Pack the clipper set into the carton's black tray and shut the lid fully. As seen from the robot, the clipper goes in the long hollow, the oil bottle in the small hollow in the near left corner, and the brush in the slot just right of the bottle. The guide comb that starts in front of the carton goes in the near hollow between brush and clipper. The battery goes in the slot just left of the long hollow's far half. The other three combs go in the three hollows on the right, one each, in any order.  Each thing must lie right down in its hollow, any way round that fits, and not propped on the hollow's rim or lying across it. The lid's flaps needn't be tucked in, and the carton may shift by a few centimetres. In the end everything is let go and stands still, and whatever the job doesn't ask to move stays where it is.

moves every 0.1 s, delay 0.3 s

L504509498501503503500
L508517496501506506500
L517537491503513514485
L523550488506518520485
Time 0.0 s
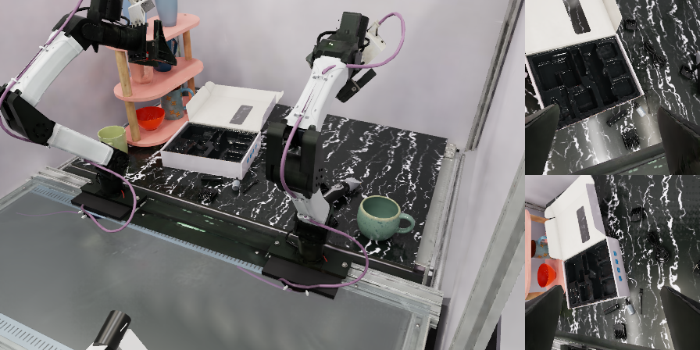C534 R542610522508545589565566461086 L432610557570538561571469437086

L528563487508523525473
L531567489511524527483
L533569493513525527473
L536569493514526527483
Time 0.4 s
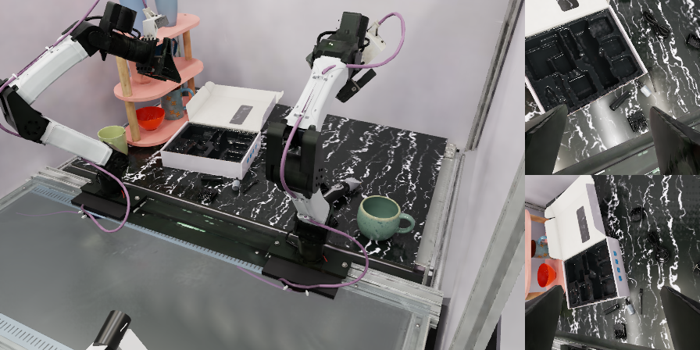C534 R542610522508545589565566461086 L438623552572550548564478427070

L536568494514527526482
L537567493514527525492
L537566493513527523495
L535564493512527522500
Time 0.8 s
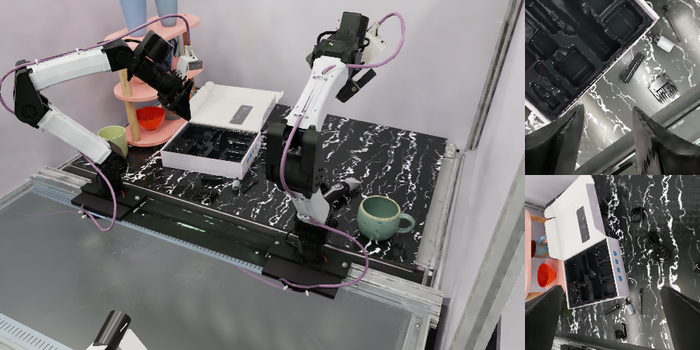C534 R542610522508545589565566461086 L447649546564571530543500410040

L531555496511524518500
L527548498510522515500
L520535500508517509500
L516526501507513506500
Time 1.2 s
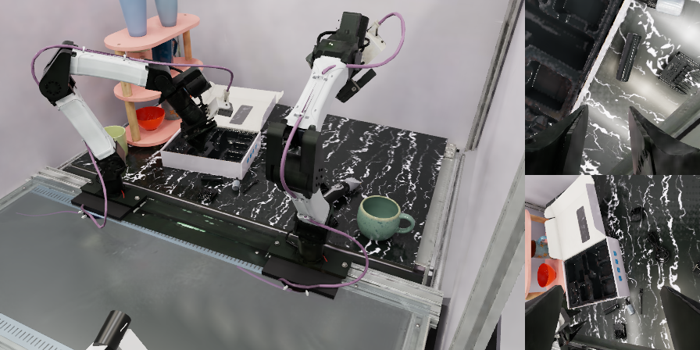C534 R542610522508545589565566461086 L457673542546587519514515402034

L511513502505508502500
L507505502504505500500
L504500502504503499500
L503499502503502499500
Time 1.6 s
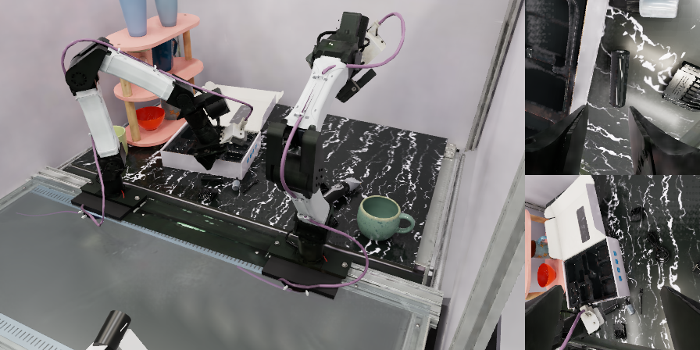C534 R542610522508545589565566461086 L462685540536592517495520402034

L501499501503502499500
hold
hold
hold
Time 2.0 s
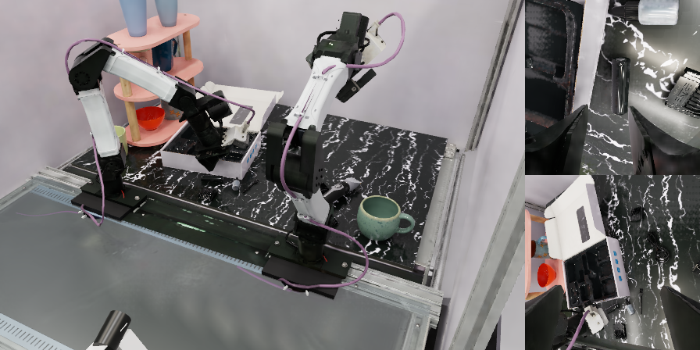C534 R542610522508545589565566461086 L463686541537591518493522403034

L501498501
L501498501
hold
hold
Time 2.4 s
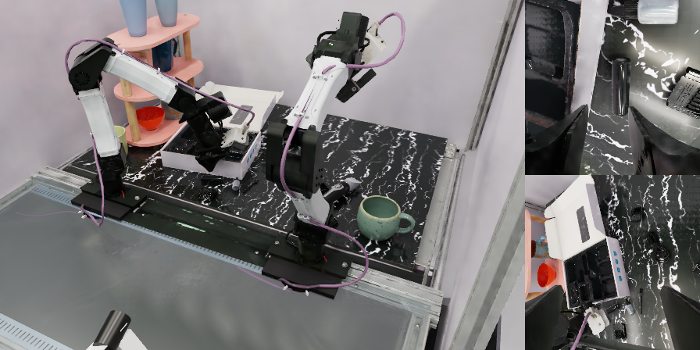C534 R542610522508545589565566461086 L463686541537591519491523403034

hold
L498507499499497500500
L497516497499495500500
L497525497499496500500
L499530498499496500500
L503527499499497500500
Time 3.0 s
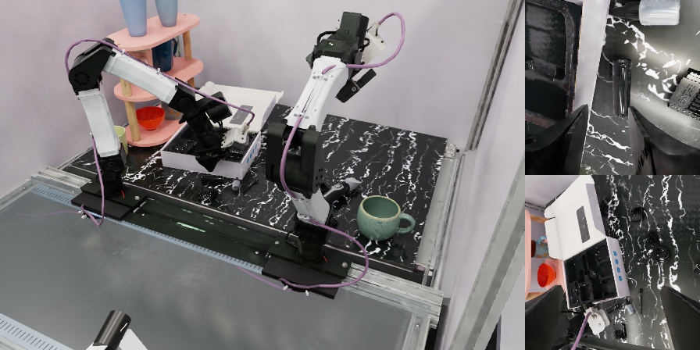C534 R542610522508545589564566461086 L463687541537591519492524403034

L504524500
L505515500
L504509500
L503506500
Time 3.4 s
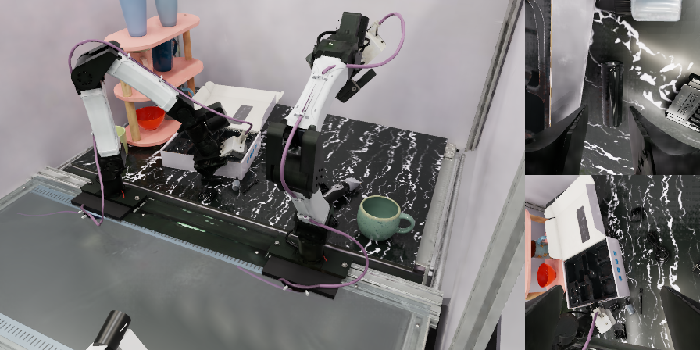C534 R542610522508545589564566461086 L461694540536591519493523403034

L501506500
L499507499
L499506499
L499504500
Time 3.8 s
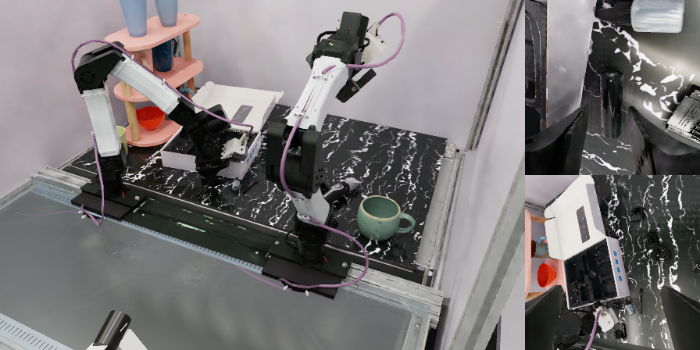C534 R542610522508545589564566461086 L463696541538590520493524403034

hold
hold
hold
L500499500500500500475
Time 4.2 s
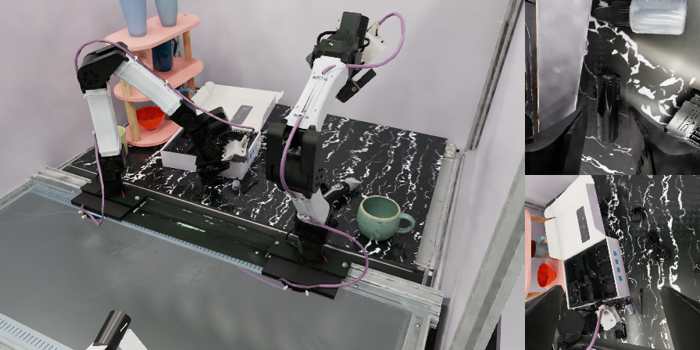C534 R542610522508545589564566461086 L462697540536591519495523403034

L500499500500500500475
L500499500500500500483
L500499500500500500491
L500499500500500500491
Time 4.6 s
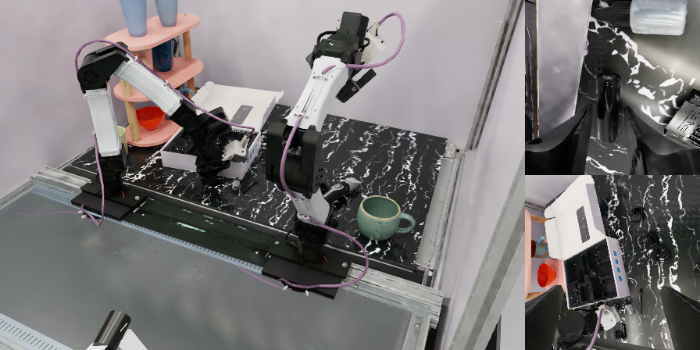C534 R542610522508545589564566461086 L462697540536591520495523403022

L500499500500500500491
L500489500
L500478500
L500457500
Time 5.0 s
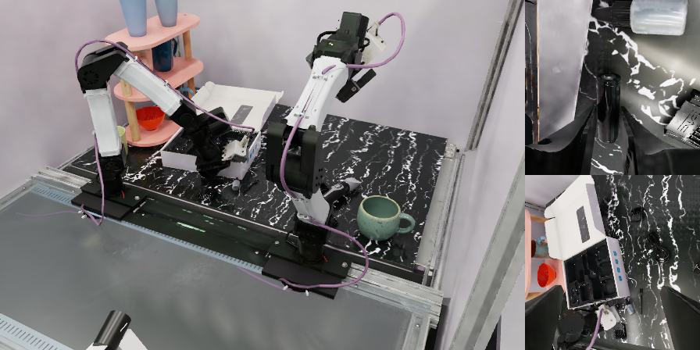C534 R542610522508545589564566461086 L462697540536591520495523403018

L502436500500499498490
L503422504499487496490
L498419507497475496490
L490429517494466498490
L482439526492461500490
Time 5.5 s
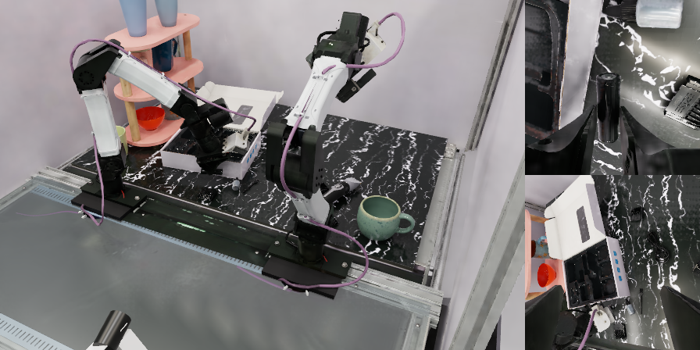C534 R542610522508545589564566461086 L464687541536591520496523403018

L478457543492459501490
L479471554492459501490
L483496560491460502490
L486511562490460501490
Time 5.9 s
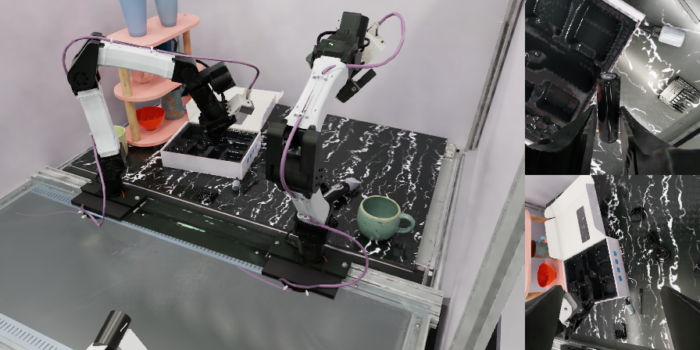C534 R542610522508545589564566461086 L466665546538589526525517405018

L490522560491461499490
L495525558492461496490
L500526554494462493490
L505527553495463491490
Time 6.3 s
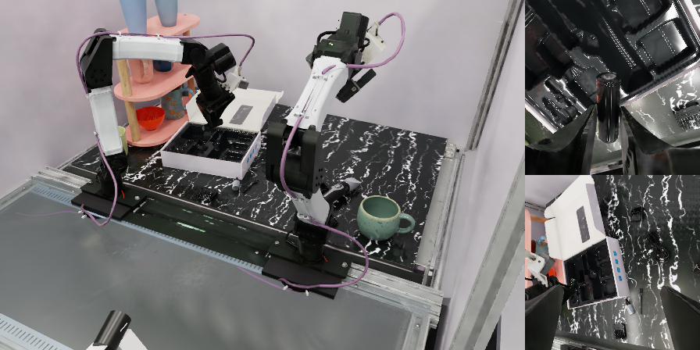C534 R542610522508545589564566461086 L461663565524592533563511423018

L508524546497467490490
L509522540498471491490
L510518527500481492490
L510515518501489493490
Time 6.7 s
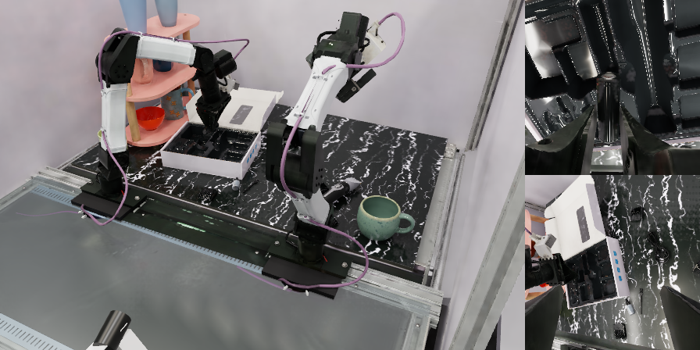C534 R542610522508545589564566461086 L458675581511594532587506451018

L509507511502494494490
L505503507501497496490
L501503504500498498490
L498503502
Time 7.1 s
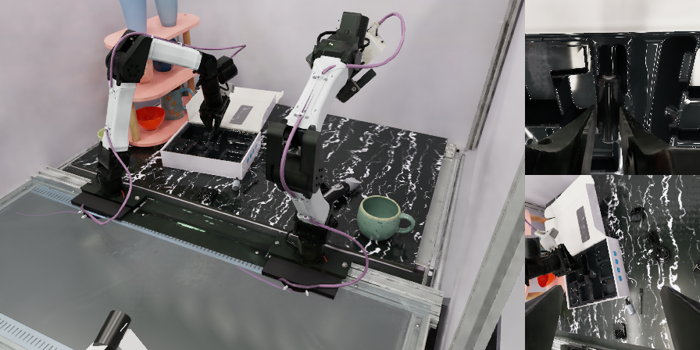C534 R542610522508545589564566461086 L459682588509594532595502469018

L498504501
L497504501
L498504501
L498503500
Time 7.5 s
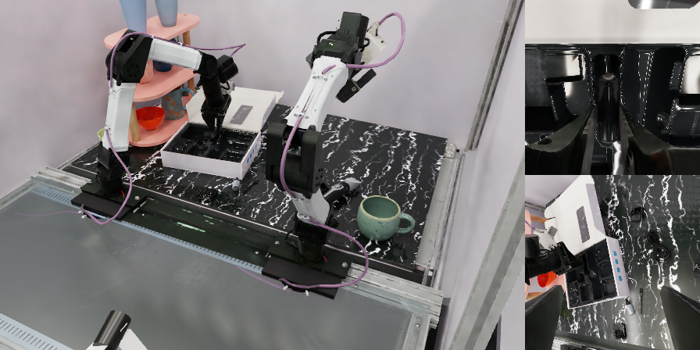C534 R542610522508545589564566461086 L461682589511593534595500470018

hold
hold
hold
hold
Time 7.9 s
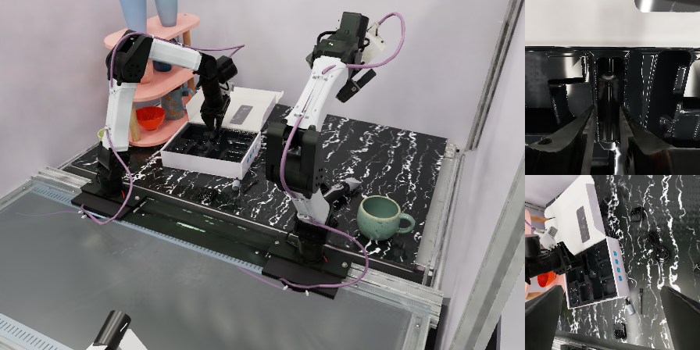C534 R542610522508545589564566461086 L460683589510594534596500471018

hold
L500502500
L500504500
L500506500
L500507500
L501505501500500500514
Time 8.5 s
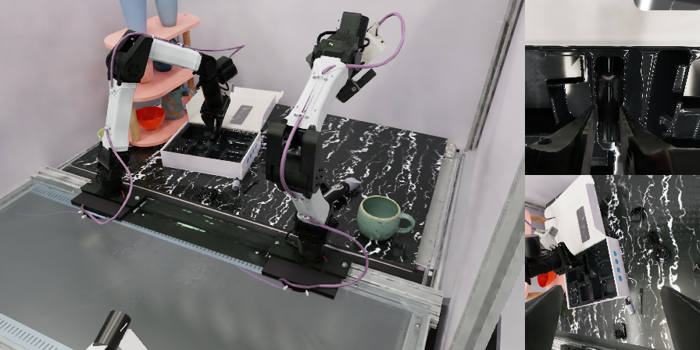C534 R542610522508545589564566461086 L460683589511594533596499471018

L501503501500500500509
L501501501500500500507
hold
hold
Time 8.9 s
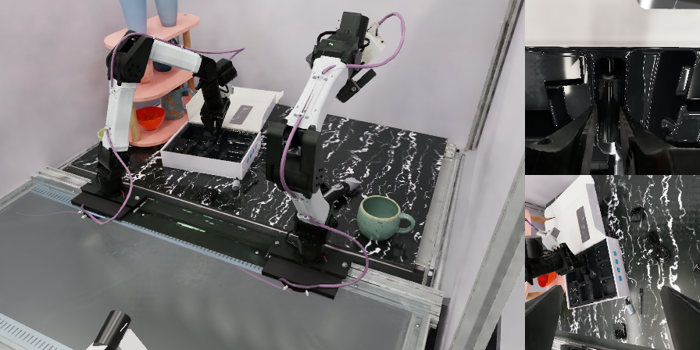C534 R542610522508545589564566461086 L460685589511594533596500471023

hold
hold
L500491501
L500482501
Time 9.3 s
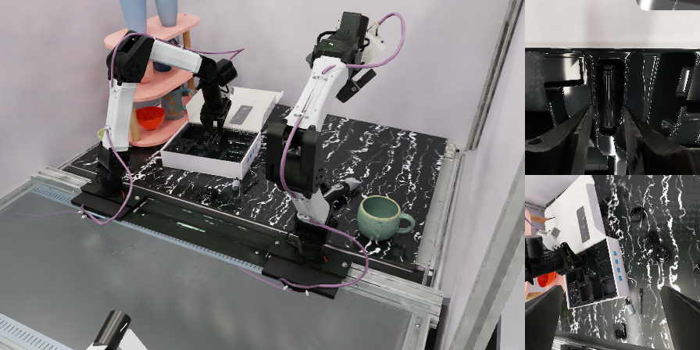C534 R542610522508545589564566461086 L460685589511594533596499471027

L503467497500501500500
L506453493499503500500
L514452476497504501500
L519457458495506502500
L527472436493508504507
L531482423492509505507
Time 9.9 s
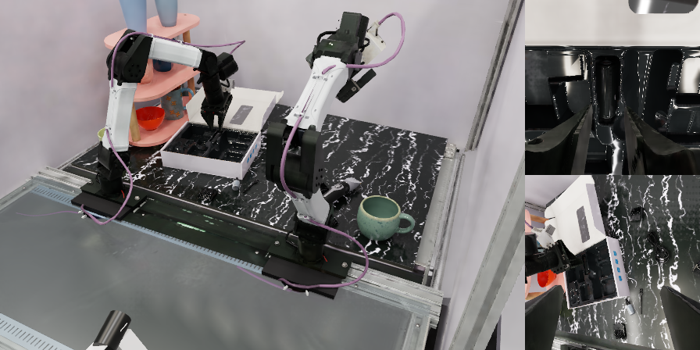C534 R542610522508545589564566461086 L461678590511594533596499471027

L532491421492508505510
L533498424492506505505
L532509428492505505505
L532516430492505505500
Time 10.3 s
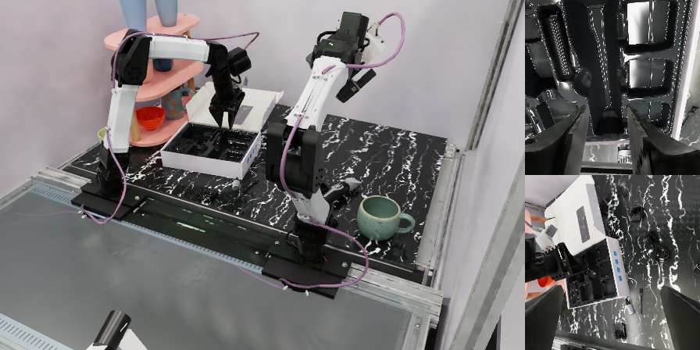C534 R542610522508545589564566461086 L472671573513595528592499462033

L529521434493504505500
L529522439493504504500
L524523452494503503500
L519524463495503502500
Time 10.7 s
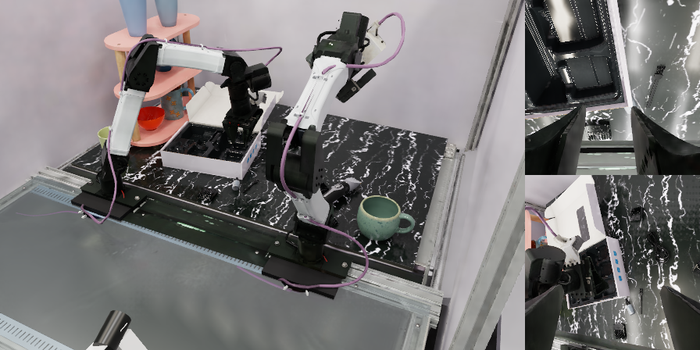C534 R542610522508545589564566461086 L483675552511597520589500454038

L512521477497502500500
L511517486498502499500
L507510491
L502507493
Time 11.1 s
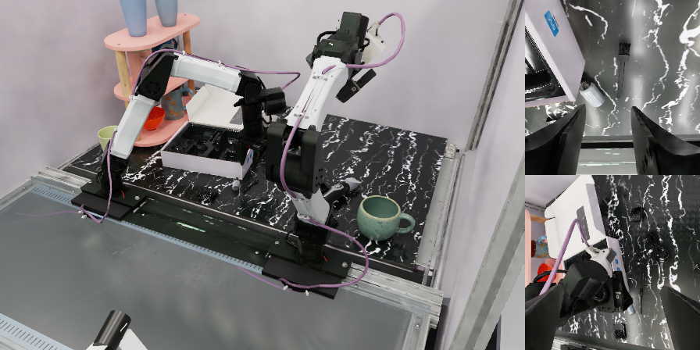C534 R542610522508545589564566461086 L490685537507599514586501450038

L499504493
L497502493
L496501493
L496502493
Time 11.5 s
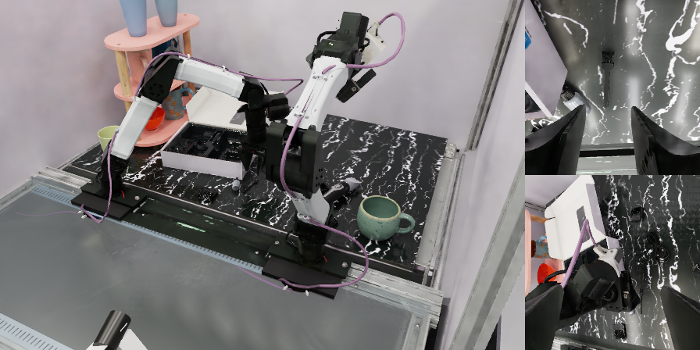C534 R542610522508545589564566461086 L493688536509599513586499449038

L496501494
L497501495
L497500498
L497500500
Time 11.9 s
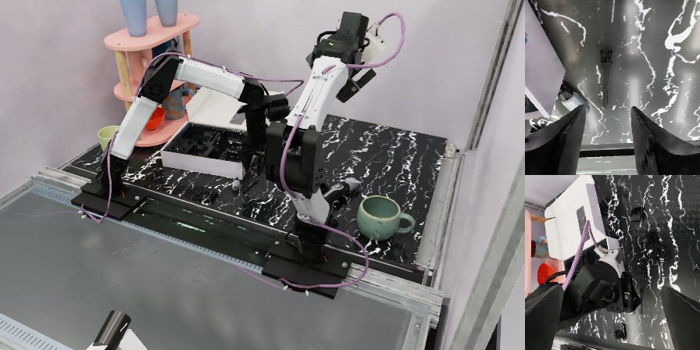C534 R542610522508545589564566461086 L492689535509599513586499449038

L497500500
L498500501
hold
L496508502500502500495
L493516504500504500495
L494525504500503500495
L502527505500503497500
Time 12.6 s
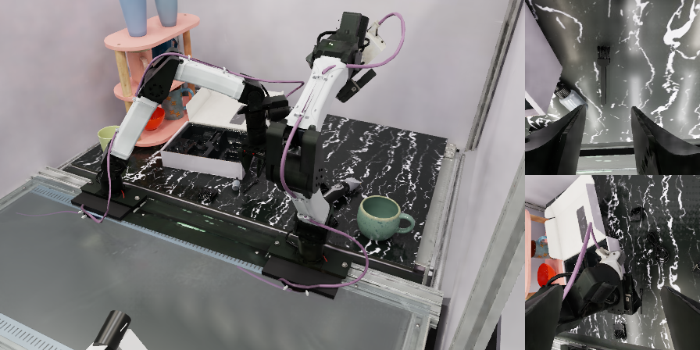C534 R542610522508545589564566461086 L492689534509599512586499448038

L510521505501502494500
L512519505501502495500
L511513505501502496500
L509507505501502496500
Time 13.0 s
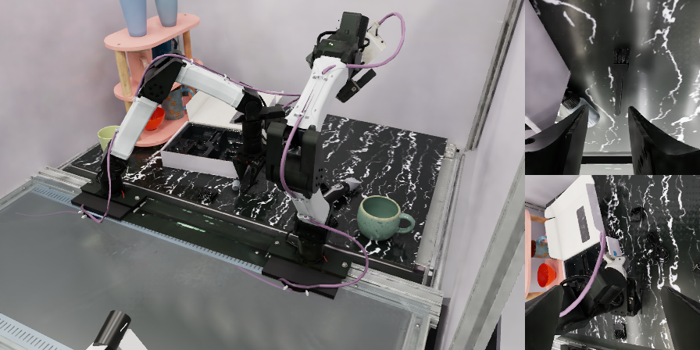C534 R542610522508545589564566461086 L487696533504599511585502447033

L507503505501502497500
L506501505501502497500
L506501504501502497500
L506501504501501497500
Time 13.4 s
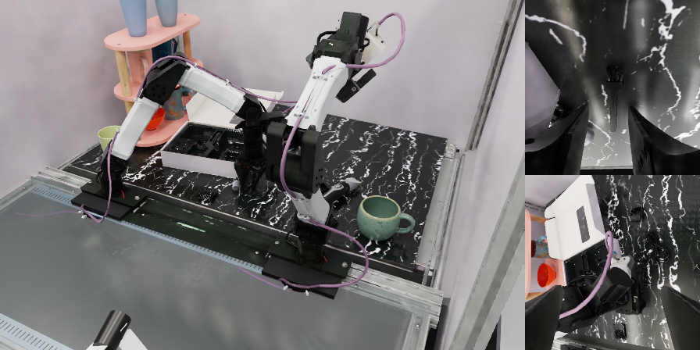C534 R542610522508545589564566461086 L489700533506599511585501447033

L506501504501501497500
L506501504501500497500
L505501504
L505501504501499497467
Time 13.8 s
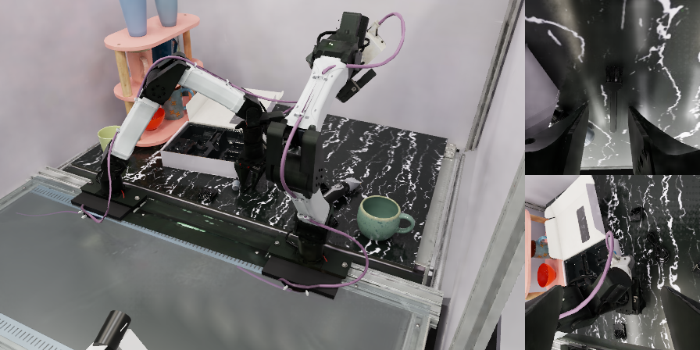C534 R542610522508545589564566461086 L489700533506599511584501445033

L505501504501499497467
L502501505502499499479
L499501505
L499501505
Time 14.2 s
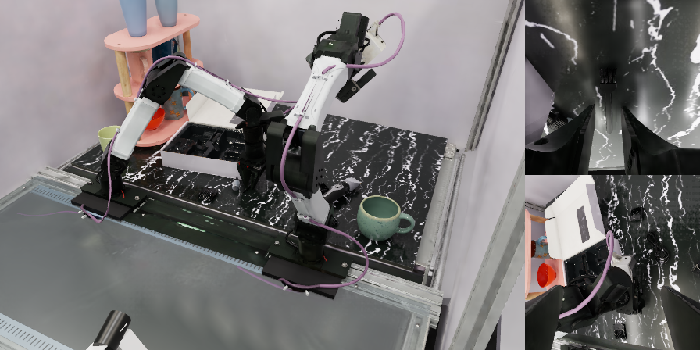C534 R542610522508545589564566461086 L490700533508599510583499445013

L499501505
L501497502
L502494499
L502482499
L501471500
L496449505502495500496
L492429509501493500496
L476419516501491500496
L461412524501490499497
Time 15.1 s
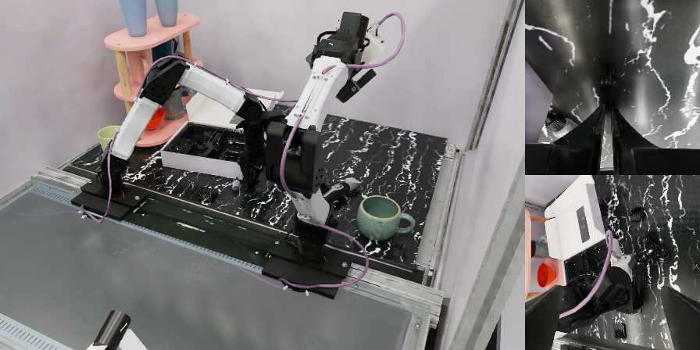C534 R542610522508545589564566461086 L491699533509599511583498445004

L442425534501489500496
L431440538501490501496
L422466538500491504496
L419484537499494505496
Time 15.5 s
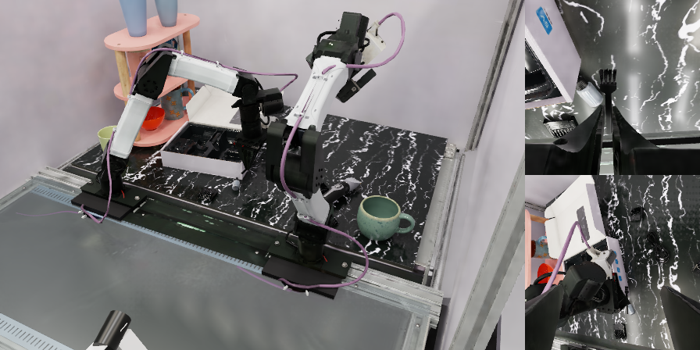C534 R542610522508545589564566461086 L487682538510599512587497451004

L422497536499495504496
L427502537500496502496
L437506535501497499496
L447509534502498497496
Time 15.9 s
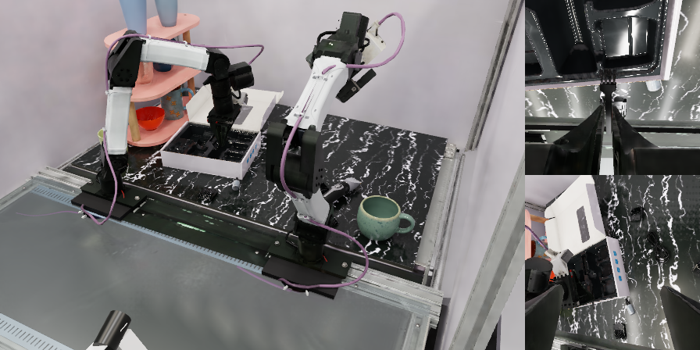C534 R542610522508545589564566461086 L465673552507599513593499463004

L459511529502500496496
L469512524502501496496
L484511515502503496496
L495511508502504495496
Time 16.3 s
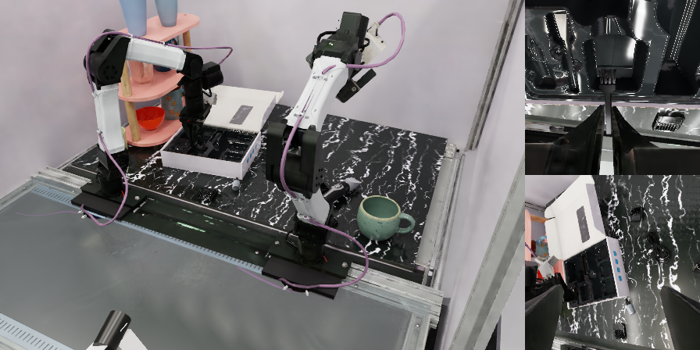C534 R542610522508545589564566461086 L442679564501599512596503473004

L503503504502504495496
L506497502501503495496
L506492502501502496496
L506492502501501496496
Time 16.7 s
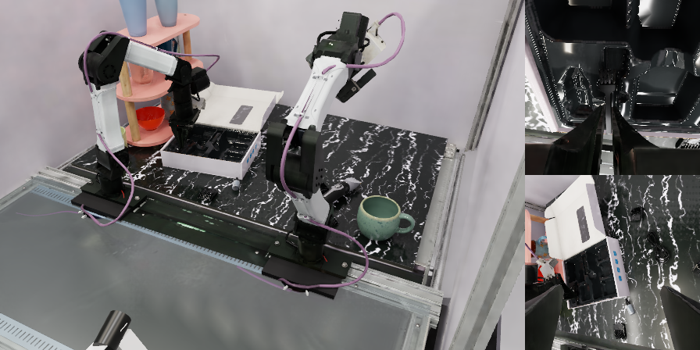C534 R542610522508545589564566461086 L435686569501599513596503473004

L505492502501501496496
L505492502501501496497
L505492502501500497496
L504492501
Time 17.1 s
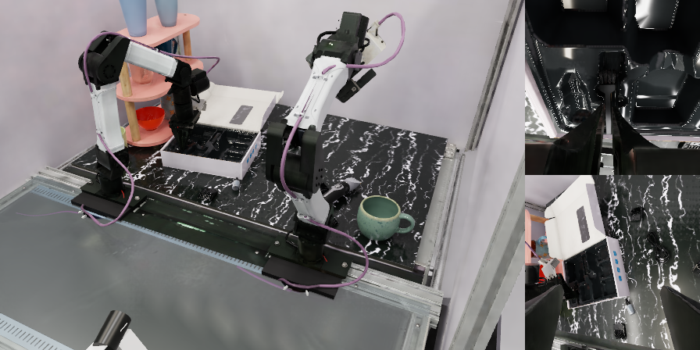C534 R542610522508545589564566461086 L435686569502599513596502472004

L502493500
L501494501
L501495500
L500497500
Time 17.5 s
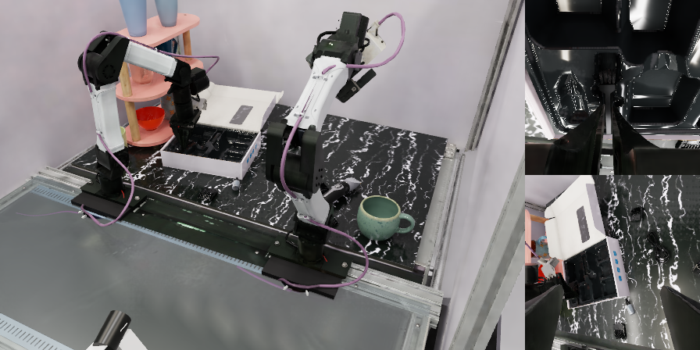C534 R542610522508545589564566461086 L436686569504599513596500471004

L499499499
L498500498
L498500498
L499500498
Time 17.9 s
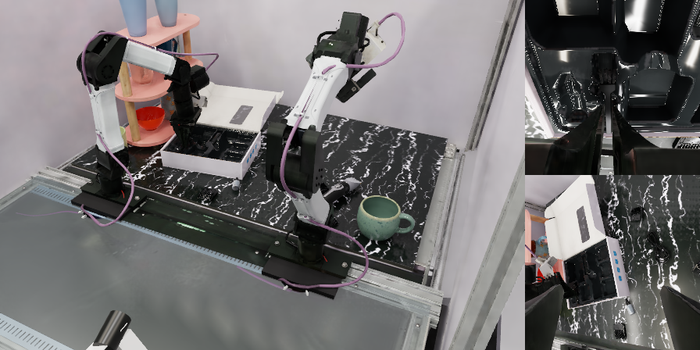C534 R542610522508545589564566461086 L437685570506599515596498471004

hold
hold
hold
hold
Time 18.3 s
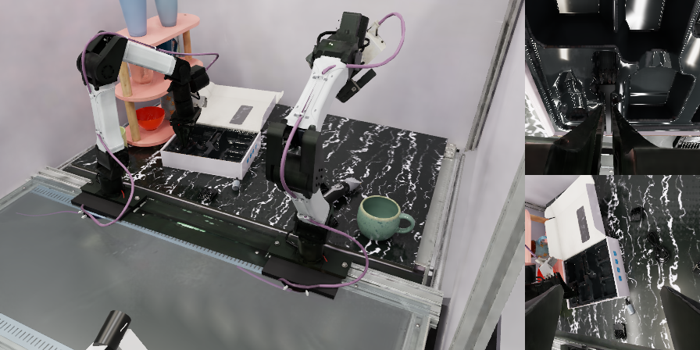C534 R542610522508545589564566461086 L436684569505599514596499471004

L500504502
L500508504
L500508504
L499508502
L500508502
L500508502
L500508502
L499508502
L499508502
L498507501
L498506499
L498504498
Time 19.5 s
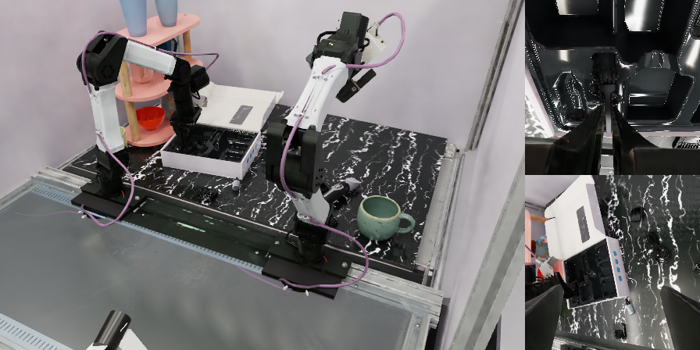C534 R542610522508545589564566461086 L437685570506599514596499471004

L498503497
L498502497
L498501498
hold
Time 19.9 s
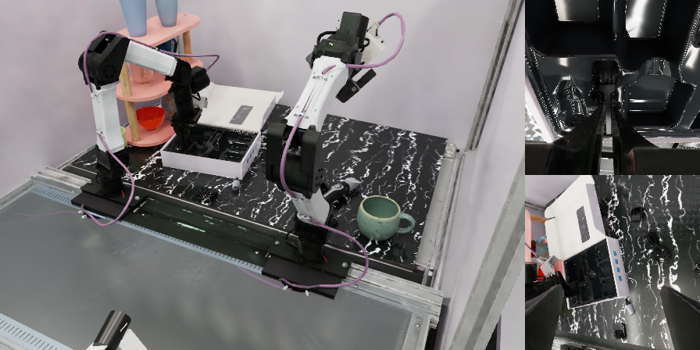C534 R542610522508545589564566461086 L437686570506599514596499472004

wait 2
L500500500500501500514
L499500500500501500509
L500500500500501500507
hold
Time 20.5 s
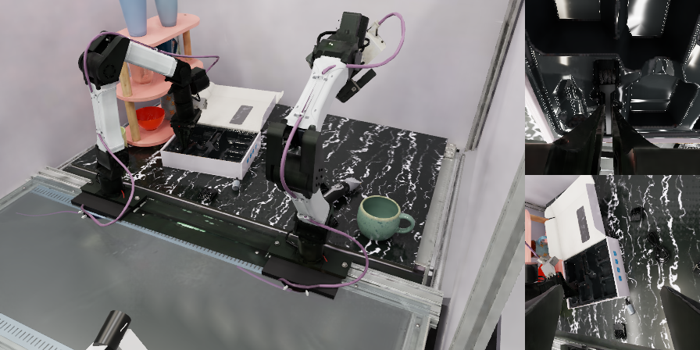C534 R542610522508545589564566461086 L436686570505599514596499472005

hold
hold
hold
L500489499
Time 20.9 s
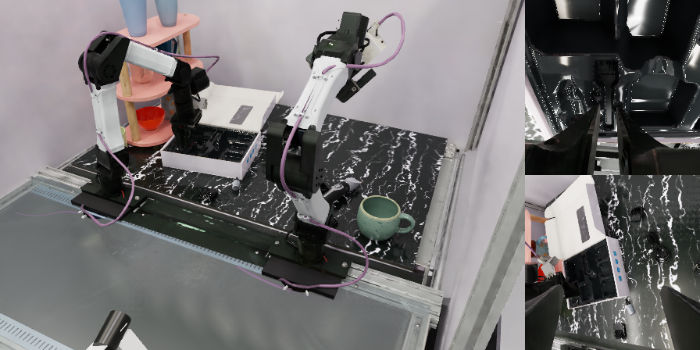C534 R542610522508545589564566461086 L436686570505599514596499471013

L500478499
L504466492502500499504
L509455487504501498500
L519459467508502496529
L527466448510502496526
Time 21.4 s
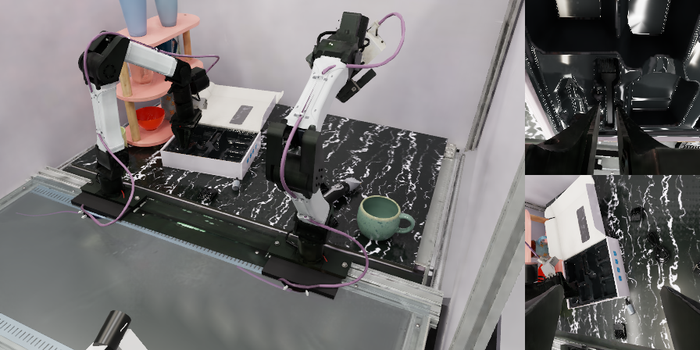C534 R542610522508545589564566461086 L436685570504599513596500471013

L533482432512501496540
L531497424512498496530
L529512426512495497531
L531517431514493495514
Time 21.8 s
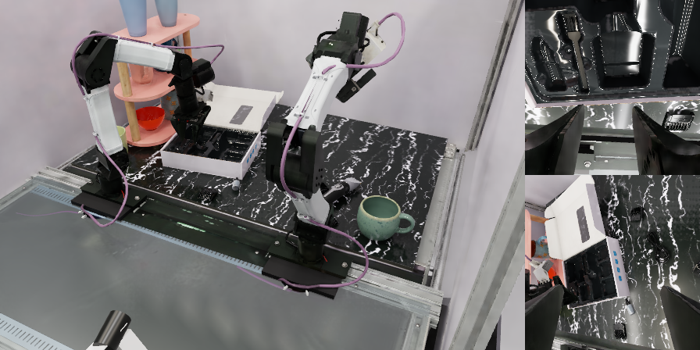C534 R542610522508545589564566461086 L443676560510598519593498464044

L533523445515491492506
L534529454515491491500
L525539475512490492500
L519543490510490493500
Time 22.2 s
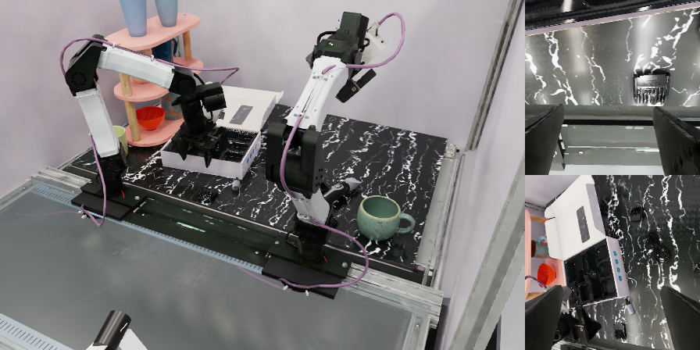C534 R542610522508545589564566461086 L451679533512596526589501455078

L513537502507491492500
L513529506506493492500
L514515505504495492500
L514505504504496493500
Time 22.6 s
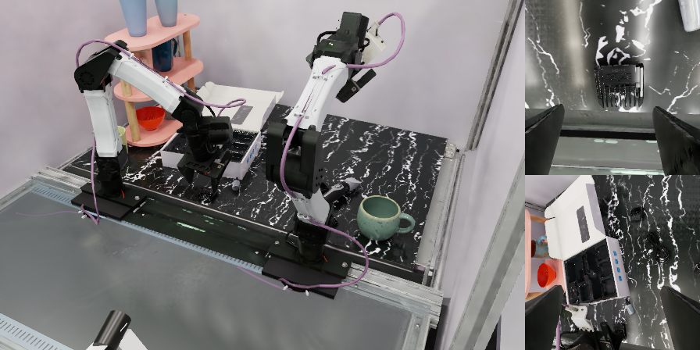C534 R542610522508545589564566461086 L456693522512593535590504458078

L511499503504497494500
L507498504504498496500
L504498503503498497500
L503499503503498498500
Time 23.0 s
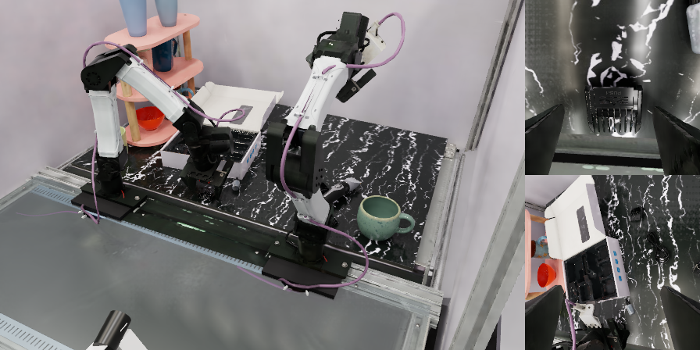C534 R542610522508545589564566461086 L457699522514592536592501461078

L502499502503498499500
L501499502
hold
hold
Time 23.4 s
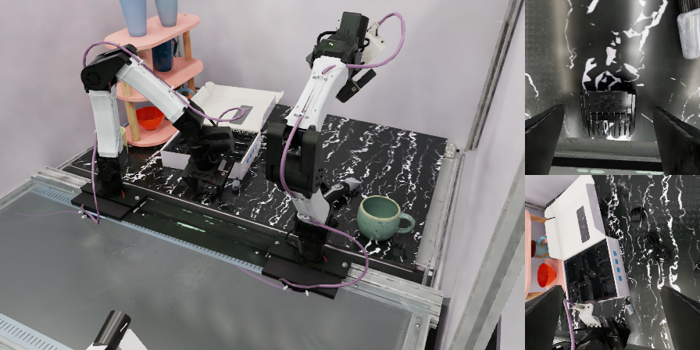C534 R542610522508545589564566461086 L459698523516591538593500462078

hold
hold
hold
hold
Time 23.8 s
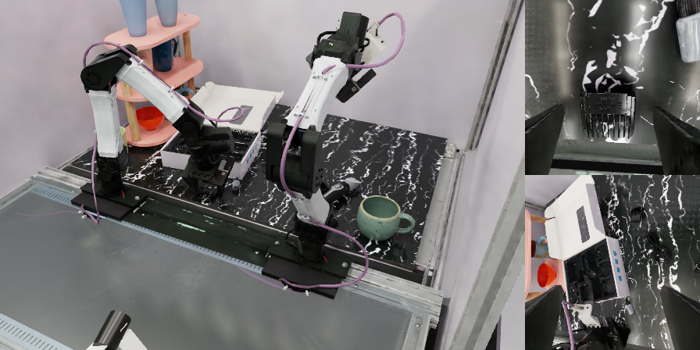C534 R542610522508545589564566461086 L459698523516590540593500463078

hold
L500499499499501500460
L501499499499501500460
L501499499499501500468
L501499499499501500490
L501499499499500500490
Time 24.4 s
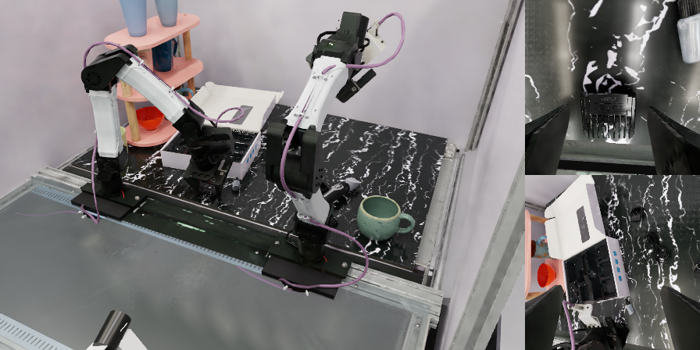C534 R542610522508545589564566461086 L459698523516590540593500463056

L501499499499500499490
R502504498497499497500 L501490499
R504509497495499494500 L502480499
R509519493489497488500 L499462508500499499490
R513527490484496482500 L497446516500498499490
R518536486478494476500 L489439536500497499490
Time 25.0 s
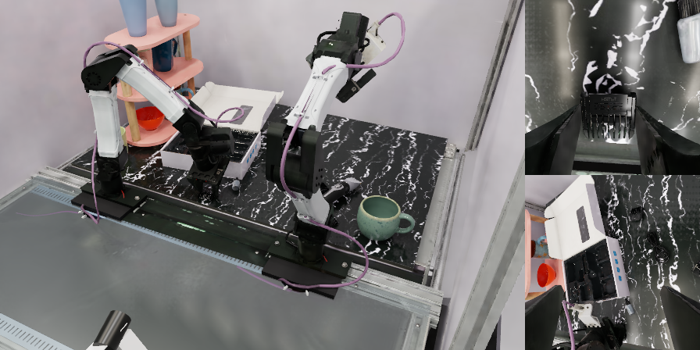C534 R542610522508545589565565461086 L459698524515590540593500463045

R520540483475493472500 L480442553500496500490
R521539481474492470500 L470458567499497503490
R521538481475492470500 L467471570499500504490
R520534482477494473500 L471486568498502504490
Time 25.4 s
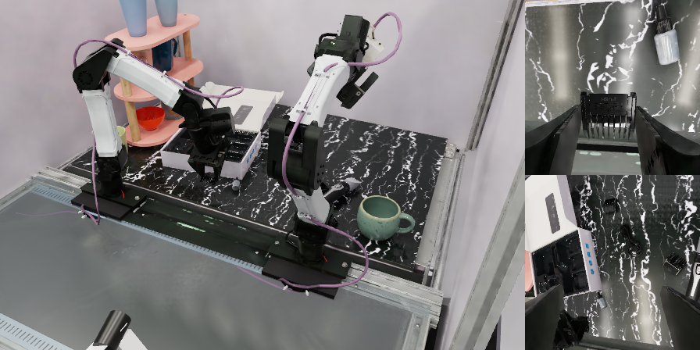C534 R545618520512556582575549455086 L461684530518589541594497466045

R519533483479495477500 L476495565499504502490
R517530485483497483500 L486505553499506499490
R516526487486499487500 L496513544500507497490
R511518490490499491500 L504521526500507497490
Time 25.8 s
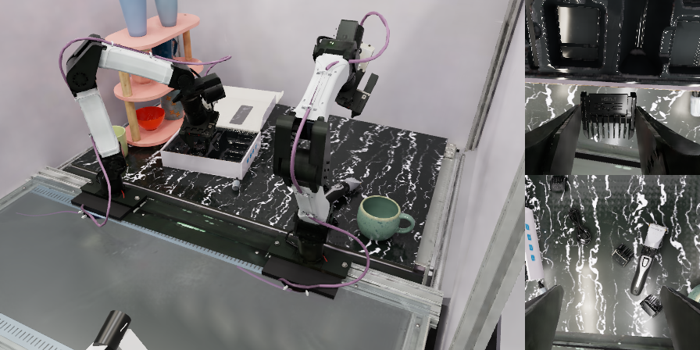C534 R549626516522567571587519455086 L450677553509590542597501476045

R507511493494500494500 L506528512500506497490
R504506495496500496500 L506522502499505497490
R502506496497500498500 L506513501500503497490
R501504497497499498500 L507505502500502496490
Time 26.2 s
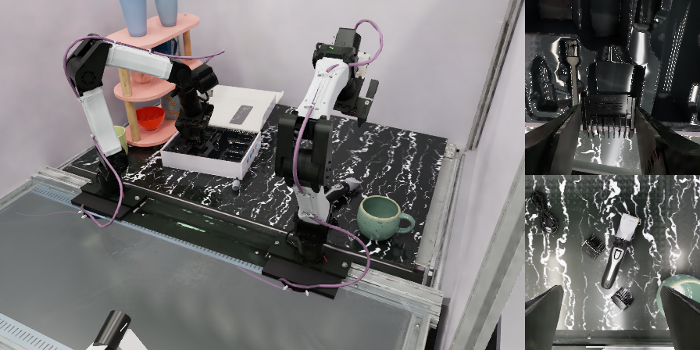C534 R553632513528572563589504455086 L446679566509590542597502475045

R501504497497499499500 L506504502500501497490
R500504497 L504504501
R500504498 L503504500
R500504498 L502504500
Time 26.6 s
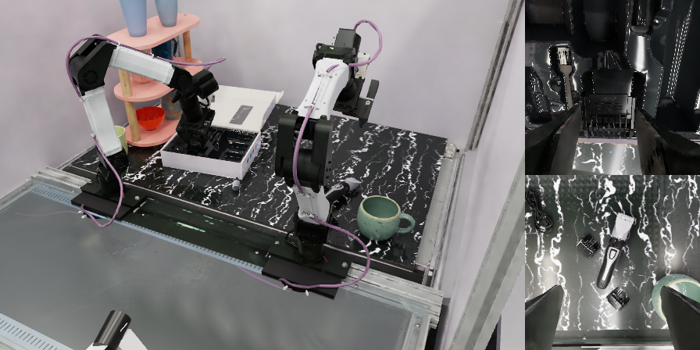C534 R554633512530572562589502455086 L446683567511590541596502472045

R500502499 L501503500
L500502500
hold
hold
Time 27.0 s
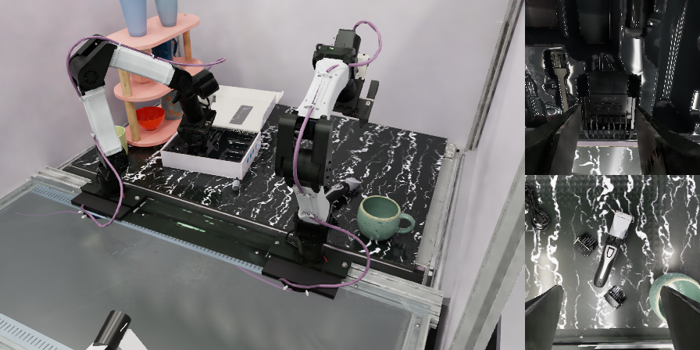C534 R554634512530573561590501456086 L447683567512590541596500471045

hold
hold
hold
hold
hold
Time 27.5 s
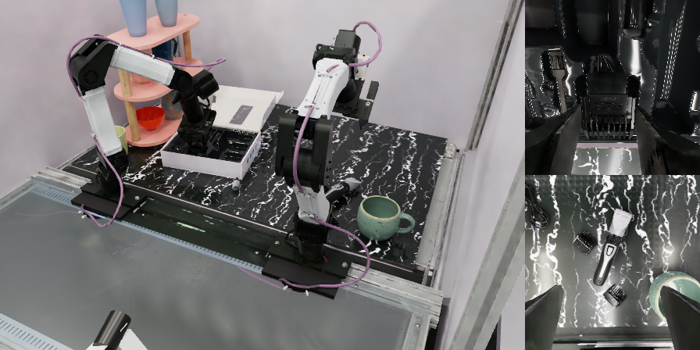C534 R554634512529574561590500456086 L447683567513590541596499471045

L499502500
L499504500
L499506500
L500506500
L501503501501500499514
L502501501501500499509
L503499502501500499507
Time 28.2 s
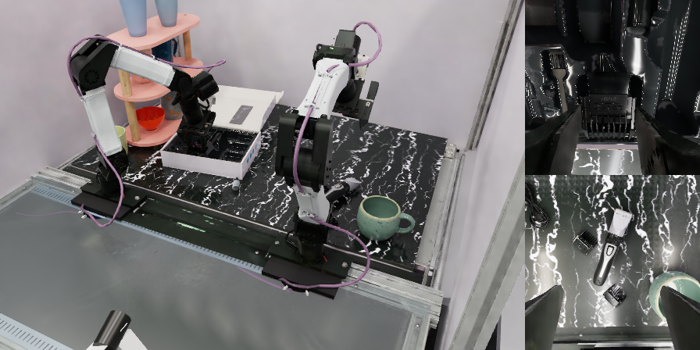C534 R554634512529574561590500456086 L447685566512591540596500471045

L503498502
L502498502
L502498501
L502498501
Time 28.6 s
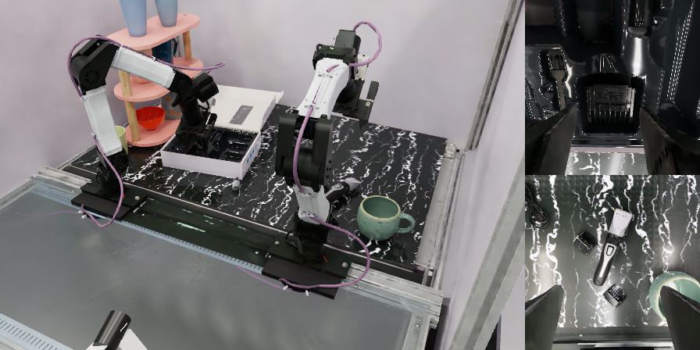C534 R554634512529574561590500456086 L446686566512591540596500471054

L502489501
L501479501
L506467497
L510456492501499499500
L522460476501496499500
L531470459500493500500
L539487445500490501500
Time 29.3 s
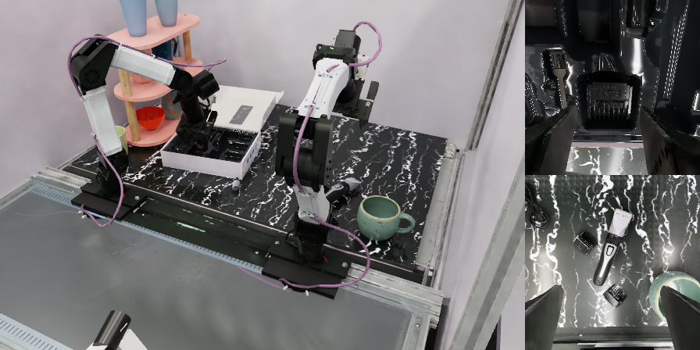C534 R554634512529574561590500456086 L448682567512591540596500471054

L542502441499487503500
L542516443500483504500
L542521447501481503500
L537525456503481501500
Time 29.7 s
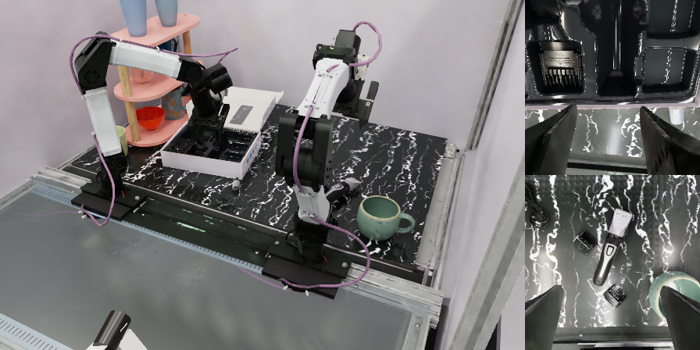C534 R554634512529574561590500456086 L461674555516590540595497470054

L532528464503482499500
L518532480504486499500
L510535493504489499500
L506529501504492498500
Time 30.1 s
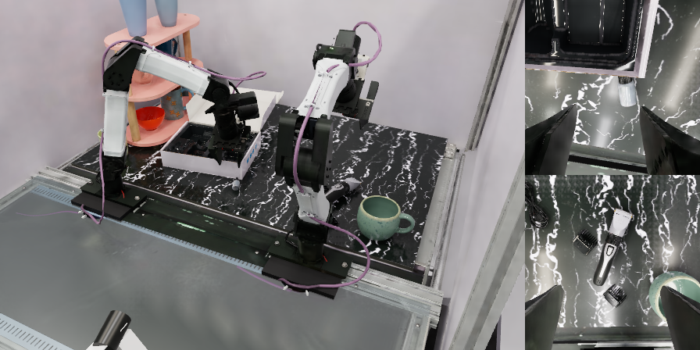C534 R554634512529574561590500456086 L475684536508592539598500480054

L502527503504495498500
L499518503504497499500
L499509503504498499500
L499502503504498500500
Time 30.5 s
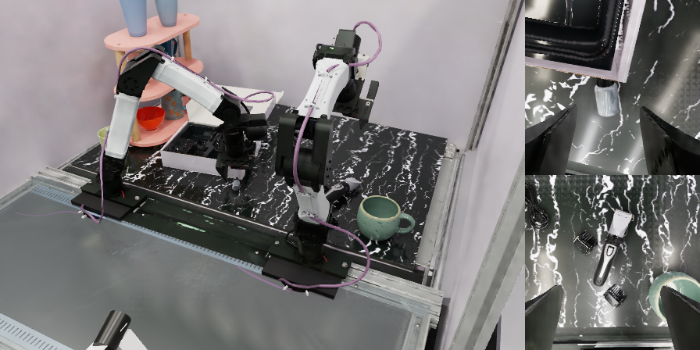C534 R554634512529574561590500456086 L479695532504592539599500489054

L498500503504498500500
L496500503504499502500
L495500503504499502500
L495500502503499502500
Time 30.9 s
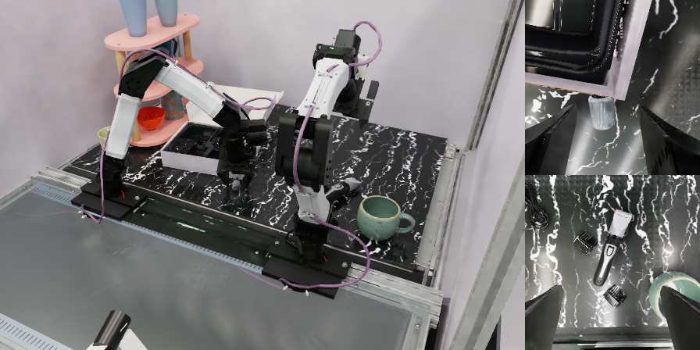C534 R554634512529574561590500456086 L480698532506592540599498490054

L495500500502500502500
L496501499
L496501499
L496501500
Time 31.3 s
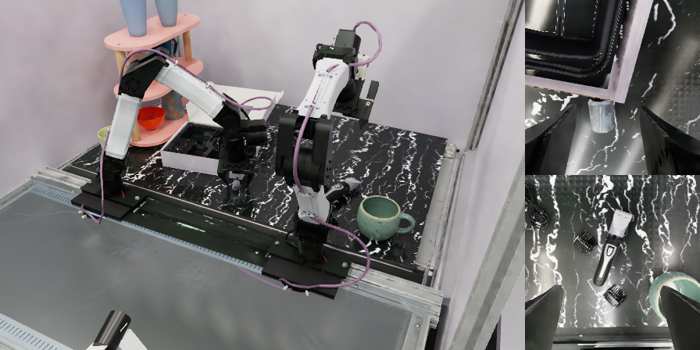C534 R554634512529574561590500456086 L480698533506591542600498491054

L496501500
L497501500
L497501500
hold
hold
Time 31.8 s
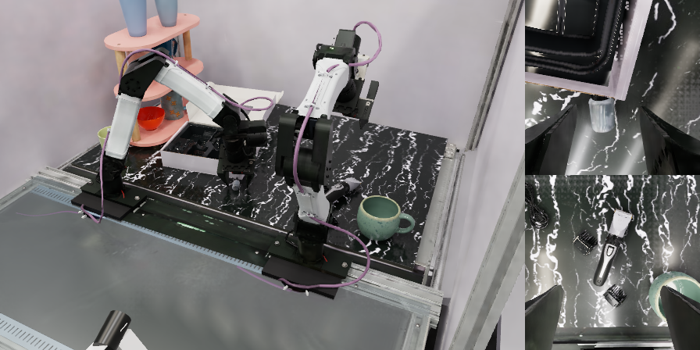C534 R554634512529574561590500456086 L479698533506590543600498491054

hold
hold
L500500500500500500460
L500500500500500500460
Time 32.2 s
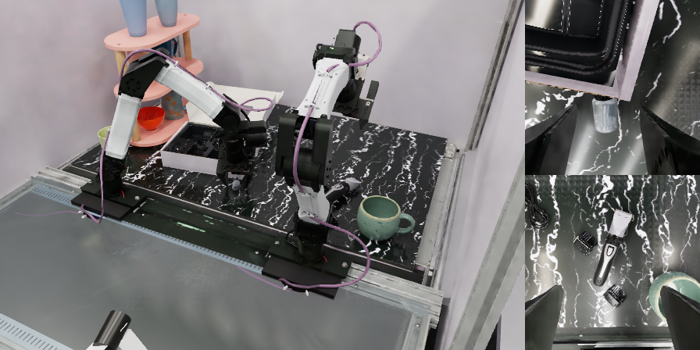C534 R554634512529574561590500456086 L479698533505590543600499491054

L500500500500500500468
L500500500500500500490
L500500500500500500490
L501500500500500500490
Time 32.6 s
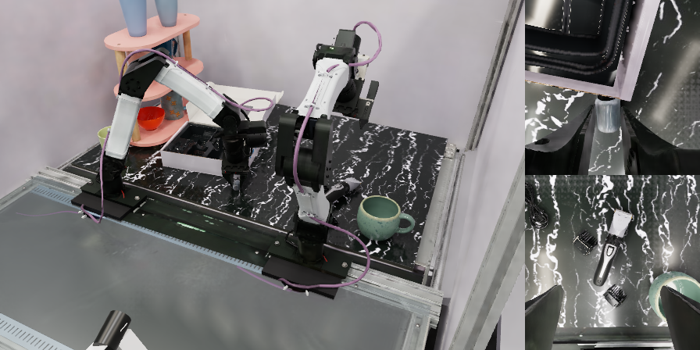C534 R554634512529574561590500456086 L479698533505590543600499491021

R498506502501503500500 L498497495
R496512505501505499500 L496494491
R494528511502511499493 L496484491
R493544515502518499493 L495474492
R494560519502527499484 L484456498500501499490
R496565524504534497489 L476439503500503496490
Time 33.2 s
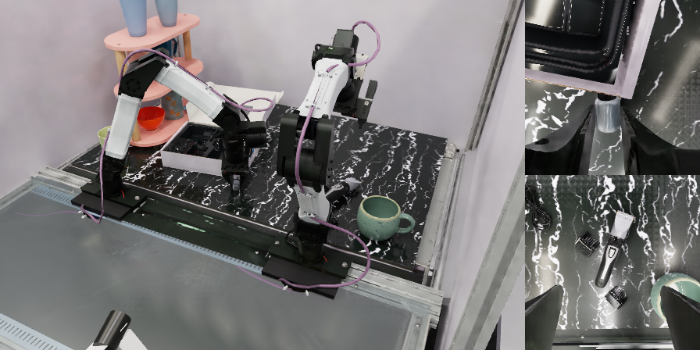C534 R552634513530573561590500456086 L478698532504590543600500490020

R498568528507538496484 L460432511500505494490
R500570529508541495491 L442436518500506495490
R502565525510541495494 L426456529500507499490
R504560523511540494500 L423471538499508501490
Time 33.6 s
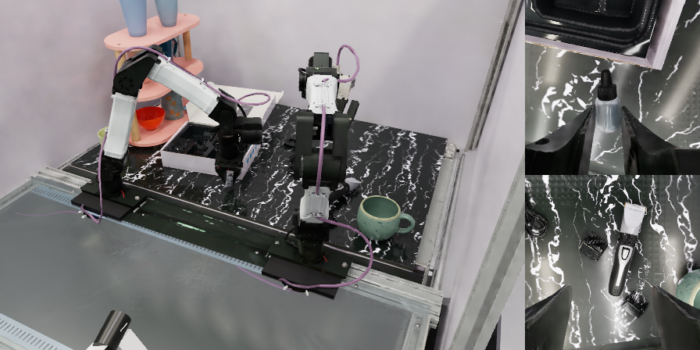C534 R546652518539575554582498443068 L473690531503590543599502489020

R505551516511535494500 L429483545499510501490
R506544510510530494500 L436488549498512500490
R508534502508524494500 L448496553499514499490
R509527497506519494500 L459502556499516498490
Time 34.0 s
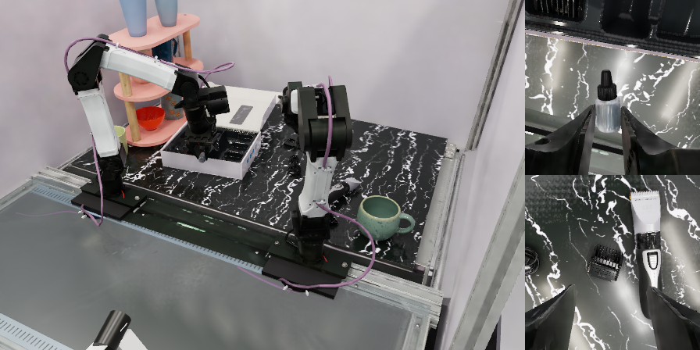C534 R543674527556573539560496420062 L451677541506590544599500487020

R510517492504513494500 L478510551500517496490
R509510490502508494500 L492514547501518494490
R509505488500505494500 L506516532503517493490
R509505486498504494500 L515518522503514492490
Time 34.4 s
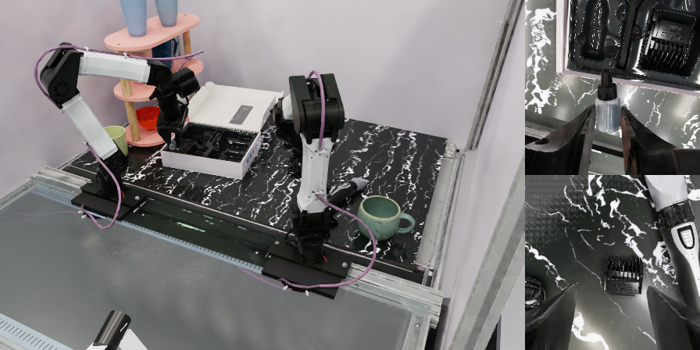C534 R542684531564570531543502410062 L428677558501591541599505486020

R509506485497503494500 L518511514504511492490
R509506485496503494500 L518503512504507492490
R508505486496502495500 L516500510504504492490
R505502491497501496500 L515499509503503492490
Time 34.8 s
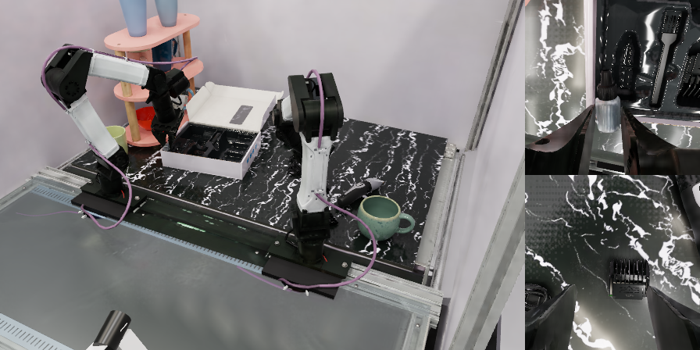C534 R543685532565569532539505408062 L424683565504592538597505476020

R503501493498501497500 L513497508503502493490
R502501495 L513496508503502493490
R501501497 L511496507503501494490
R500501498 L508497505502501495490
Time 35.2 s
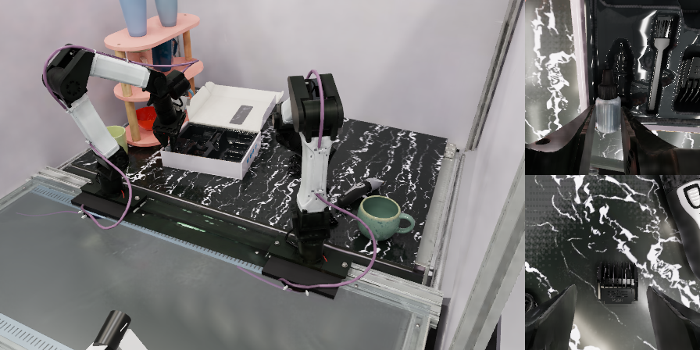C534 R544686529569566529537502407062 L425685566507592539596504472020

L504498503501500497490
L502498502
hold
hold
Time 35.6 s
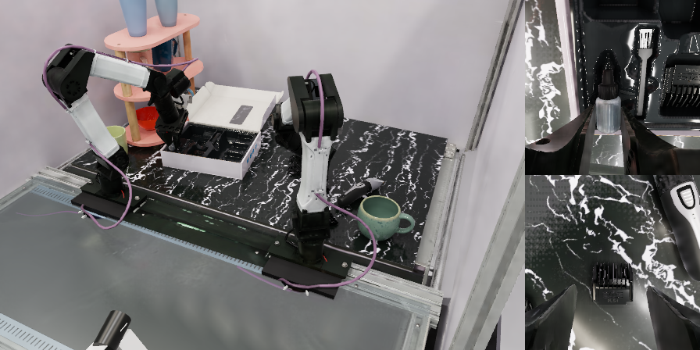C534 R545686528570566528537500407062 L428684568512591541596500471020

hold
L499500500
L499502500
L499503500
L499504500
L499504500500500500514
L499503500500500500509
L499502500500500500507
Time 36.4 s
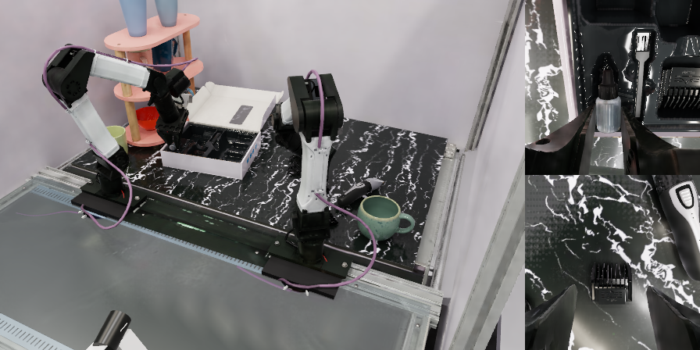C534 R545686528570566528537500407062 L428684568513590541596499471020

L500502500
L499502499
L499502499
hold
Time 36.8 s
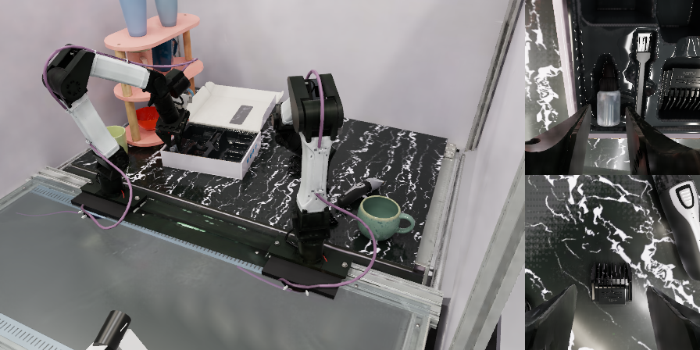C534 R545686528570566528537500407062 L428685568513590541596499471029

R499509500500500501505 L501491499
R498517500500501501505 L502480498
R498526500 L502457496506506497509
R497531502 L503435494511511493509
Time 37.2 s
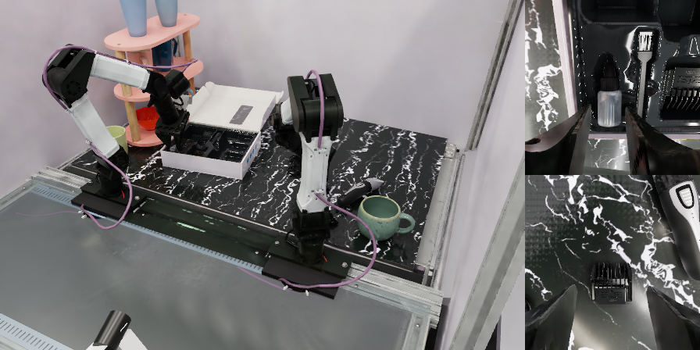C534 R545686528570566528537500407062 L428685568513590541596499471029

R498525504503501501500 L500416490518517488531
R498518507504501501500 L498409484522523486525
R498508509505500501500 L495411477523527486540
R498502508505500501500 L494414473523529487525
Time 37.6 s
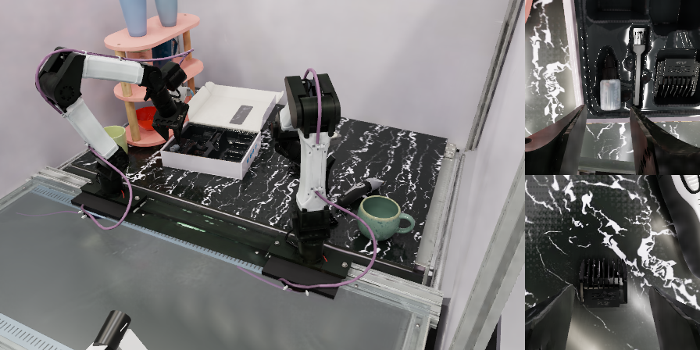C534 R545694526571566525536496407066 L428675568519587546594497467040

R499500506504500501500 L494418473522529488519
R499499504 L495421473522528489500
R499499504 L497432476520526490500
R500499503 L500440476517525491500
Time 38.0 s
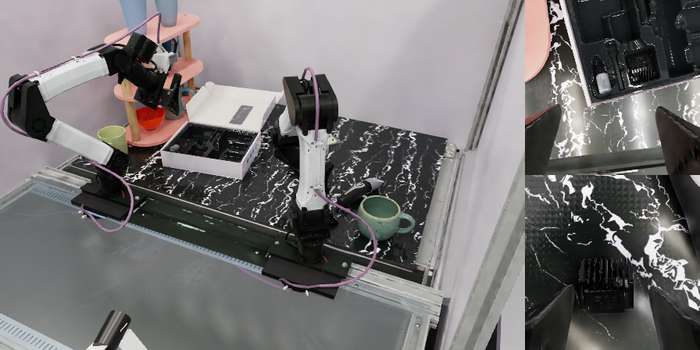C534 R544698527570566526536498407066 L427647564545566560583492445084

R500499502 L503455480512521494500
L506463481509519495500
L508476483505515497500
L508485486503511498500
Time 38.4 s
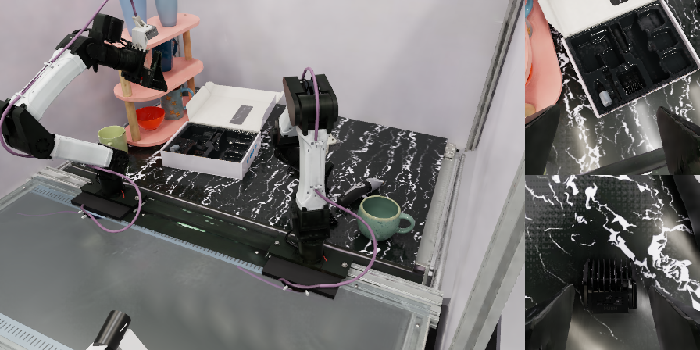C534 R544698528570566527536500407066 L423626559563546563572497430085

L506491490501508499500
L505493493500505499500
L504493494500504499500
L504492495500503499500
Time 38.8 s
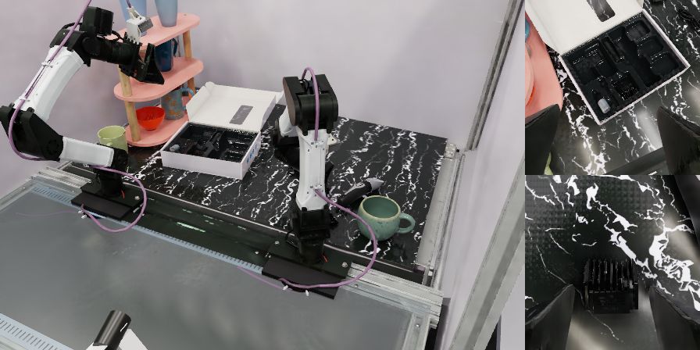C534 R544698528570566527536500407066 L424620557570540559564500423085

L503493497500503499500
L503496498
L502500499
hold
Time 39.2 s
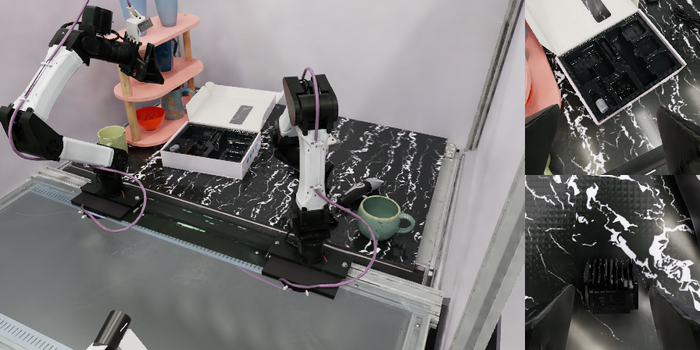C534 R544698528570566527536500407066 L424618555572540557562500422085

hold
hold
hold
R499499500500500500469
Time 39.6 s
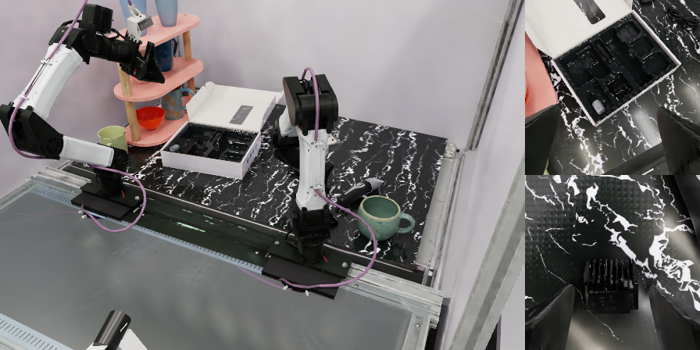C534 R544698528570566527536500407066 L425618555573540555560499420085

R500499500500500500469
R500499500500500500478
R500499500500500500490
R500500500500500500490
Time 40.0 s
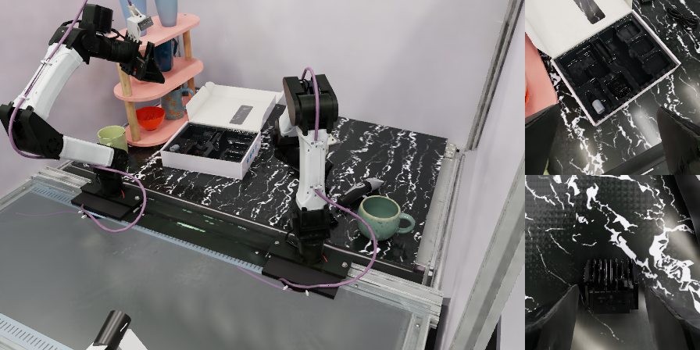C534 R544698528570566527536500407051 L425618555573540555560499420085

R500500500500500500490
R500492500500499500490
R499483500
R488470504500492500490
R476461509499486500490
R455458519499479500490
R440458527499474500490
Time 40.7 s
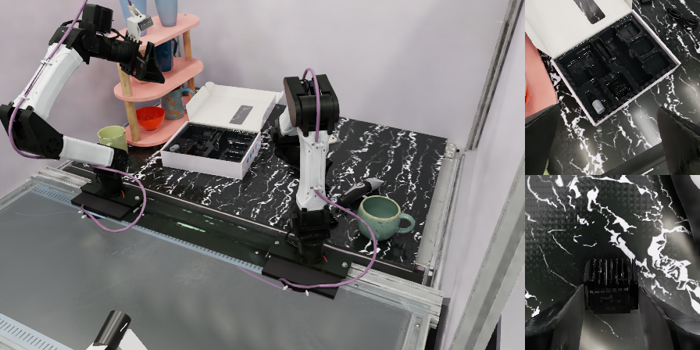C534 R544695528570566528536501407045 L425618555573540555560499420085

R430467528498472499490
R428474526497472499490
R427480526497472498490
R426486528496473498490
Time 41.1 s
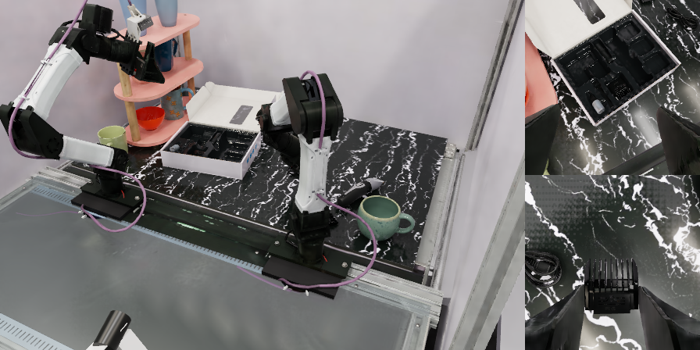C534 R531683533563565543554504416045 L425618555573540555560499420085

R425493529496472497490
R423496530497472498490
R425500530498472498490
R425501532499473499490
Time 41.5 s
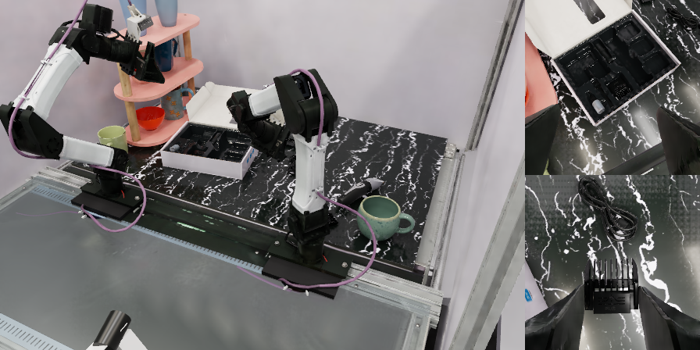C534 R509676541549565559575504434045 L425618555573540555560499420085

R435507530501476500490
R443512527501479501490
R462517520502485501490
R473519516502490502490
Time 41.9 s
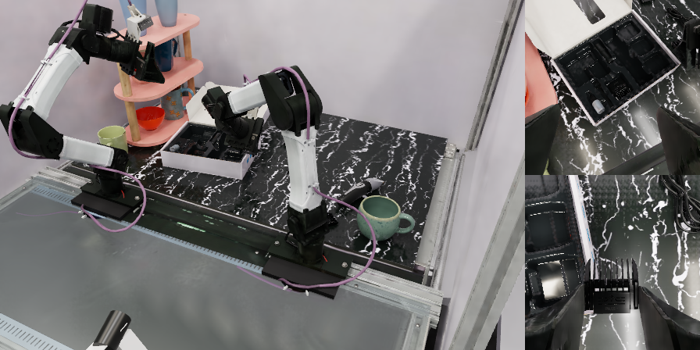C534 R489676548534566567589499455045 L425618555573540555560499420085

R480512514503494503490
R485508510502496502490
R489508507501497501490
R491509505
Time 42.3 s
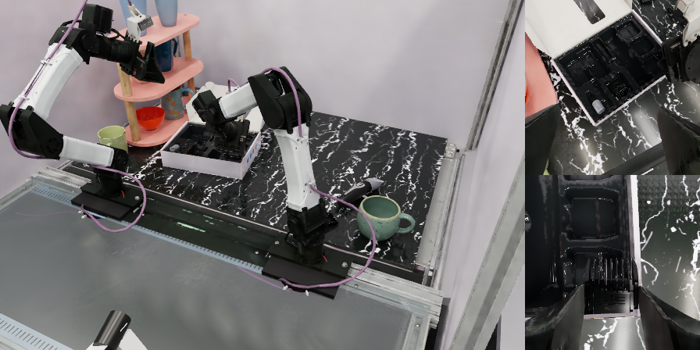C534 R480680552525566570594499467045 L425618555573540555560499420085

R491509505
R491509505
R492508504
R494503503
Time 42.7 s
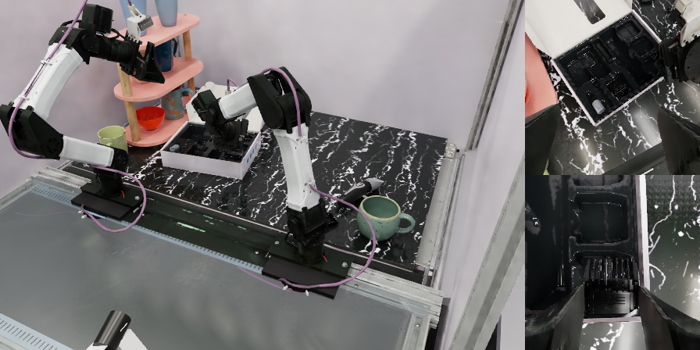C534 R479680553524566572595501468045 L425618555573540555560499420085

R496498502
R497496502
R499496501
R499497501
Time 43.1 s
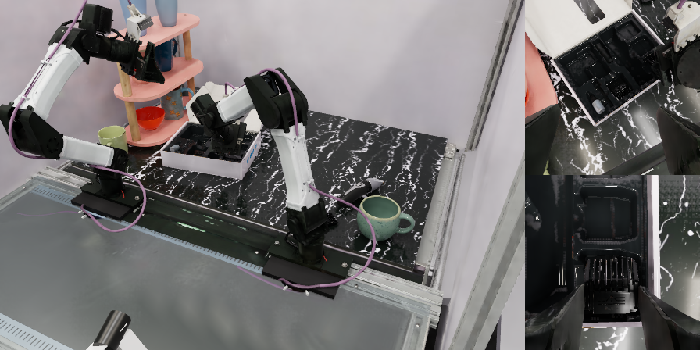C534 R477684554523566571595500470045 L425618555573540555560499420085

R500497501
R500497501
R500497501
R500497501
R500497501
R500497501
R500497501
R500497501
R500498500
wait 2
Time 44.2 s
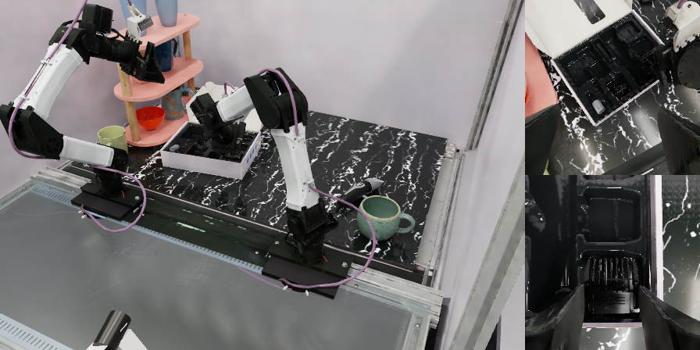C534 R477683554522566572595500470045 L425618555573540555560499420085

hold
R501503500
R501507500
R501507500
R501507500
R501507499
R502507498
R502508498
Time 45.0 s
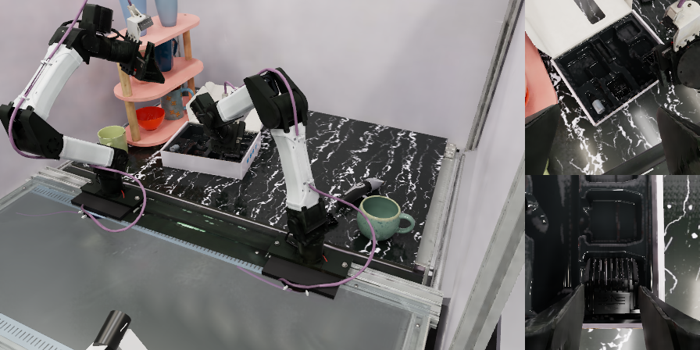C534 R476683555522566572595501470045 L425618555573540555560499420085

R502508498
R503508498
R503508497
R503508497
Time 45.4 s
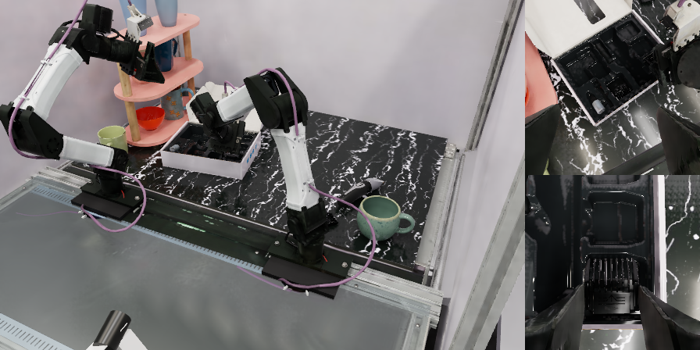C534 R476682555521565573595502470045 L425618555573540555560499420085

R502506498
R502504499
R501503499
hold
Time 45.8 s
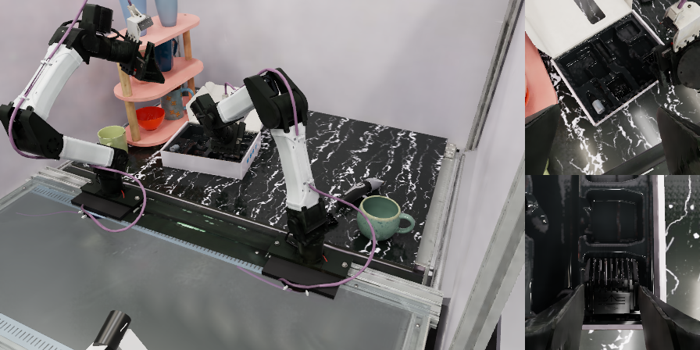C534 R476684554522565573595502470045 L425618555573540555560499420085

hold
hold
R501500500500500500514
R500500500500500500509
R500500500500500500507
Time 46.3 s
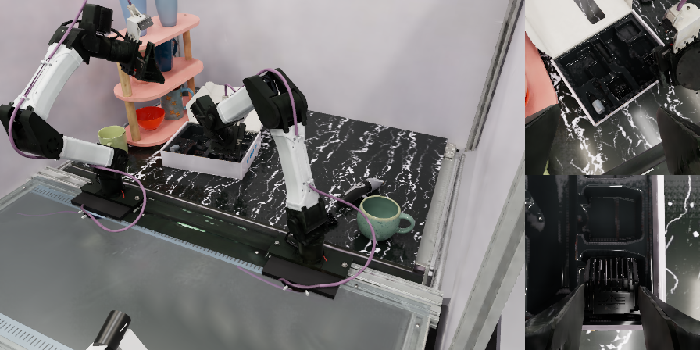C534 R477684554522566572595501470045 L425618555573540555560499420085

hold
hold
hold
hold
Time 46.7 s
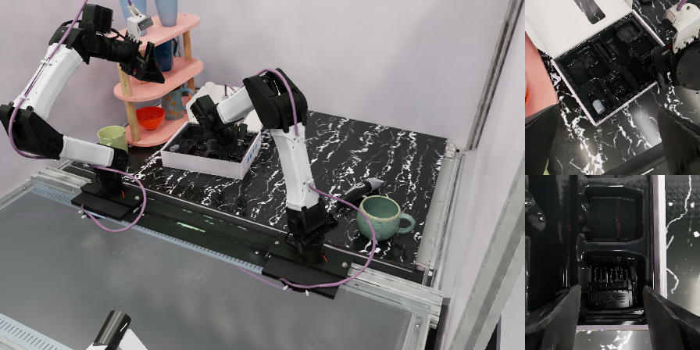C534 R476684554522566572595501470054 L425618555573540555560499420085

R500489501
R498479503
R504468499499503501500
R509458495499505502500
R527460480498512504506
R543462465497517507506
R559468452497523509511
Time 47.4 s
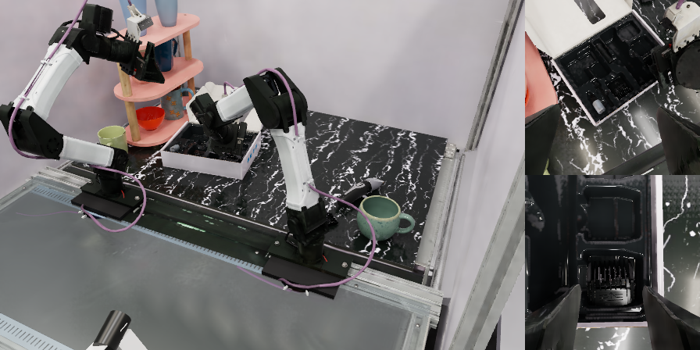C534 R477683554523567571595499470054 L425618555573540555560499420085

R571480442495527508507
R575494437493528508511
R574501435492528507507
R573505435492528508511
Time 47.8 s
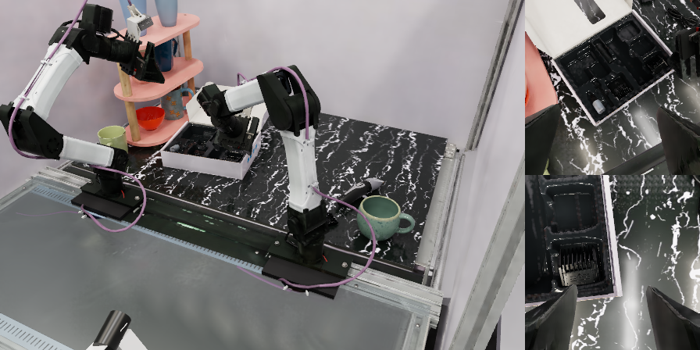C534 R487675545529570565590503457063 L425618555573540555560499420085

R571506435492528508507
R568509435492528509506
R566513435492527509500
R564517434491526509500
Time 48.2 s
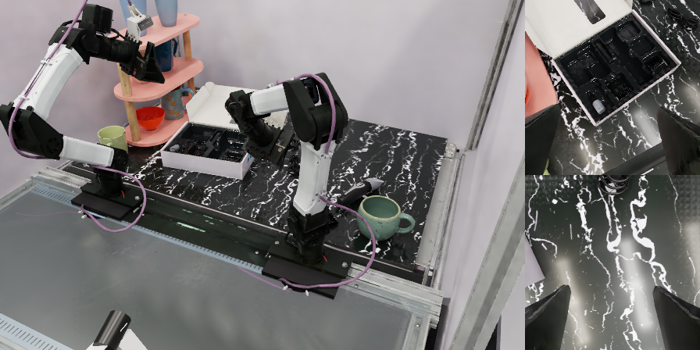C534 R510675526540576551576503435075 L425618555573540555560499420085

R562520436491525508500
R553524442491521508500
R545527449491517507500
R526534465493509506500
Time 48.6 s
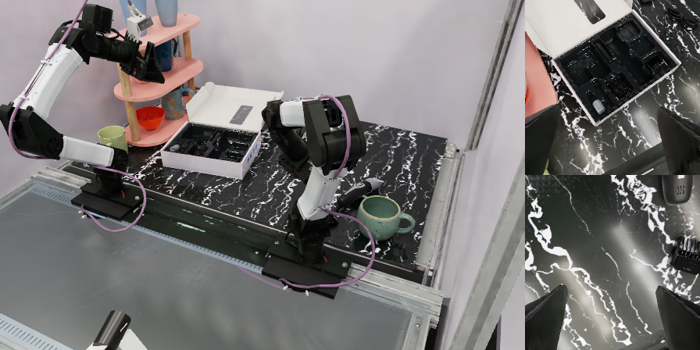C534 R532679507547582533552505415078 L425618555573540555560499420085

R512539482496503504500
R501537497499498503500
R498531505501497502500
R499516510503498501500
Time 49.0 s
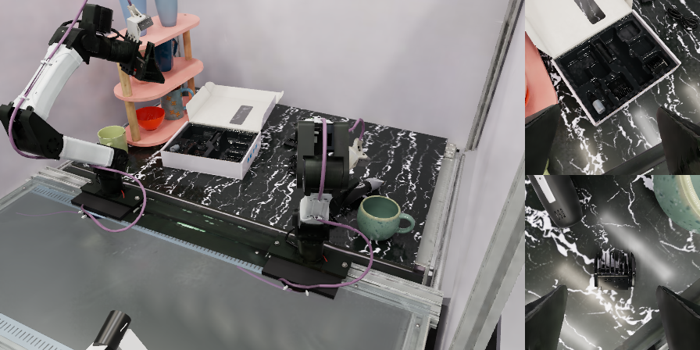C534 R547689491548587515531499405078 L425618555573540555560499420085

R500506510504499501500
R500499508504499501500
R500499504
hold
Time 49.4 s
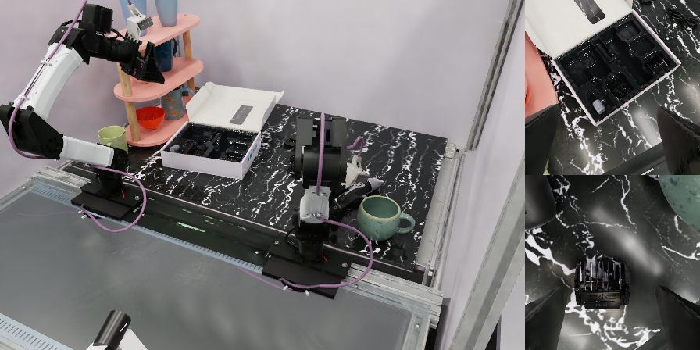C534 R546698490546588513533497406078 L425618555573540555560499420085

hold
hold
hold
hold
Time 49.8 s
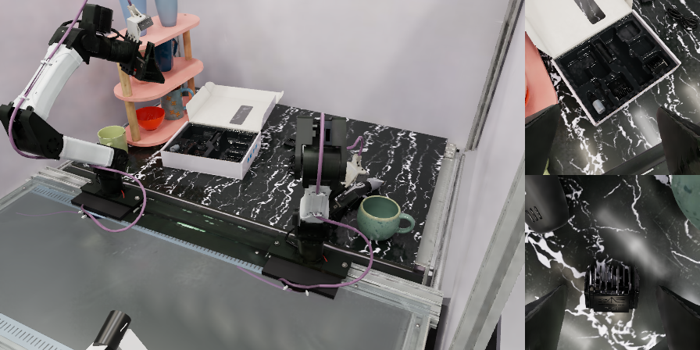C534 R546698491546587516533499406078 L425618555573540555560499420085

hold
hold
hold
R500500499500501500460
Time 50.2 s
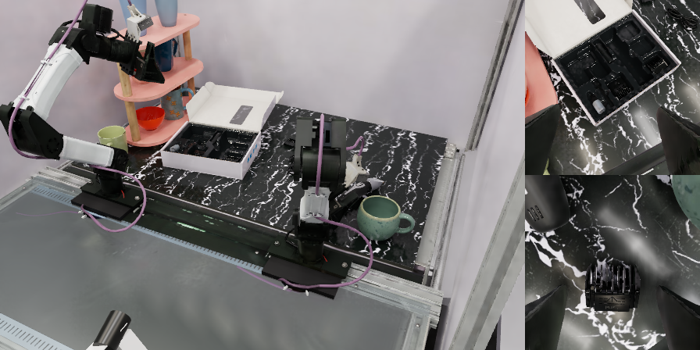C534 R546698491545588516534500406078 L425618555573540555560499420085

R500500499500501500460
R500500499500501500467
R500500499500501500490
R500500499500500500490
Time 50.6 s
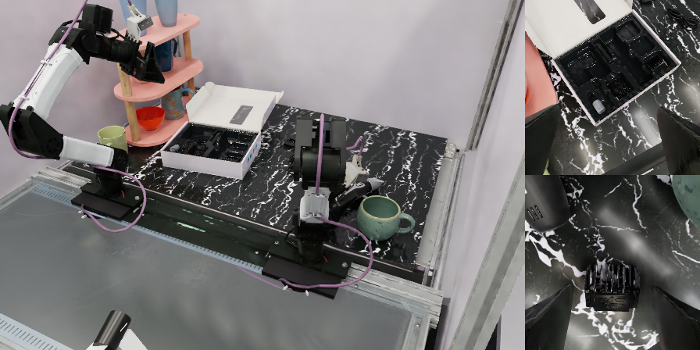C534 R546698491545588516534500406057 L425618555573540555560499420085

R500500499500500500490
R499491500
R498483501499499500490
R488475514499494500490
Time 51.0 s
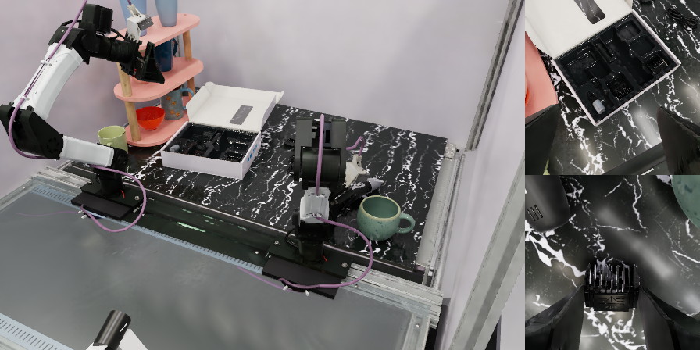C534 R546698491545588517534500406045 L425618555573540555560499420085

R479467530501490500490
R465465548502485500490
R457468555502483500490
R452472560501483499490
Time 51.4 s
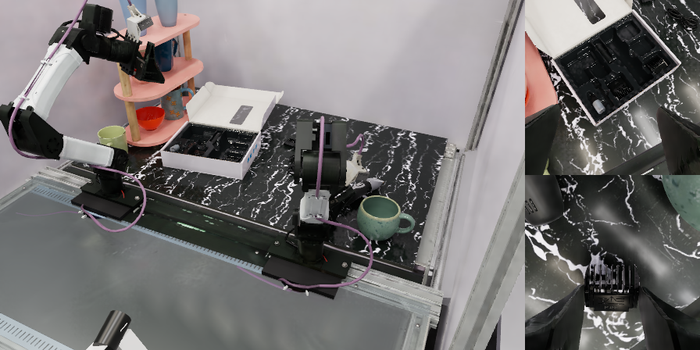C534 R545695491545588516536499407045 L425618555573540555560499420085

R451474562502483499490
R451476565503483499490
R451477565503482499490
R449479566503480499490
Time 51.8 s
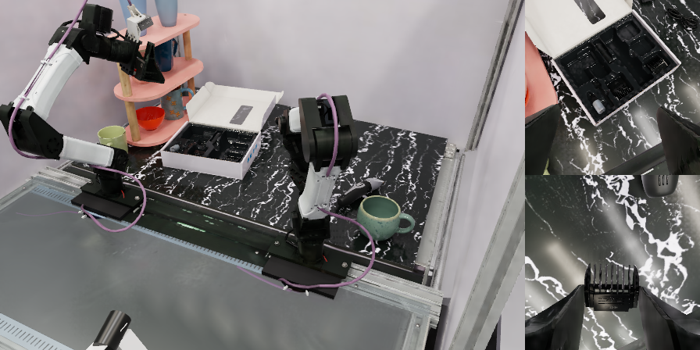C534 R532687508539589524554499416045 L425618555573540555560499420085

R447480566502478499490
R445482565502477499490
R444483565501476499490
R443486564501476499490
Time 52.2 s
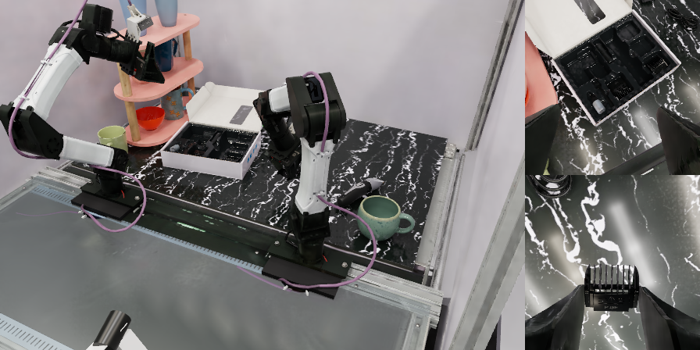C534 R517682527535588532568500427045 L425618555573540555560499420085

R443488563500475499490
R444492560500475499490
R446495556500476499490
R454501546500478499490
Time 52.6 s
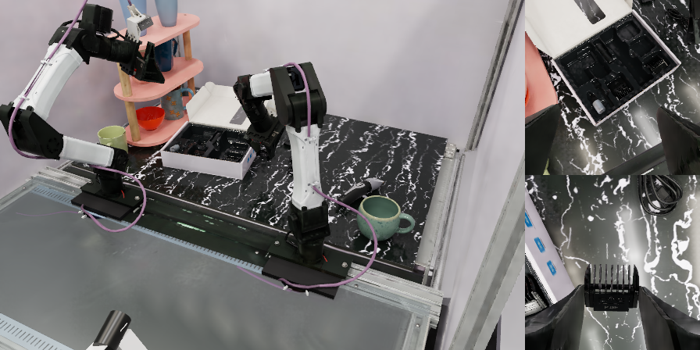C534 R502678548528587540582501442045 L425618555573540555560499420085

R460506537499480499490
R472513522499486499490
R480516512499490500490
R486511505500493500490
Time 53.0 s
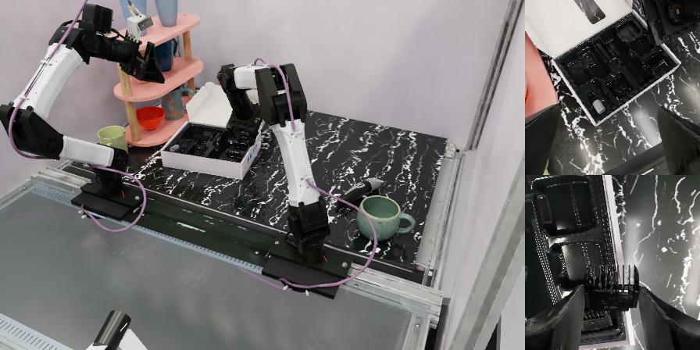C534 R488678566519587545591501459045 L425618555573540555560499420085

R487504505502495501490
R488502505502496501490
R488503505502496501490
R489503504502496501490
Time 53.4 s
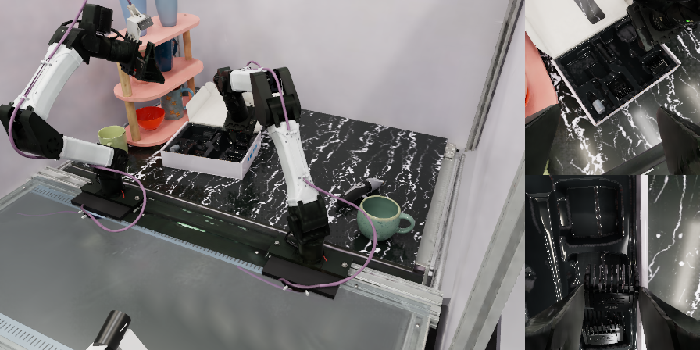C534 R485682569517588544594499466045 L425618555573540555560499420085

R489503504502497501490
R490503503501497501490
R493504502
R497503502
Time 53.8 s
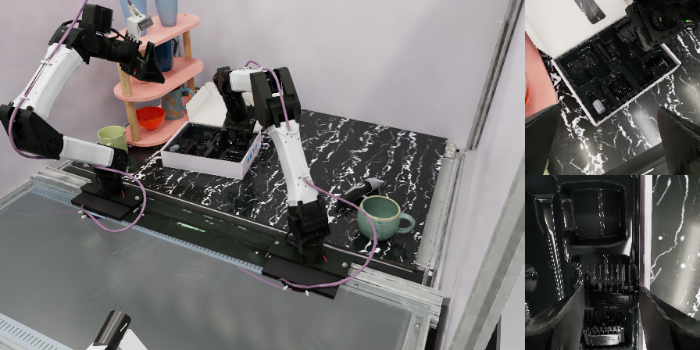C534 R484682570516588545595500467045 L425618555573540555560499420085

R500499502
R500496502
R500495502
R500495502
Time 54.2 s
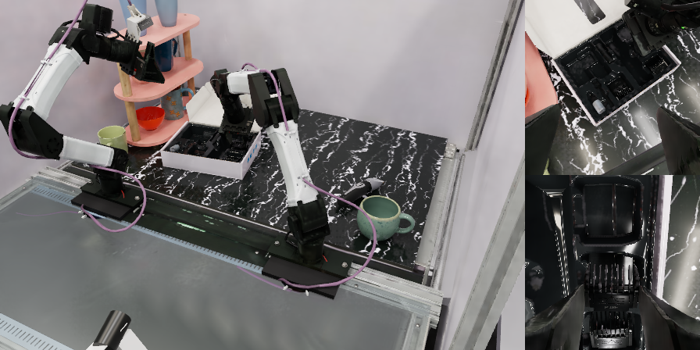C534 R482684570515588545595500470045 L425618555573540555560499420085

R500495502
R500495502
R500495502
R500495502
R500495502
R500496501
R501498500
hold
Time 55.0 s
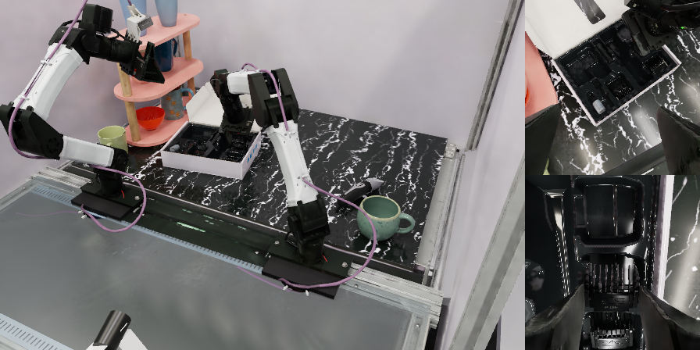C534 R482684570514588546595500470045 L425618555573540555560499420085

hold
R502501499500499500490
R502503500500498500490
R502505500
R502508499500497500490
R502508498
R503508496
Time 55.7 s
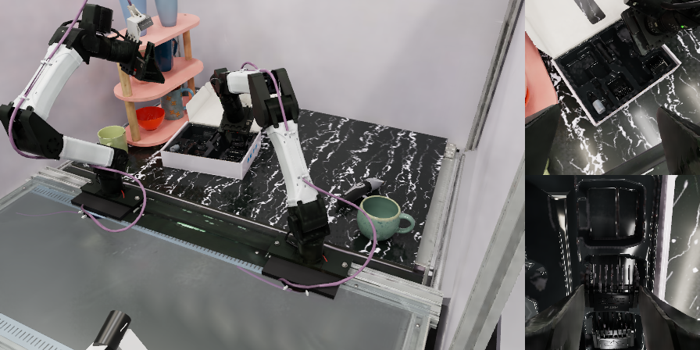C534 R481683571514587546596501470045 L425618555573540555560499420085

R503505497
R503505497
R504505496
R504505496
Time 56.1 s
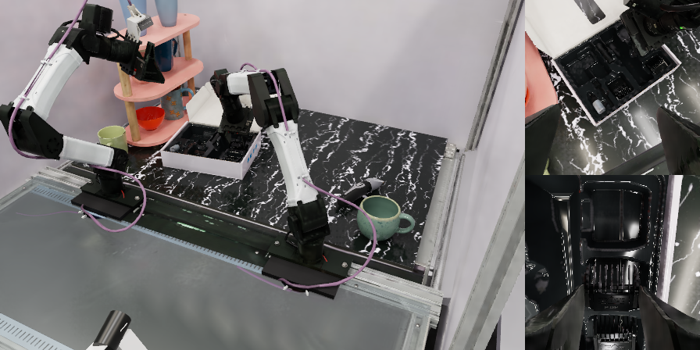C534 R481684571513587547596501472045 L425618555573540555560499420085

R504504496
R503500498
R503499498
R503499498
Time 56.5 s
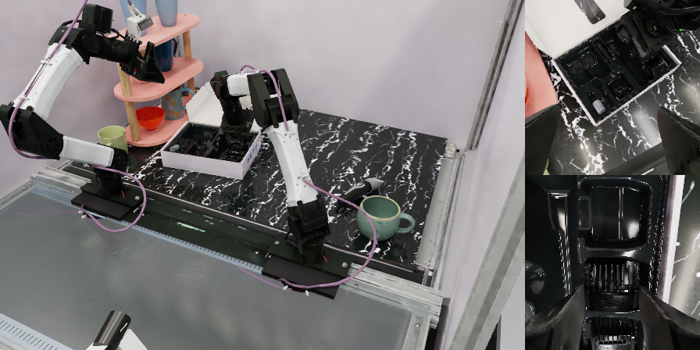C534 R481685571513587547596500473045 L425618555573540555560499420085

R503499499
R502499498
R502499499
R502499499
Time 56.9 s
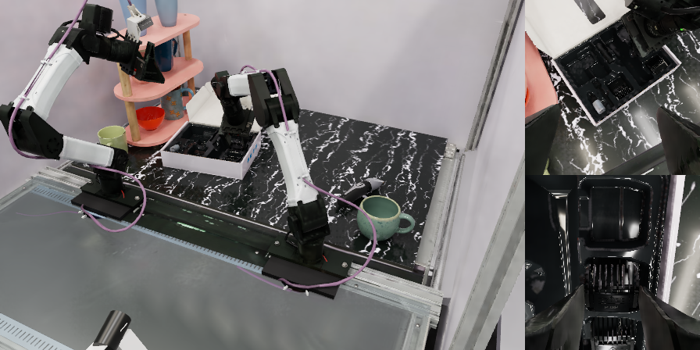C534 R481686571512587547596501473045 L425618555573540555560499420085

R502499499
R502499499
R502499499
hold
R499498501
R498498502
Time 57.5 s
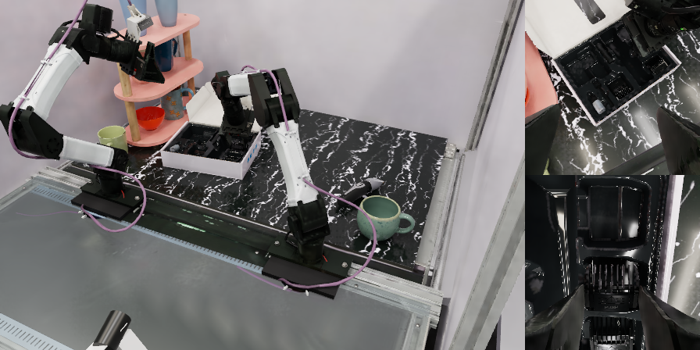C534 R482686570512588546596501473045 L425618555573540555560499420085

R498498502
R498498502
R498498502
R498498502
R498498502
R498498502502500500514
R498498502502500500509
R499498502501500500507
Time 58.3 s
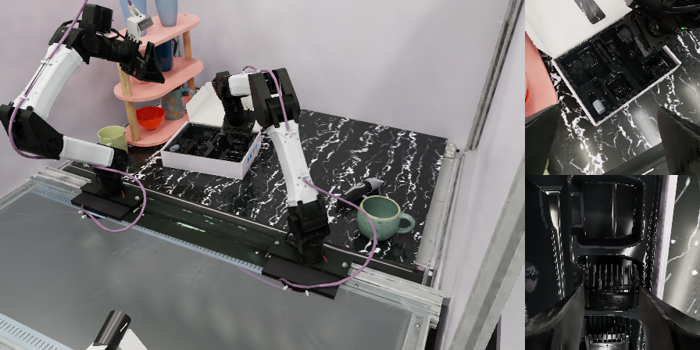C534 R482686570513588545596500473045 L425618555573540555560499420085

hold
hold
hold
hold
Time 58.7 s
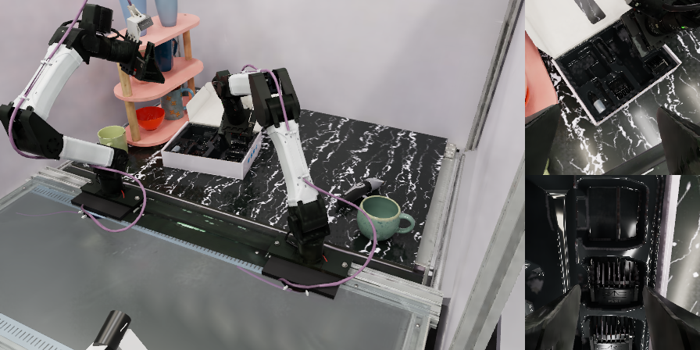C534 R482685571512587547596501473054 L425618555573540555560499420085

R498492499
R497483499
R502471499500501500500
R508462501501503500500
R528468499501506499507
R546473498501508499507
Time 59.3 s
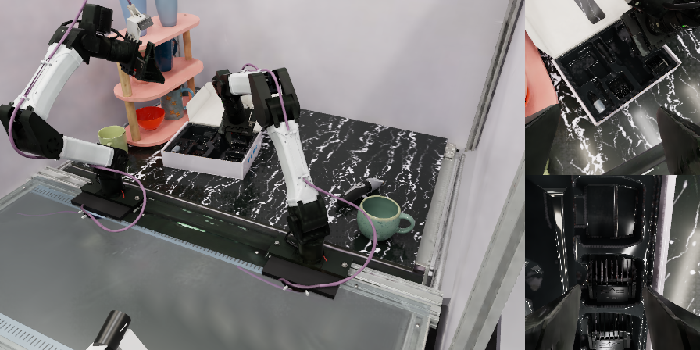C534 R482683571513588546596500473054 L425618555573540555560499420085

R567484506502511499515
R582496513502513498510
R581511526502513497516
R573520536502511497509
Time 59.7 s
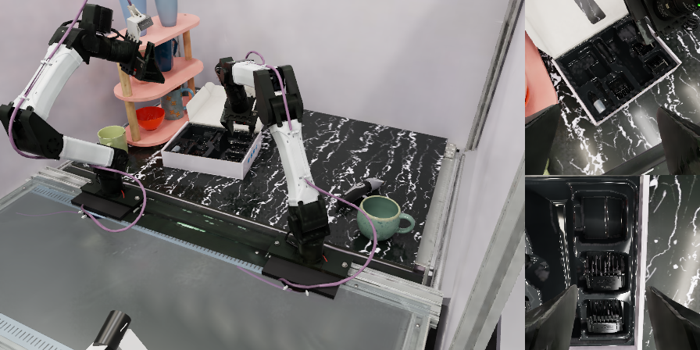C534 R488674571514586548595502469061 L425618555573540555560499420085

R560527547503510498506
R551536556502509498500
R538545558502508499500
R530548552501508499500
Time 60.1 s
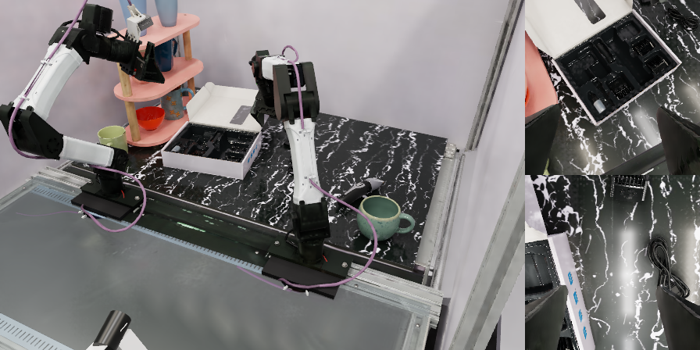C534 R514672577524584548589501454078 L425618555573540555560499420085

R517551534500505499500
R508551522500503499500
R503547511
R502545508
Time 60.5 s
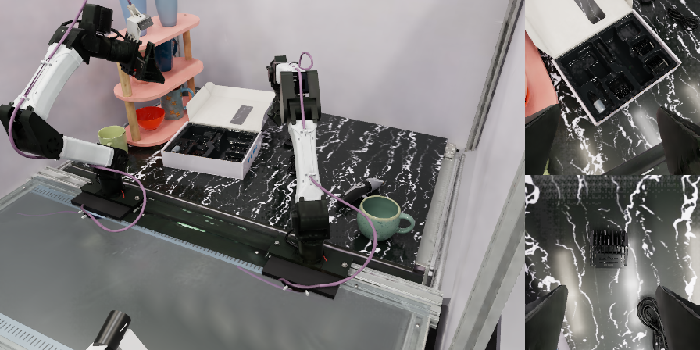C534 R526682592529583547584501446078 L425618555573540555560499420085

R502540504
R502536502
R502530501
R502527501
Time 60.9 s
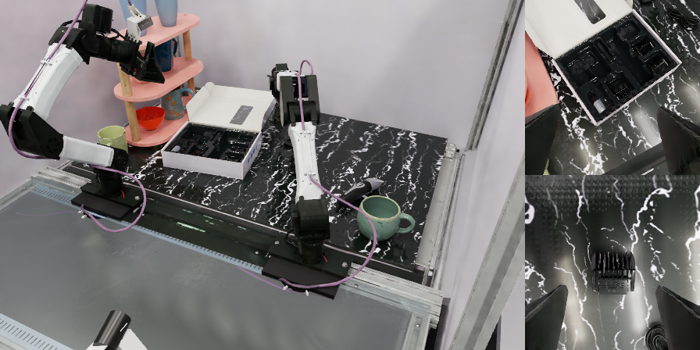C534 R527689596531582549584502445078 L425618555573540555560499420085

R502527500497501500500
R502527499497501500500
R502525498496501500500
R502518497497501501500
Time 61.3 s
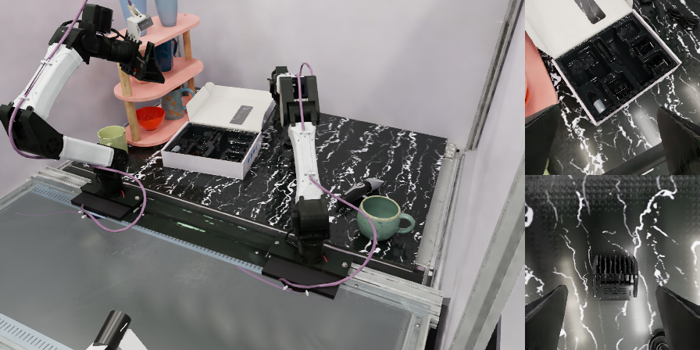C534 R527691597531581550583502445078 L425618555573540555560499420085

R501507499
R501497500
R501494502
R500494501
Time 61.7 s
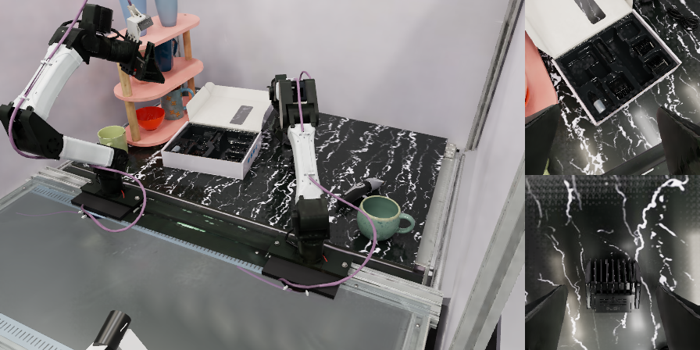C534 R527698596531583546583499445078 L425618555573540555560499420085

R499495501
R499495501
R498495501
R498495501
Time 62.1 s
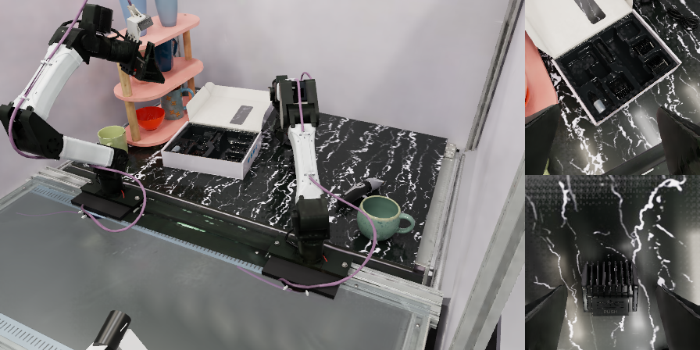C534 R528699596531583546583500444078 L425618555573540555560499420085

R498495501
R498495501
R498495500
R498495500
R499495500
R499495500
R499495500
R500495500
R500496500
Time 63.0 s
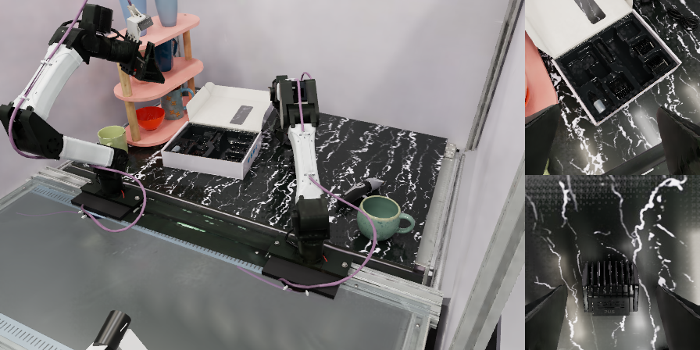C534 R528699596531583546583500444078 L425618555573540555560499420085

R500496500
R500498501
hold
hold
hold
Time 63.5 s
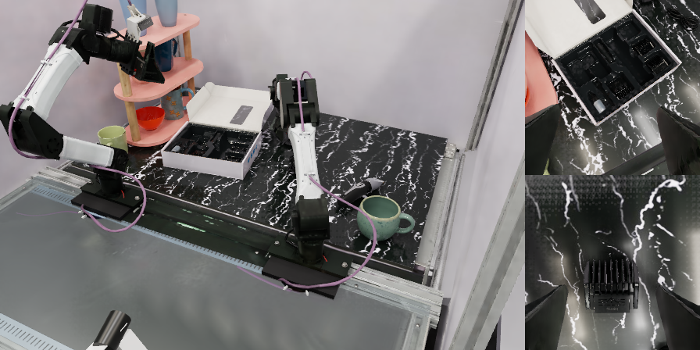C534 R528697596531583547583501444078 L425618555573540555560499420085

R500501500500500499460
R500501500500500499460
R500501500500500499468
R500501500500500499490
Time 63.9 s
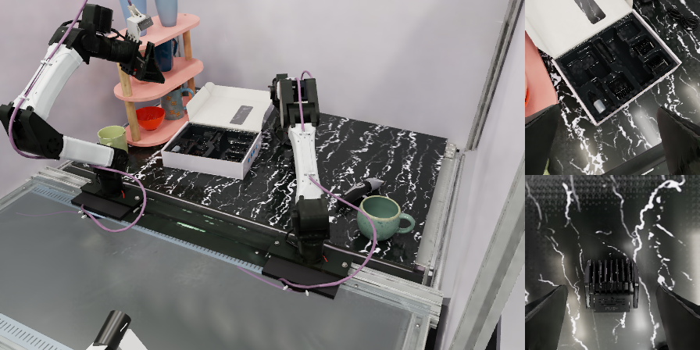C534 R528697596531583547583501444073 L425618555573540555560499420085

R500501500500500499490
R500501500500500499490
R500491500500499499490
R500482499
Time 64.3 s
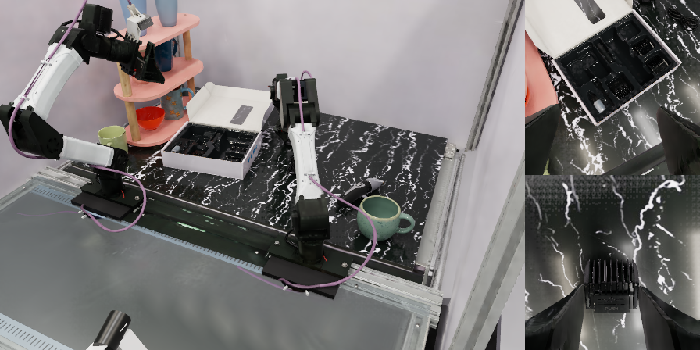C534 R528697596531583547583501444046 L425618555573540555560499420085

R494464491500496499490
R487445483500493499490
R471434471501489500490
R454434461501486500490
R434455457498485500490
R422476461496484500490
R421501475494486499490
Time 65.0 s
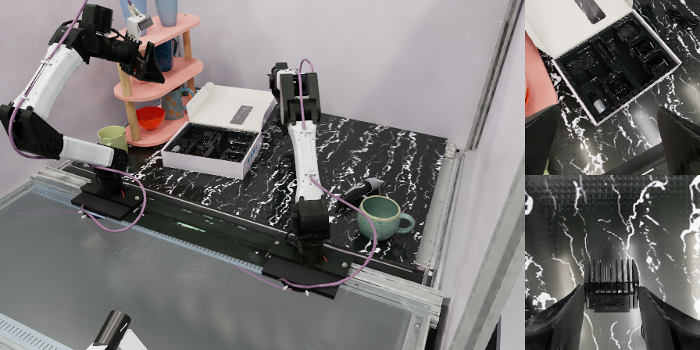C534 R525683592529582550585502447046 L425618555573540555560499420085

R426517485492488498490
R443526497493492498490
R456532510495495498490
R477542508495498498490
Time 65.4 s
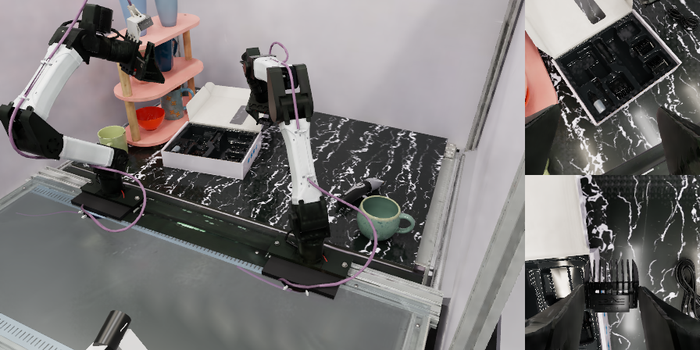C534 R501670583519581556593503464046 L425618555573540555560499420085

R492545504495500497490
R500534502496502498490
R500526503498502498490
R500521503498502498490
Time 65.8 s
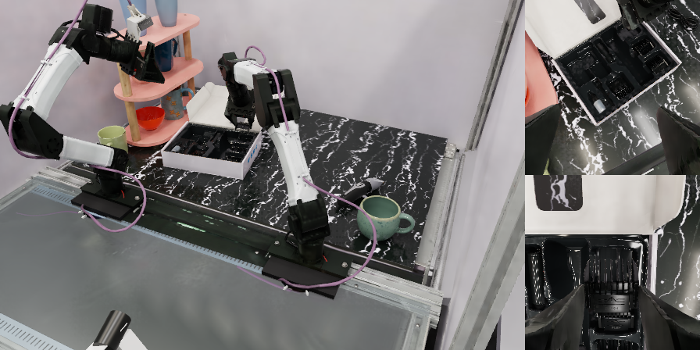C534 R486675584514582556596503472046 L425618555573540555560499420085

R501521502498501498490
R502522502497502498490
R502522501497501498490
R501521500497501498490
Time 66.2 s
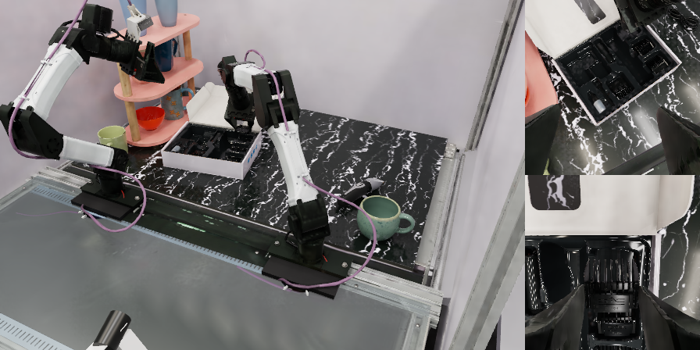C534 R486677584514582556596503471046 L425618555573540555560499420085

R501515500497501498490
R501507500
hold
R500495500
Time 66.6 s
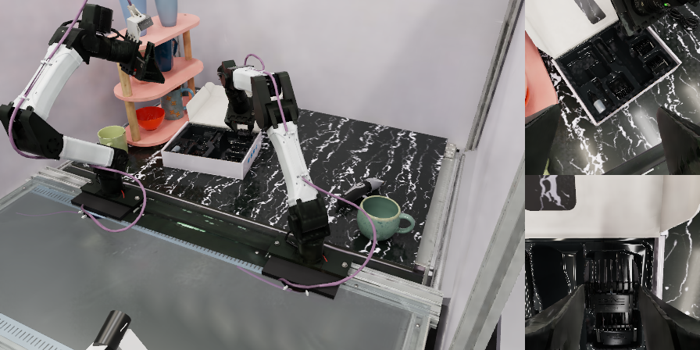C534 R486681585516583554596501471046 L425618555573540555560499420085

R500493500
R500493500
R500493501
R499493501
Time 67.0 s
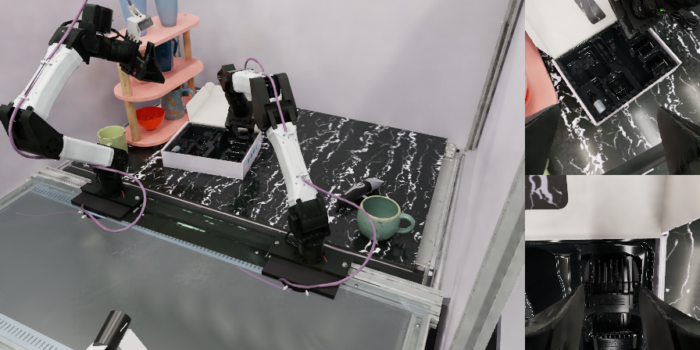C534 R486684585517583553595500470046 L425618555573540555560499420085

R499494501
R500497500
hold
hold
R501502500500499500490
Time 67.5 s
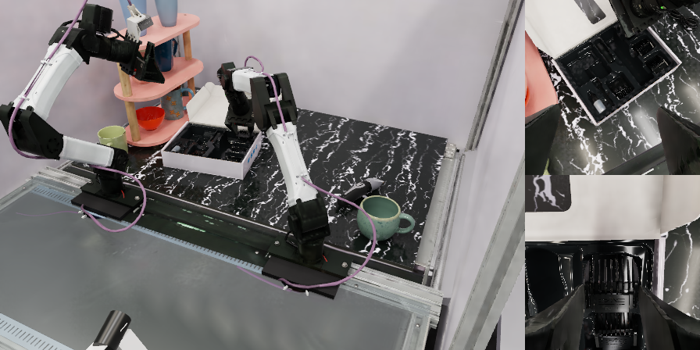C534 R486682585517583553595500470046 L425618555573540555560499420085

R501505500
R501508500
R501511500
R501511500
R501509500
R500506501
R500505501
R501506500
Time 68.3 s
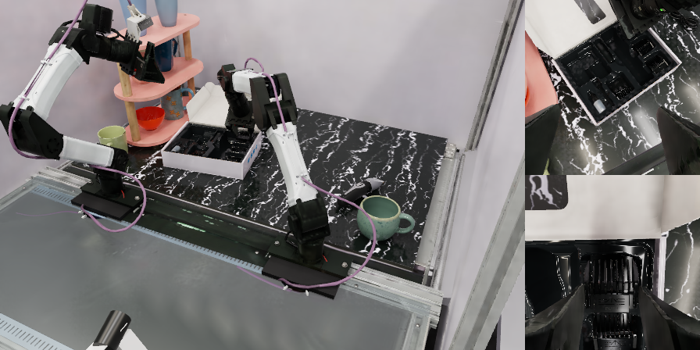C534 R486684585517583553595500470046 L425618555573540555560499420085

R501506500
R501505499
R501503499
R501503499
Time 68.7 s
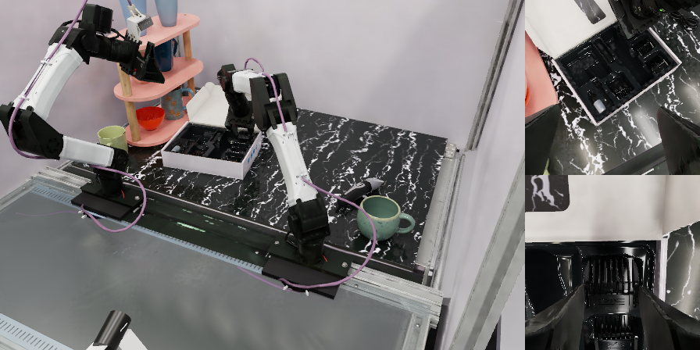C534 R486684585517583553595500470046 L425618555573540555560499420085

R501503499
R501503499
R501503499
R501503499
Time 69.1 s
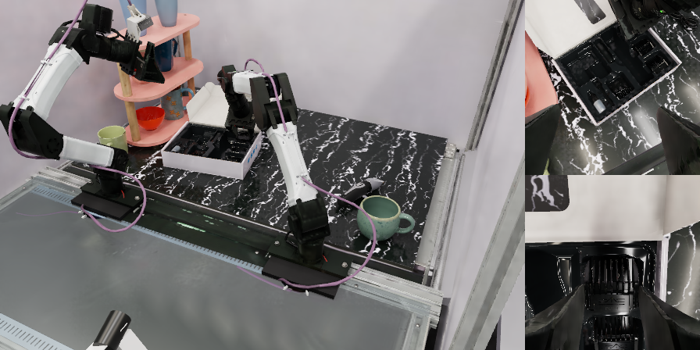C534 R486684585517583554595500470046 L425618555573540555560499420085

R501503499
R501503499
R501503499
R501503499
R501501499
R502498499
R502501499
R502503499
R502503499
R502503499
hold
R500498501
R500498501
R500497501
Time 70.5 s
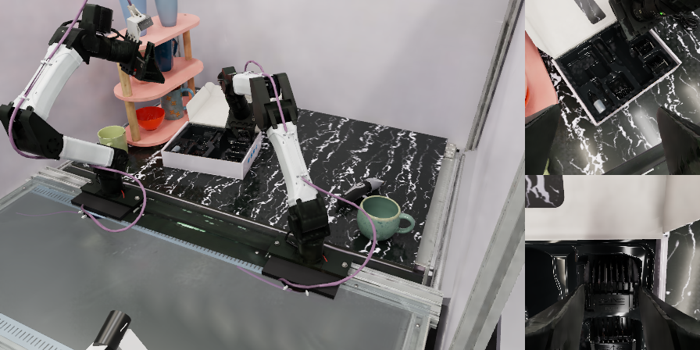C534 R486686584517583553596499471046 L425618555573540555560499420085

R499497501
R499498501
R499497501
R499498501
R499497501
R499498501
R499497501
R500497501
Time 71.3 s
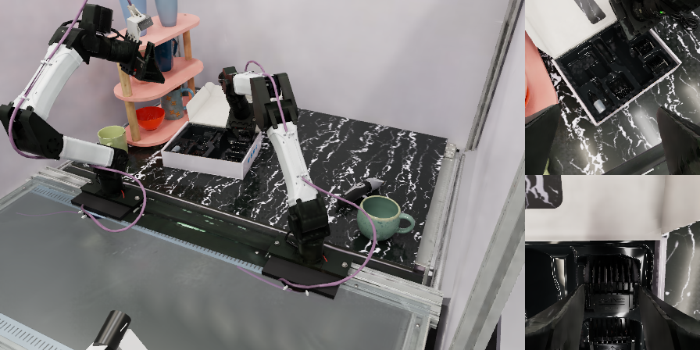C534 R487686585517583553596500471046 L425618555573540555560499420085

R499497501
R500498501
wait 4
R500500499500499500514
R500500499500499500509
R500500499500499500507
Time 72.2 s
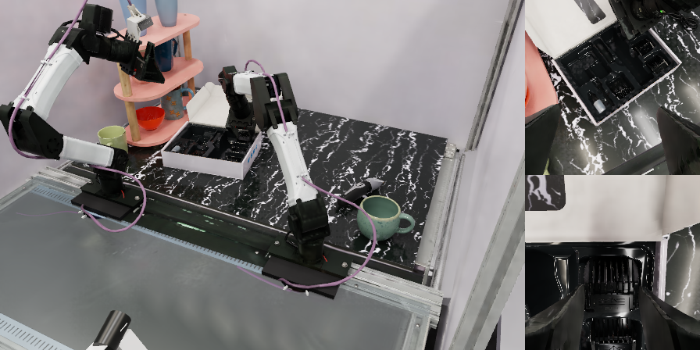C534 R486685585516583553596500471046 L425618555573540555560499420085

hold
hold
hold
hold
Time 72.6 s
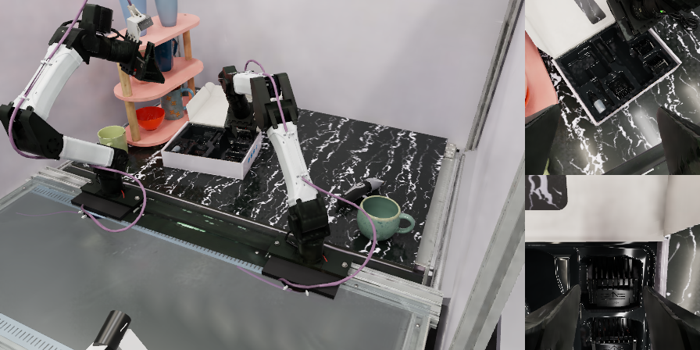C534 R486685585516583553596500471055 L425618555573540555560499420085

R499490499
R497481499
R503470496500502500500
R509460493501503501500
R527464480500506501500
R544467468500510500500
R560474457500513500507
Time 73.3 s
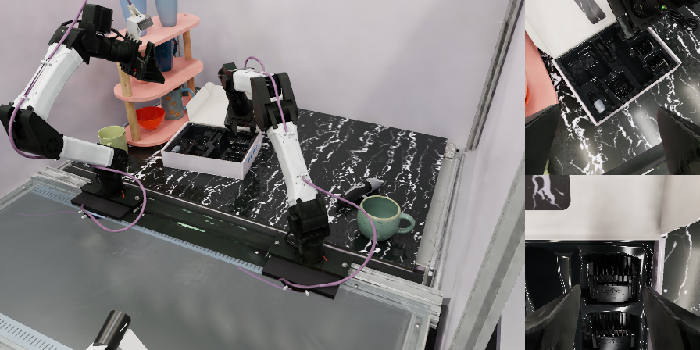C534 R486682585516583553596500472054 L425618555573540555560499420085

R567480455501515501507
R567489456503515501510
R566495458503515501505
R565498459504515500507
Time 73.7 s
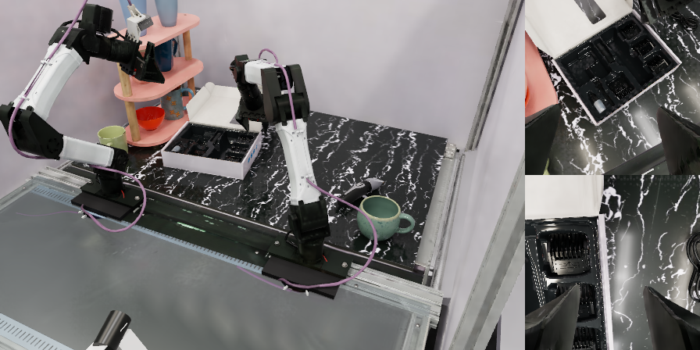C534 R500673574520584550594499465058 L425618555573540555560499420085

R564499461504514500500
R564500461504513500507
R564502460503513500505
R564505460502511500500
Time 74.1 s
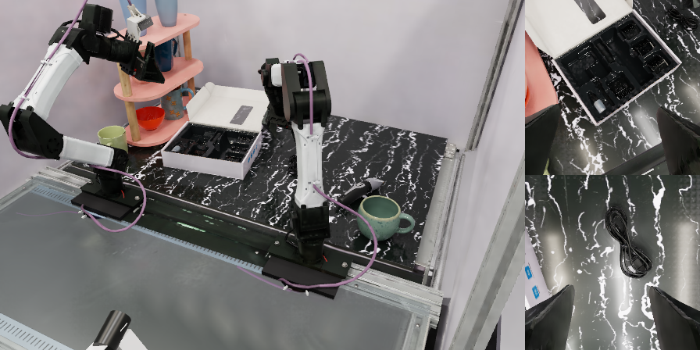C534 R522672558527584546587499451067 L425618555573540555560499420085

R563508459501510500500
R562511459501510500500
R561514459500509499500
R557517462500508499500
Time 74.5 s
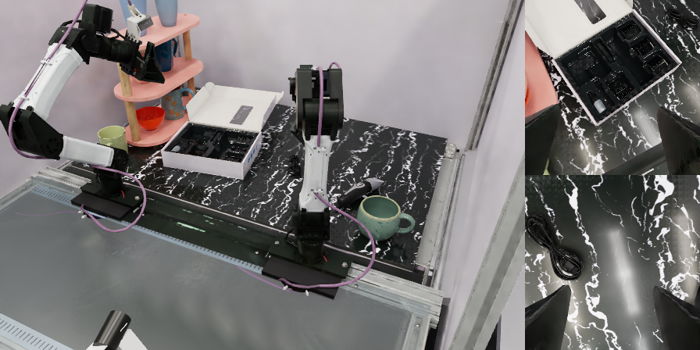C534 R544671543535583543577500437072 L425618555573540555560499420085

R554519466500506499500
R540527476501504500500
R529532485501502500500
R513540496
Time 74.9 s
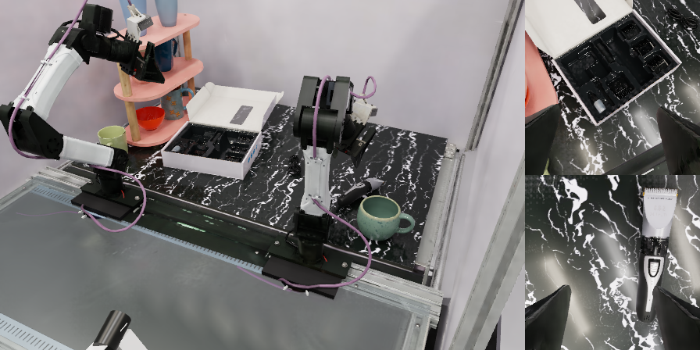C534 R565675528541583537567499426072 L425618555573540555560499420085

R506544504502497500500
R502543508502497500500
R502540508
R502525509
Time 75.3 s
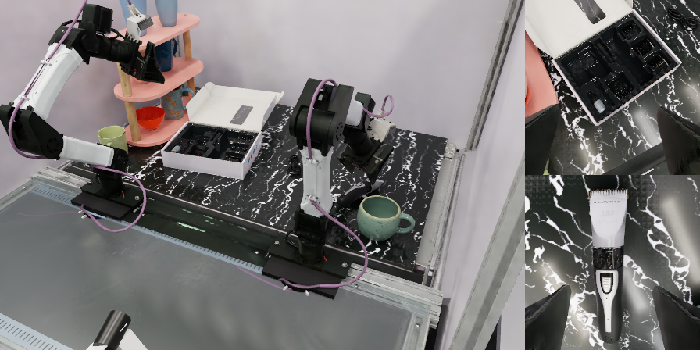C534 R574684520543583534563499422072 L425618555573540555560499420085

R503513509
R502508507
R500508504
R499510501
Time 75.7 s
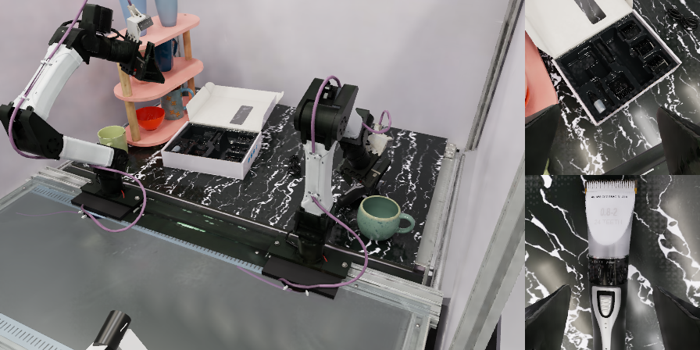C534 R574693520543583536564500424072 L425618555573540555560499420085

R498510500
R498510499
R498507498
R499504499
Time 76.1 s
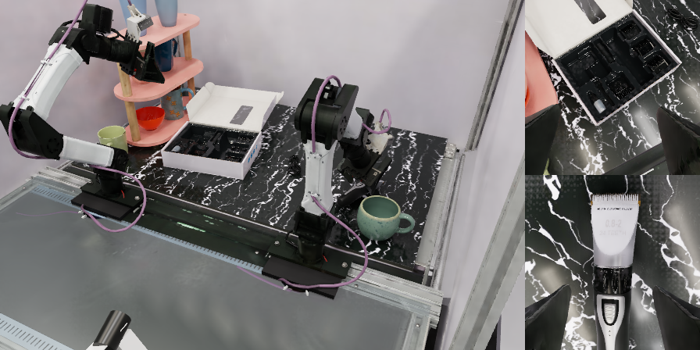C534 R575693522543582538565501424072 L425618555573540555560499420085

hold
hold
hold
hold
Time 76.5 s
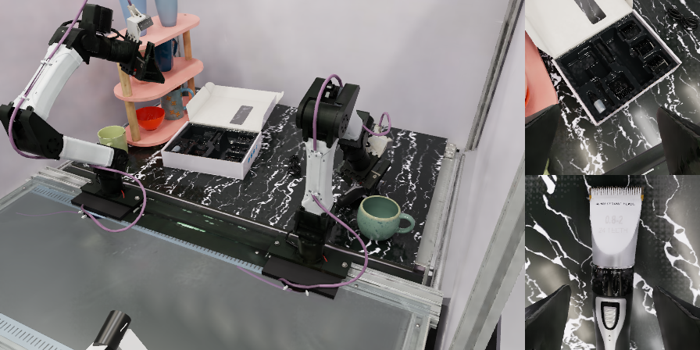C534 R574695522542583537565501424072 L425618555573540555560499420085

R500500500499500500460
R500500500499500500460
R500500500500500500461
R500499500500500500488
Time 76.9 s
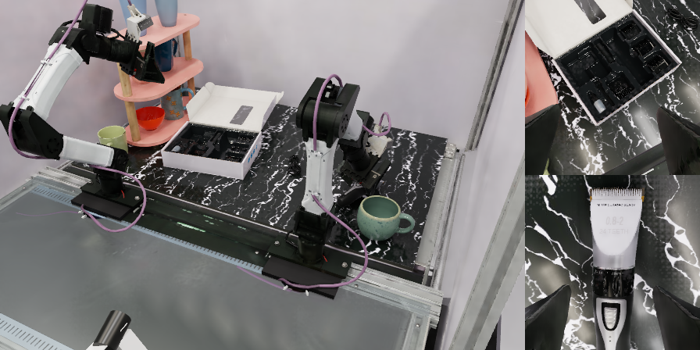C534 R574695522542583537565501424067 L425618555573540555560499420085

R500499500500500500490
R500499500500500500490
R500499500500500500490
R498490501
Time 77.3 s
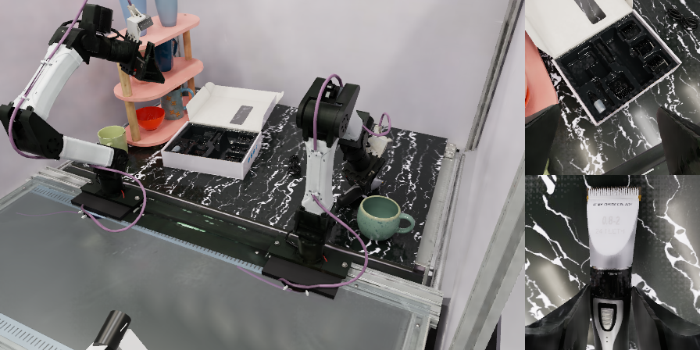C534 R574696522542583536565501424034 L425618555573540555560499420085

R496481502
R482474509500497500490
R468467517500495500490
R450461530503492499490
R441458539505492498490
R437459541506494498490
R436463540505495498490
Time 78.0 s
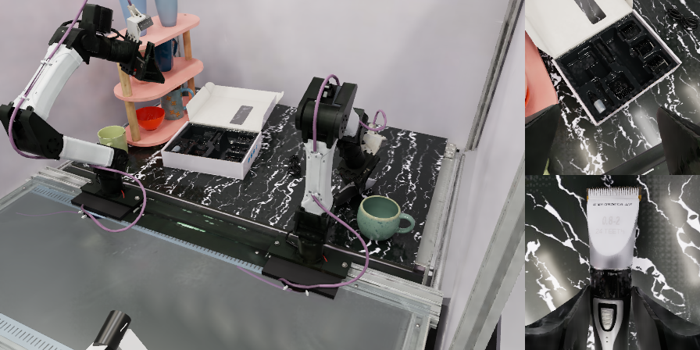C534 R567693523538586535569499428034 L425618555573540555560499420086

R437467539504497498490
R437474538503497498490
R436479537501497499490
R435479536502497499490
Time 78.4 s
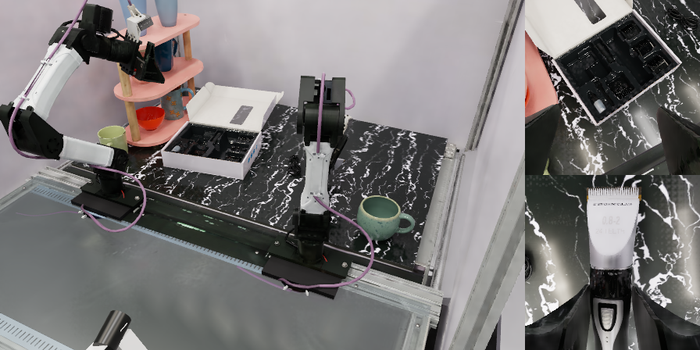C534 R546684536532584543580501440034 L425618555573540555560499420086

R435478538503497498490
R434478538503496498490
R434479538503496498490
R434480538503496498490
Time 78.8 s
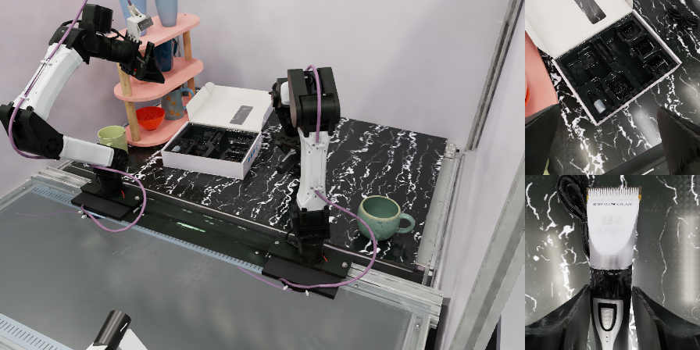C534 R523681547526585546586501449034 L425618555573540555560499420086

R435482537503495498490
R434483536503495498490
R436486534503494498490
R438489532502494498490
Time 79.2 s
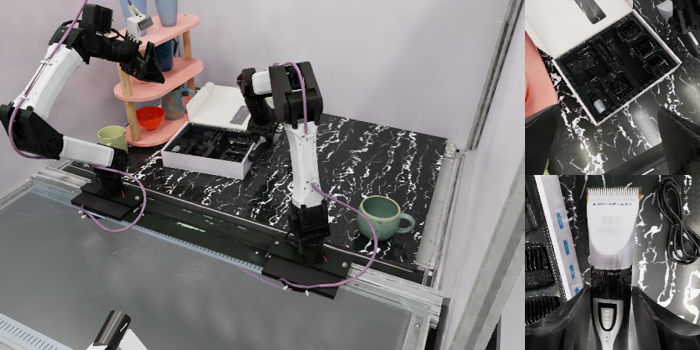C534 R500678560521585549591501458034 L425618555573540555560499420086

R449494525502496497490
R459498520502497497490
R478505510501499497490
R491508504501501497490
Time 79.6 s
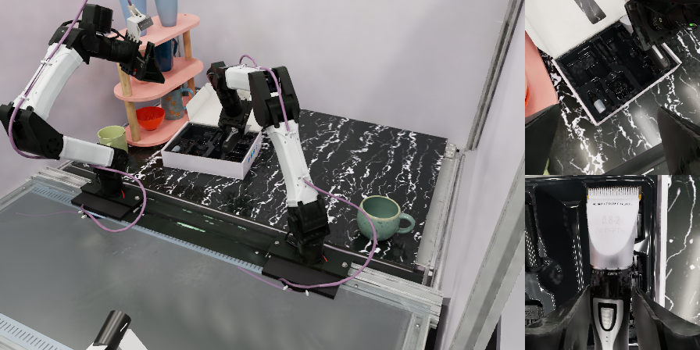C534 R478677573515584552595503468034 L425618555573540555560499420086

R500502502502502498490
R500494502504503498490
R501492503504503498490
R501492503504503499490
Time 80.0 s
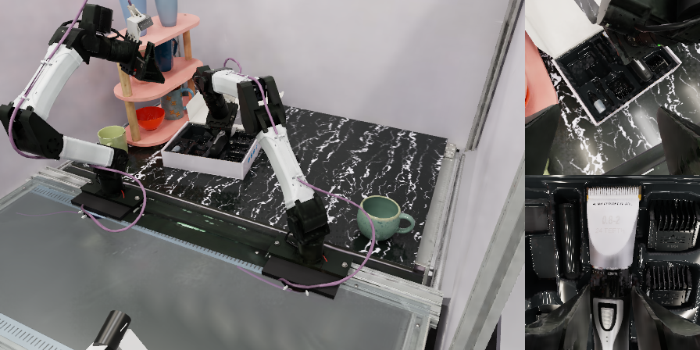C534 R469682576514585551596501473034 L425618555573540555560499420086

R502492503504503499490
R501492503504503499490
R501493503504503499490
R500493502503502499490
R499494502
R498494501
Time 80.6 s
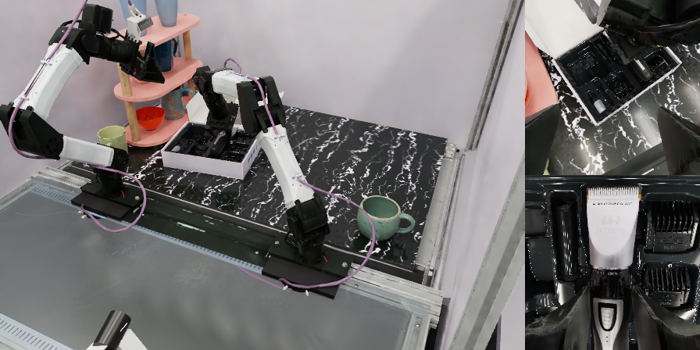C534 R470682577515584551596500471034 L425618555573540555560499420086

R498495501
R498495501
R499495501
R499495501
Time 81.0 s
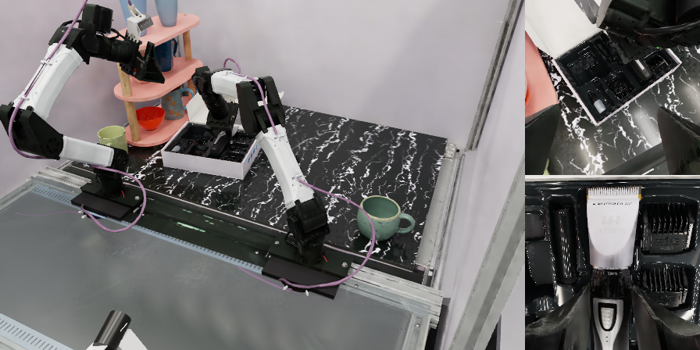C534 R470682577517583552595499470034 L425618555573540555560499420086

R499495501
R499496501
R499496501
R499496501
R499496501
R499496501
R499497500
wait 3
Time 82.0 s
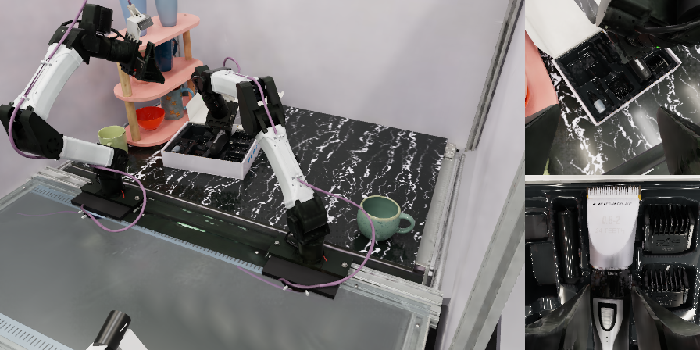C534 R470681577517583553595500470034 L425618555573540555560499420086

hold
R501506497499498500490
R501511496500496500490
R501518497500496500490
R500522497500496500490
R498519501501497501490
R496518503502498502490
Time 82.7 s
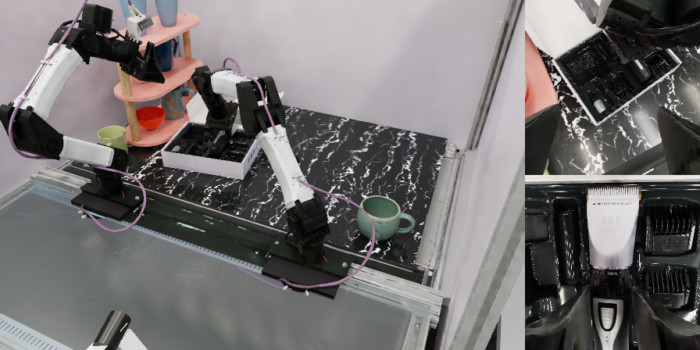C534 R470682577517583553595499470034 L425618555573540555560499420086

R497513502501498502490
R497509501
R504507499500501501490
R509507496499503501490
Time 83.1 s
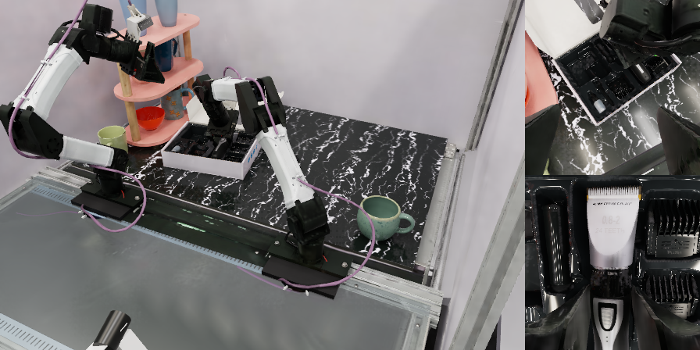C534 R470688577517583553596499471034 L425618555573540555560499420086

R515508494499506501490
R519505493499508501490
R516501495500507501490
R515500496500505500490
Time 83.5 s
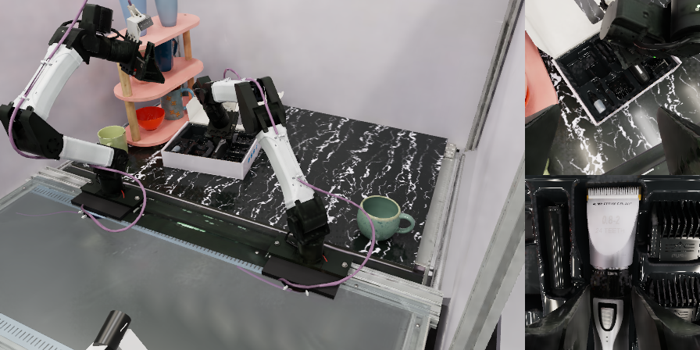C534 R470690577517583554596499471034 L425618555573540555560499420086

R515501497499504499490
R515501498499504499490
R515501497499504499490
R515501497499504499490
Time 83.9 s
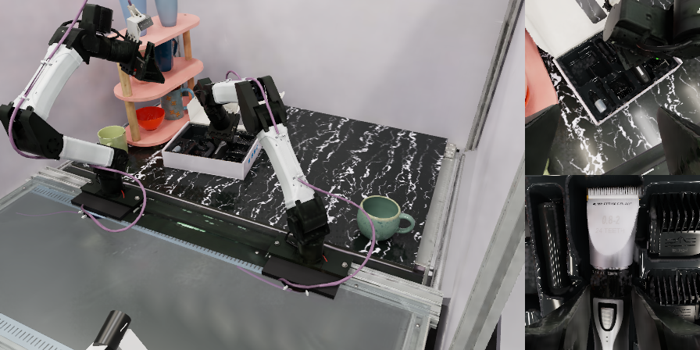C534 R470690576517583553595501468034 L425618555573540555560499420086

R514501498499503499490
R512501499499503499490
R508501500
R504502499
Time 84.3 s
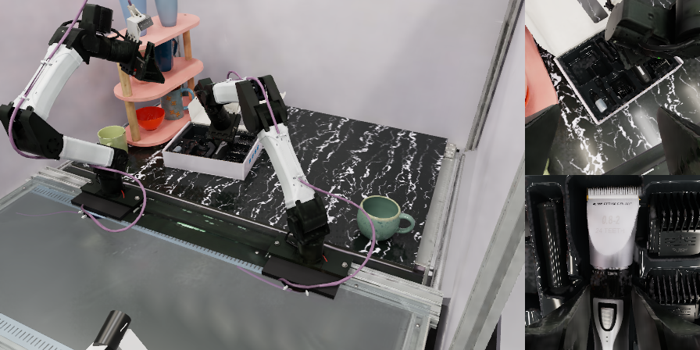C534 R471690575517583553594502467034 L425618555573540555560499420086

R502502498
R501502498
R501502498
R500501498
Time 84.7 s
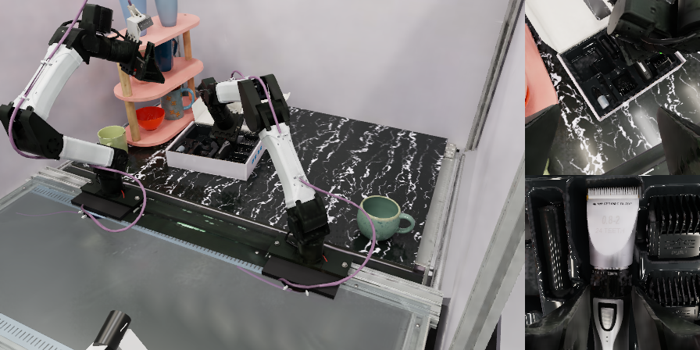C534 R474690575518583553594502465034 L425618555573540555560499420086

hold
R500501498
hold
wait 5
R498502500500498500490
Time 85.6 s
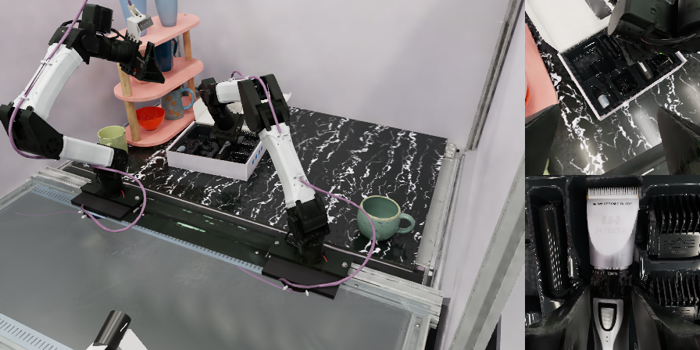C534 R474690575519583552594501465034 L425618555573540555560499420086

R498504501500496500490
R498505501500495500490
R497505502500494500490
R496503502500494500514
R496502503500495501509
R496501503500495501507
R497503502500496501500
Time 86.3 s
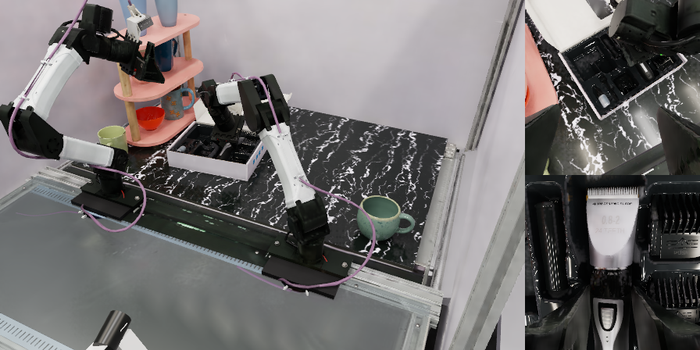C534 R475691575519583552594499466034 L425618555573540555560499420086

R496503502500496501500
R496502502500497501500
R496502502500497501500
R496492501500497501500
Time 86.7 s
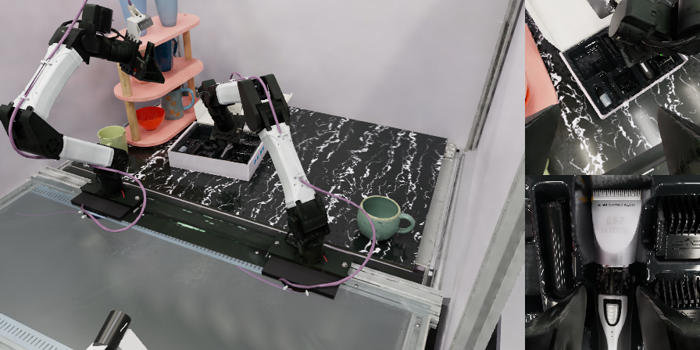C534 R474691575519583553594499467042 L425618555573540555560499420086

R497482501
R497464501501497502500
R498447500502495502500
R504439497506485504500
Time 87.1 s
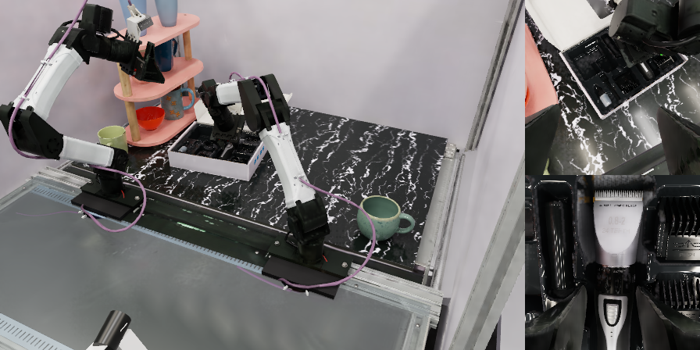C534 R474691575518583553595499469042 L425618555573540555560499420086

R509439493510475505500
R517450487512467506504
R519460488514462506500
R517469492515458506506
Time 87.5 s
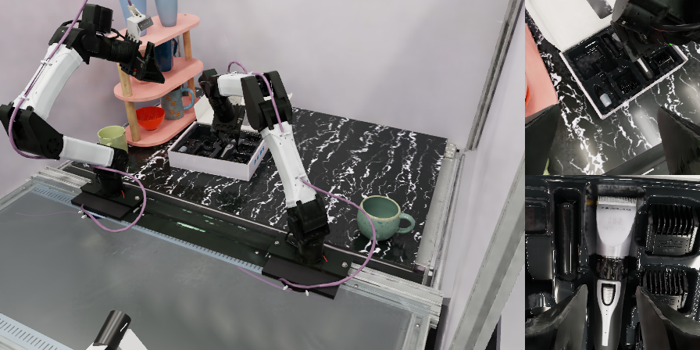C534 R476680574515582556597498476042 L425618555573540555560499420086

R514474493516456506500
R512475492517454507500
R511474490518453507500
R509473489518453507500
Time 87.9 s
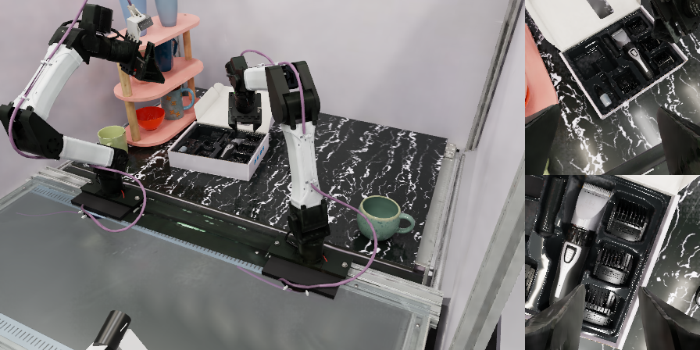C534 R488668566495577563600502506047 L425618555573540555560499420086

R507474488518454507500
R502478488516457507500
R499483487514461506500
R495487488510468506500
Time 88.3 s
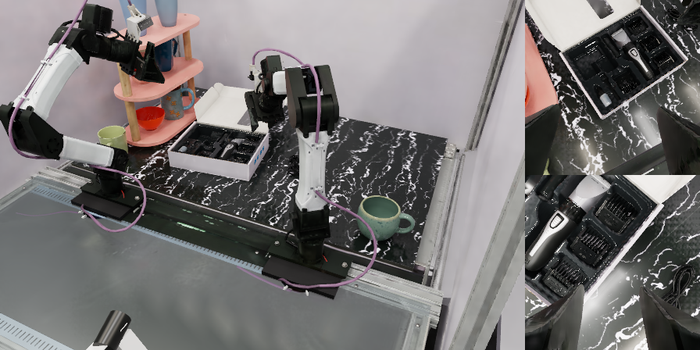C534 R500663561469569565592503540048 L425618555573540555560499420086

R493490487507473506500
R489494489503481506500
R487496491501486506500
R485497494500490505500
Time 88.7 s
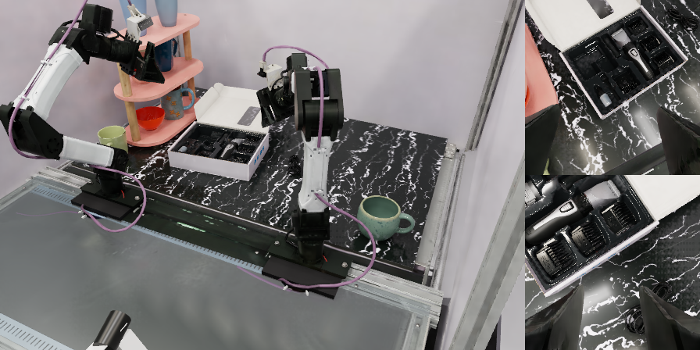C534 R505657559450560562577498564048 L425618555573540555560499420086

R486496496500492505500
R488497497500494505500
R488496498499494506500
R489497498499495505500
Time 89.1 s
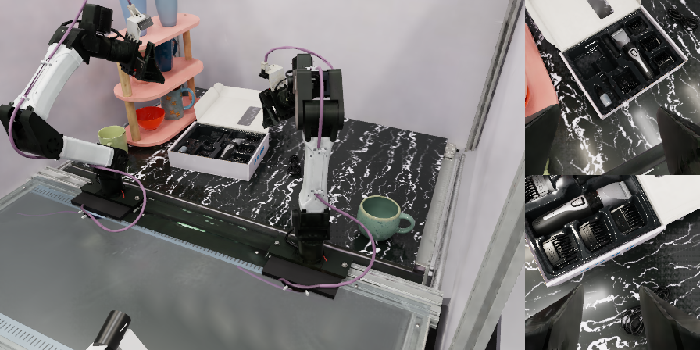C534 R505657557444559558570497571048 L425618555573540555560499420086

R491497499499496504500
R494498501500498503500
R497499502
R498500503
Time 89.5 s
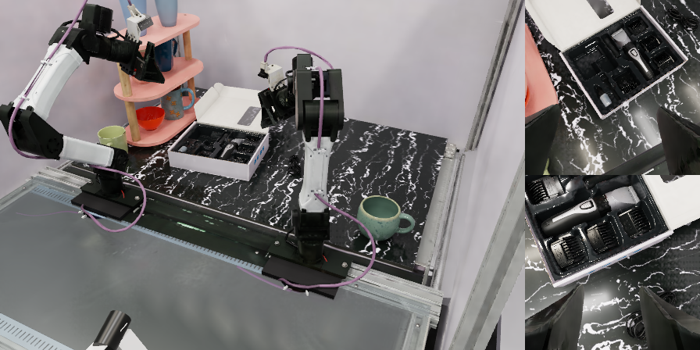C534 R504656556440557556568499574048 L425618555573540555560499420086

R500500503
R500500503
R501500504
R501500504
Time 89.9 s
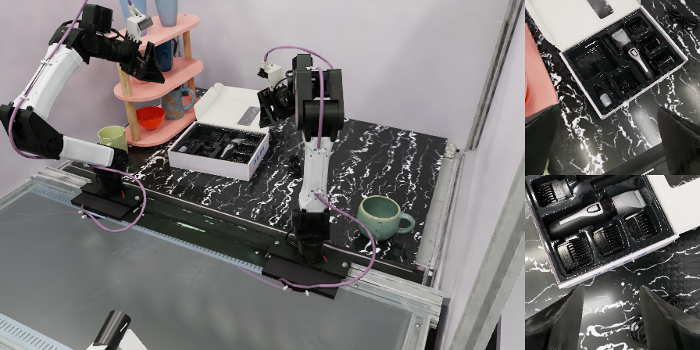C534 R502656556438556555566500575048 L425618555573540555560499420086

R501501503
R501500503
R500499502
hold
hold
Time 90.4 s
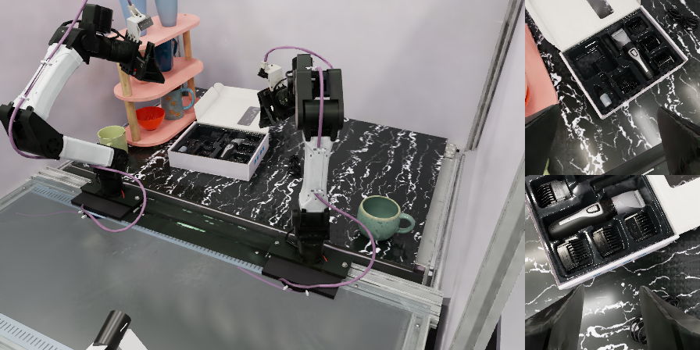C534 R502656556438556555566501575048 L425618555573540555560499420086

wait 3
R508503503498502503500
R514505505496504506500
R527509510492508514493
R537512515489511522493
R543514522487513529483
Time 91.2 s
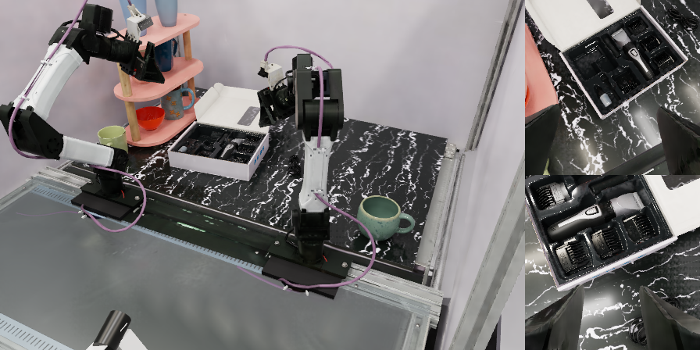C534 R503656557438555555567501574048 L425618555573540555560499420086

R542515527486514534488
R536515532487514537480
R531513536487514538488
R523512543488515539481
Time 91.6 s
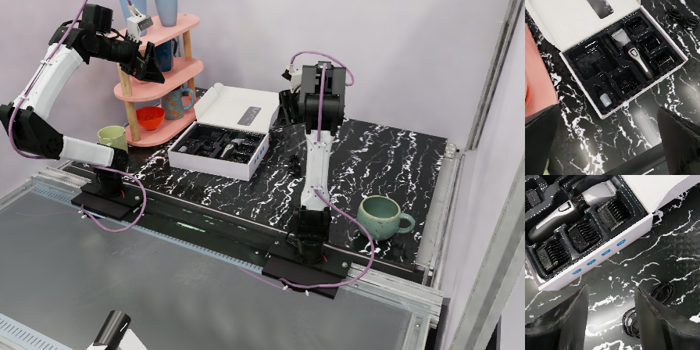C534 R517662562437551559576522561035 L425618555573540555560499420086

R518511548488515539489
R508511552488516539484
R501510554488516539493
R493508556488517539500
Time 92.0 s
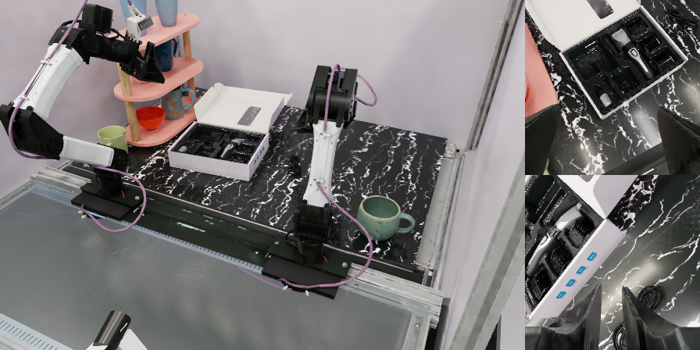C534 R528672574434538565572556540012 L425618555573540555560499420086

R487506557488518539500
R478504557487519538500
R473504555487520537500
R474501548488519533500
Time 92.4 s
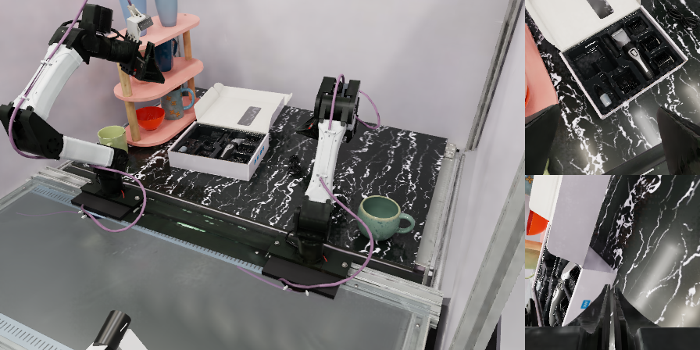C534 R530682590436525572552584517000 L425618555573540555560499420086

R479500542490518529500
R486498534493516522500
R491498529496513516500
R492496526498510510500
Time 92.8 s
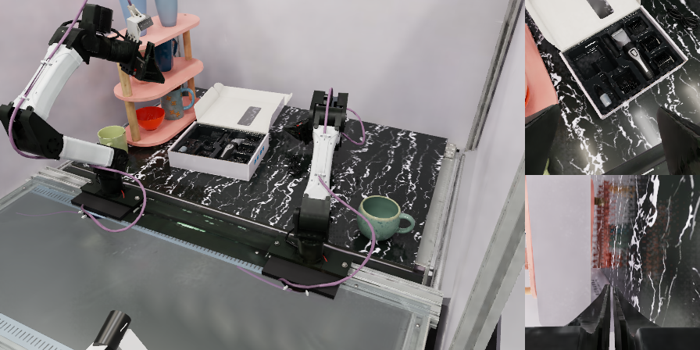C534 R521688605441516579522597497000 L425618555573540555560499420086

R491495527500507505500
R489495527500505502500
R487498527500503501500
R489501522
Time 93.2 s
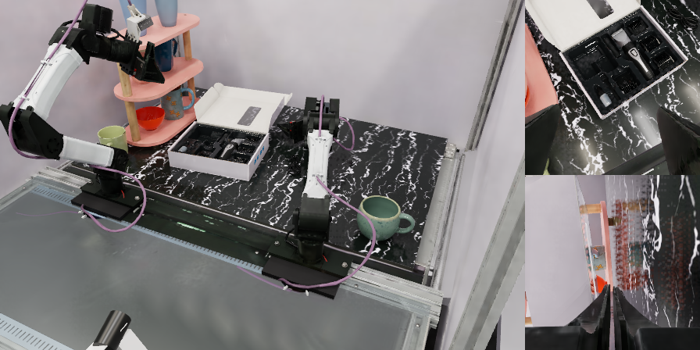C534 R516689614447512584506599490000 L425618555573540555560499420086

R491502517498501501500
R495495509500499502500
R498487505503498502500
R497474498506494504500
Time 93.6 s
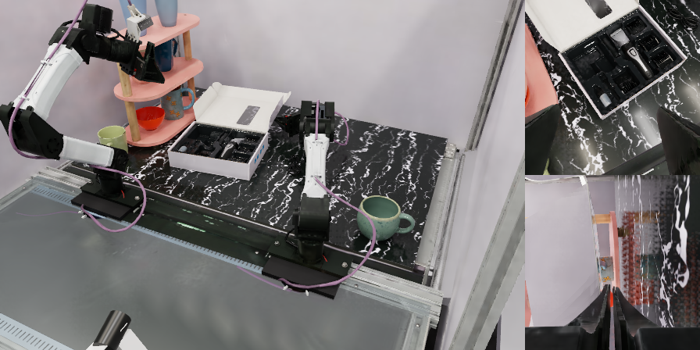C534 R513687621448509585504600492000 L425618555573540555560499420086

R497462493510490506500
R495447485514486508500
R492436477518482510500
R488434468516477507500
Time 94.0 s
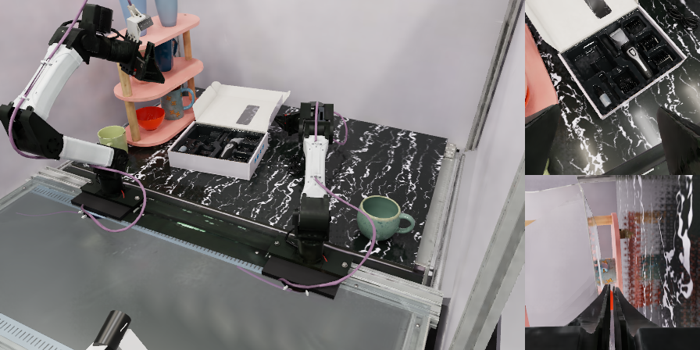C534 R512686623446508584502600492000 L425618555573540555560499420086

R485432462513474504500
R481432456508473500500
R479428451506473496500
R476426445503477490500
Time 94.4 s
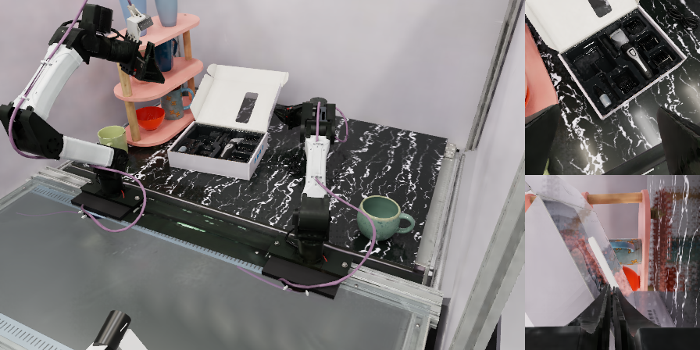C534 R511676619435495576492600499000 L425618555573540555560499420086

R475431440499481485500
R474446437496485482500
R473464436493487480500
R472491435490489480500
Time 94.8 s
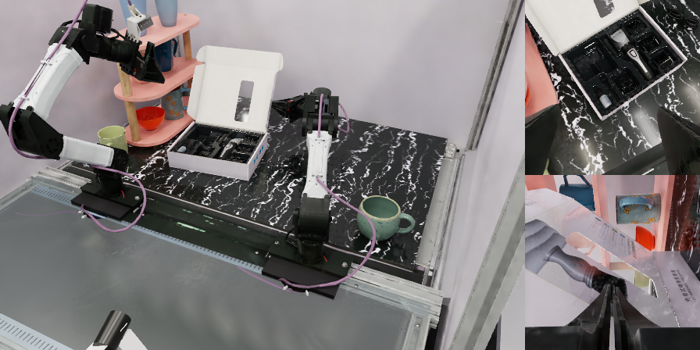C534 R507664608421497561493600497000 L425618555573540555560499420086

R471514434486492480500
R473532434484494480500
R476538435484496480500
R479542440486498480500
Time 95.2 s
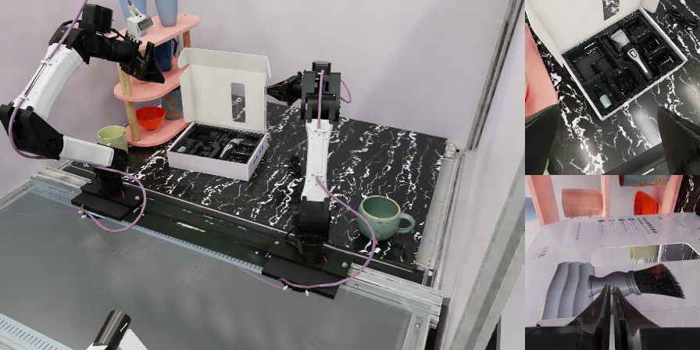C534 R501648593416512553511599495000 L425618555573540555560499420086

R482543443488498481500
R484547449491498483500
R486549454493498486500
R489550462495499488500
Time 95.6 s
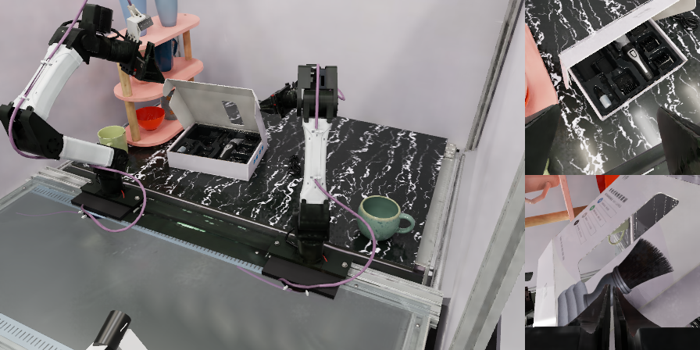C534 R494657577418533546527594482000 L425618555573540555560499420086

R491549469497499489500
R494538480501499490500
R496530487503499492500
R498525491504499494500
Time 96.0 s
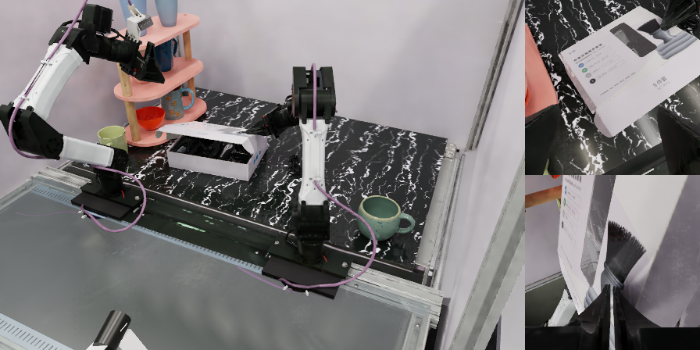C534 R489673564421547540538588472000 L425618555573540555560499420086

R499525491502499496500
R499522491501499497500
R499519491500498497500
R498516490499498497500
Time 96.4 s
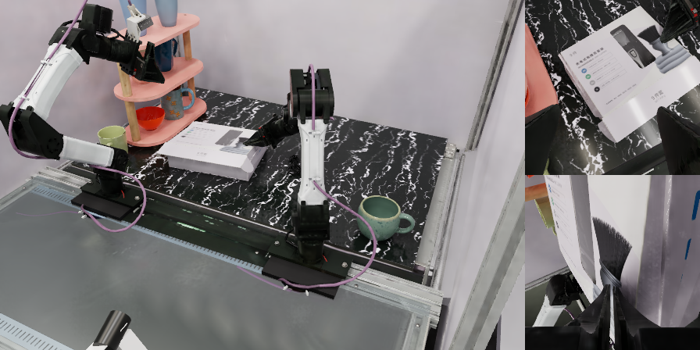C534 R487679562424550541543586473000 L425618555573540555560499420086

R498514489499498497500
R499513489499498497500
R499513489498498498500
R499512490498499498500
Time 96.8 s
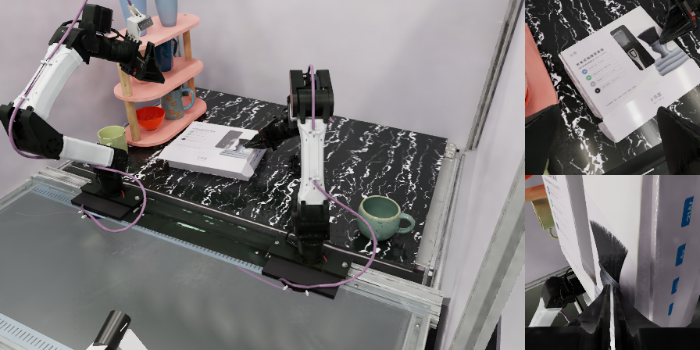C534 R488681562424550541543586474000 L425618555573540555560499420086

R499508493
R500504496
R500502498
R500502498
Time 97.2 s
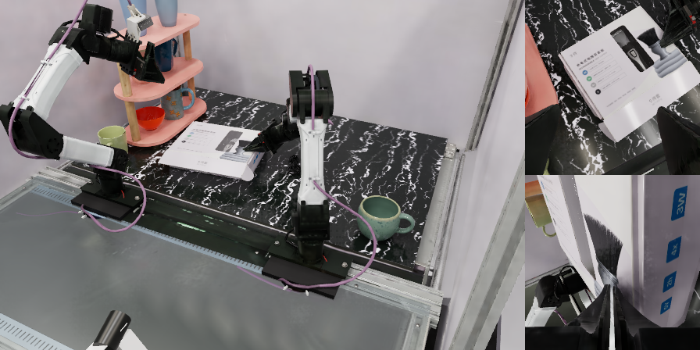C534 R487684560424552540545586474000 L425618555573540555560499420086

R500502498
R500502498
R500502498
R501493498
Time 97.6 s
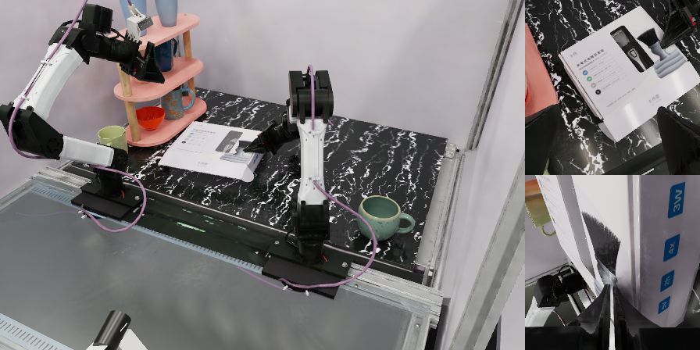C534 R487684560424552540545586474000 L425618555573540555560499420086

R502485498
R512471494499500499516
R523457489499500499516
R540445485500501500539
R554440483501501501526
R556440484503500502517
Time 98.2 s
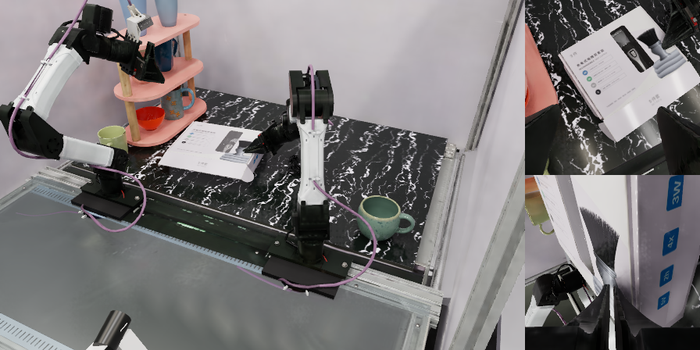C534 R488683558425553539546585474008 L425618555573540555560499420086

R550443482504498503500
R534451481503496504500
R523456482503496505500
R514459487503496505500
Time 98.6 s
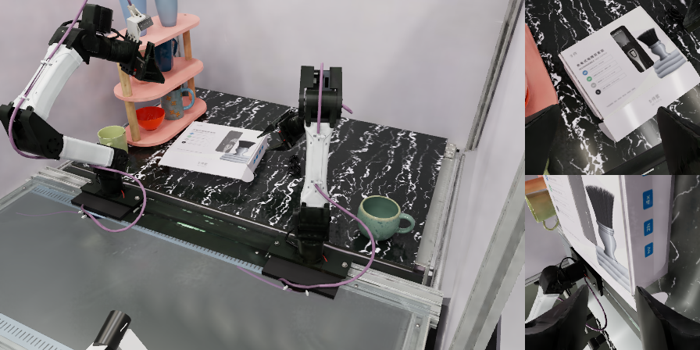C534 R503673554428557541548582470040 L425618555573540555560499420086

R509459492504497505500
R505461497505498505500
R503464500506499505500
R501467501506499505500
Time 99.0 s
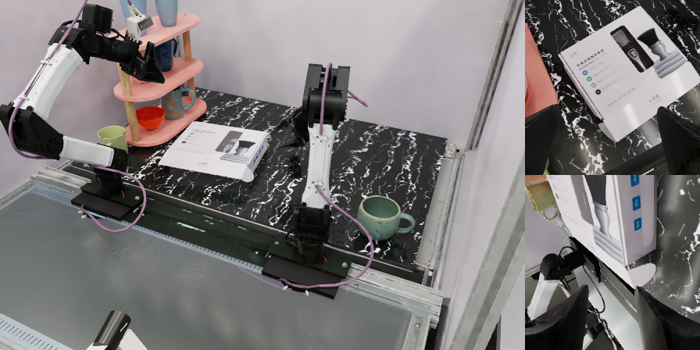C534 R511668549428558538549581469040 L425618555573540555560499420086

R502468503506500505500
R502468504507500505500
R502468504507500505500
R502471504507500505500
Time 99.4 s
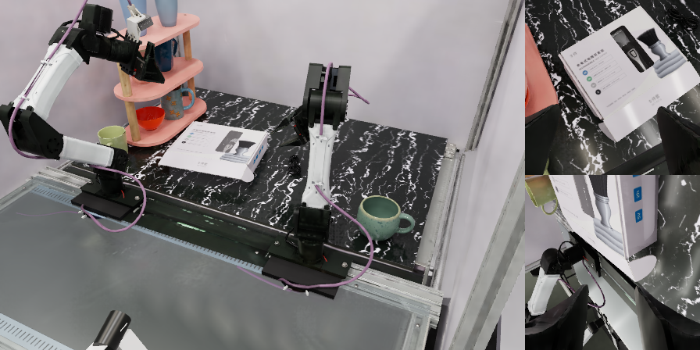C534 R511667547427558536550581469040 L425618555573540555560499420086

R501480502505500504500
R499492500
hold
R499504500
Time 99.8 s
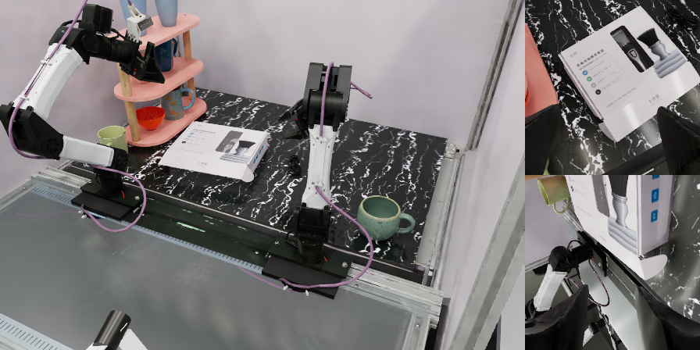C534 R512660549426554539547584474040 L425618555573540555560499420086

R500505500
R500505500
R500505500
R500505500
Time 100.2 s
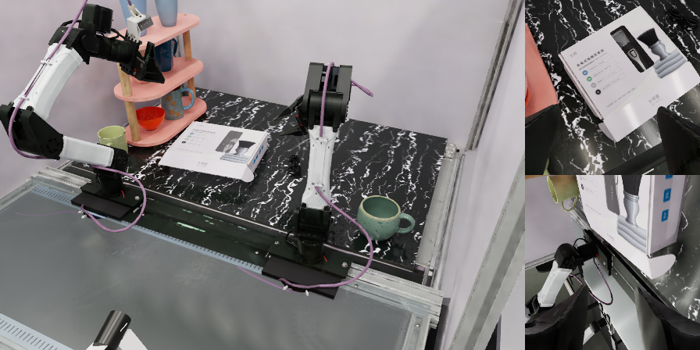C534 R512658549424552540546586476040 L425618555573540555560499420086

R500505500
R500505500
R500505500
R500505500
R500505500
R500505500
R500505500
R500504500
R500503500
R500502500
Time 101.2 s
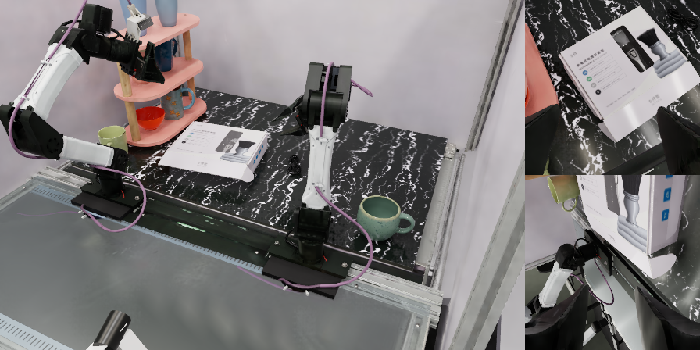C534 R512658549424552540545586475040 L425618555573540555560499420086

R500502500
hold
hold
hold
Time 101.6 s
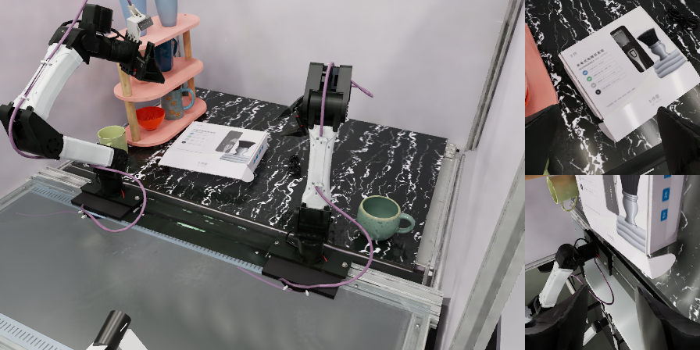C534 R512658549424552540545586475040 L425618555573540555560499420086

hold
hold
hold
hold
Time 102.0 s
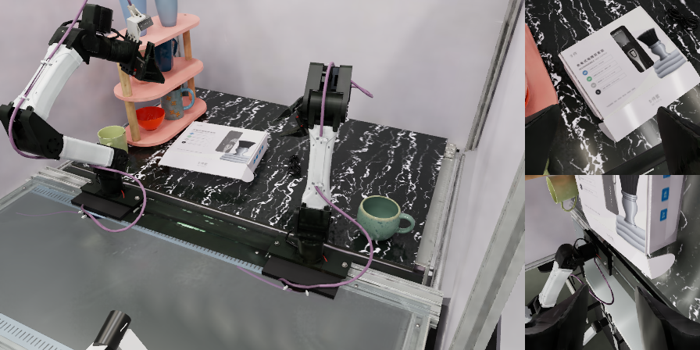C534 R512658549424552540545586475040 L425618555573540555560499420086

hold
hold
hold
hold
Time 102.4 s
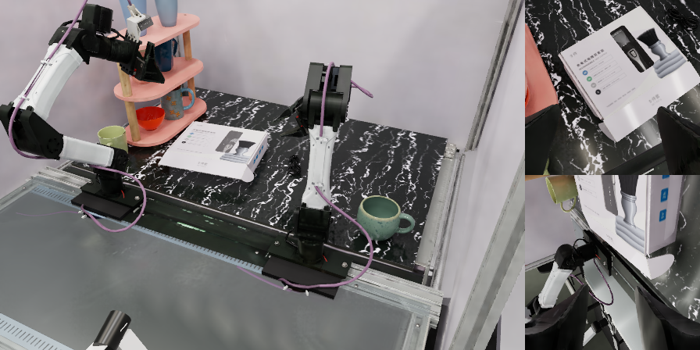C534 R512659549424552540545585474040 L425618555573540555560499420086

hold
hold
hold
hold
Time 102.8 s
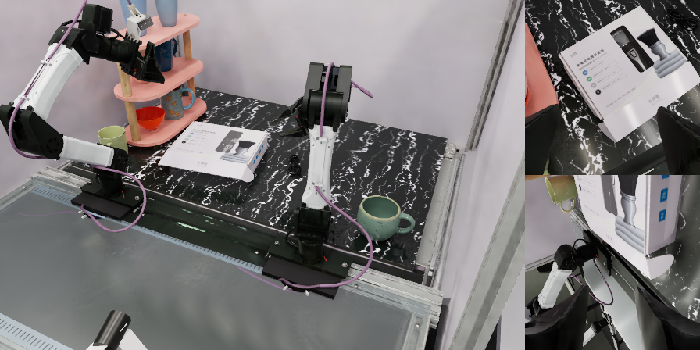C534 R512659549425552540546585474040 L425618555573540555560499420086

done
